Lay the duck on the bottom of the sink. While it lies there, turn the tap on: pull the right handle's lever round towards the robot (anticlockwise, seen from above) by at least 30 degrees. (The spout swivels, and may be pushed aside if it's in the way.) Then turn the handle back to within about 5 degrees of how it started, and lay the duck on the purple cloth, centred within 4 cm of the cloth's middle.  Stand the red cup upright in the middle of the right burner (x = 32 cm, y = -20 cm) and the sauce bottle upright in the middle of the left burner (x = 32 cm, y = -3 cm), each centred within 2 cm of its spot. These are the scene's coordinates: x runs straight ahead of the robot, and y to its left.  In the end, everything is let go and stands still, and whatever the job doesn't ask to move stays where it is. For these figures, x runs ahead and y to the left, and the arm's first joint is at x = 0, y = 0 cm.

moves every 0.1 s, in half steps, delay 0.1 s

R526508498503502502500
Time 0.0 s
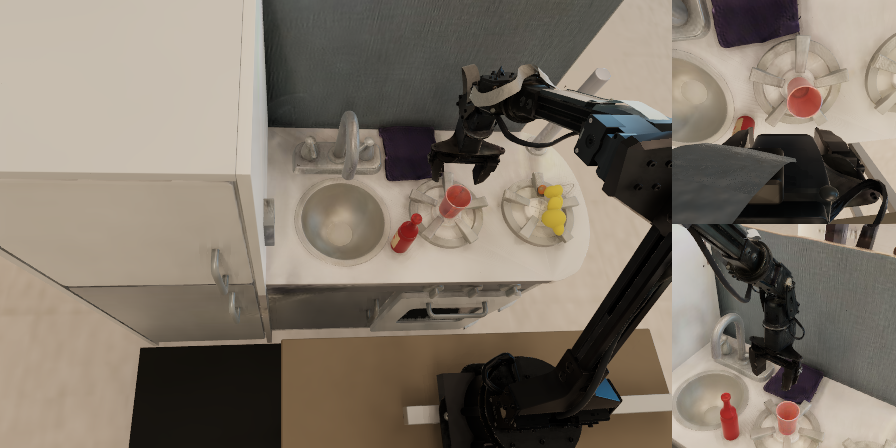C566 R562643334506599488400507503056

R549514502508506506500
R568520500507510507500
R580522499507514507500
R579522498508512506500
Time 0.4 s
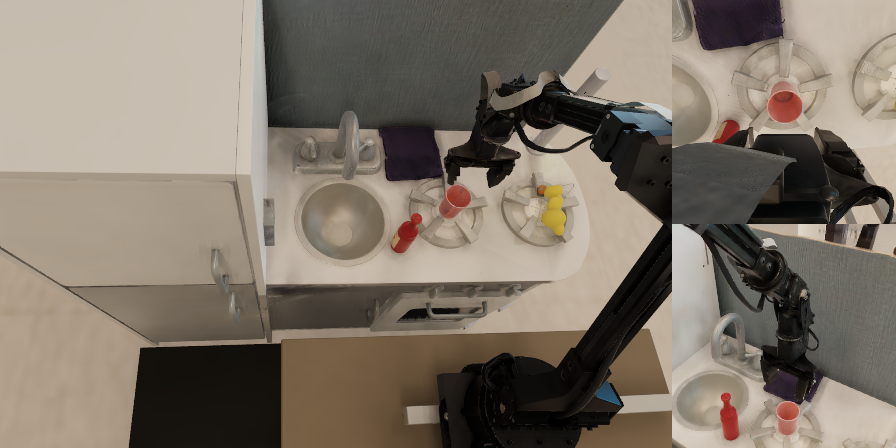C566 R570645334505600491400505502056

R579524493508512506500
R578524495508514506500
R578524495508514506500
R578526495507514504500
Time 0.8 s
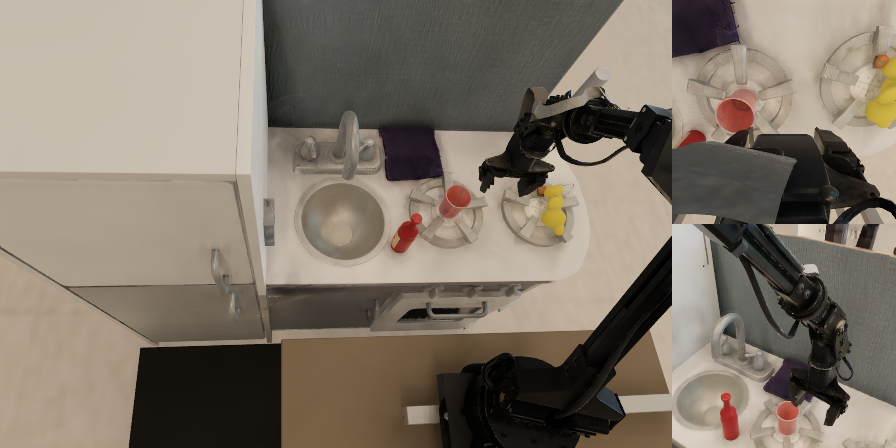C566 R584650333501600495400502505056

R580524499509514501500
R579522498510512500500
R575518500510512500500
R569518498508512498500
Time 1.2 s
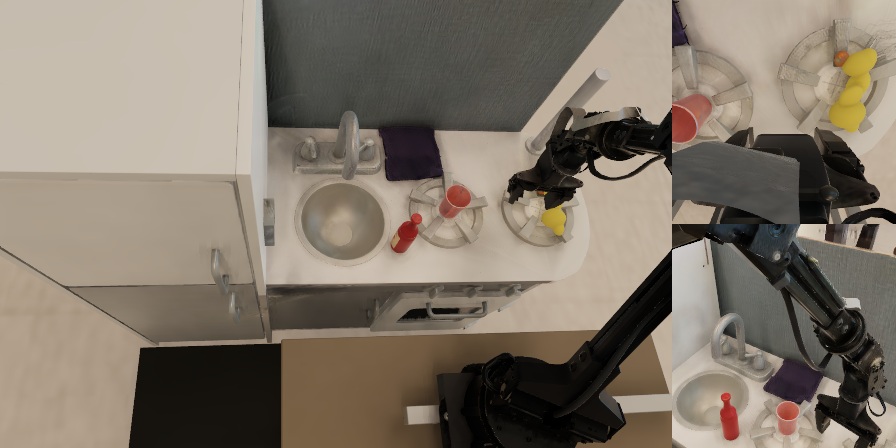C566 R597654331500600498400500509056

R559516502507510497500
R548514501506508499500
R539510503506506499500
R533508501506506499500
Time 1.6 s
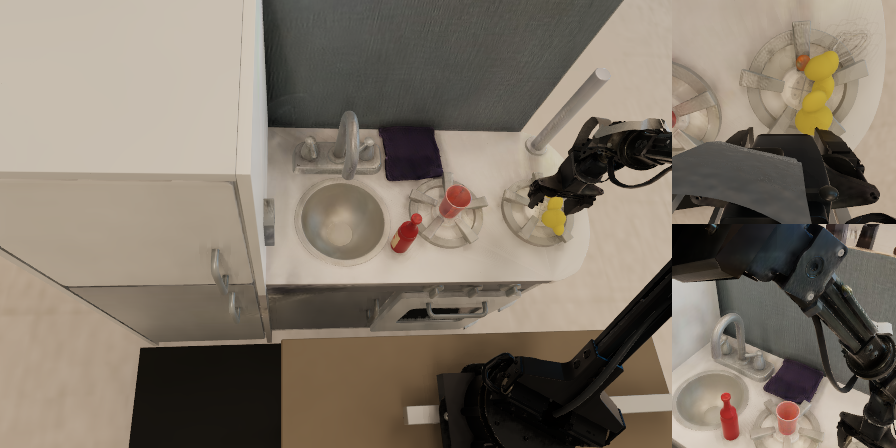C566 R606658331501600500401501513056

R529506503507506497500
R527504504507506497500
R525504502506506499500
R522504503506504499500
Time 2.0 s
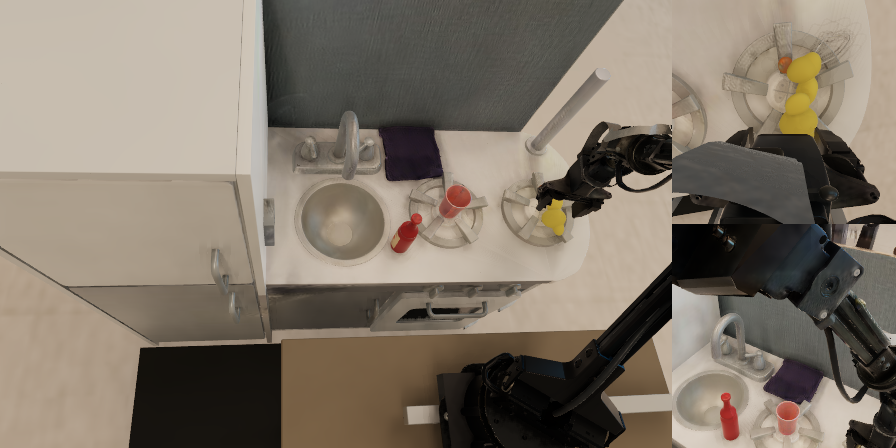C566 R610659331501600501401501514056

R524504504506504499500
R522504503506504499500
R517502504506506499500
R511500502
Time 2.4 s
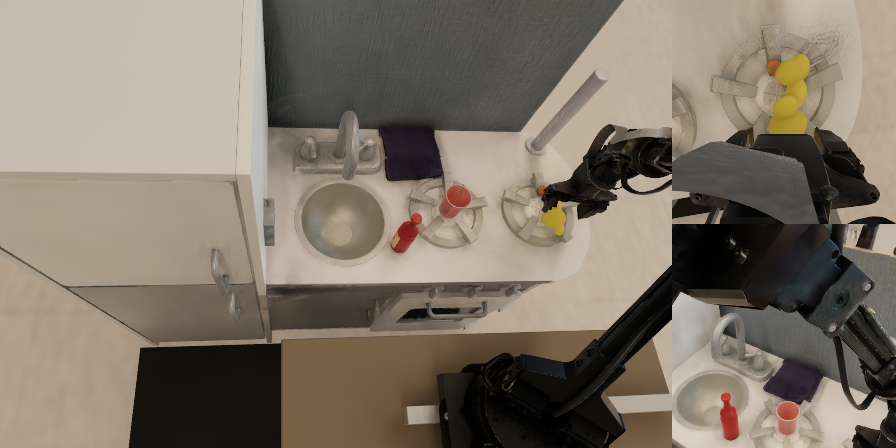C566 R612659331502600502401502514056

R507500504
R508500506
R508500506
R507500504
R505500503
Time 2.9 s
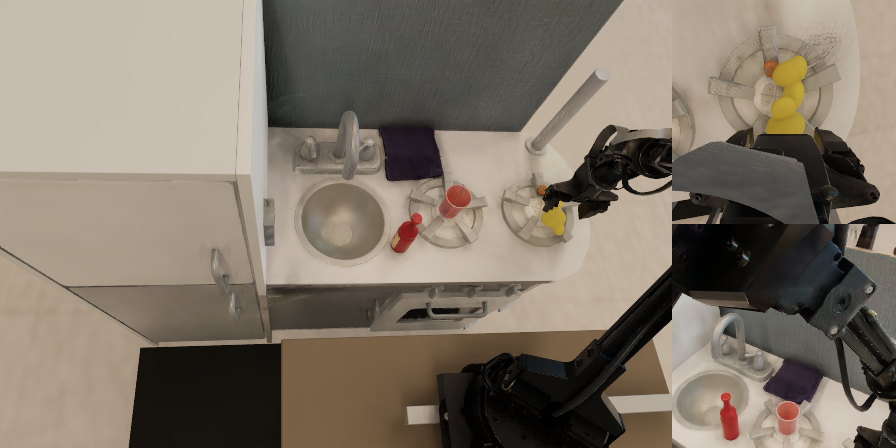C566 R613659331502600503401502515056

R504500501
hold
hold
hold
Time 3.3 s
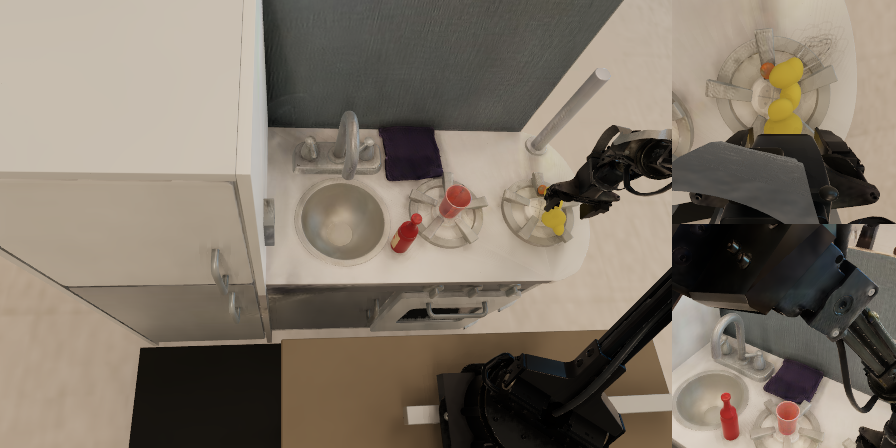C566 R613659331502600504401502516056

hold
R501516506
R500536507
R499544502
R500542500
R499532502
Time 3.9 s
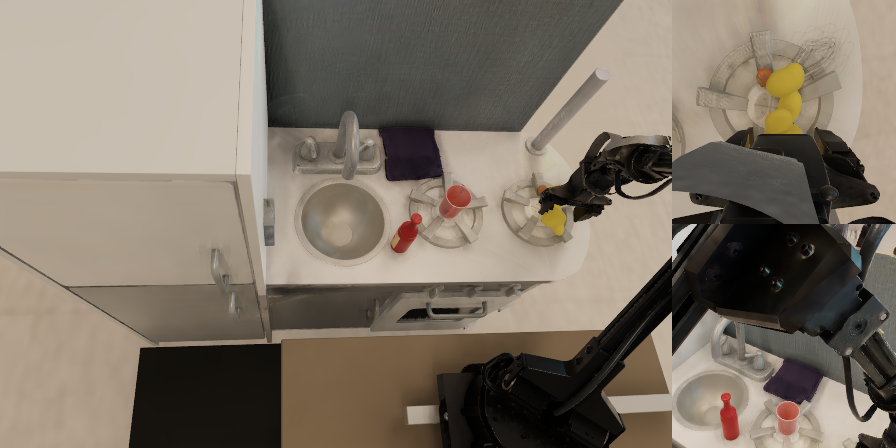C566 R614666332502600504401502516056

R498526499
R498518499
R500512500
R500506500500500500494
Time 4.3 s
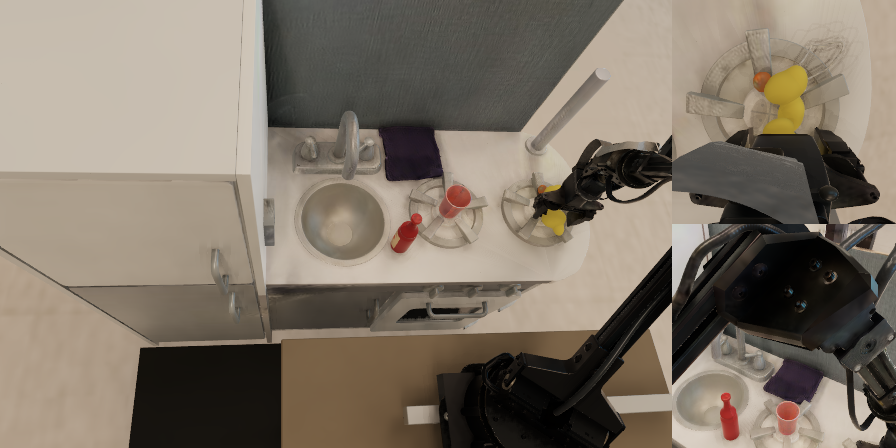C566 R614670332502600504401502516056

R500502500500500500494
R498502499497498501488
R498502499497498501488
R498500499499500502488
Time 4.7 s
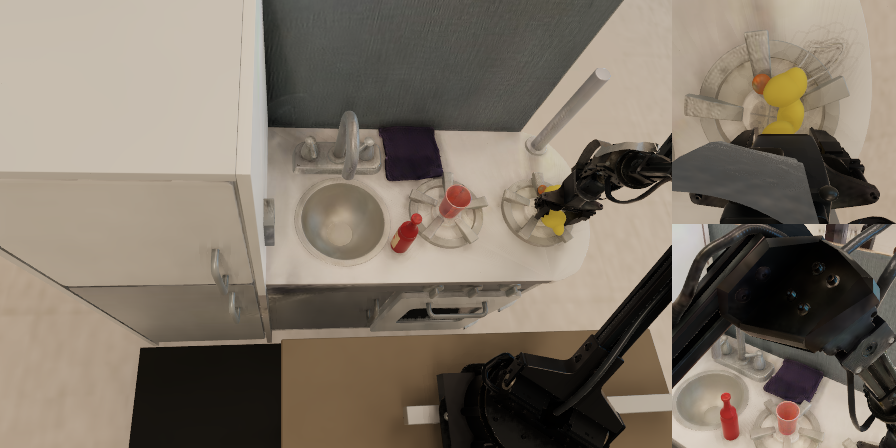C566 R614670333502600504401502516045

R497500498499500502488
R498500499498500499488
R498502499498498499488
R497502501500498500488
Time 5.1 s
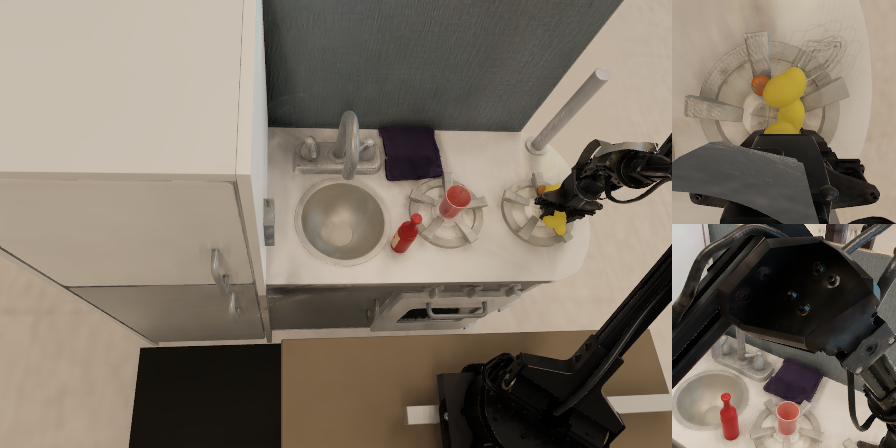C566 R614670333502600504401502517030

R498500499500500500488
R499500497500500500494
R500500500500500500494
R500476500500500500494
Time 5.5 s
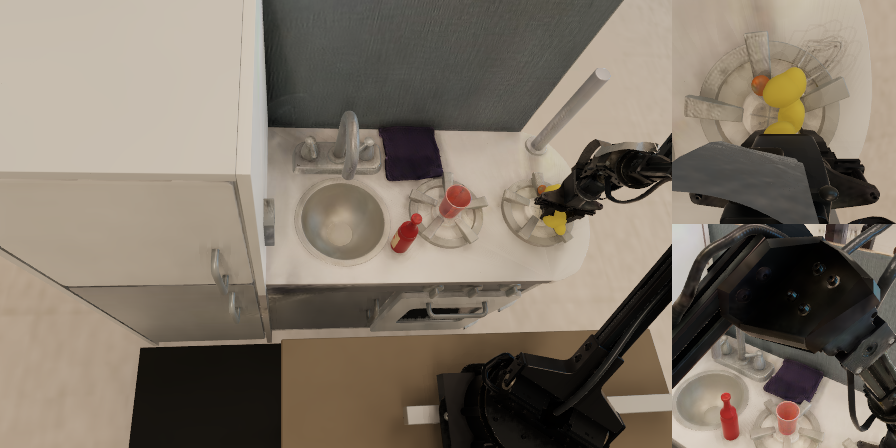C566 R614670333502600504401502517029

R500452500500500500504
R502442501
R501436503
R500462500
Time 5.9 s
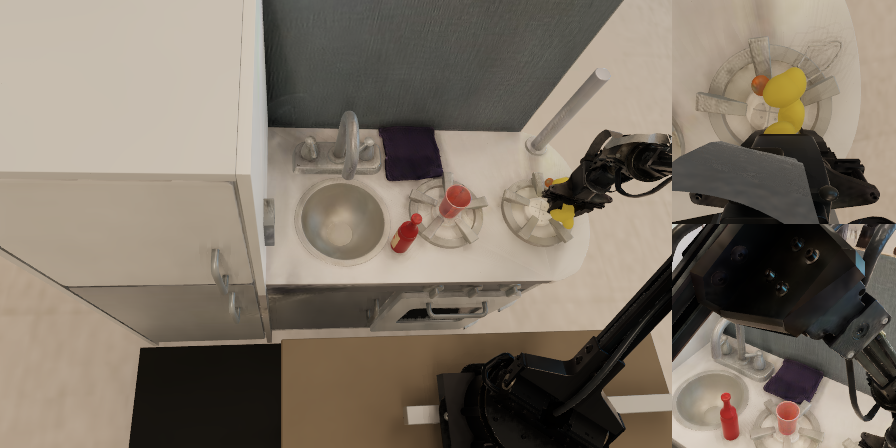C566 R614663333502600505401501517029

R500482500
R499496497
R499498497
hold
R498498496
hold
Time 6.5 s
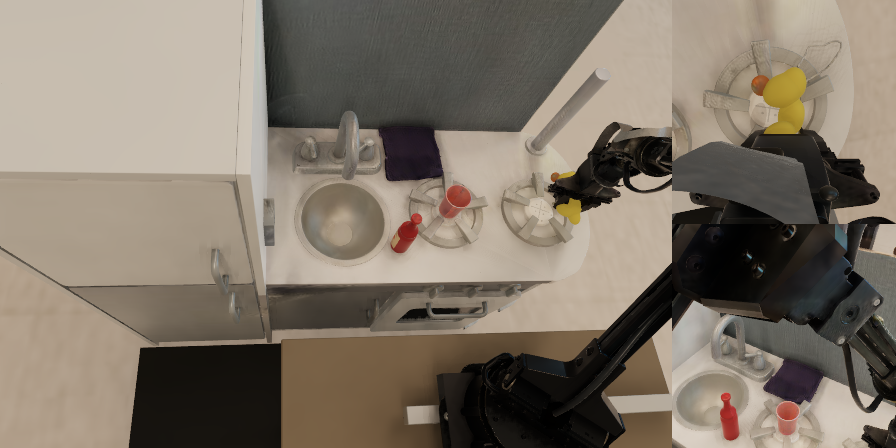C566 R614660333503600505401502517029

hold
hold
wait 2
R474486499500502500500
R448474494500506500500
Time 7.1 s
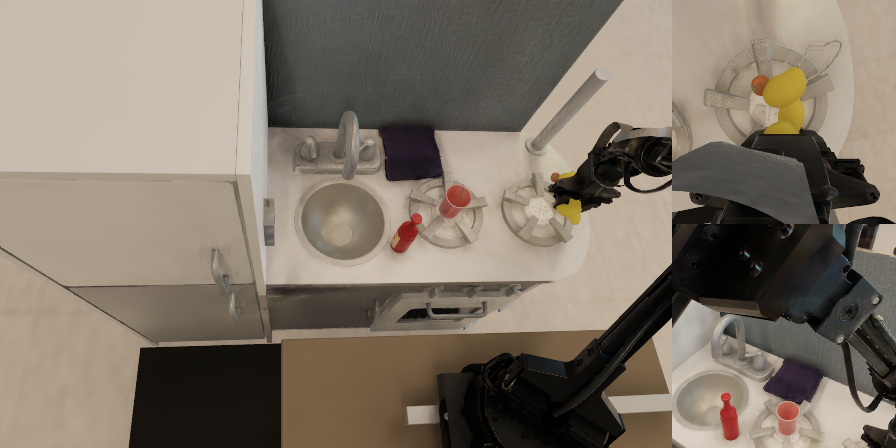C566 R614660333502600504402501518029

R437464496503508499500
R430460501503504499500
R430462501504504501500
R452472506
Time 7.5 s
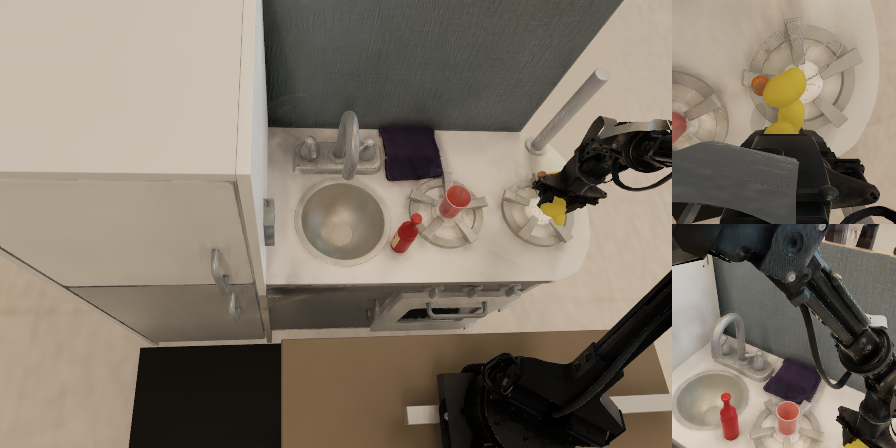C566 R601652330501600503403500524029

R452474503504502498500
R442470500503508499500
R430464501504504501500
R448472506
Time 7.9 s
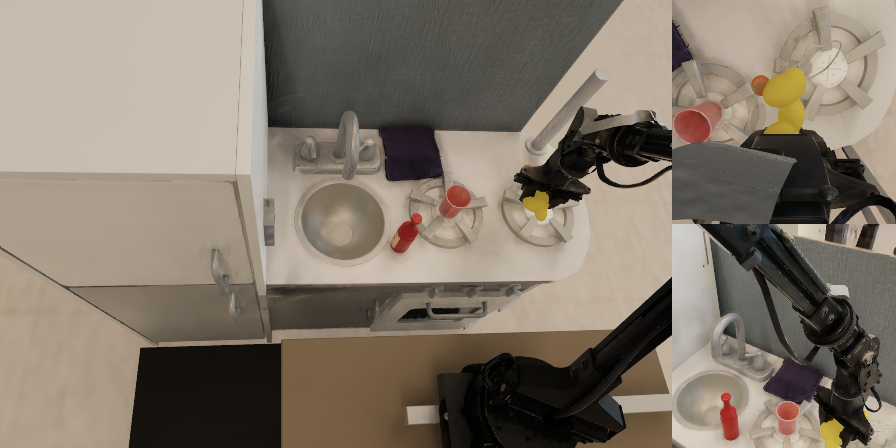C566 R592648329501600504404500529029

R448474501502500501500
R441470498502506501500
R430464496502506501500
R448474498
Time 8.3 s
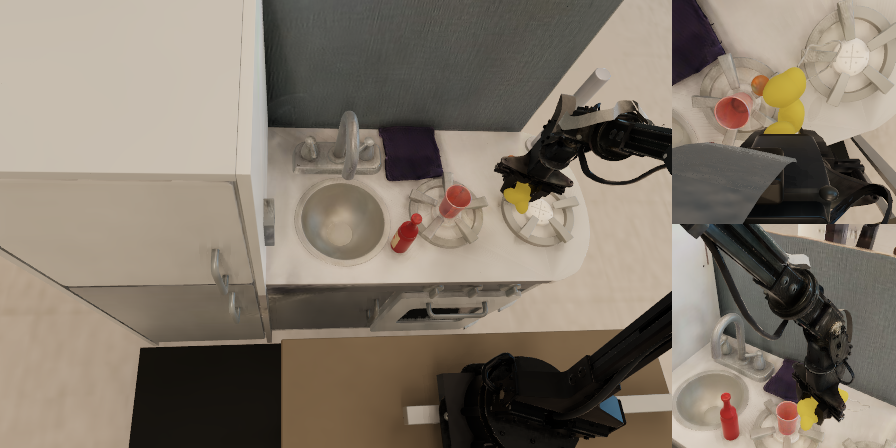C566 R581641329501600506406499534029

R448474498503500499500
R437470496502504501500
R428464495502504501500
R448476498
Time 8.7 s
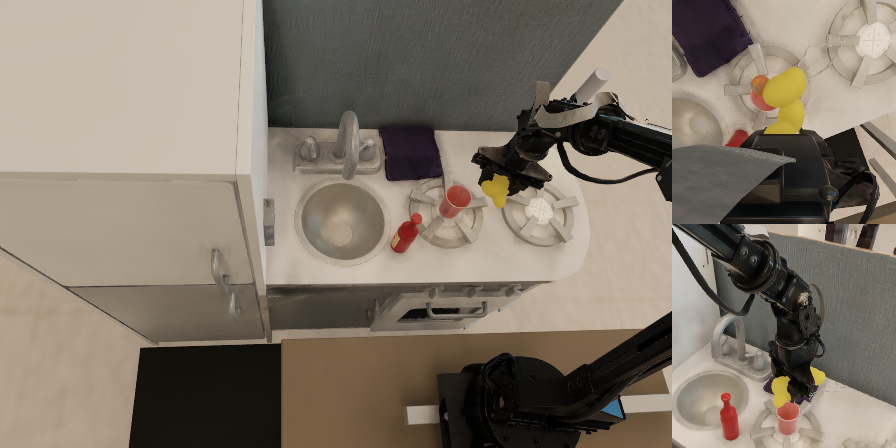C566 R570636328500600506408498538029

R445486499502500501500
R434492494501506503500
R421490492501506503500
R443492495
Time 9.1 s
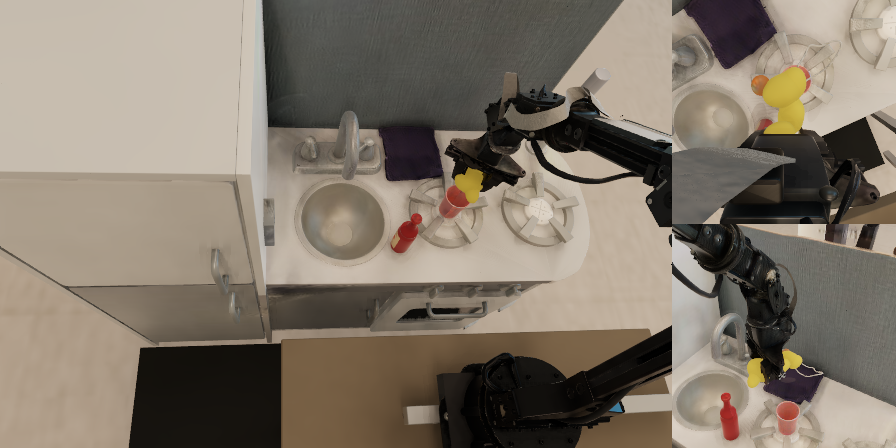C566 R560634327500600507409497542029

R447512496502500501500
R441532494501506503500
R432542493501506503500
R451532493
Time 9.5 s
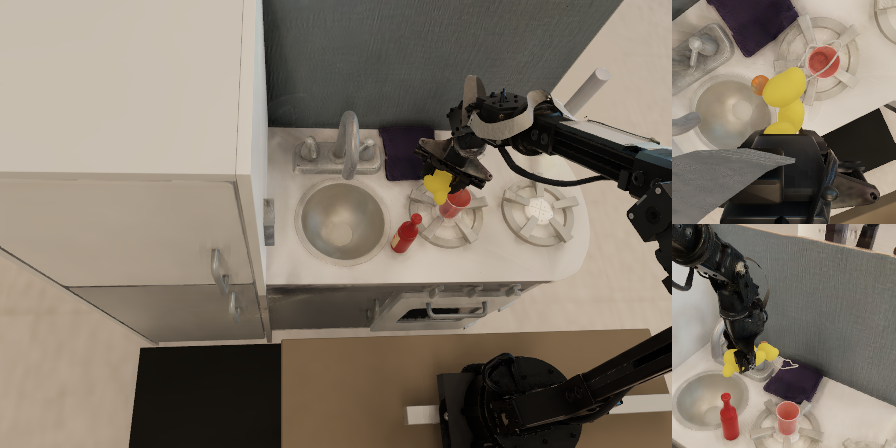C566 R548636326499600508412495547029

R458540494500500500500
R457554500502506501500
R451566493499504502500
R463548494
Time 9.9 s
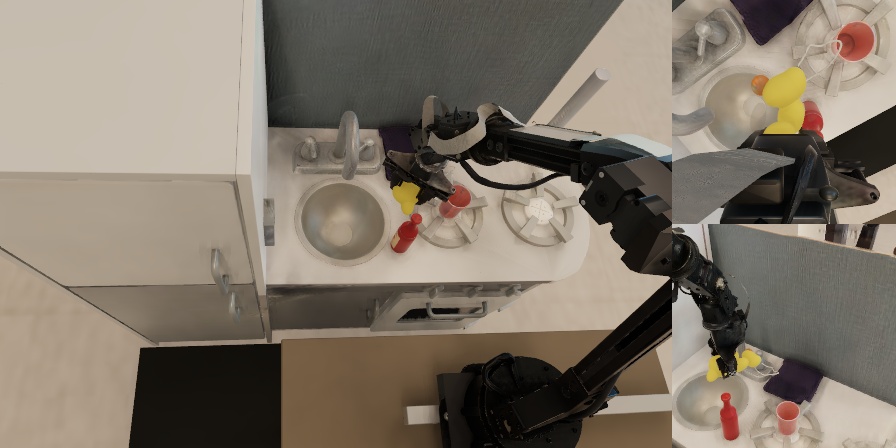C566 R542643326498600508413494550029

R465546495499502502500
R457554500502506504500
R451568493501506503500
R462546499
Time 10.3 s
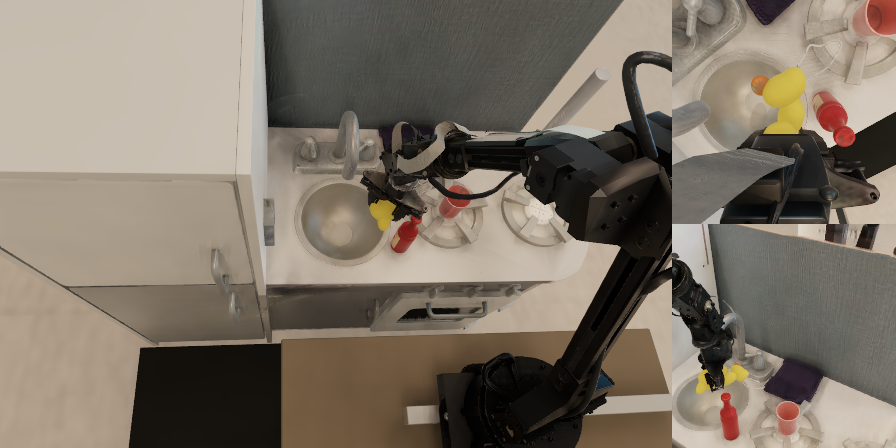C566 R534655323498600507415494553029

R466548501500502500500
R462558506502506501500
R463566501
R469570503499500502500
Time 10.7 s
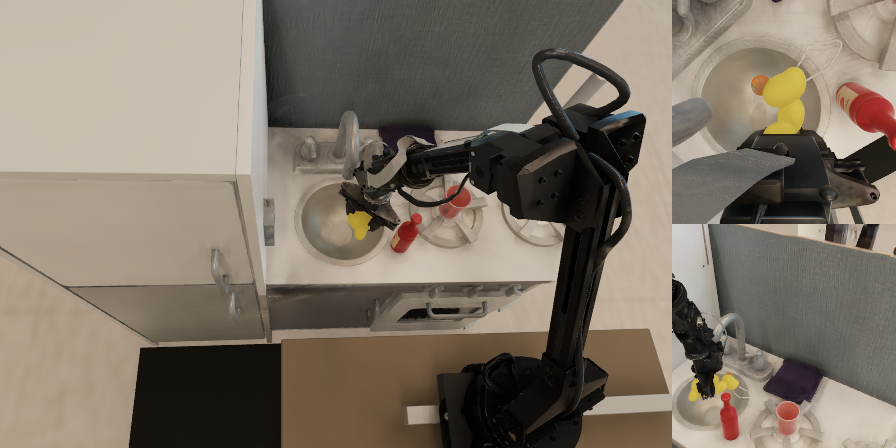C566 R528665323498600506417495556029

R474570506
R483560508
R486550507498500499500
R486544510
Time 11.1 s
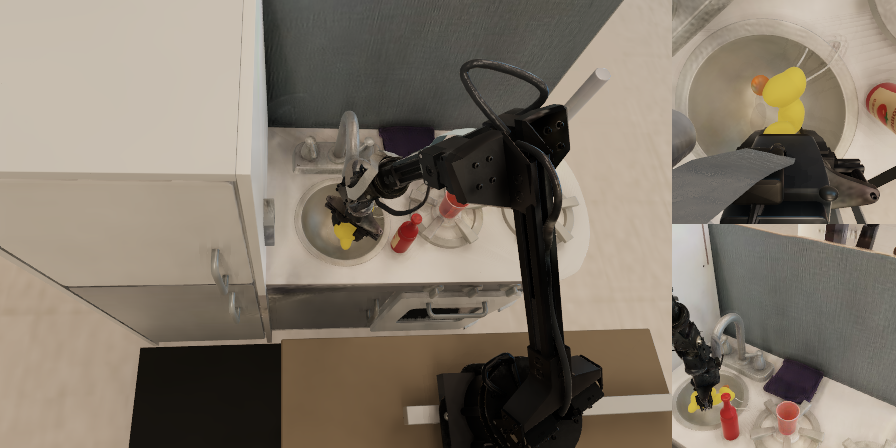C566 R525676324498600505417496555029

R487540508
R492528504
R493524507
R492520509
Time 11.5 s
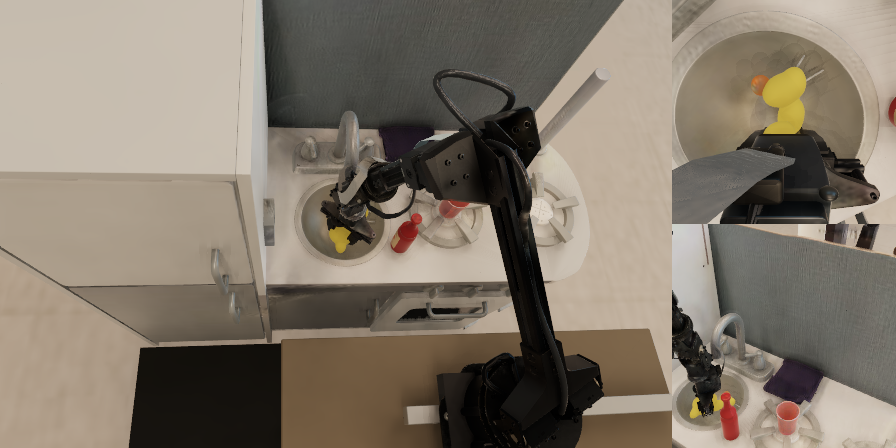C566 R524681325499600504417497555029

R493520507
R493520507
R492518509502502501500
R493518507
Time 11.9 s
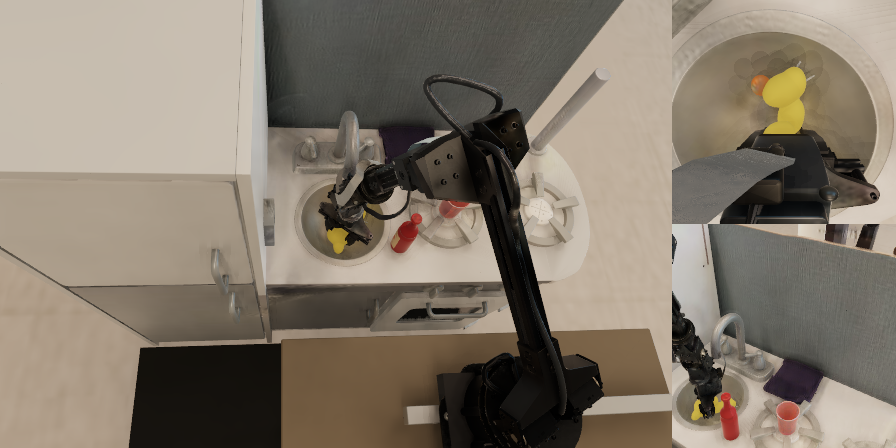C566 R524684326499600504417497555029

R494516505
R495510504
R493506503
R495504504
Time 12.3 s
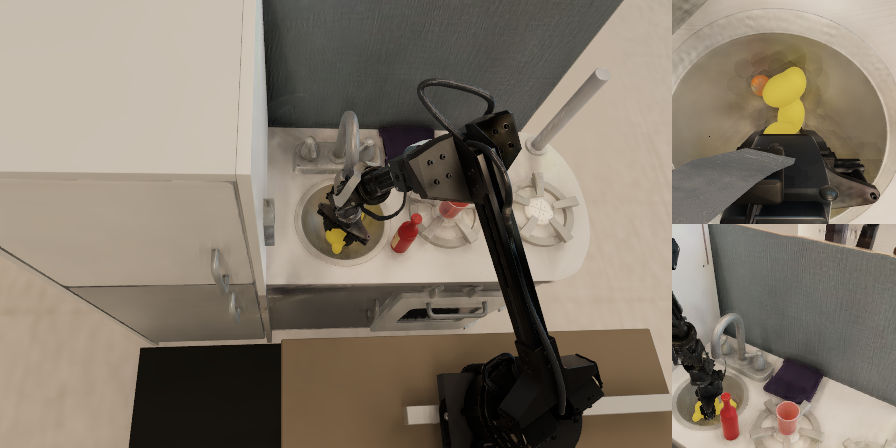C566 R524686326499600504417497556029

R495504504
R495502504
R495502504
R495502504
R496502502
hold
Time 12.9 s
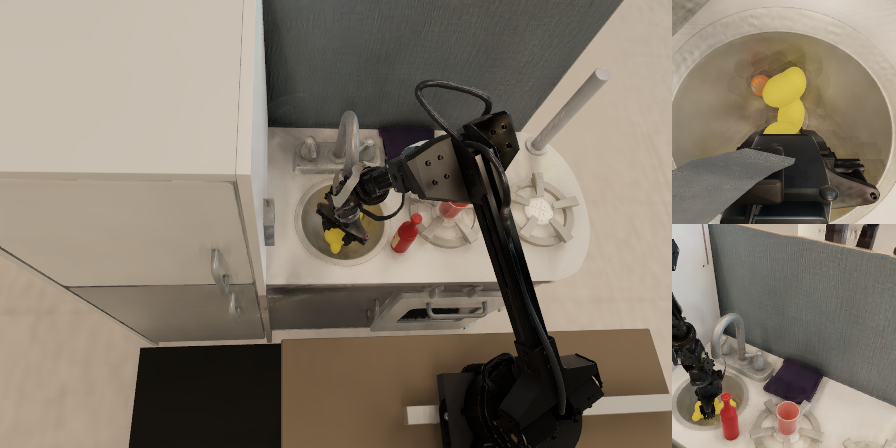C566 R523686326499600504417496556029

hold
hold
hold
R499500502500500500517
R500500500498500499517
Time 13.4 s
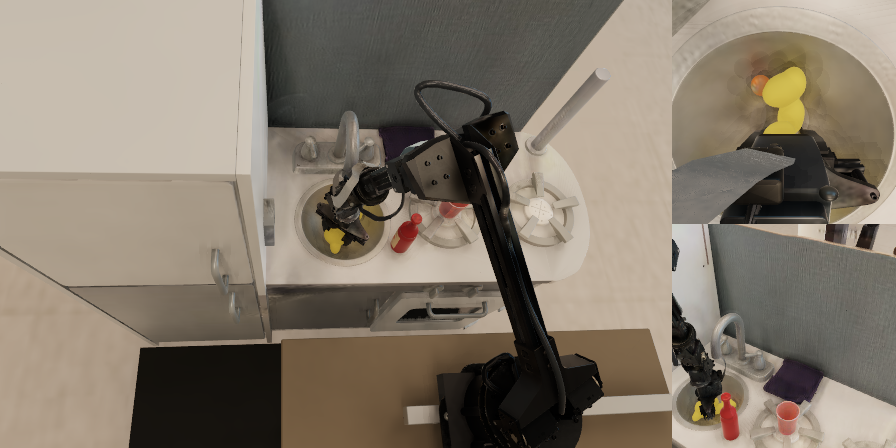C566 R523687327498600505417496556034

R500500500498500499511
hold
hold
hold
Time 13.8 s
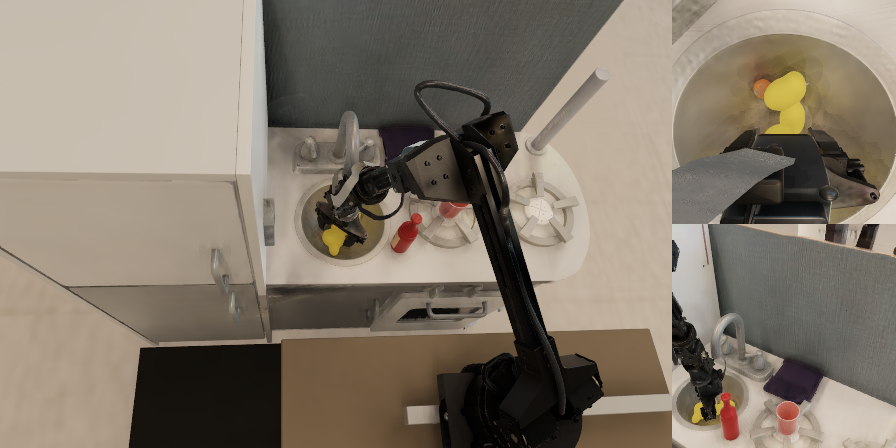C566 R523686327498600505417496556045

hold
R506472492502500501500
R509444487
R515414486503504502500
R514394493507506504500
R523388499505512503500
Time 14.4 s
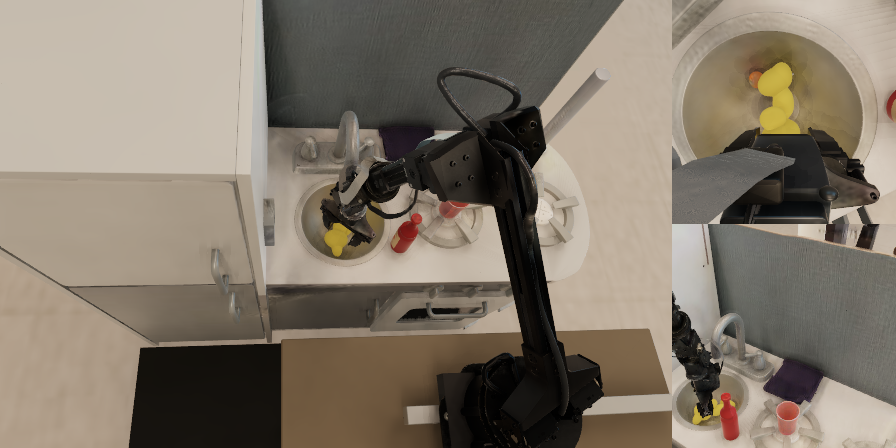C566 R524676324498600506418495556045

R528386505503516502500
R533384515502516501500
R540388523500518500500
R541390528500518500500
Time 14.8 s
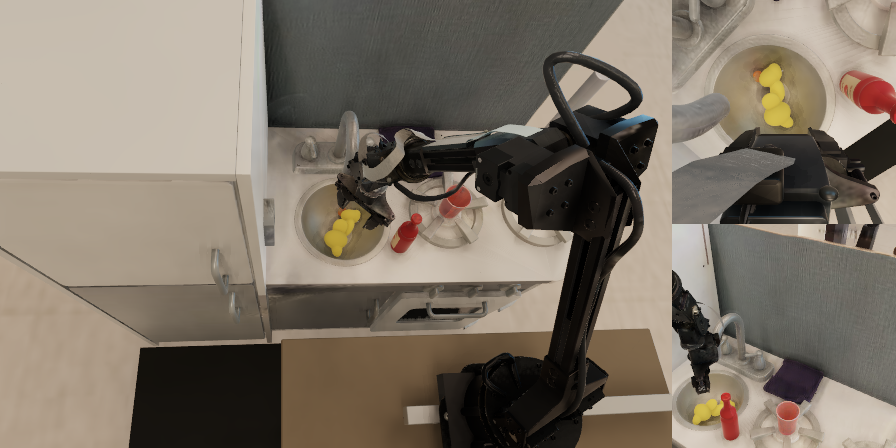C566 R528655324498600506423495564045

R543390529500518500500
R542408552500524500500
R539424575500528500500
R529480575498524499500
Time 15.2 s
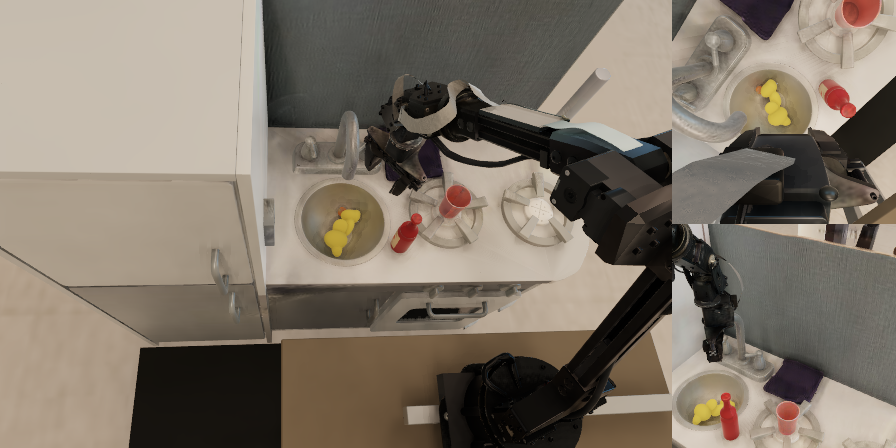C566 R535634333499600503434497575045

R516524566498518499500
R510552553495514497500
R507558551495514497500
R505558549495512497500
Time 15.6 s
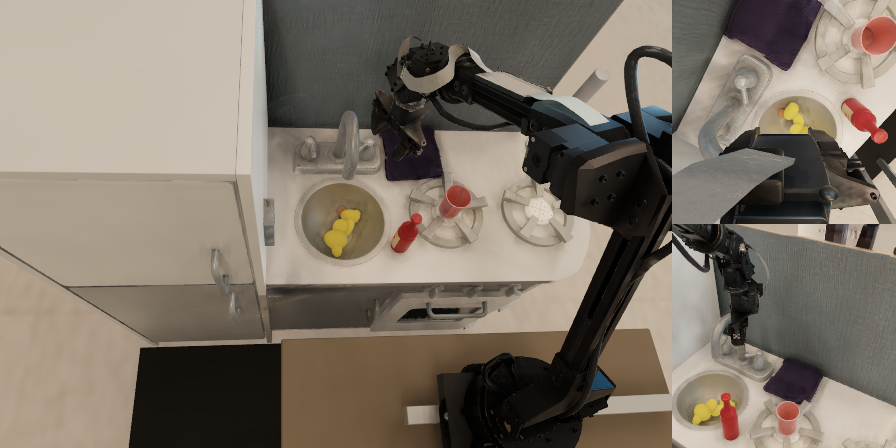C566 R536640346499600504443496582045

R505558547494512498500
R501562544494510498500
R501560542496510499500
R501556534496510499500
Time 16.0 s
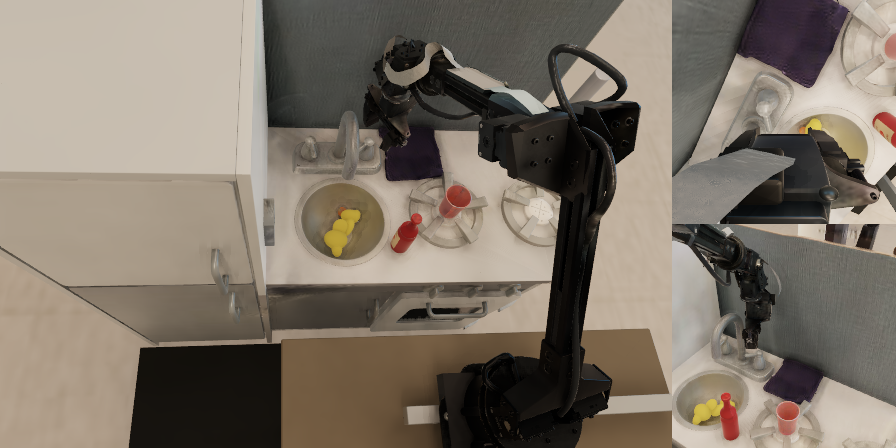C566 R535650355500600502447498585045

R495550521497506498500
R494542513
R491532506
R494526505
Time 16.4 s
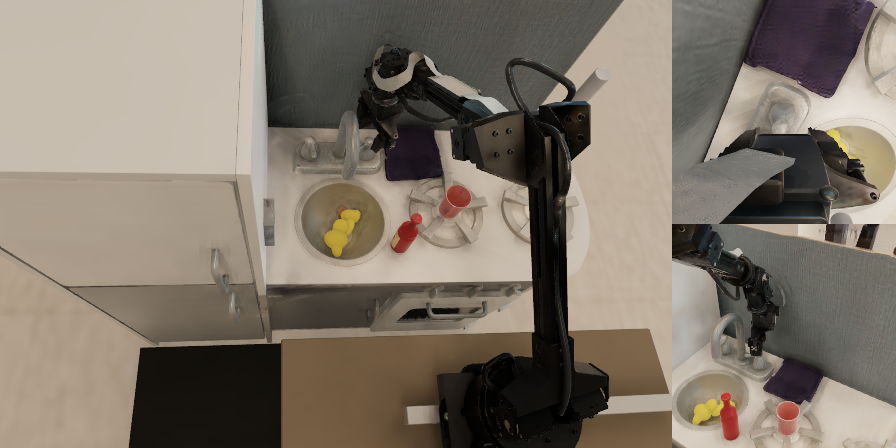C566 R533659359500600501451499587045

R498516503
R501512503
R503512502
R503514499
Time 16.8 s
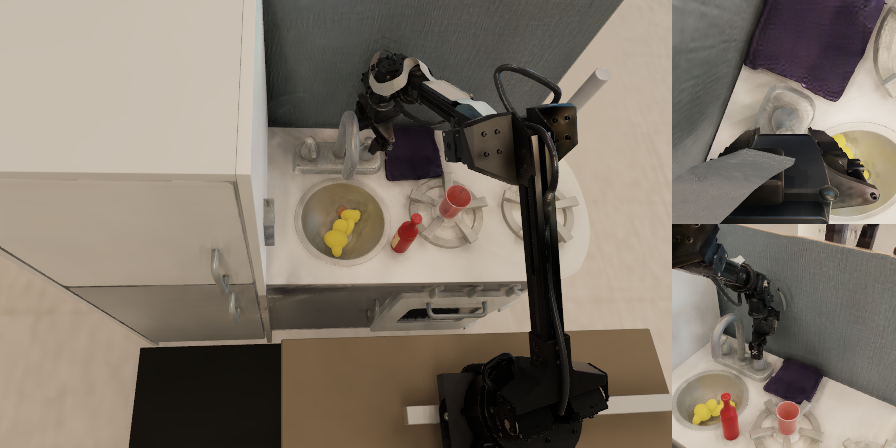C566 R533662360501600500452500588045

R501516498
R501516503
R501514503
R501508503
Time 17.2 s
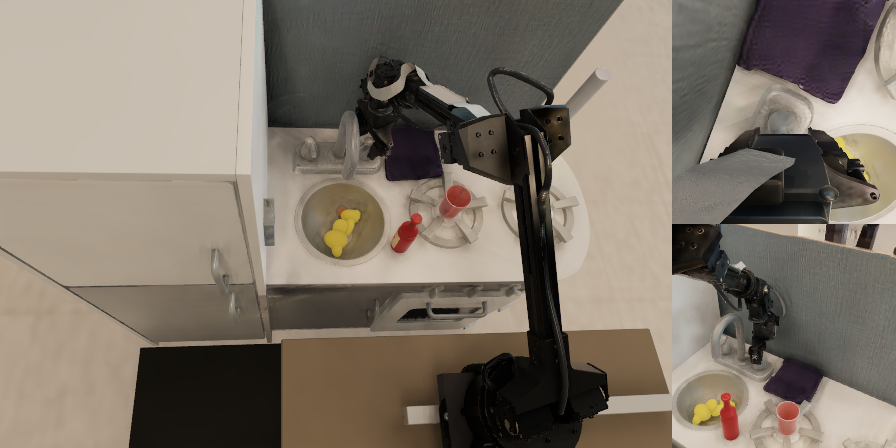C566 R533665359501600499452502588045

hold
hold
R499498504
hold
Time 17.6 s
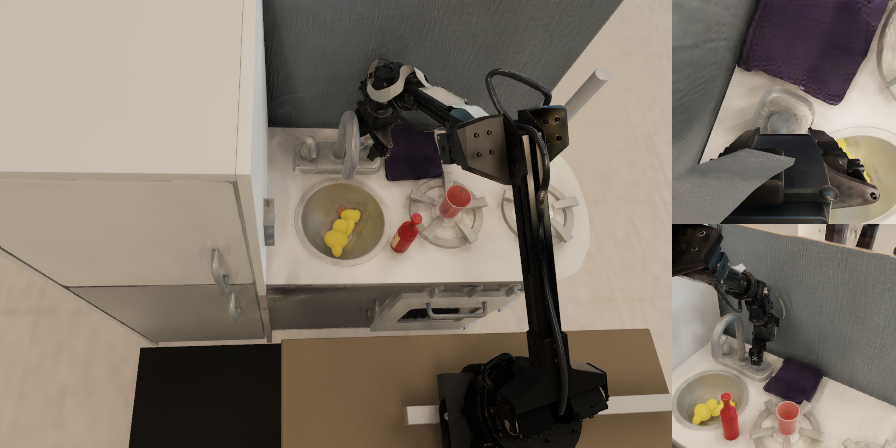C566 R533666360501600499452501588045

hold
R502500501500502500494
R499500502500502500494
R500500500500500500488
R500500500499500502488
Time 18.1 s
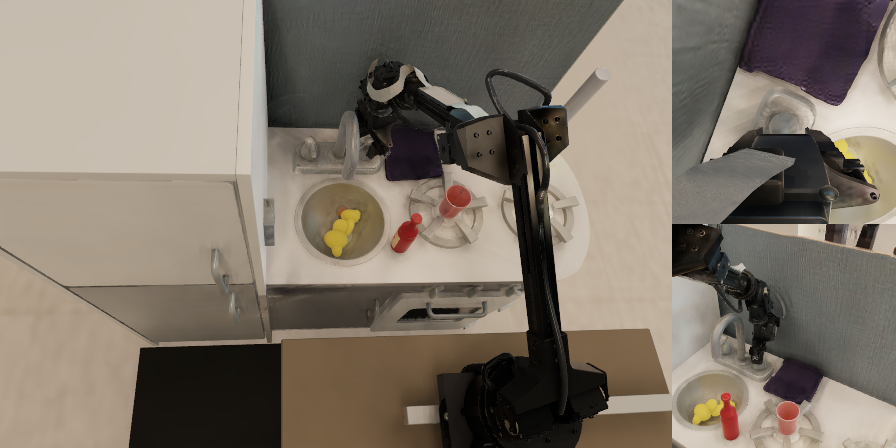C566 R533665360501600500452501588038

R500502500500500500488
R501500498500500500488
R501500498500500500488
R501502498500500500488
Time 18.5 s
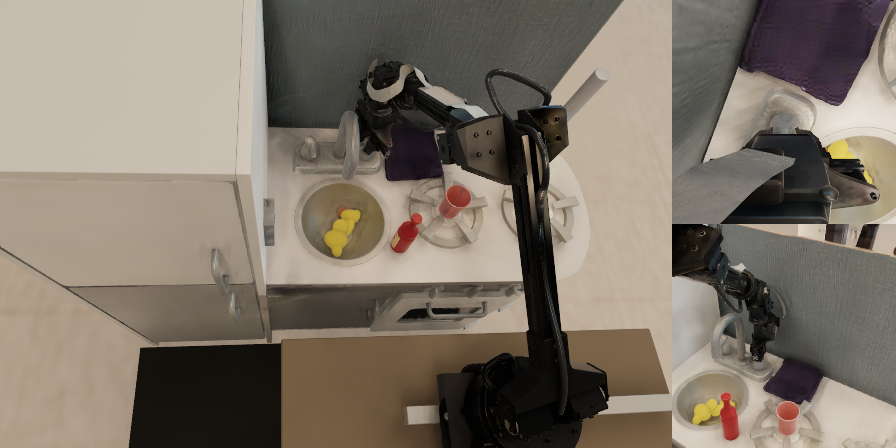C566 R533666360501600500452501588021

R499500502500500500489
R499500502500500500490
R500500500500500500494
R500500500500500500494
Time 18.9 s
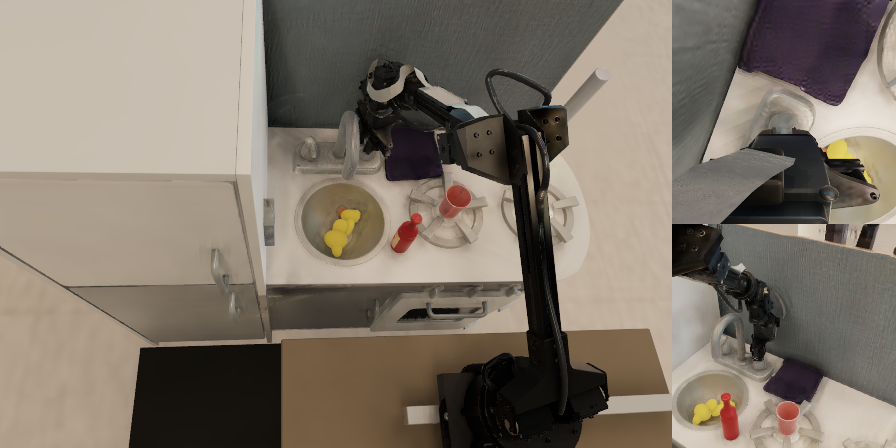C566 R534666360501600499452501588018

R499500502500484500494
R500500500500468500504
R500498500500460500500
R499500502500462500500
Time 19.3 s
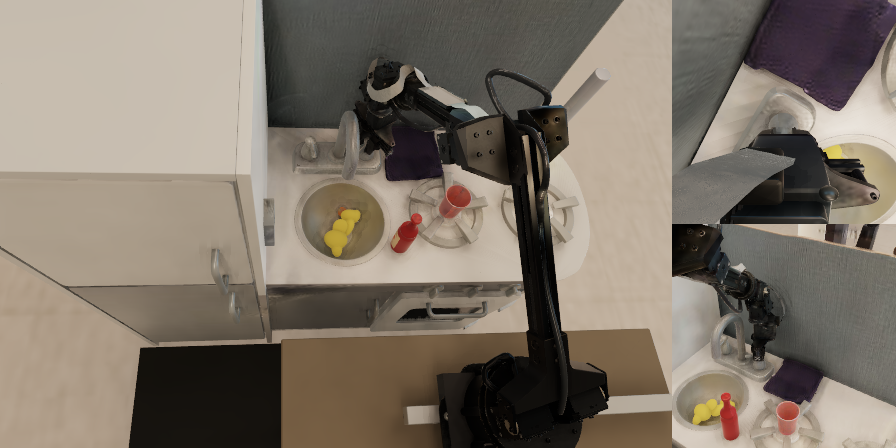C566 R534666360501600500437501578018

R500500500500462500500
R500500500500462500500
R500500500500462500500
R500500500500462500500
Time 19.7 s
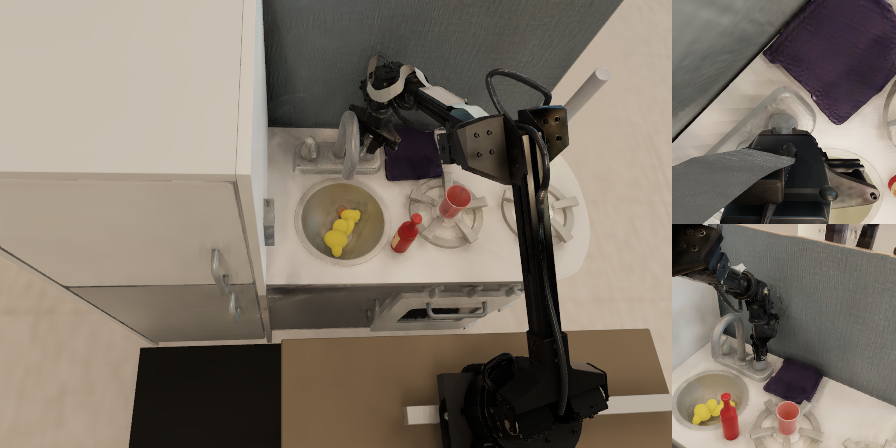C566 R534666360501600500419501558018

R500500500500462500500
R500500500500460500500
R500500500499478502500
hold
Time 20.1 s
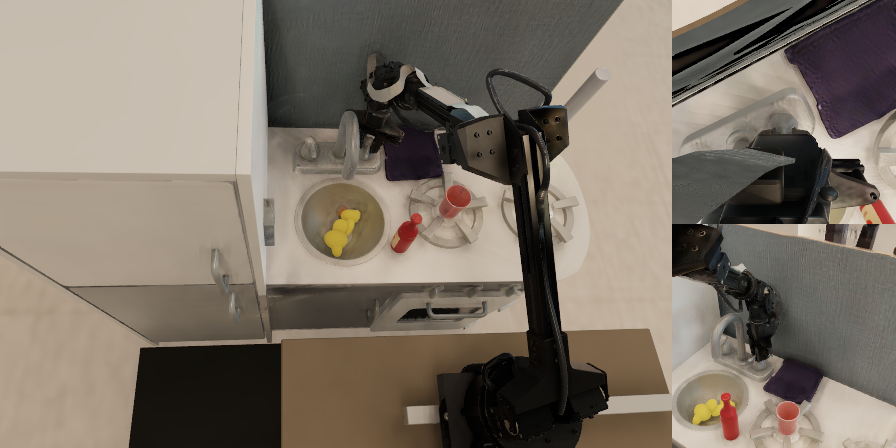C566 R534666360501600500408501538018

hold
hold
hold
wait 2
R501500498498516499500
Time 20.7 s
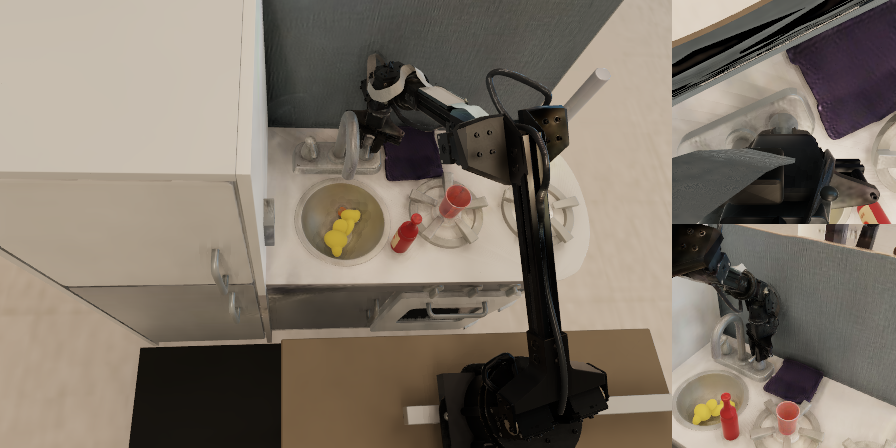C566 R534666360501600500407501537018

R500500500500532500500
R502500501500540500500
R500500500500538500500
R500500500501538498500
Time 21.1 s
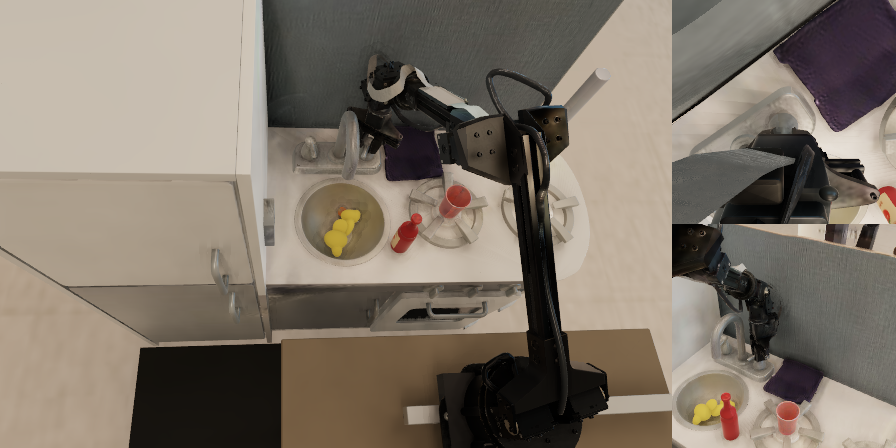C566 R534666360501600499417501555018

R500498500501540498500
R500498500500540500500
R500500500500538500500
R500500500500538500500
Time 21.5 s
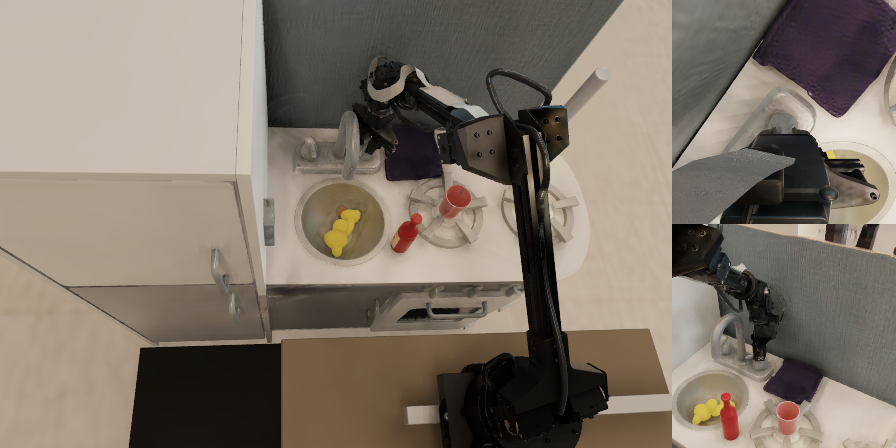C566 R534666360501600499438501579018

R500500500500540500500
R500500500500524500500
R500500500501506498500
hold
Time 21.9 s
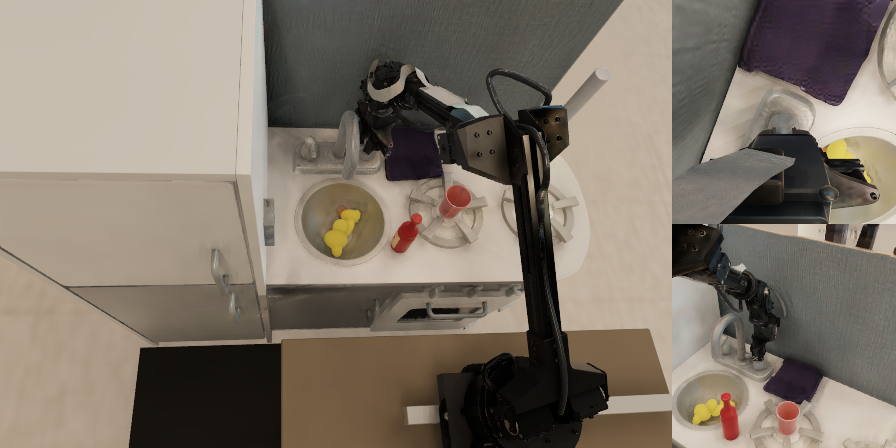C566 R534666360501600499452501588018

hold
hold
hold
hold
hold
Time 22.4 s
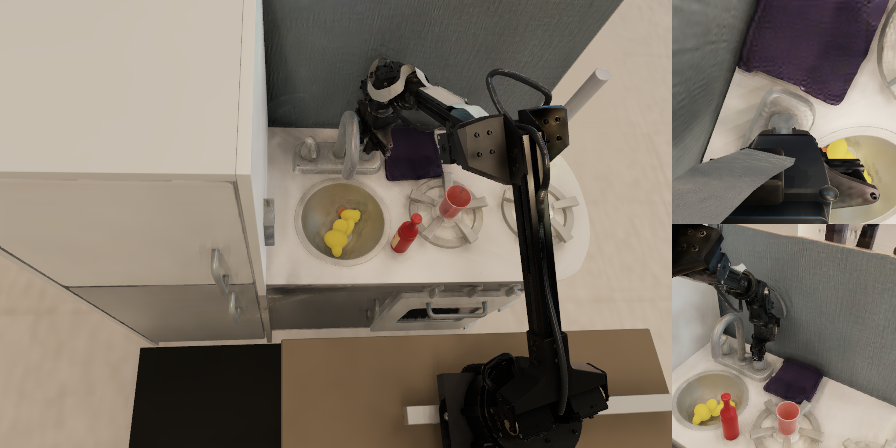C566 R534666360501600499453501588018

R500500500500500500522
R500500500500500500522
R498500499500500500515
hold
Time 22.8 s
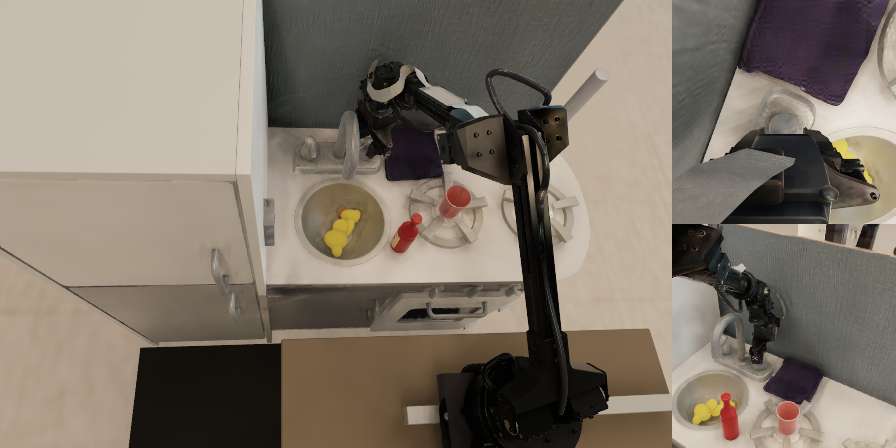C566 R533666360501600500453501588038

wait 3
R503472499
R503444499
R523444484500494500516
R546452468500492500516
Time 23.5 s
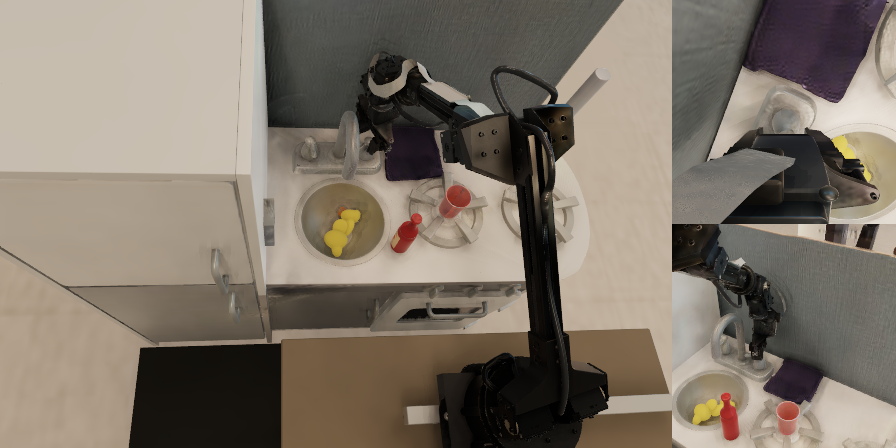C566 R533661360501600501452500588043

R550472466497492501510
R556482468500494500500
R567490466500496500500
R564494463500496500500
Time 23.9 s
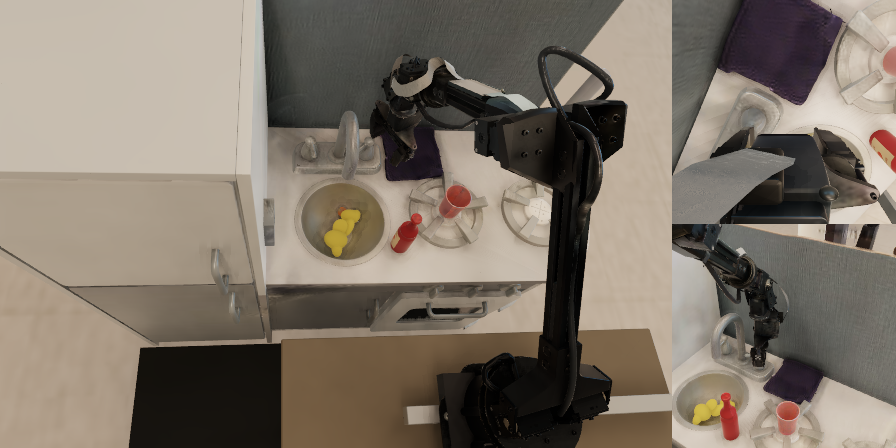C566 R543657351501600499446502584055

R565492464502496501500
R569494460500494500500
R565494462
R561494467502498501500
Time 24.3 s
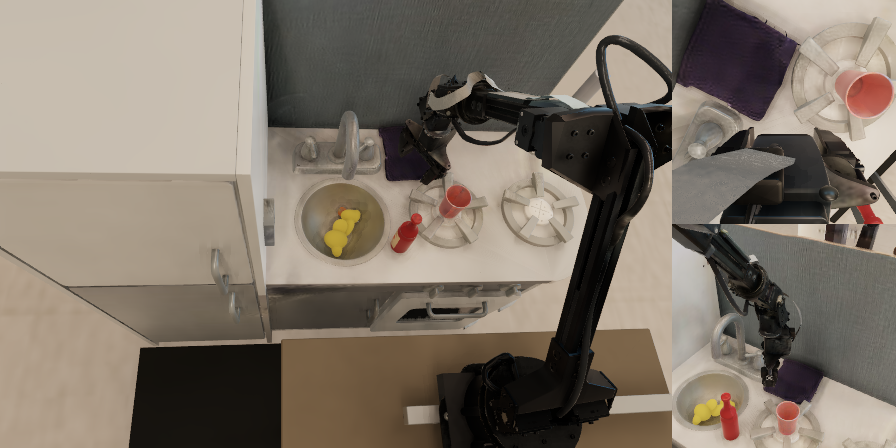C566 R554656344501600499442502582055

R553494471502496501500
R545496473
R539496478500498500500
R531496483
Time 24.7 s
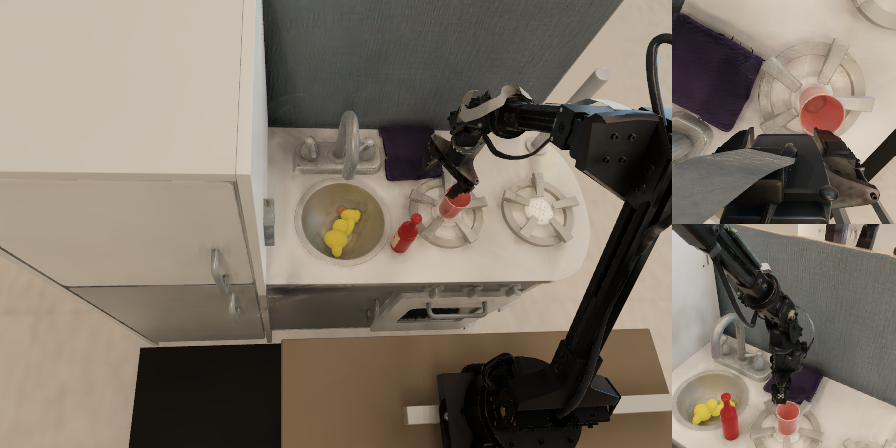C566 R562656338501600499439501580055

R526496486
R522496489
R520498489499498502500
R520498489
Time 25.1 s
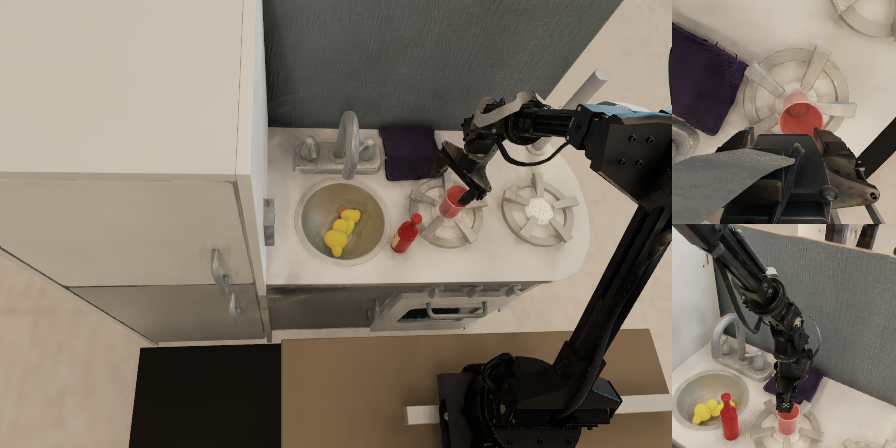C566 R565656337501600499439502579055

R520498489
R518498488
R514498490500498500500
R509498494
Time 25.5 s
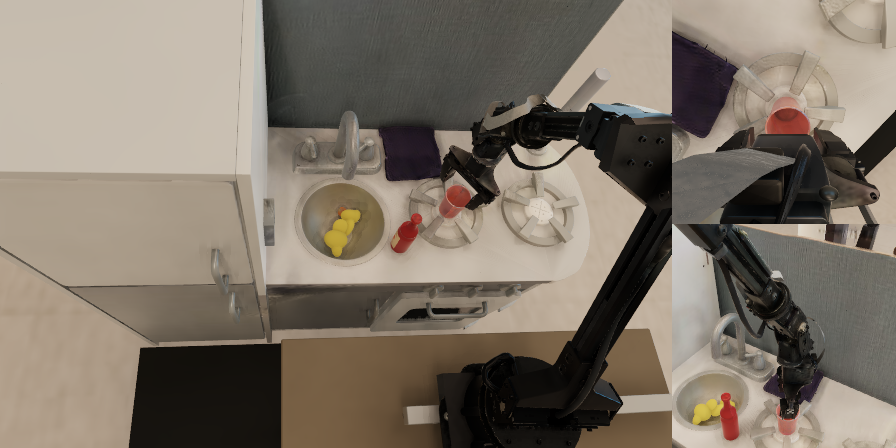C566 R568656335501600498438502578055

R507498497
R504498498
R504498498
R504498498
R504498498
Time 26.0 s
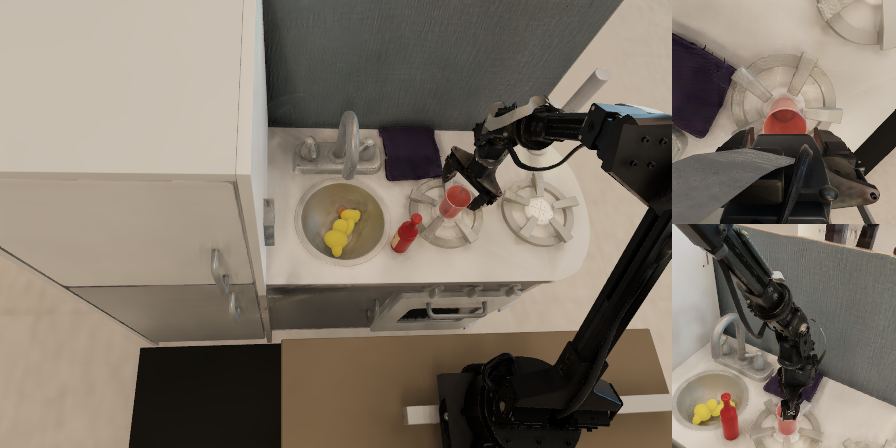C566 R569656335501600498438502578055

R504498498
hold
hold
hold
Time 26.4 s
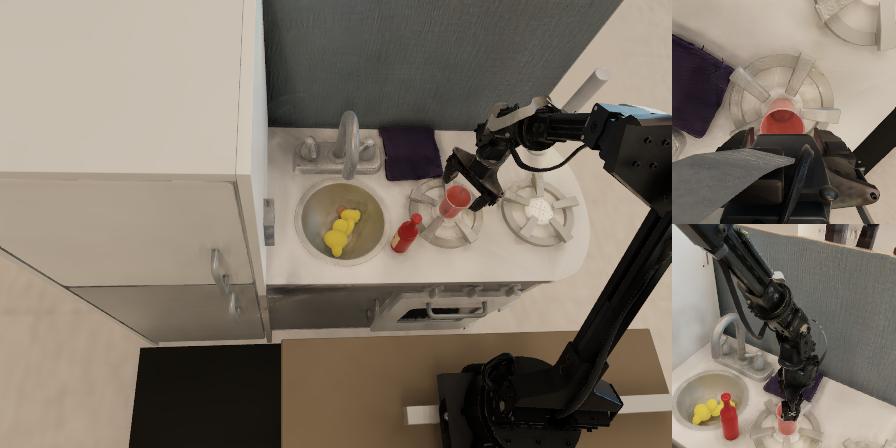C566 R569656334501600498437502578055

R499520502
R497538505
R498542503
R498548496
R497538501
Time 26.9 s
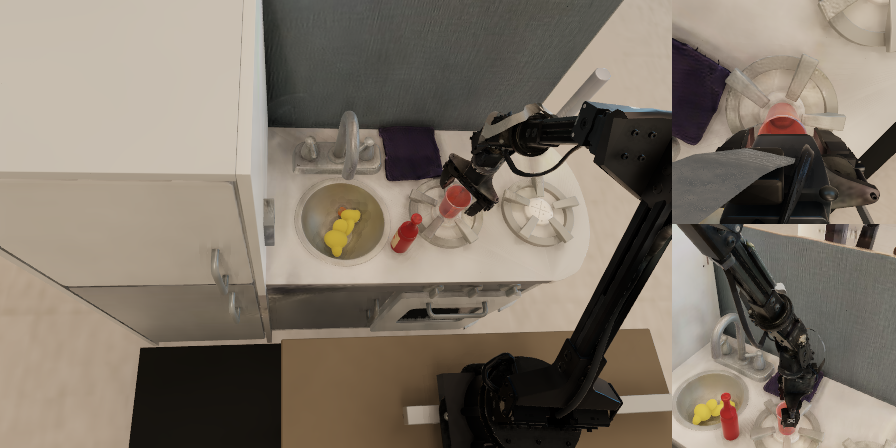C566 R569662334501600499437501578055

R498528503
R499520502
R499514502
R498508503502500501494
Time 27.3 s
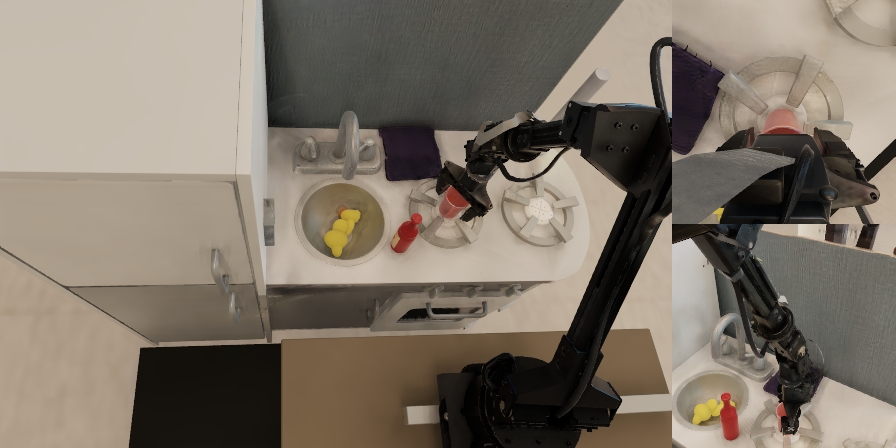C566 R569666334501600499437502578055

R498504503502502501494
R498502503500502500488
R499504502500500500488
R497504501500500500488
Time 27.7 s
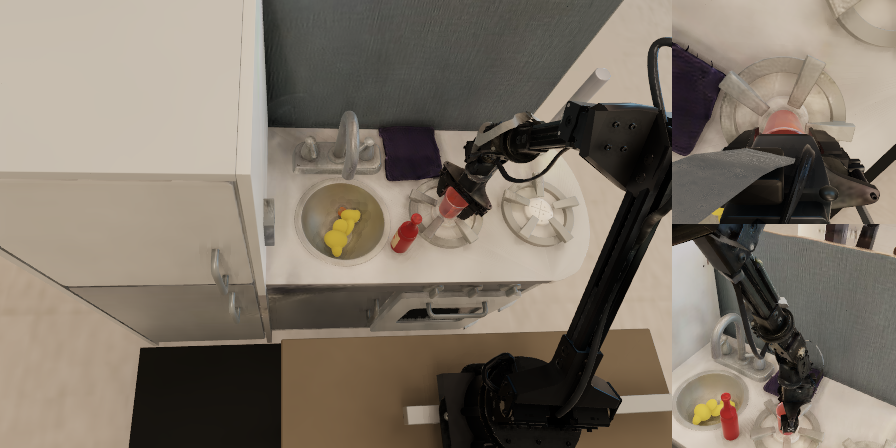C566 R569666334501600499437501578042

R499502502500502500488
R499502502500502500494
R497502501500500500494
R498478499499500502494
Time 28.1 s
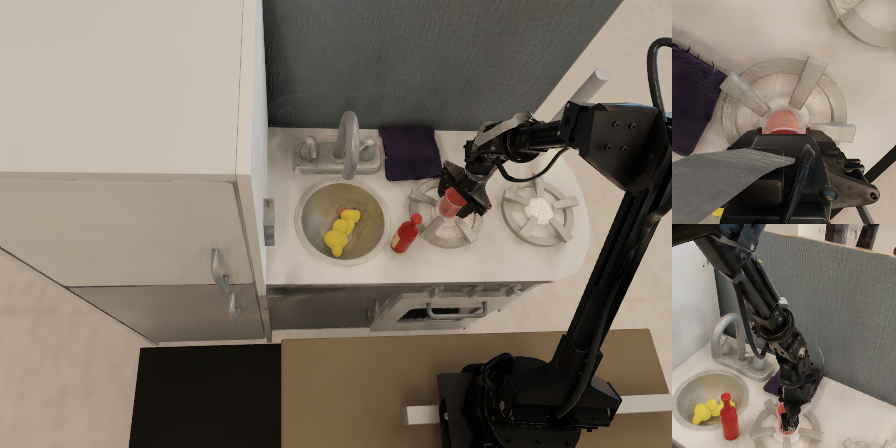C566 R569666335501600500437501578042

R500454500500500500504
R500440500
R499434502
R499460497
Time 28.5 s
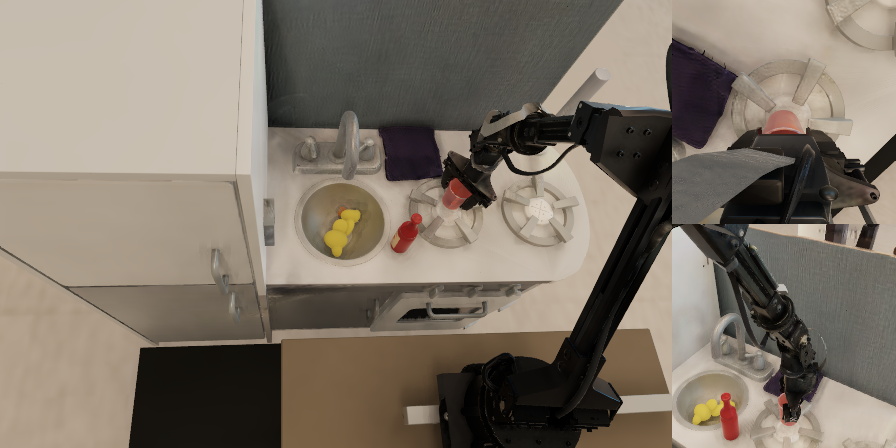C566 R569658336501600501438500578042

R501482496
R501496491
R501498491
R500496493
R500494493
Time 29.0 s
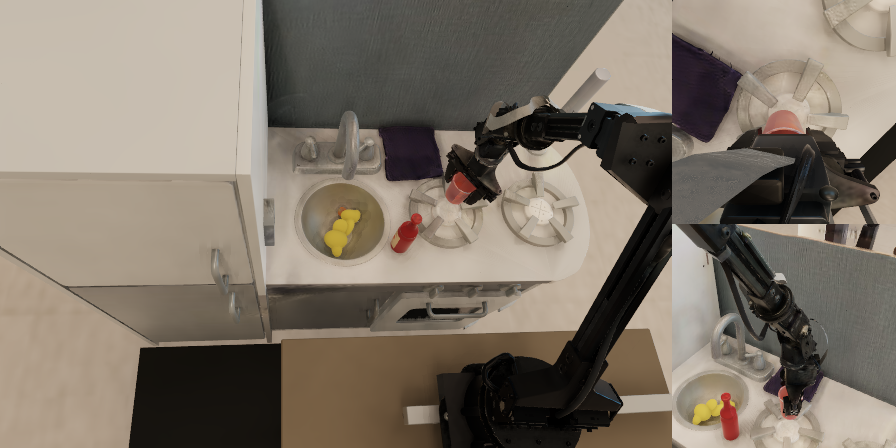C566 R569656336500600501438499578042

R499496497
hold
hold
hold
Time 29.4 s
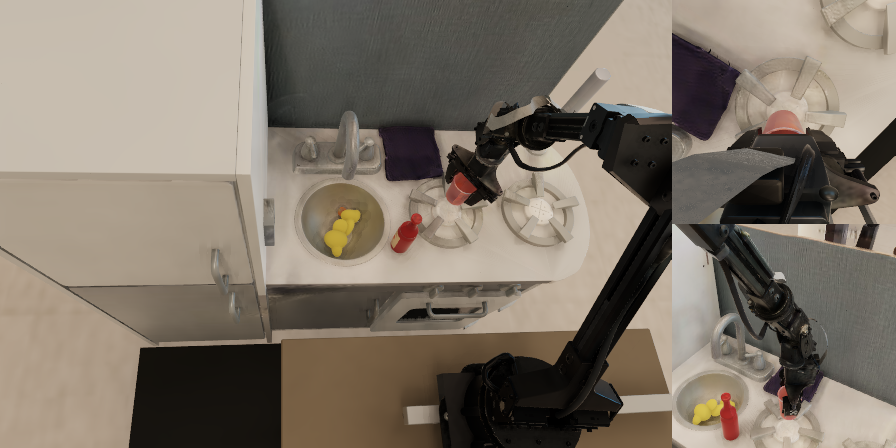C566 R569656336500600501438500578042

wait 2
R529500500500492500500
R558498500500486500500
R578498502500486500500
R587498503500488500500
R585498507500486500500
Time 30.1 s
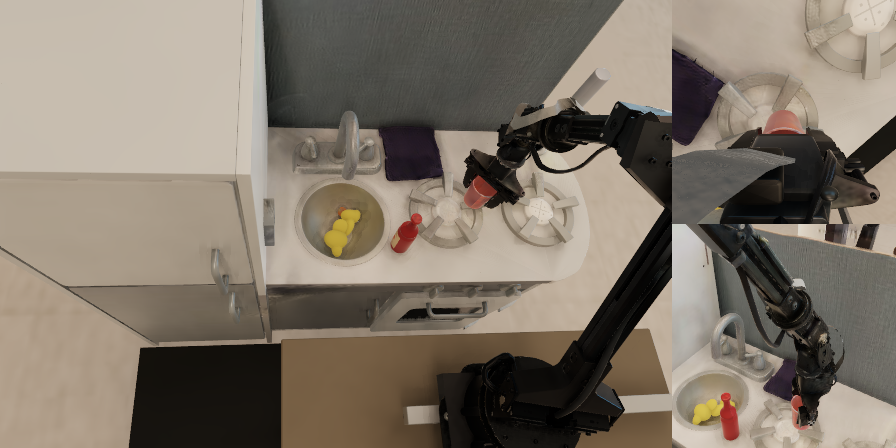C566 R580655335500600500429500570042

R555500504500492500500
R555502504500494500500
R567502504500486500500
R580502506501484498500
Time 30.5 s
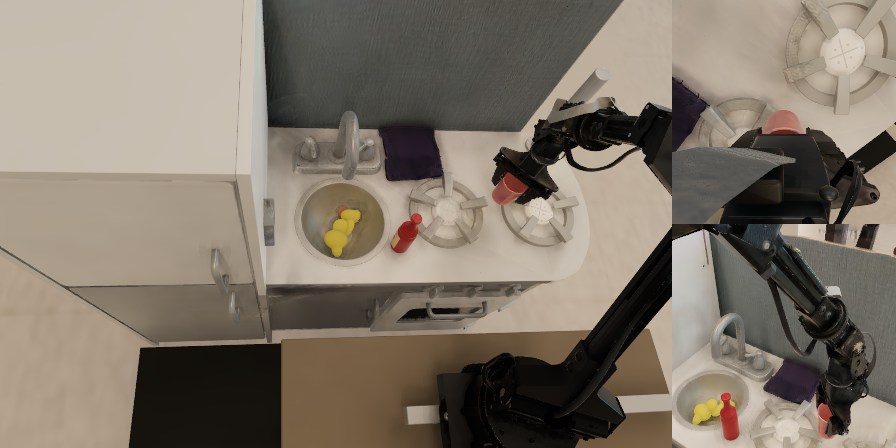C566 R589654336500600500424500565042

R557502502500492500500
R556506499500492500500
R565506503500484500500
R570506504500486500500
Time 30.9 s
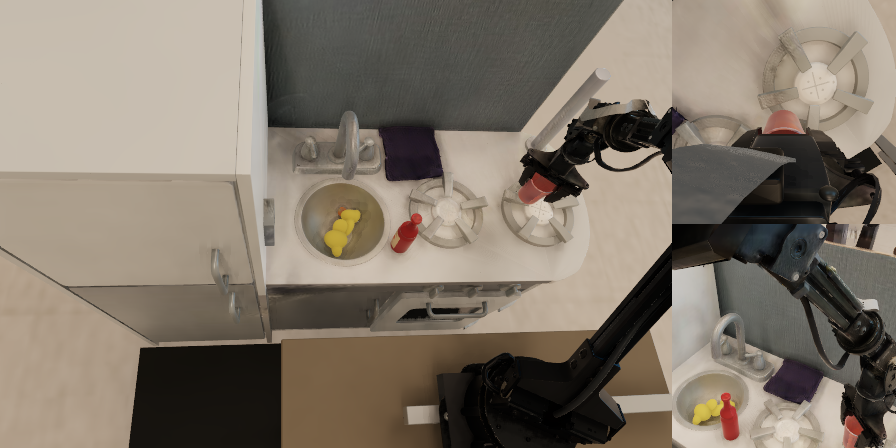C566 R601654337500600500418500557042

R553508497500494500500
R533522498500496500500
R522532500
R519536501
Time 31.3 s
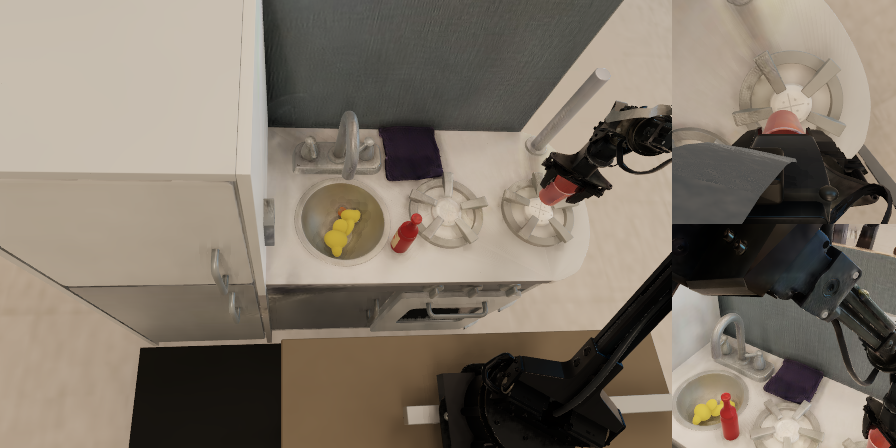C566 R609657337499600499415500553042

R516530501500496500500
R514518505
R509516504
R505516506
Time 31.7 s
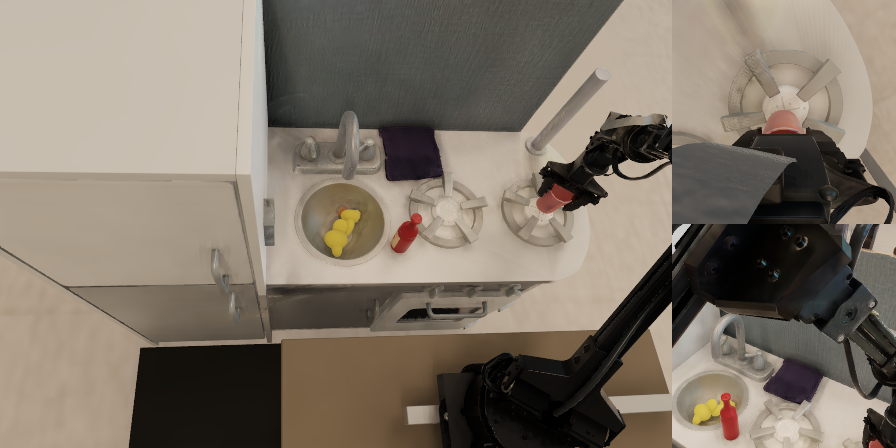C566 R611661336499600498415500552042

R505520506
R505518506
R507520504
R507518504
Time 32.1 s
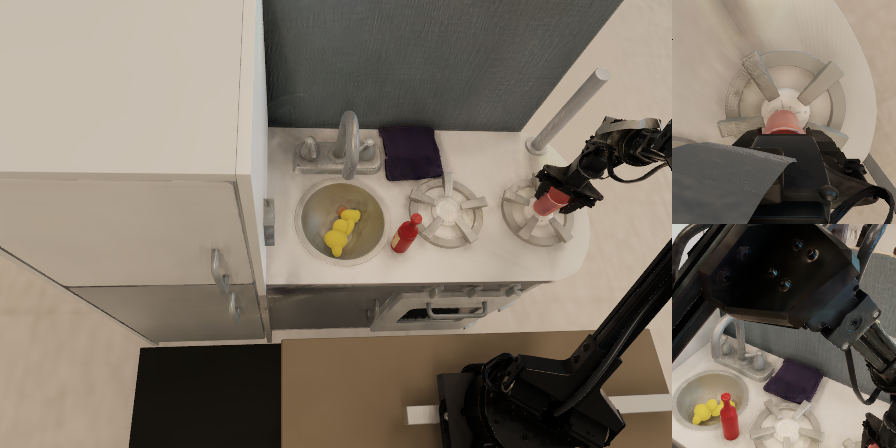C566 R611663336499600498415500552042

R505512503
R505506506
R505504506
R507504504
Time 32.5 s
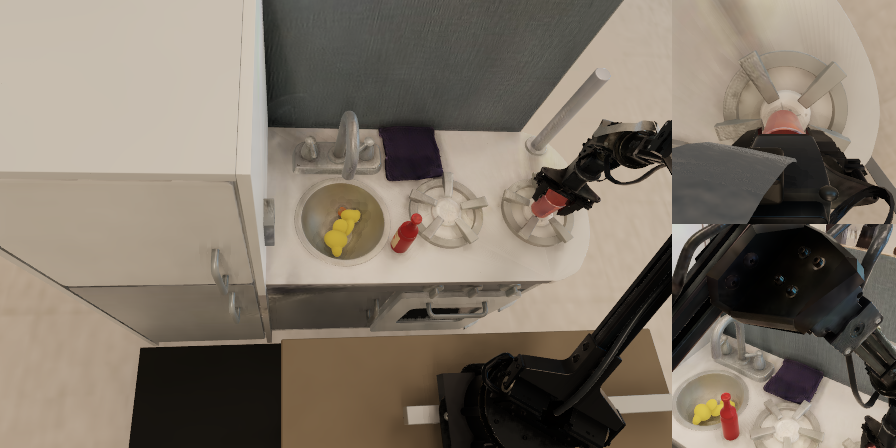C566 R611665336499600498415500552042

R505504506
R507502504
R505502503
R503502502
hold
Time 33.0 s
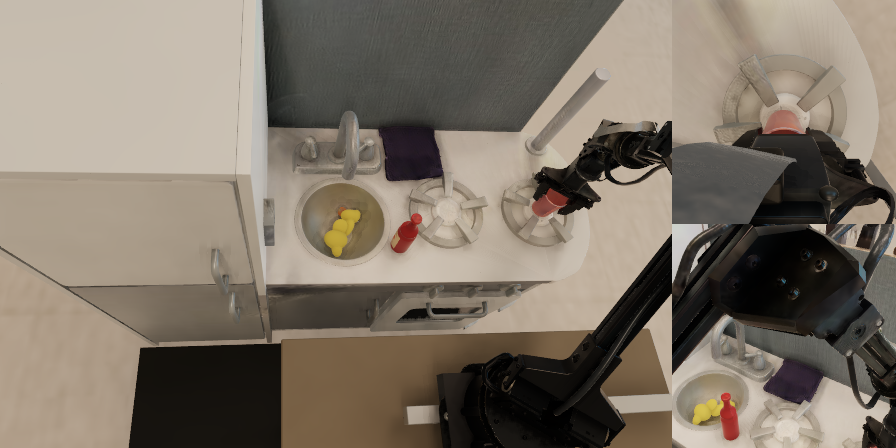C566 R611665337499600499414500552042

hold
hold
hold
R500500500500500500514
R501500498500500500514
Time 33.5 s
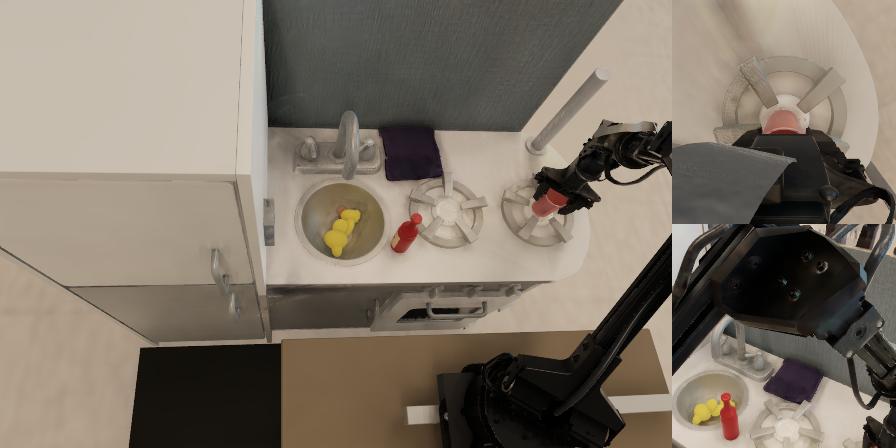C566 R611665337499600499414500552044

R500500500500500500510
hold
hold
hold
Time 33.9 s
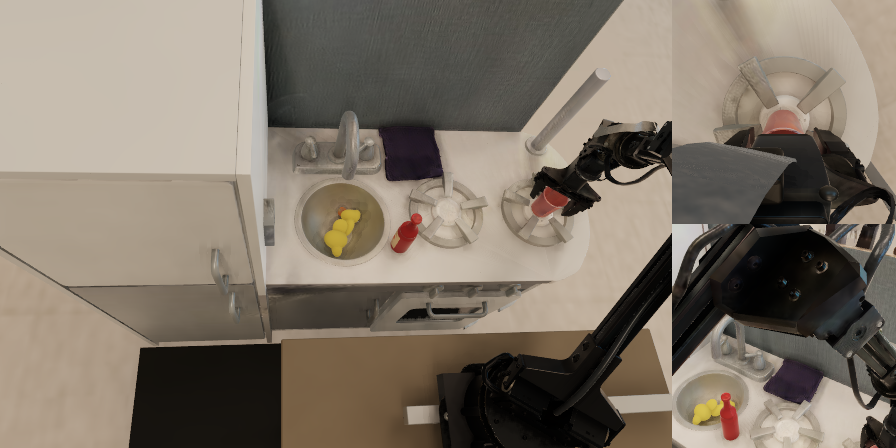C566 R611665337499600499414500551055

hold
R500468500
R500438500
R466430489500502500491
R435430482503502499491
R418456475500502500494
R414474485
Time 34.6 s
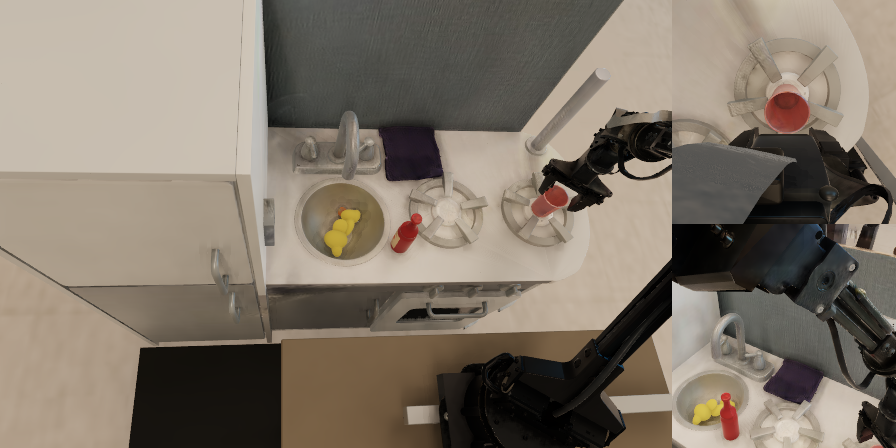C566 R604653333499600499416500554047

R420486487
R420486482
R419484484
R419486484500500500500
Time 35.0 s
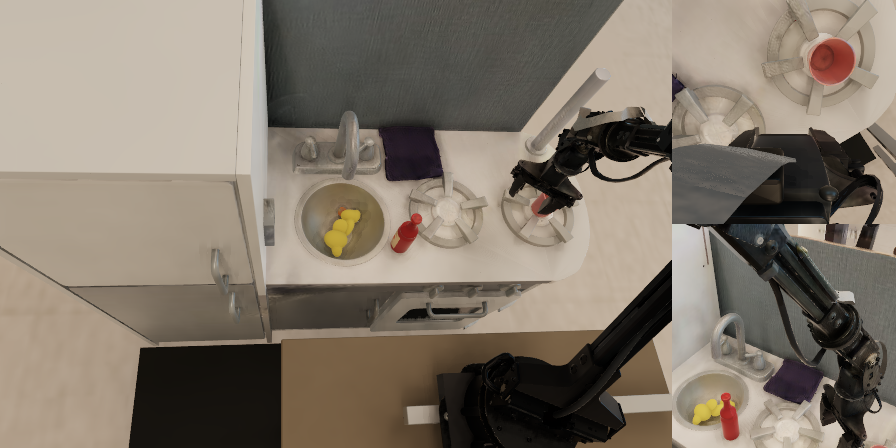C566 R592651330500600499416500554046

R419486484
R419488481
R421486480
R421486480502498501500
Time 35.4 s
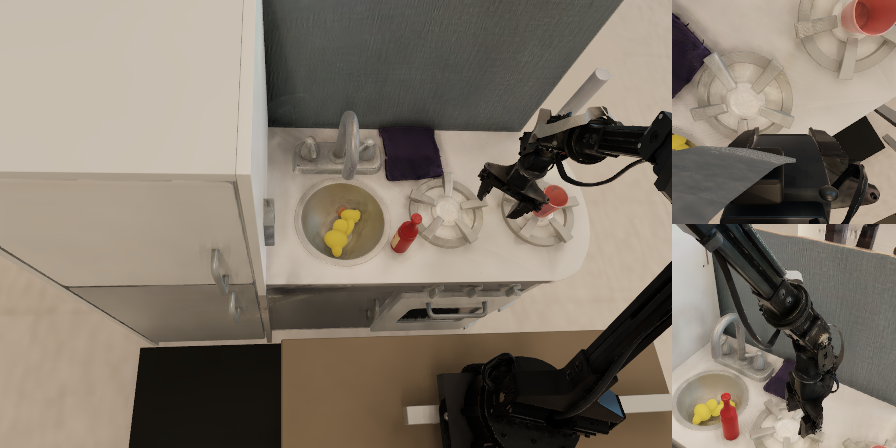C566 R576649326500600498417501555046

R420488479
R419488481500498500500
R424488480
R431490480
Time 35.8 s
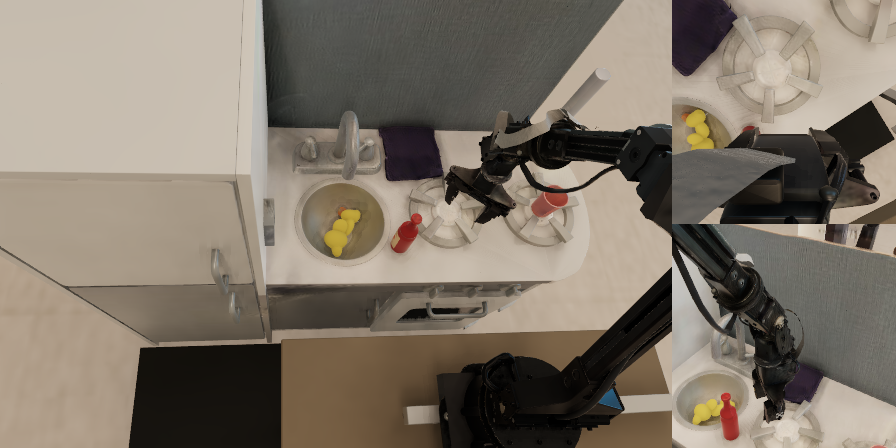C566 R563647323501600499417501556046

R443492481500498500500
R454494483
R463494487
R475496490
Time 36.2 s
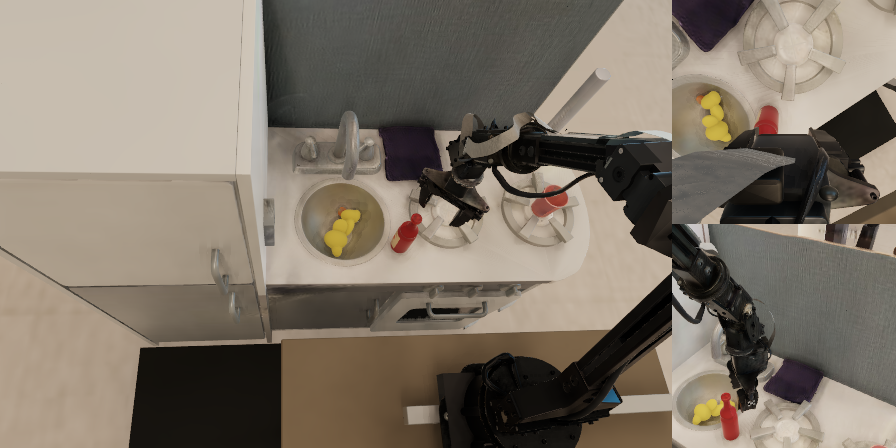C566 R555646321501600499417501556046

R479498488
R481496489
R481496489
R481496489
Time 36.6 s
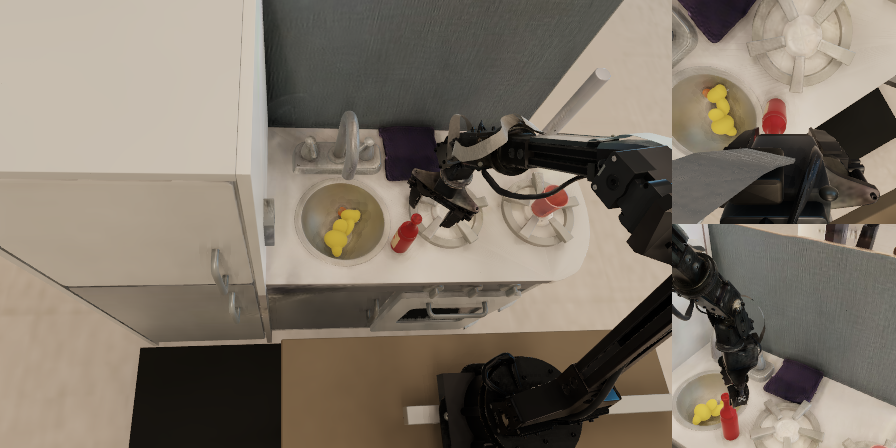C566 R552646320501600500417501555046

R482496488
R481496489
R485498490
R490500490
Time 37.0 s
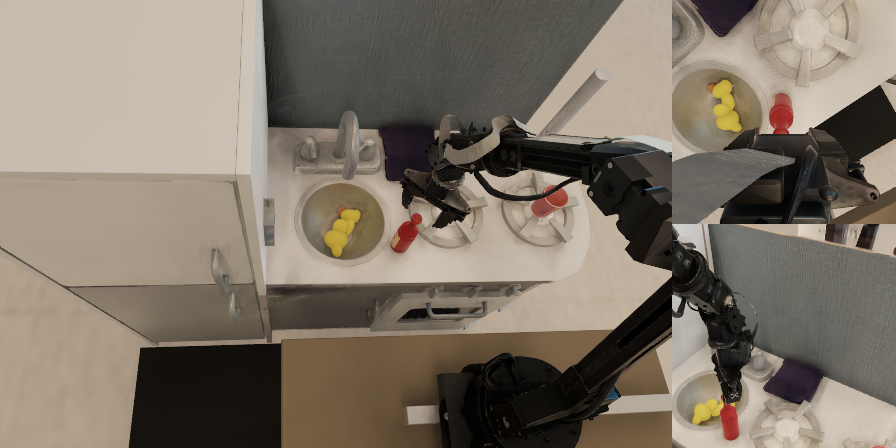C566 R549645320501600500417501555046

R495498494
R496498492
R497500493
R497498493
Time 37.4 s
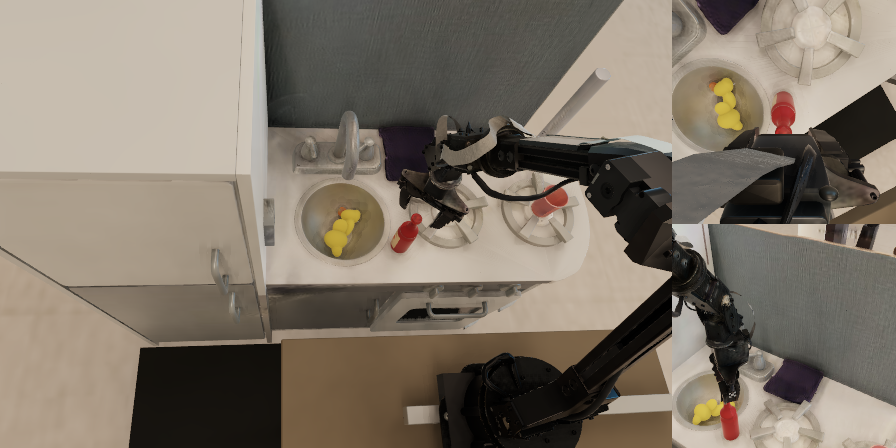C566 R548645320501600500417500555046

R499500494
hold
hold
hold
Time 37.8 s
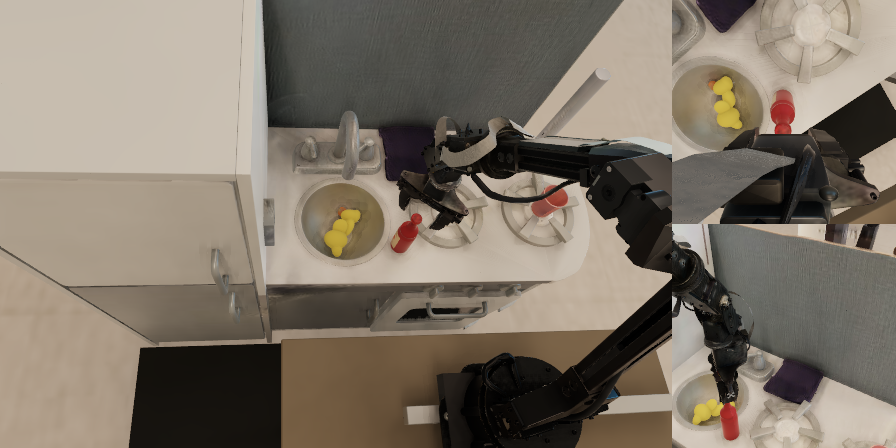C566 R548645319501600500417501555046

hold
R501518503
R500536507
R501542506
R501544503
R501536503
R502530501
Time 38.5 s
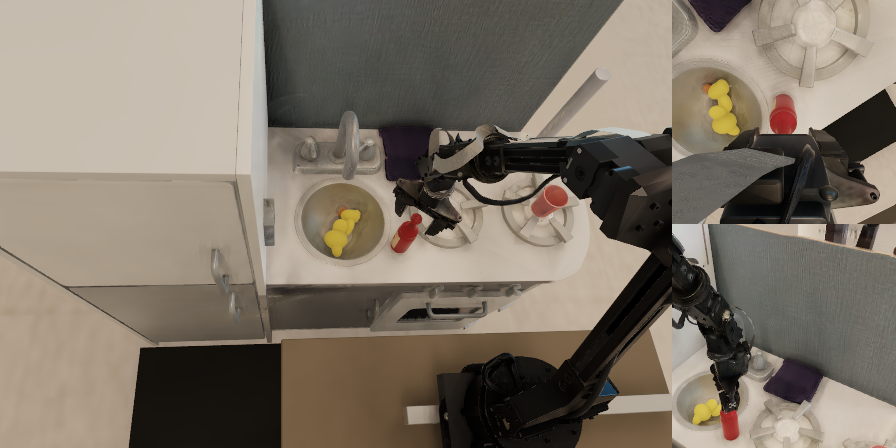C566 R548653319501600500417501555046

R502520501
R502514501
R499508504502502501494
R501506503502502501494
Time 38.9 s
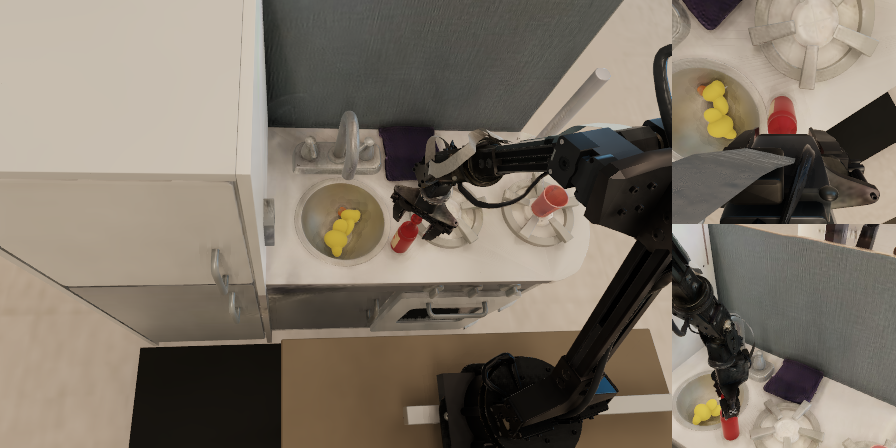C566 R548655319501600499417501556044

R502504504502500501488
R502504504500500500488
R499502504502500501488
R501502503502500501488
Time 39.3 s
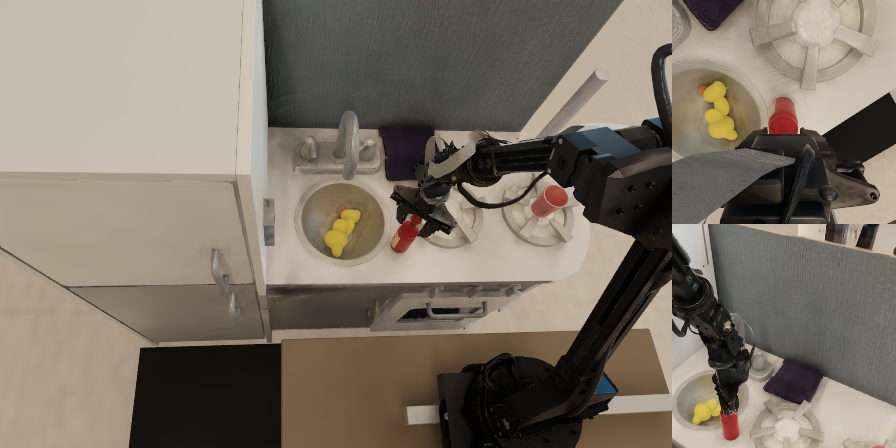C566 R548655319501600500417501556030

R501502503500500500488
R501500503500500500488
R500502500500500500489
R500500500500500500491
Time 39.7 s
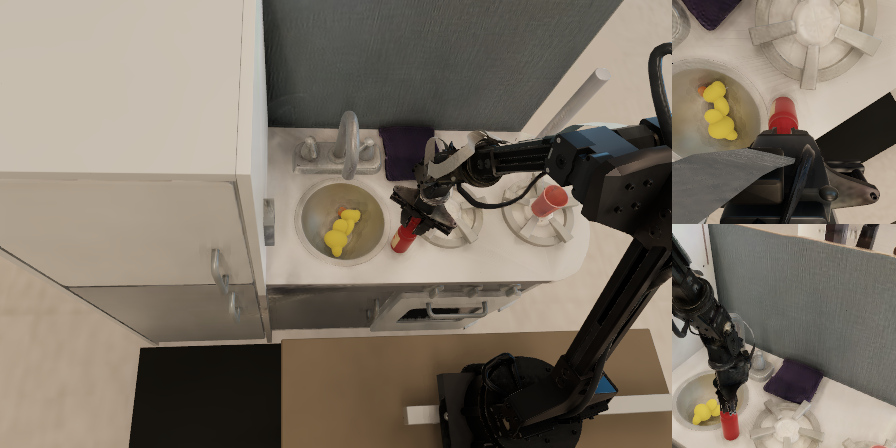C566 R548655319501600500417501556016

R499500502500500500491
R500500500500500500494
R500500500500500500504
R500476500
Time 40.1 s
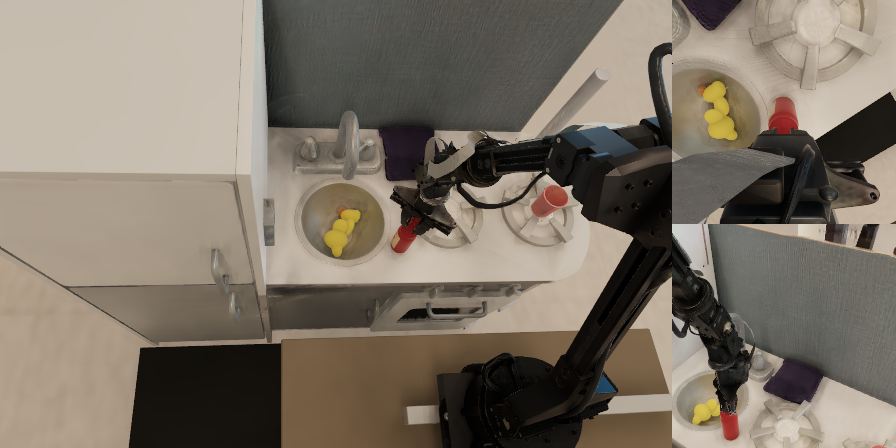C566 R548655319501600500417501556016

R500452500
R500440500
R501438503
R499462502
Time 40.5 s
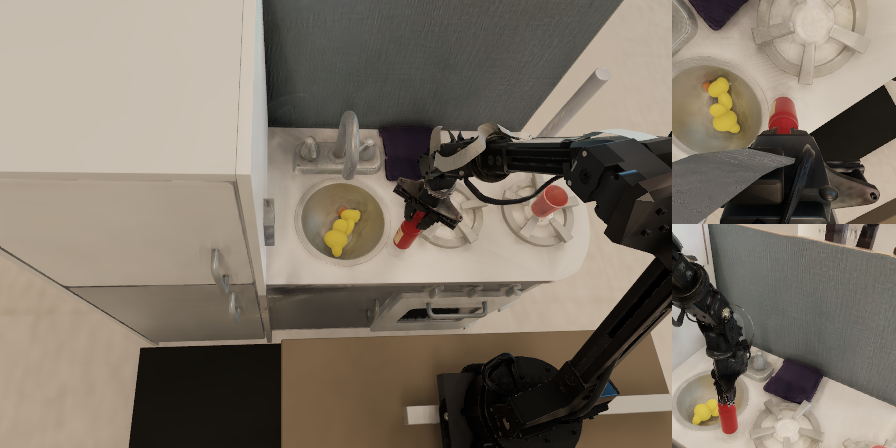C566 R548649319501600499417501556016

R499484502
R501496498
R501496498
R501496498
R501496498
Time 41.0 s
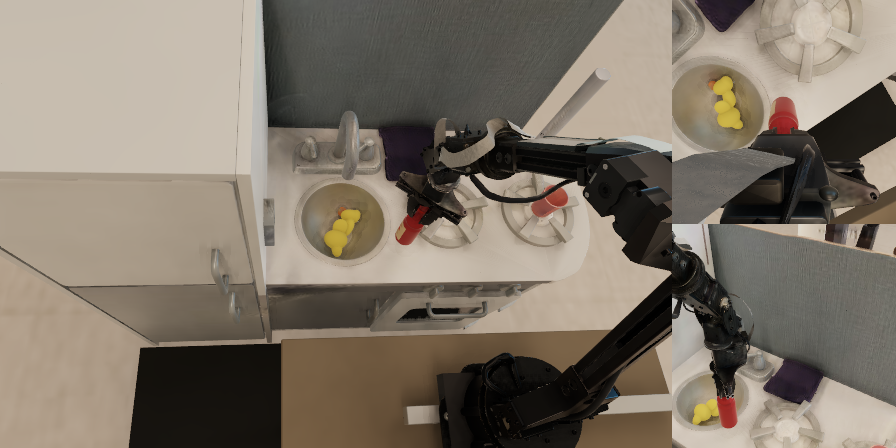C566 R548646319500600500417500556016

hold
hold
hold
hold
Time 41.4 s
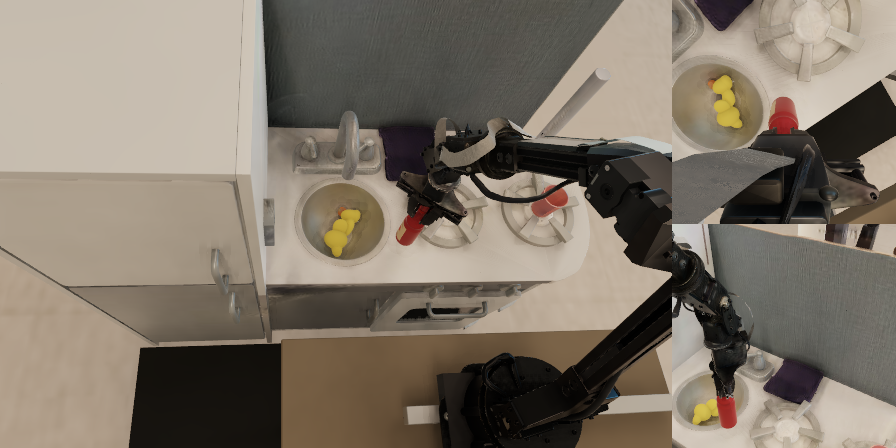C566 R548645319500600499417501556016

R520496516
R544492532500496500500
R558490542
R567492543500500500500
R562494540
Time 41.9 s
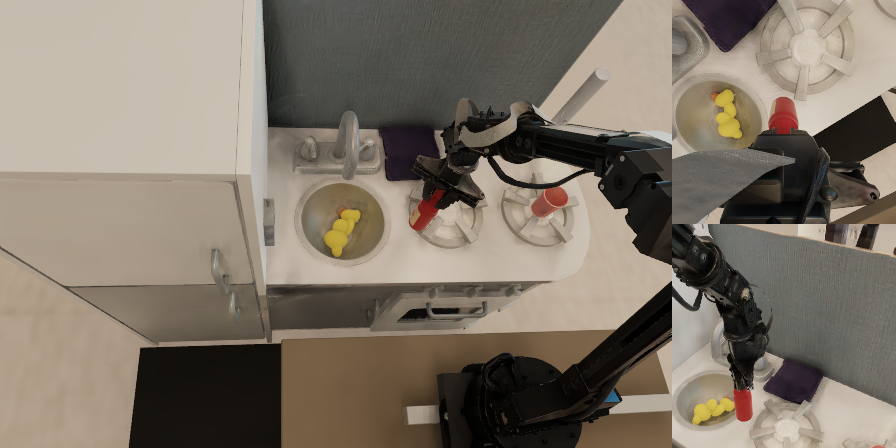C566 R554642325500600501415499553016

R565502539498500499500
R562506537
R557508534498498499500
R534506518
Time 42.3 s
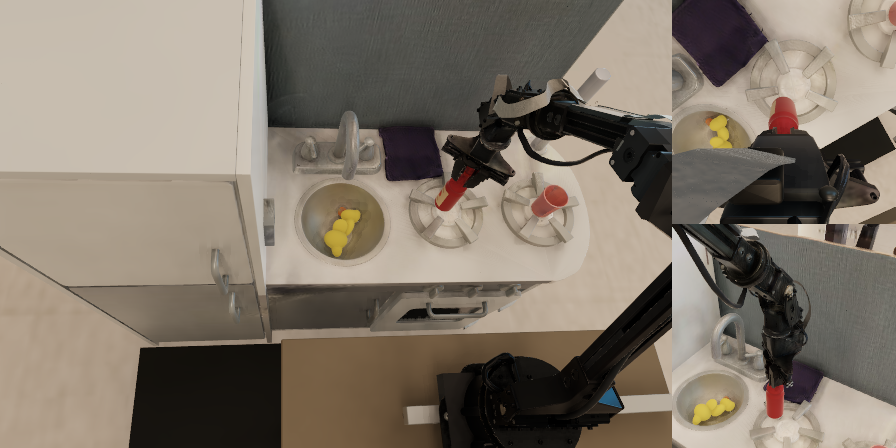C566 R565641333500600501415499552016

R519520508
R511532502
R509536504
R510530507
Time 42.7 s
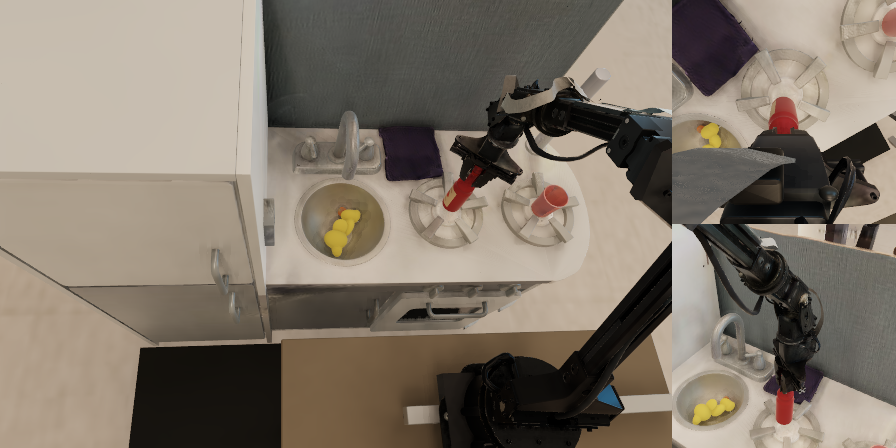C566 R568645334500600498414501552016

R508524506
R505520506
R504520505
R502520504
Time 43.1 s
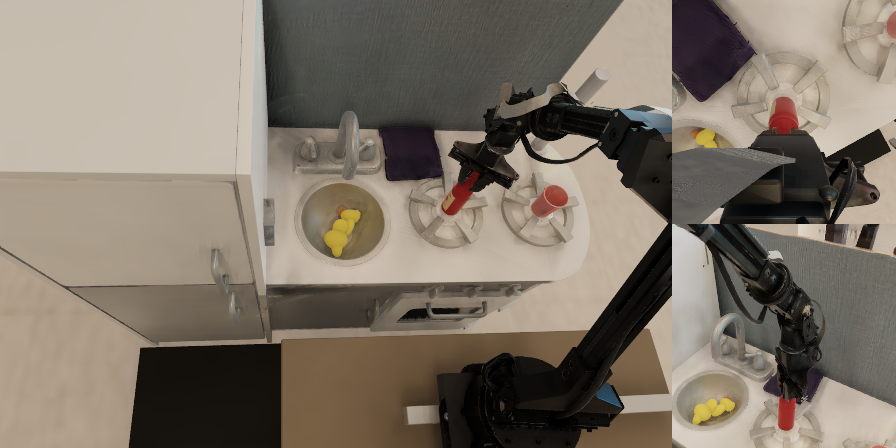C566 R569649335500600498415501552016

R503520502
R503516502
R503510502
R502506504
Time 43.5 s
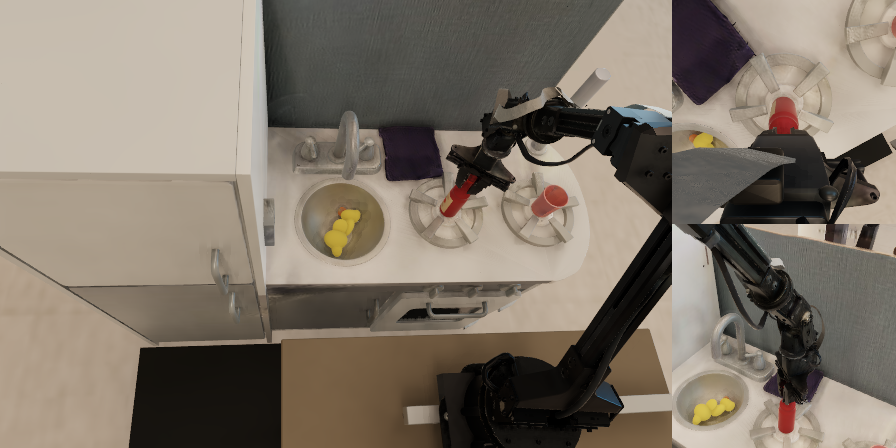C566 R569651335500600498414501552016

R502506504
R502506504
R502504504
hold
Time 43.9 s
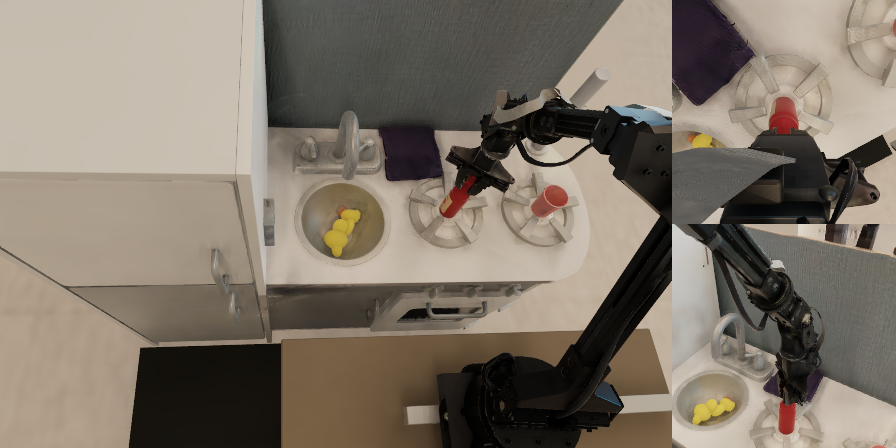C566 R569652335500600499414501551016

hold
hold
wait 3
R500500500500500500529
R500500500500500500529
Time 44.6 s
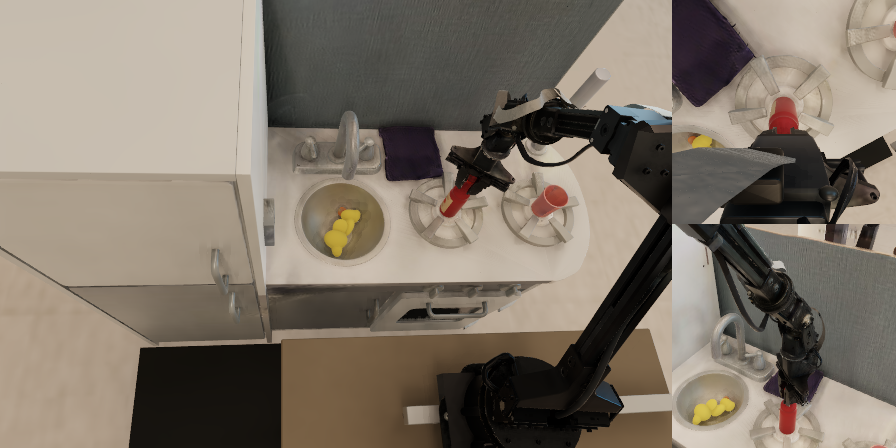C566 R569652335500600499414501551020

R499500497500500500519
hold
hold
hold
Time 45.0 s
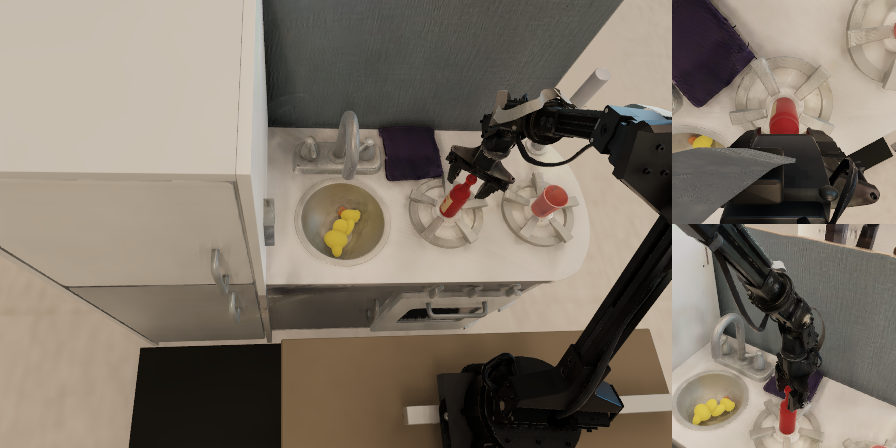C566 R569652335500600499414500551043

hold
R500470500
R499440502
R471448490502500501500
R444464486507502500500
R448482484
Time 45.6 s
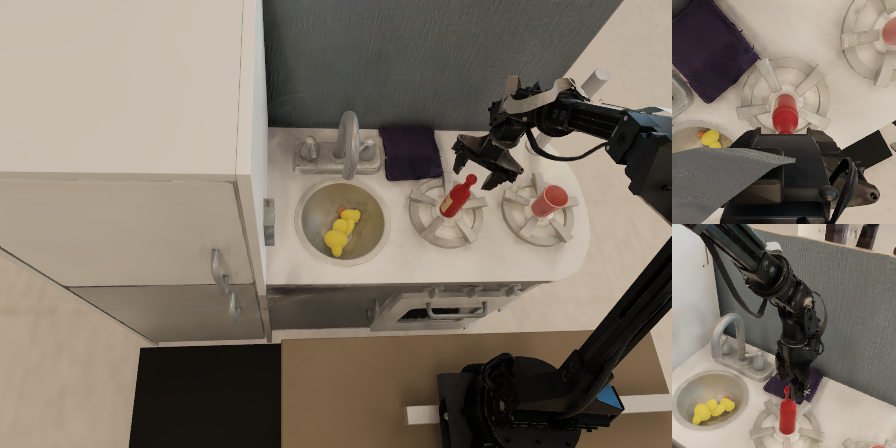C566 R568645335500600501415499553043

R437502482
R431516480503498502500
R428522478
R428528478502498501508
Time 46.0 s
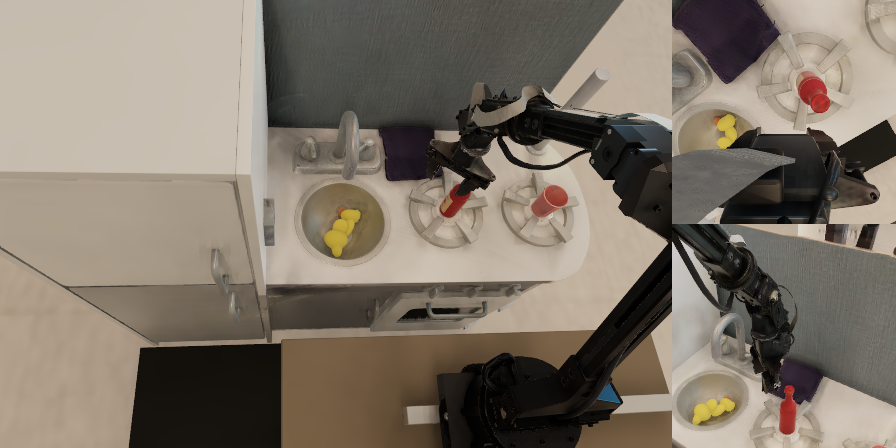C566 R557645332500600503415498553043

R428534478502500501508
R431536473
R434542472499496502500
R433546474
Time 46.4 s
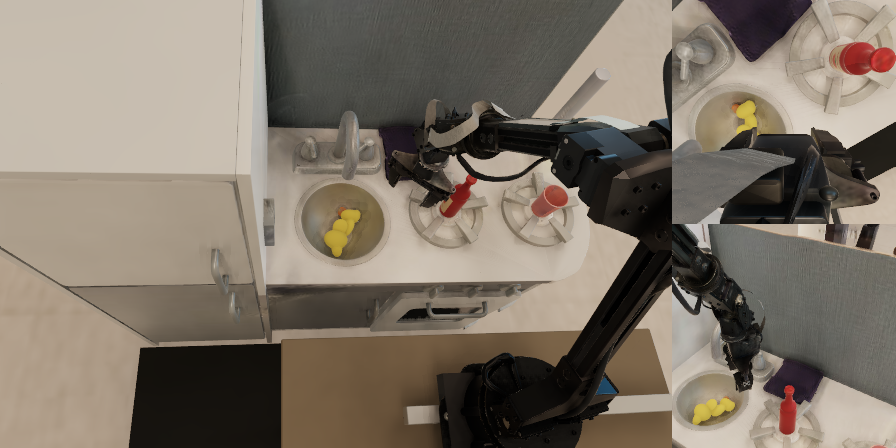C566 R545650330499600507415495553050

R439546473499498502500
R439552476
R442554478499500502500
R449552480
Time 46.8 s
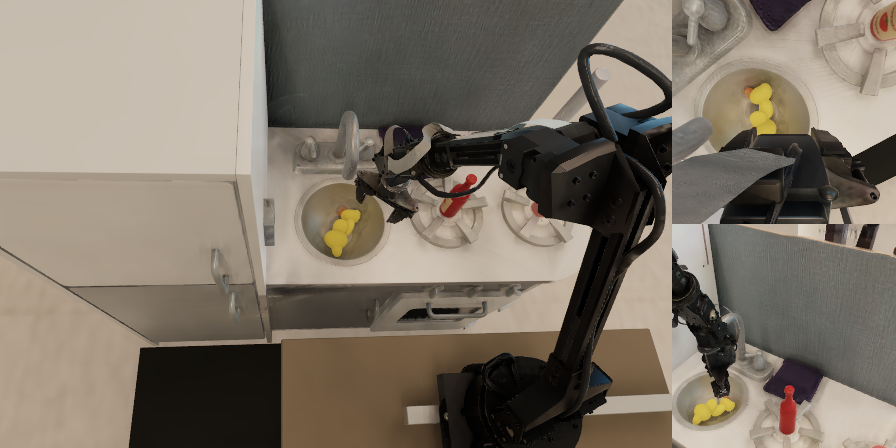C566 R533661325498600508415494553050

R460550487
R470546494
R477542494
R482534495
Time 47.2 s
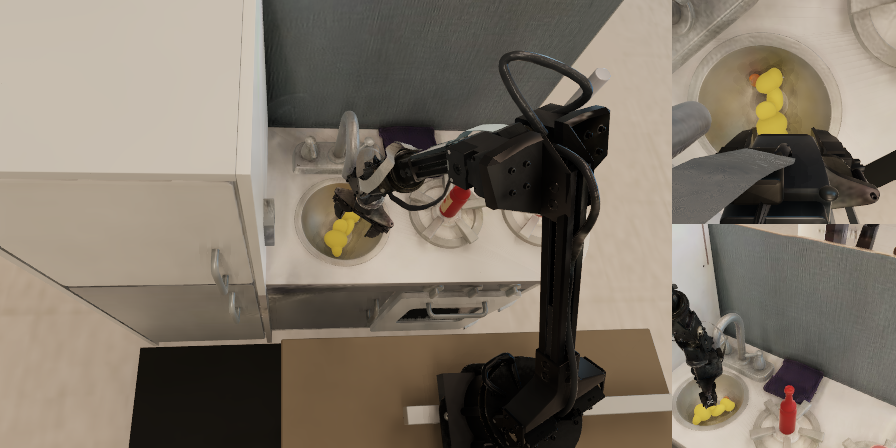C566 R527669324498600507415494552050

R484528499
R488524499497500501500
R491520499
R491516499
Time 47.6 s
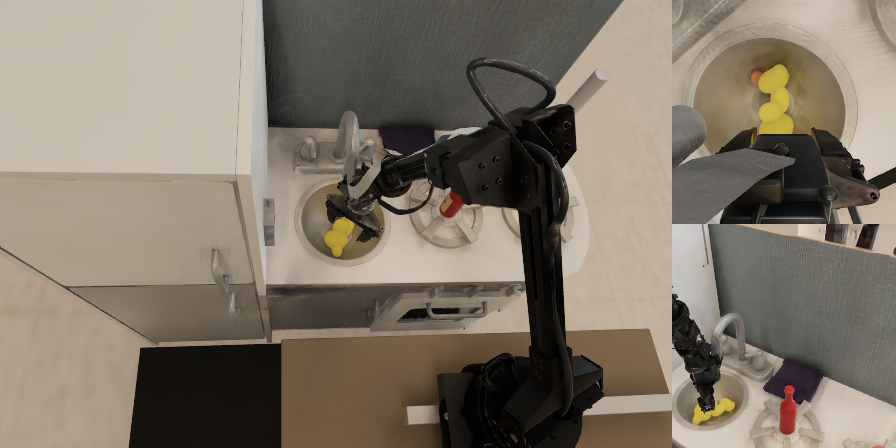C566 R526673325498600507415494553050

R491516499
R489518498
R488516499
R491510499
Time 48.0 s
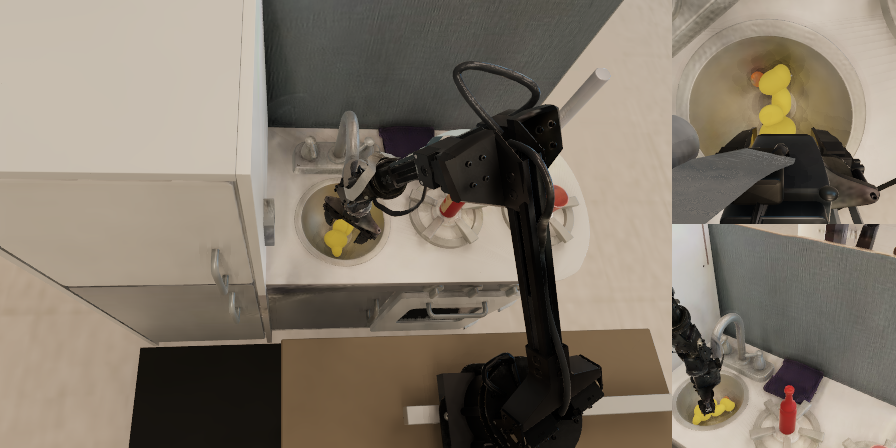C566 R525676325498600506415495552050

R494504498
R496502499
R494502498
R494502498
R494502498
R497500498
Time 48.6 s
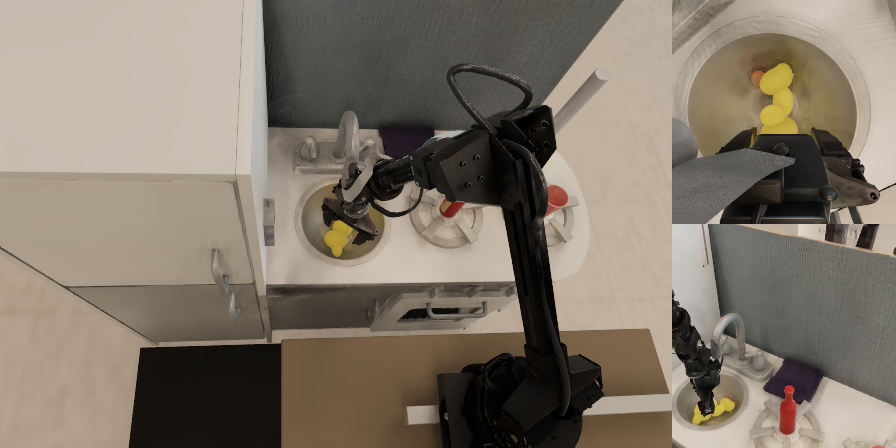C566 R525677325498600506415495552050

hold
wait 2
R499518502498502499500
R499536504
R499542504
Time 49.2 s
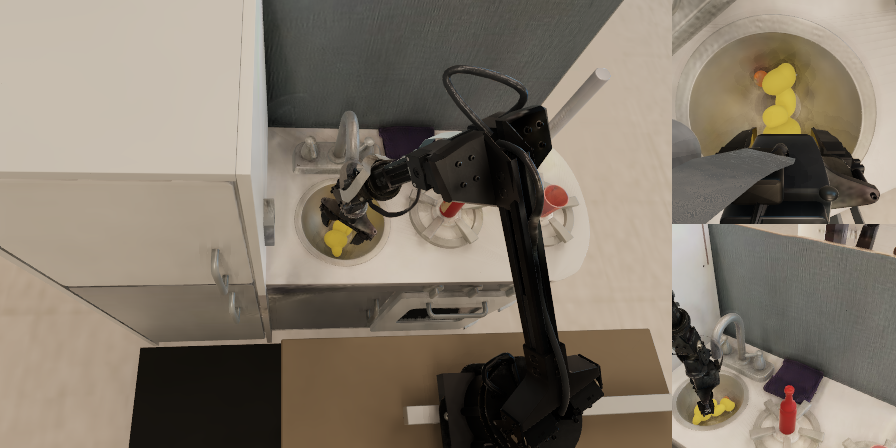C566 R524679325497600506415495552050

R502540501497500498500
R503530502
R502524501
R502516504
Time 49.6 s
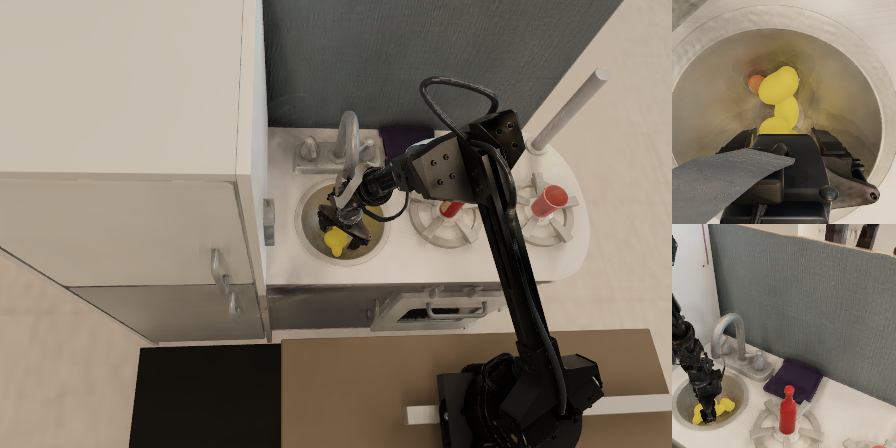C566 R524685325498600504415496552050

R503510502
R503504502500500500494
R502502501500500500494
R501500503500500500488
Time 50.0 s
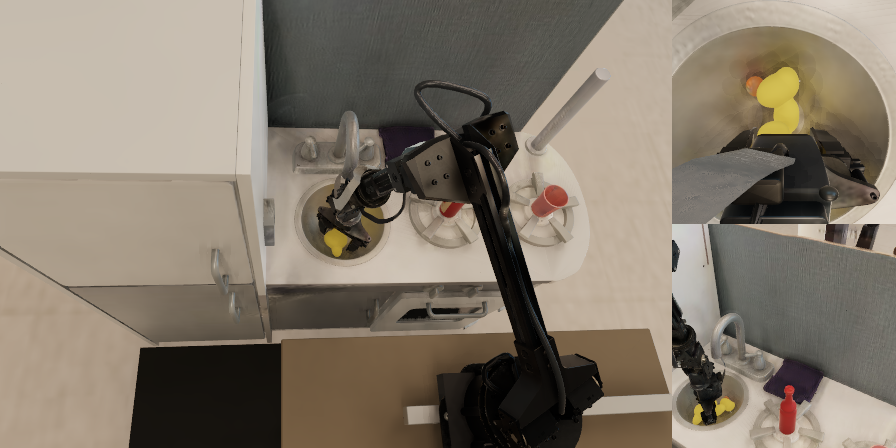C566 R524687325499600504415497552047

R501500503500500500488
R503500502500502500488
R502500501500500500488
R500500500500500500488
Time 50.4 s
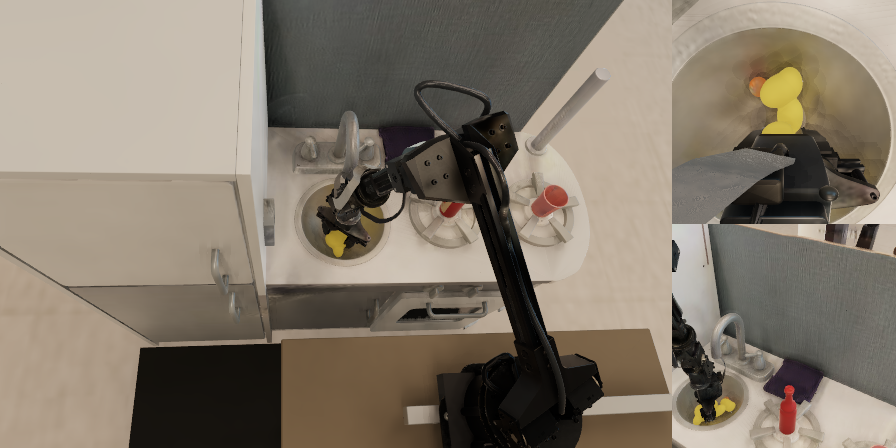C566 R524687326498600504415496552032

R501500498500500500488
R499498502500500500494
R502500501500500500494
R503472495500500500494
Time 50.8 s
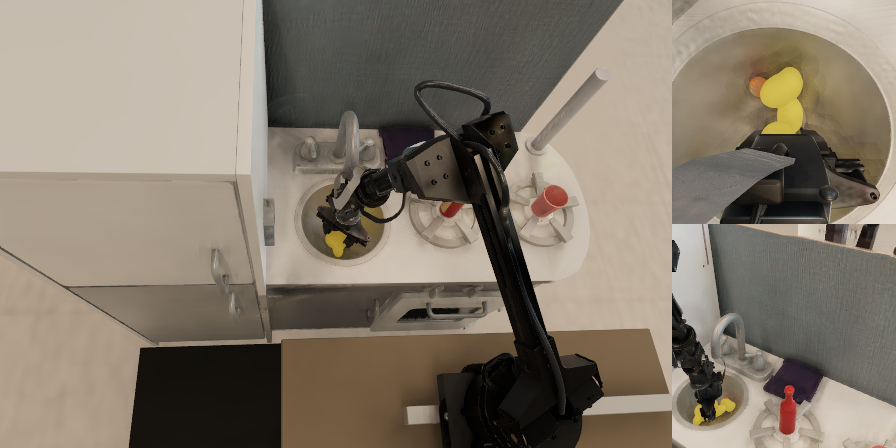C566 R524687326498600504415496552031

R504442493502500501504
R508412491503500502500
R512396493505500503500
R516404491
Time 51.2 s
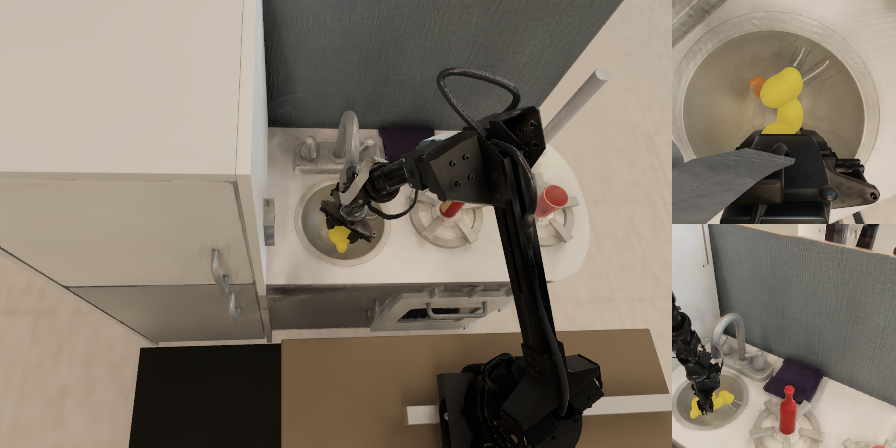C566 R524677325497600506415494553031

R517416492504498501500
R512450496
R508480498
R508496496
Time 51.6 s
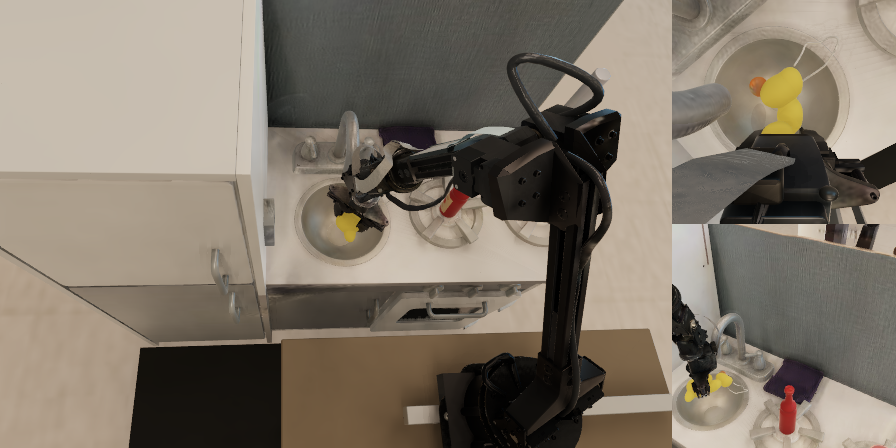C566 R525664324495599510415491552031

R506500495
R506500495
R508500496
R505500496
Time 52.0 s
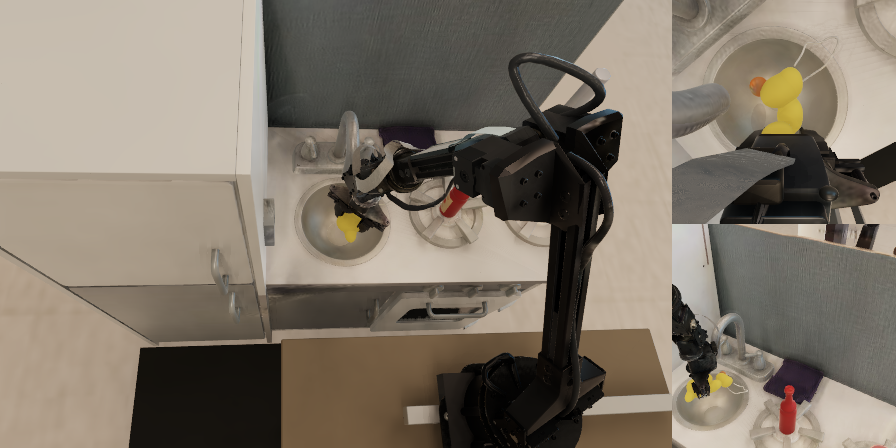C566 R526664324496600509415492552030

R504500498
hold
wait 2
R527498511
R556496524499502497500
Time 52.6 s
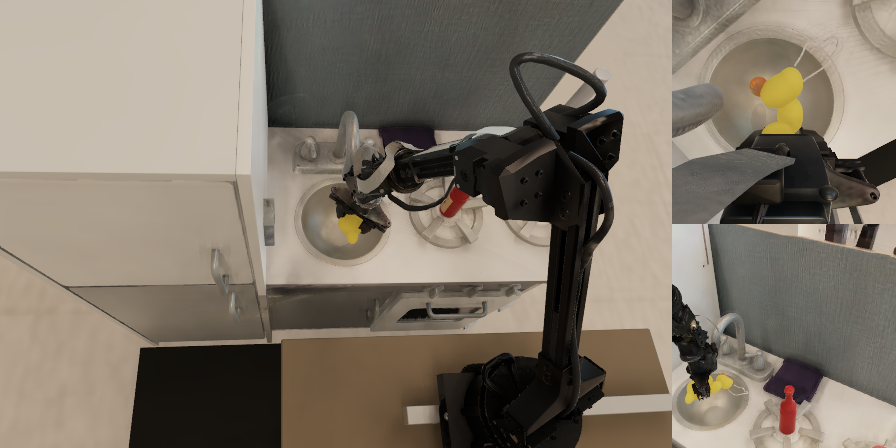C566 R527664323496600508415493551030

R550496522
R549496531
R552496545
R559496552498502499500
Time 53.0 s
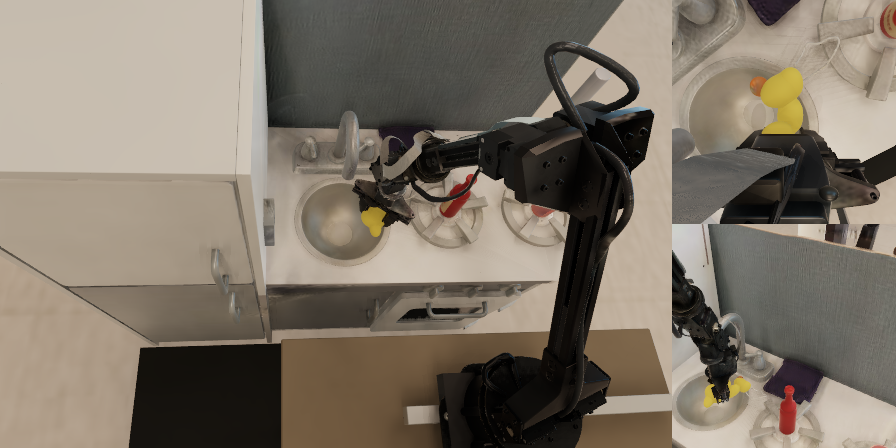C566 R538663329498600507414495551030

R541496542
R532498546
R529500556
R535500570501504498500
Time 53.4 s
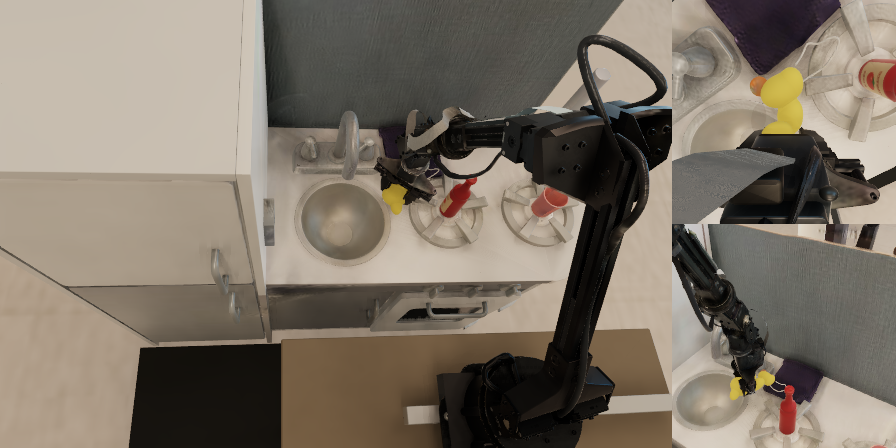C566 R545661339499600507414495551030

R529504546
R523504547
R523502559
R525502573500500500500
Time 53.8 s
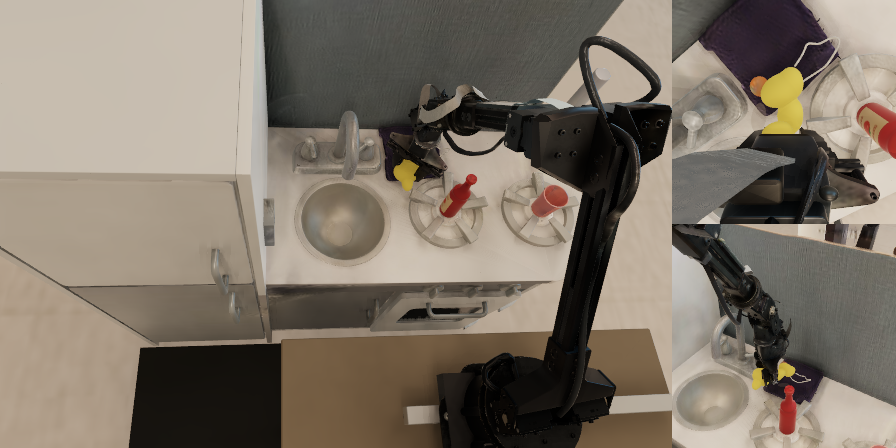C566 R550660350499600507415496553030

R520504550
R514520536
R510532531
R511534529
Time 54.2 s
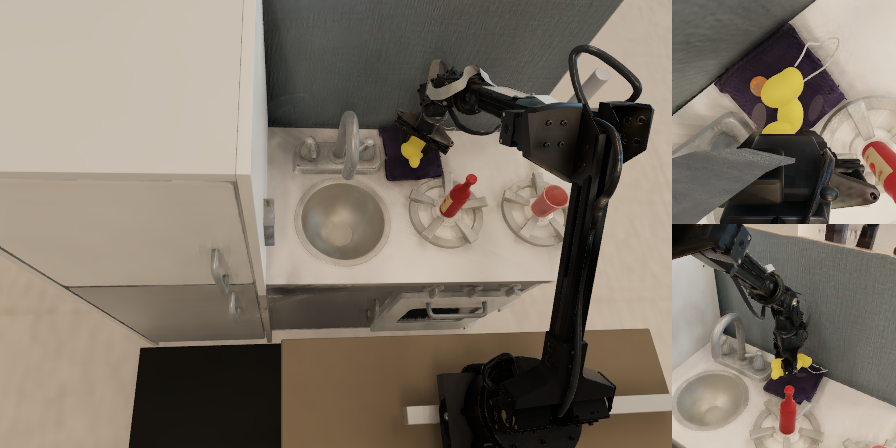C566 R553662358499600507416496553030

R509528518
R505524511
R502524504
R501522503
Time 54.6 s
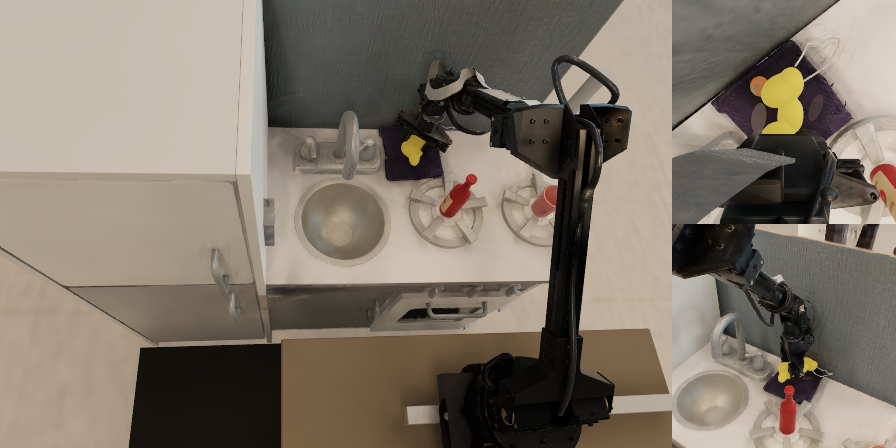C566 R554667361500600506416496554030

R498520503
R499520504
R499520504
R498518506
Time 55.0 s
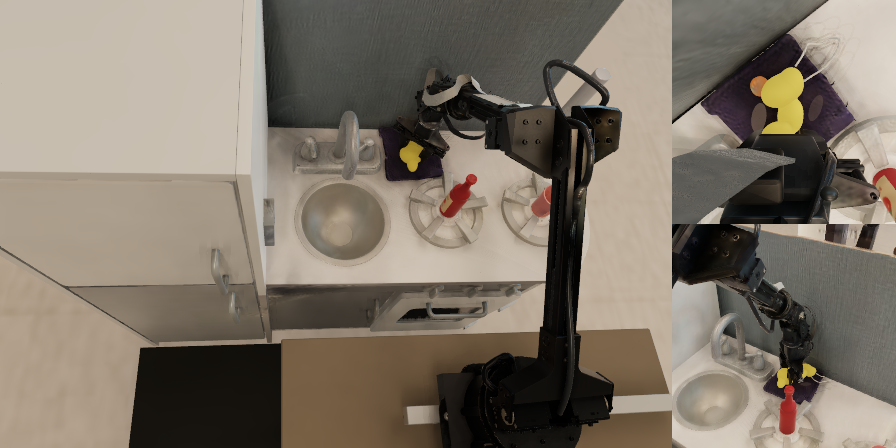C566 R554670360500600503416498554030

R500512507
R500506507
R499504509
R498504506
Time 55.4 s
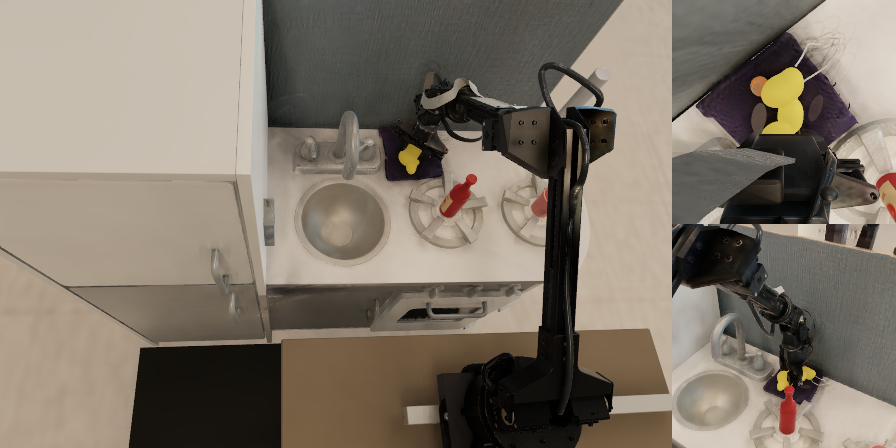C566 R554672360500600503416498554030

R497502508
R500502507
R499504504
hold
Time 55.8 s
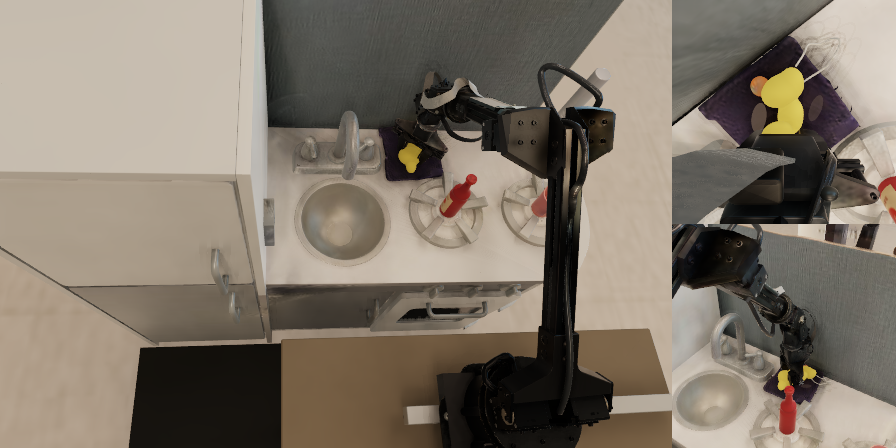C566 R554672361500600505415497553030

hold
hold
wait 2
R500500500498500499520
R500498500498500499520
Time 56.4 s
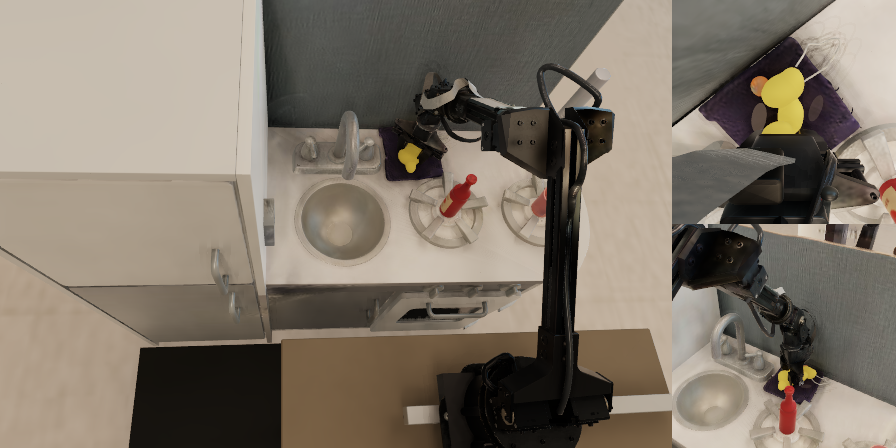C566 R554672361500600505415497553036

R498498499498500499513
hold
hold
hold
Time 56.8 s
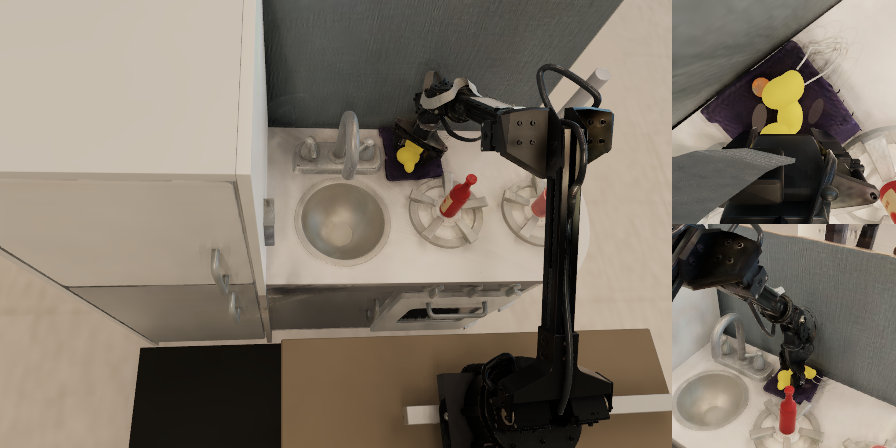C566 R554672361500600506415497553049

hold
R498476499
R499454497
R499432487
R497410483
R497406476
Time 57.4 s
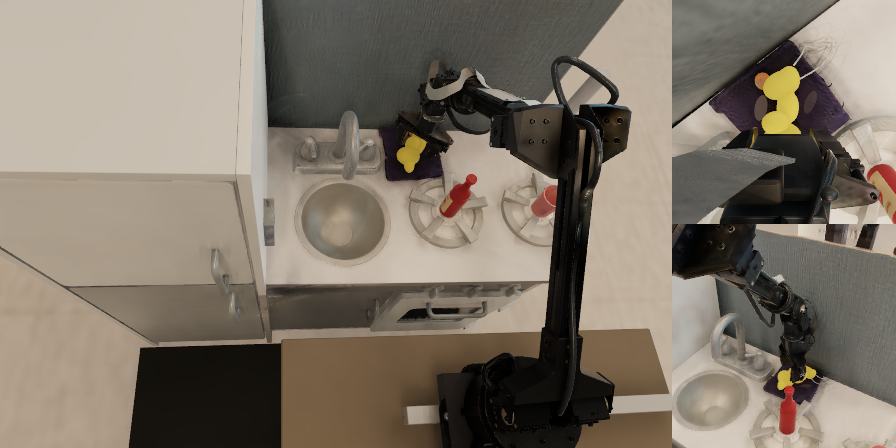C566 R555662360500600505415498553049

R495406475
R496424478
R497440483
R498468489
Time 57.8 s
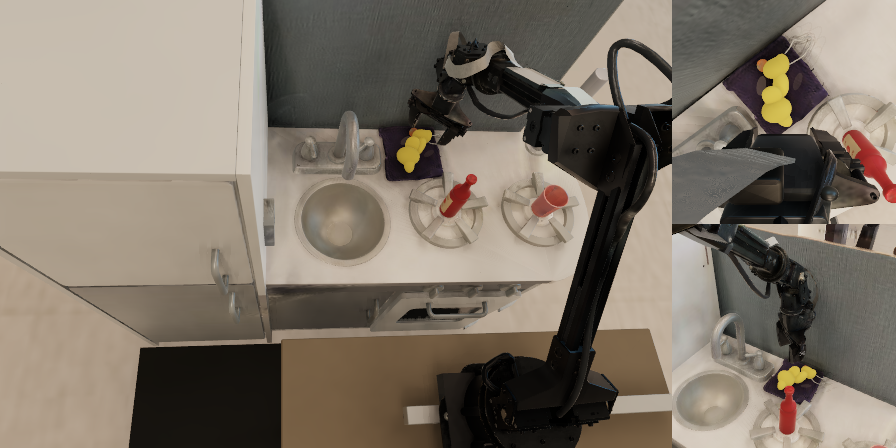C566 R555647357500600506415497553049

R497490491
R497500493
R496500492
R498500496
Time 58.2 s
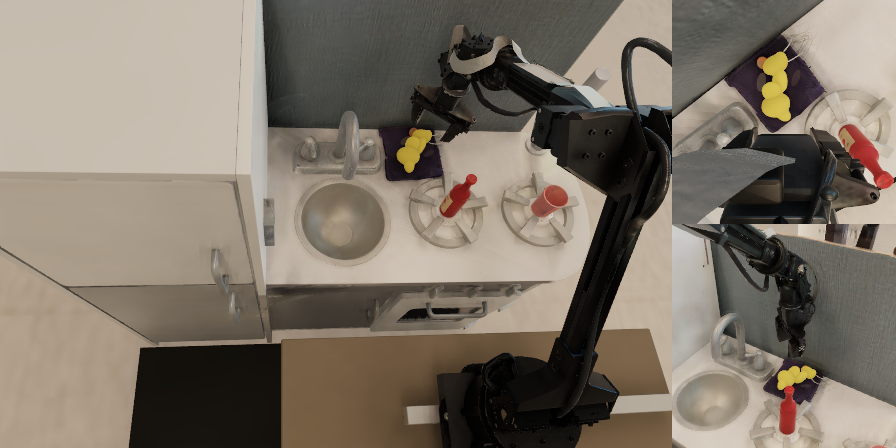C566 R555645356500600506415497553049

R496500495
R498500496
hold
hold
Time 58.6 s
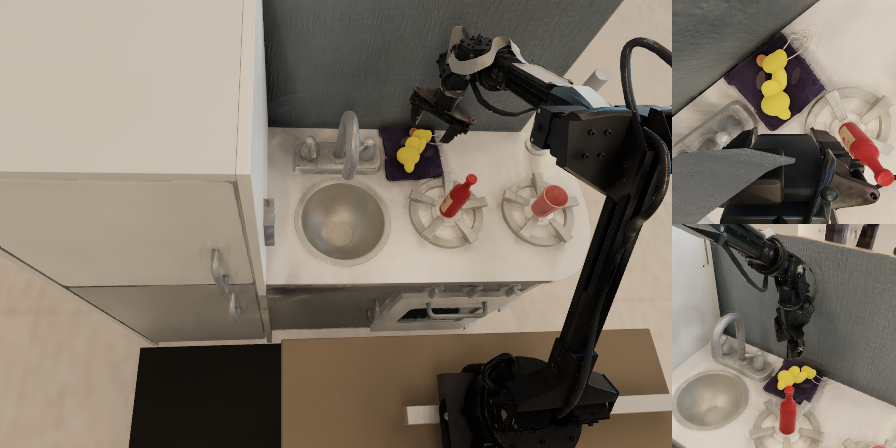C566 R555645356500600506416497553049

hold
hold
hold
hold
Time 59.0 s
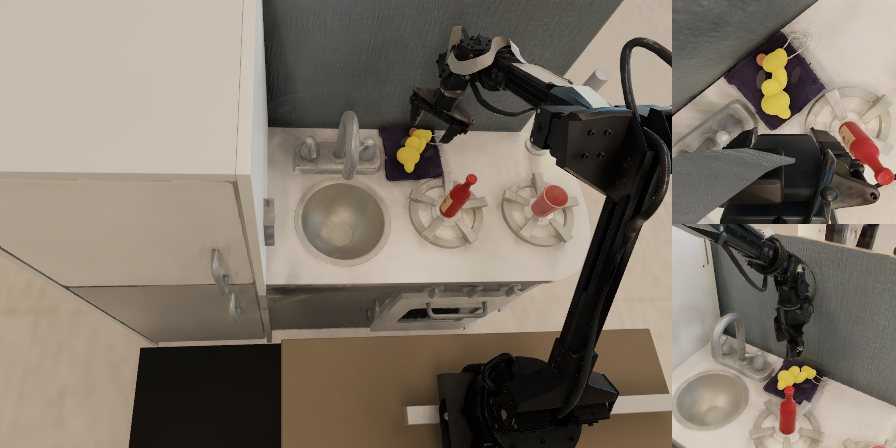C566 R555645356500600505416497553049

hold
hold
hold
hold
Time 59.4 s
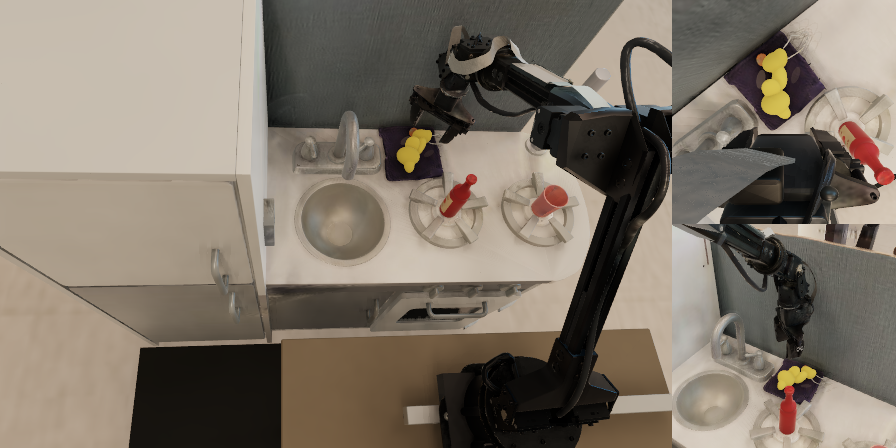C566 R555645356500600505416497553049

hold
hold
hold
hold
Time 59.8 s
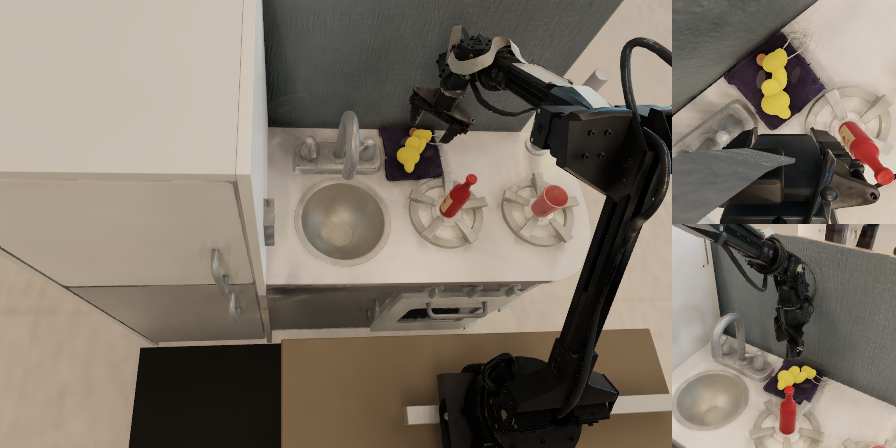C566 R555645356500600505416497554049

done
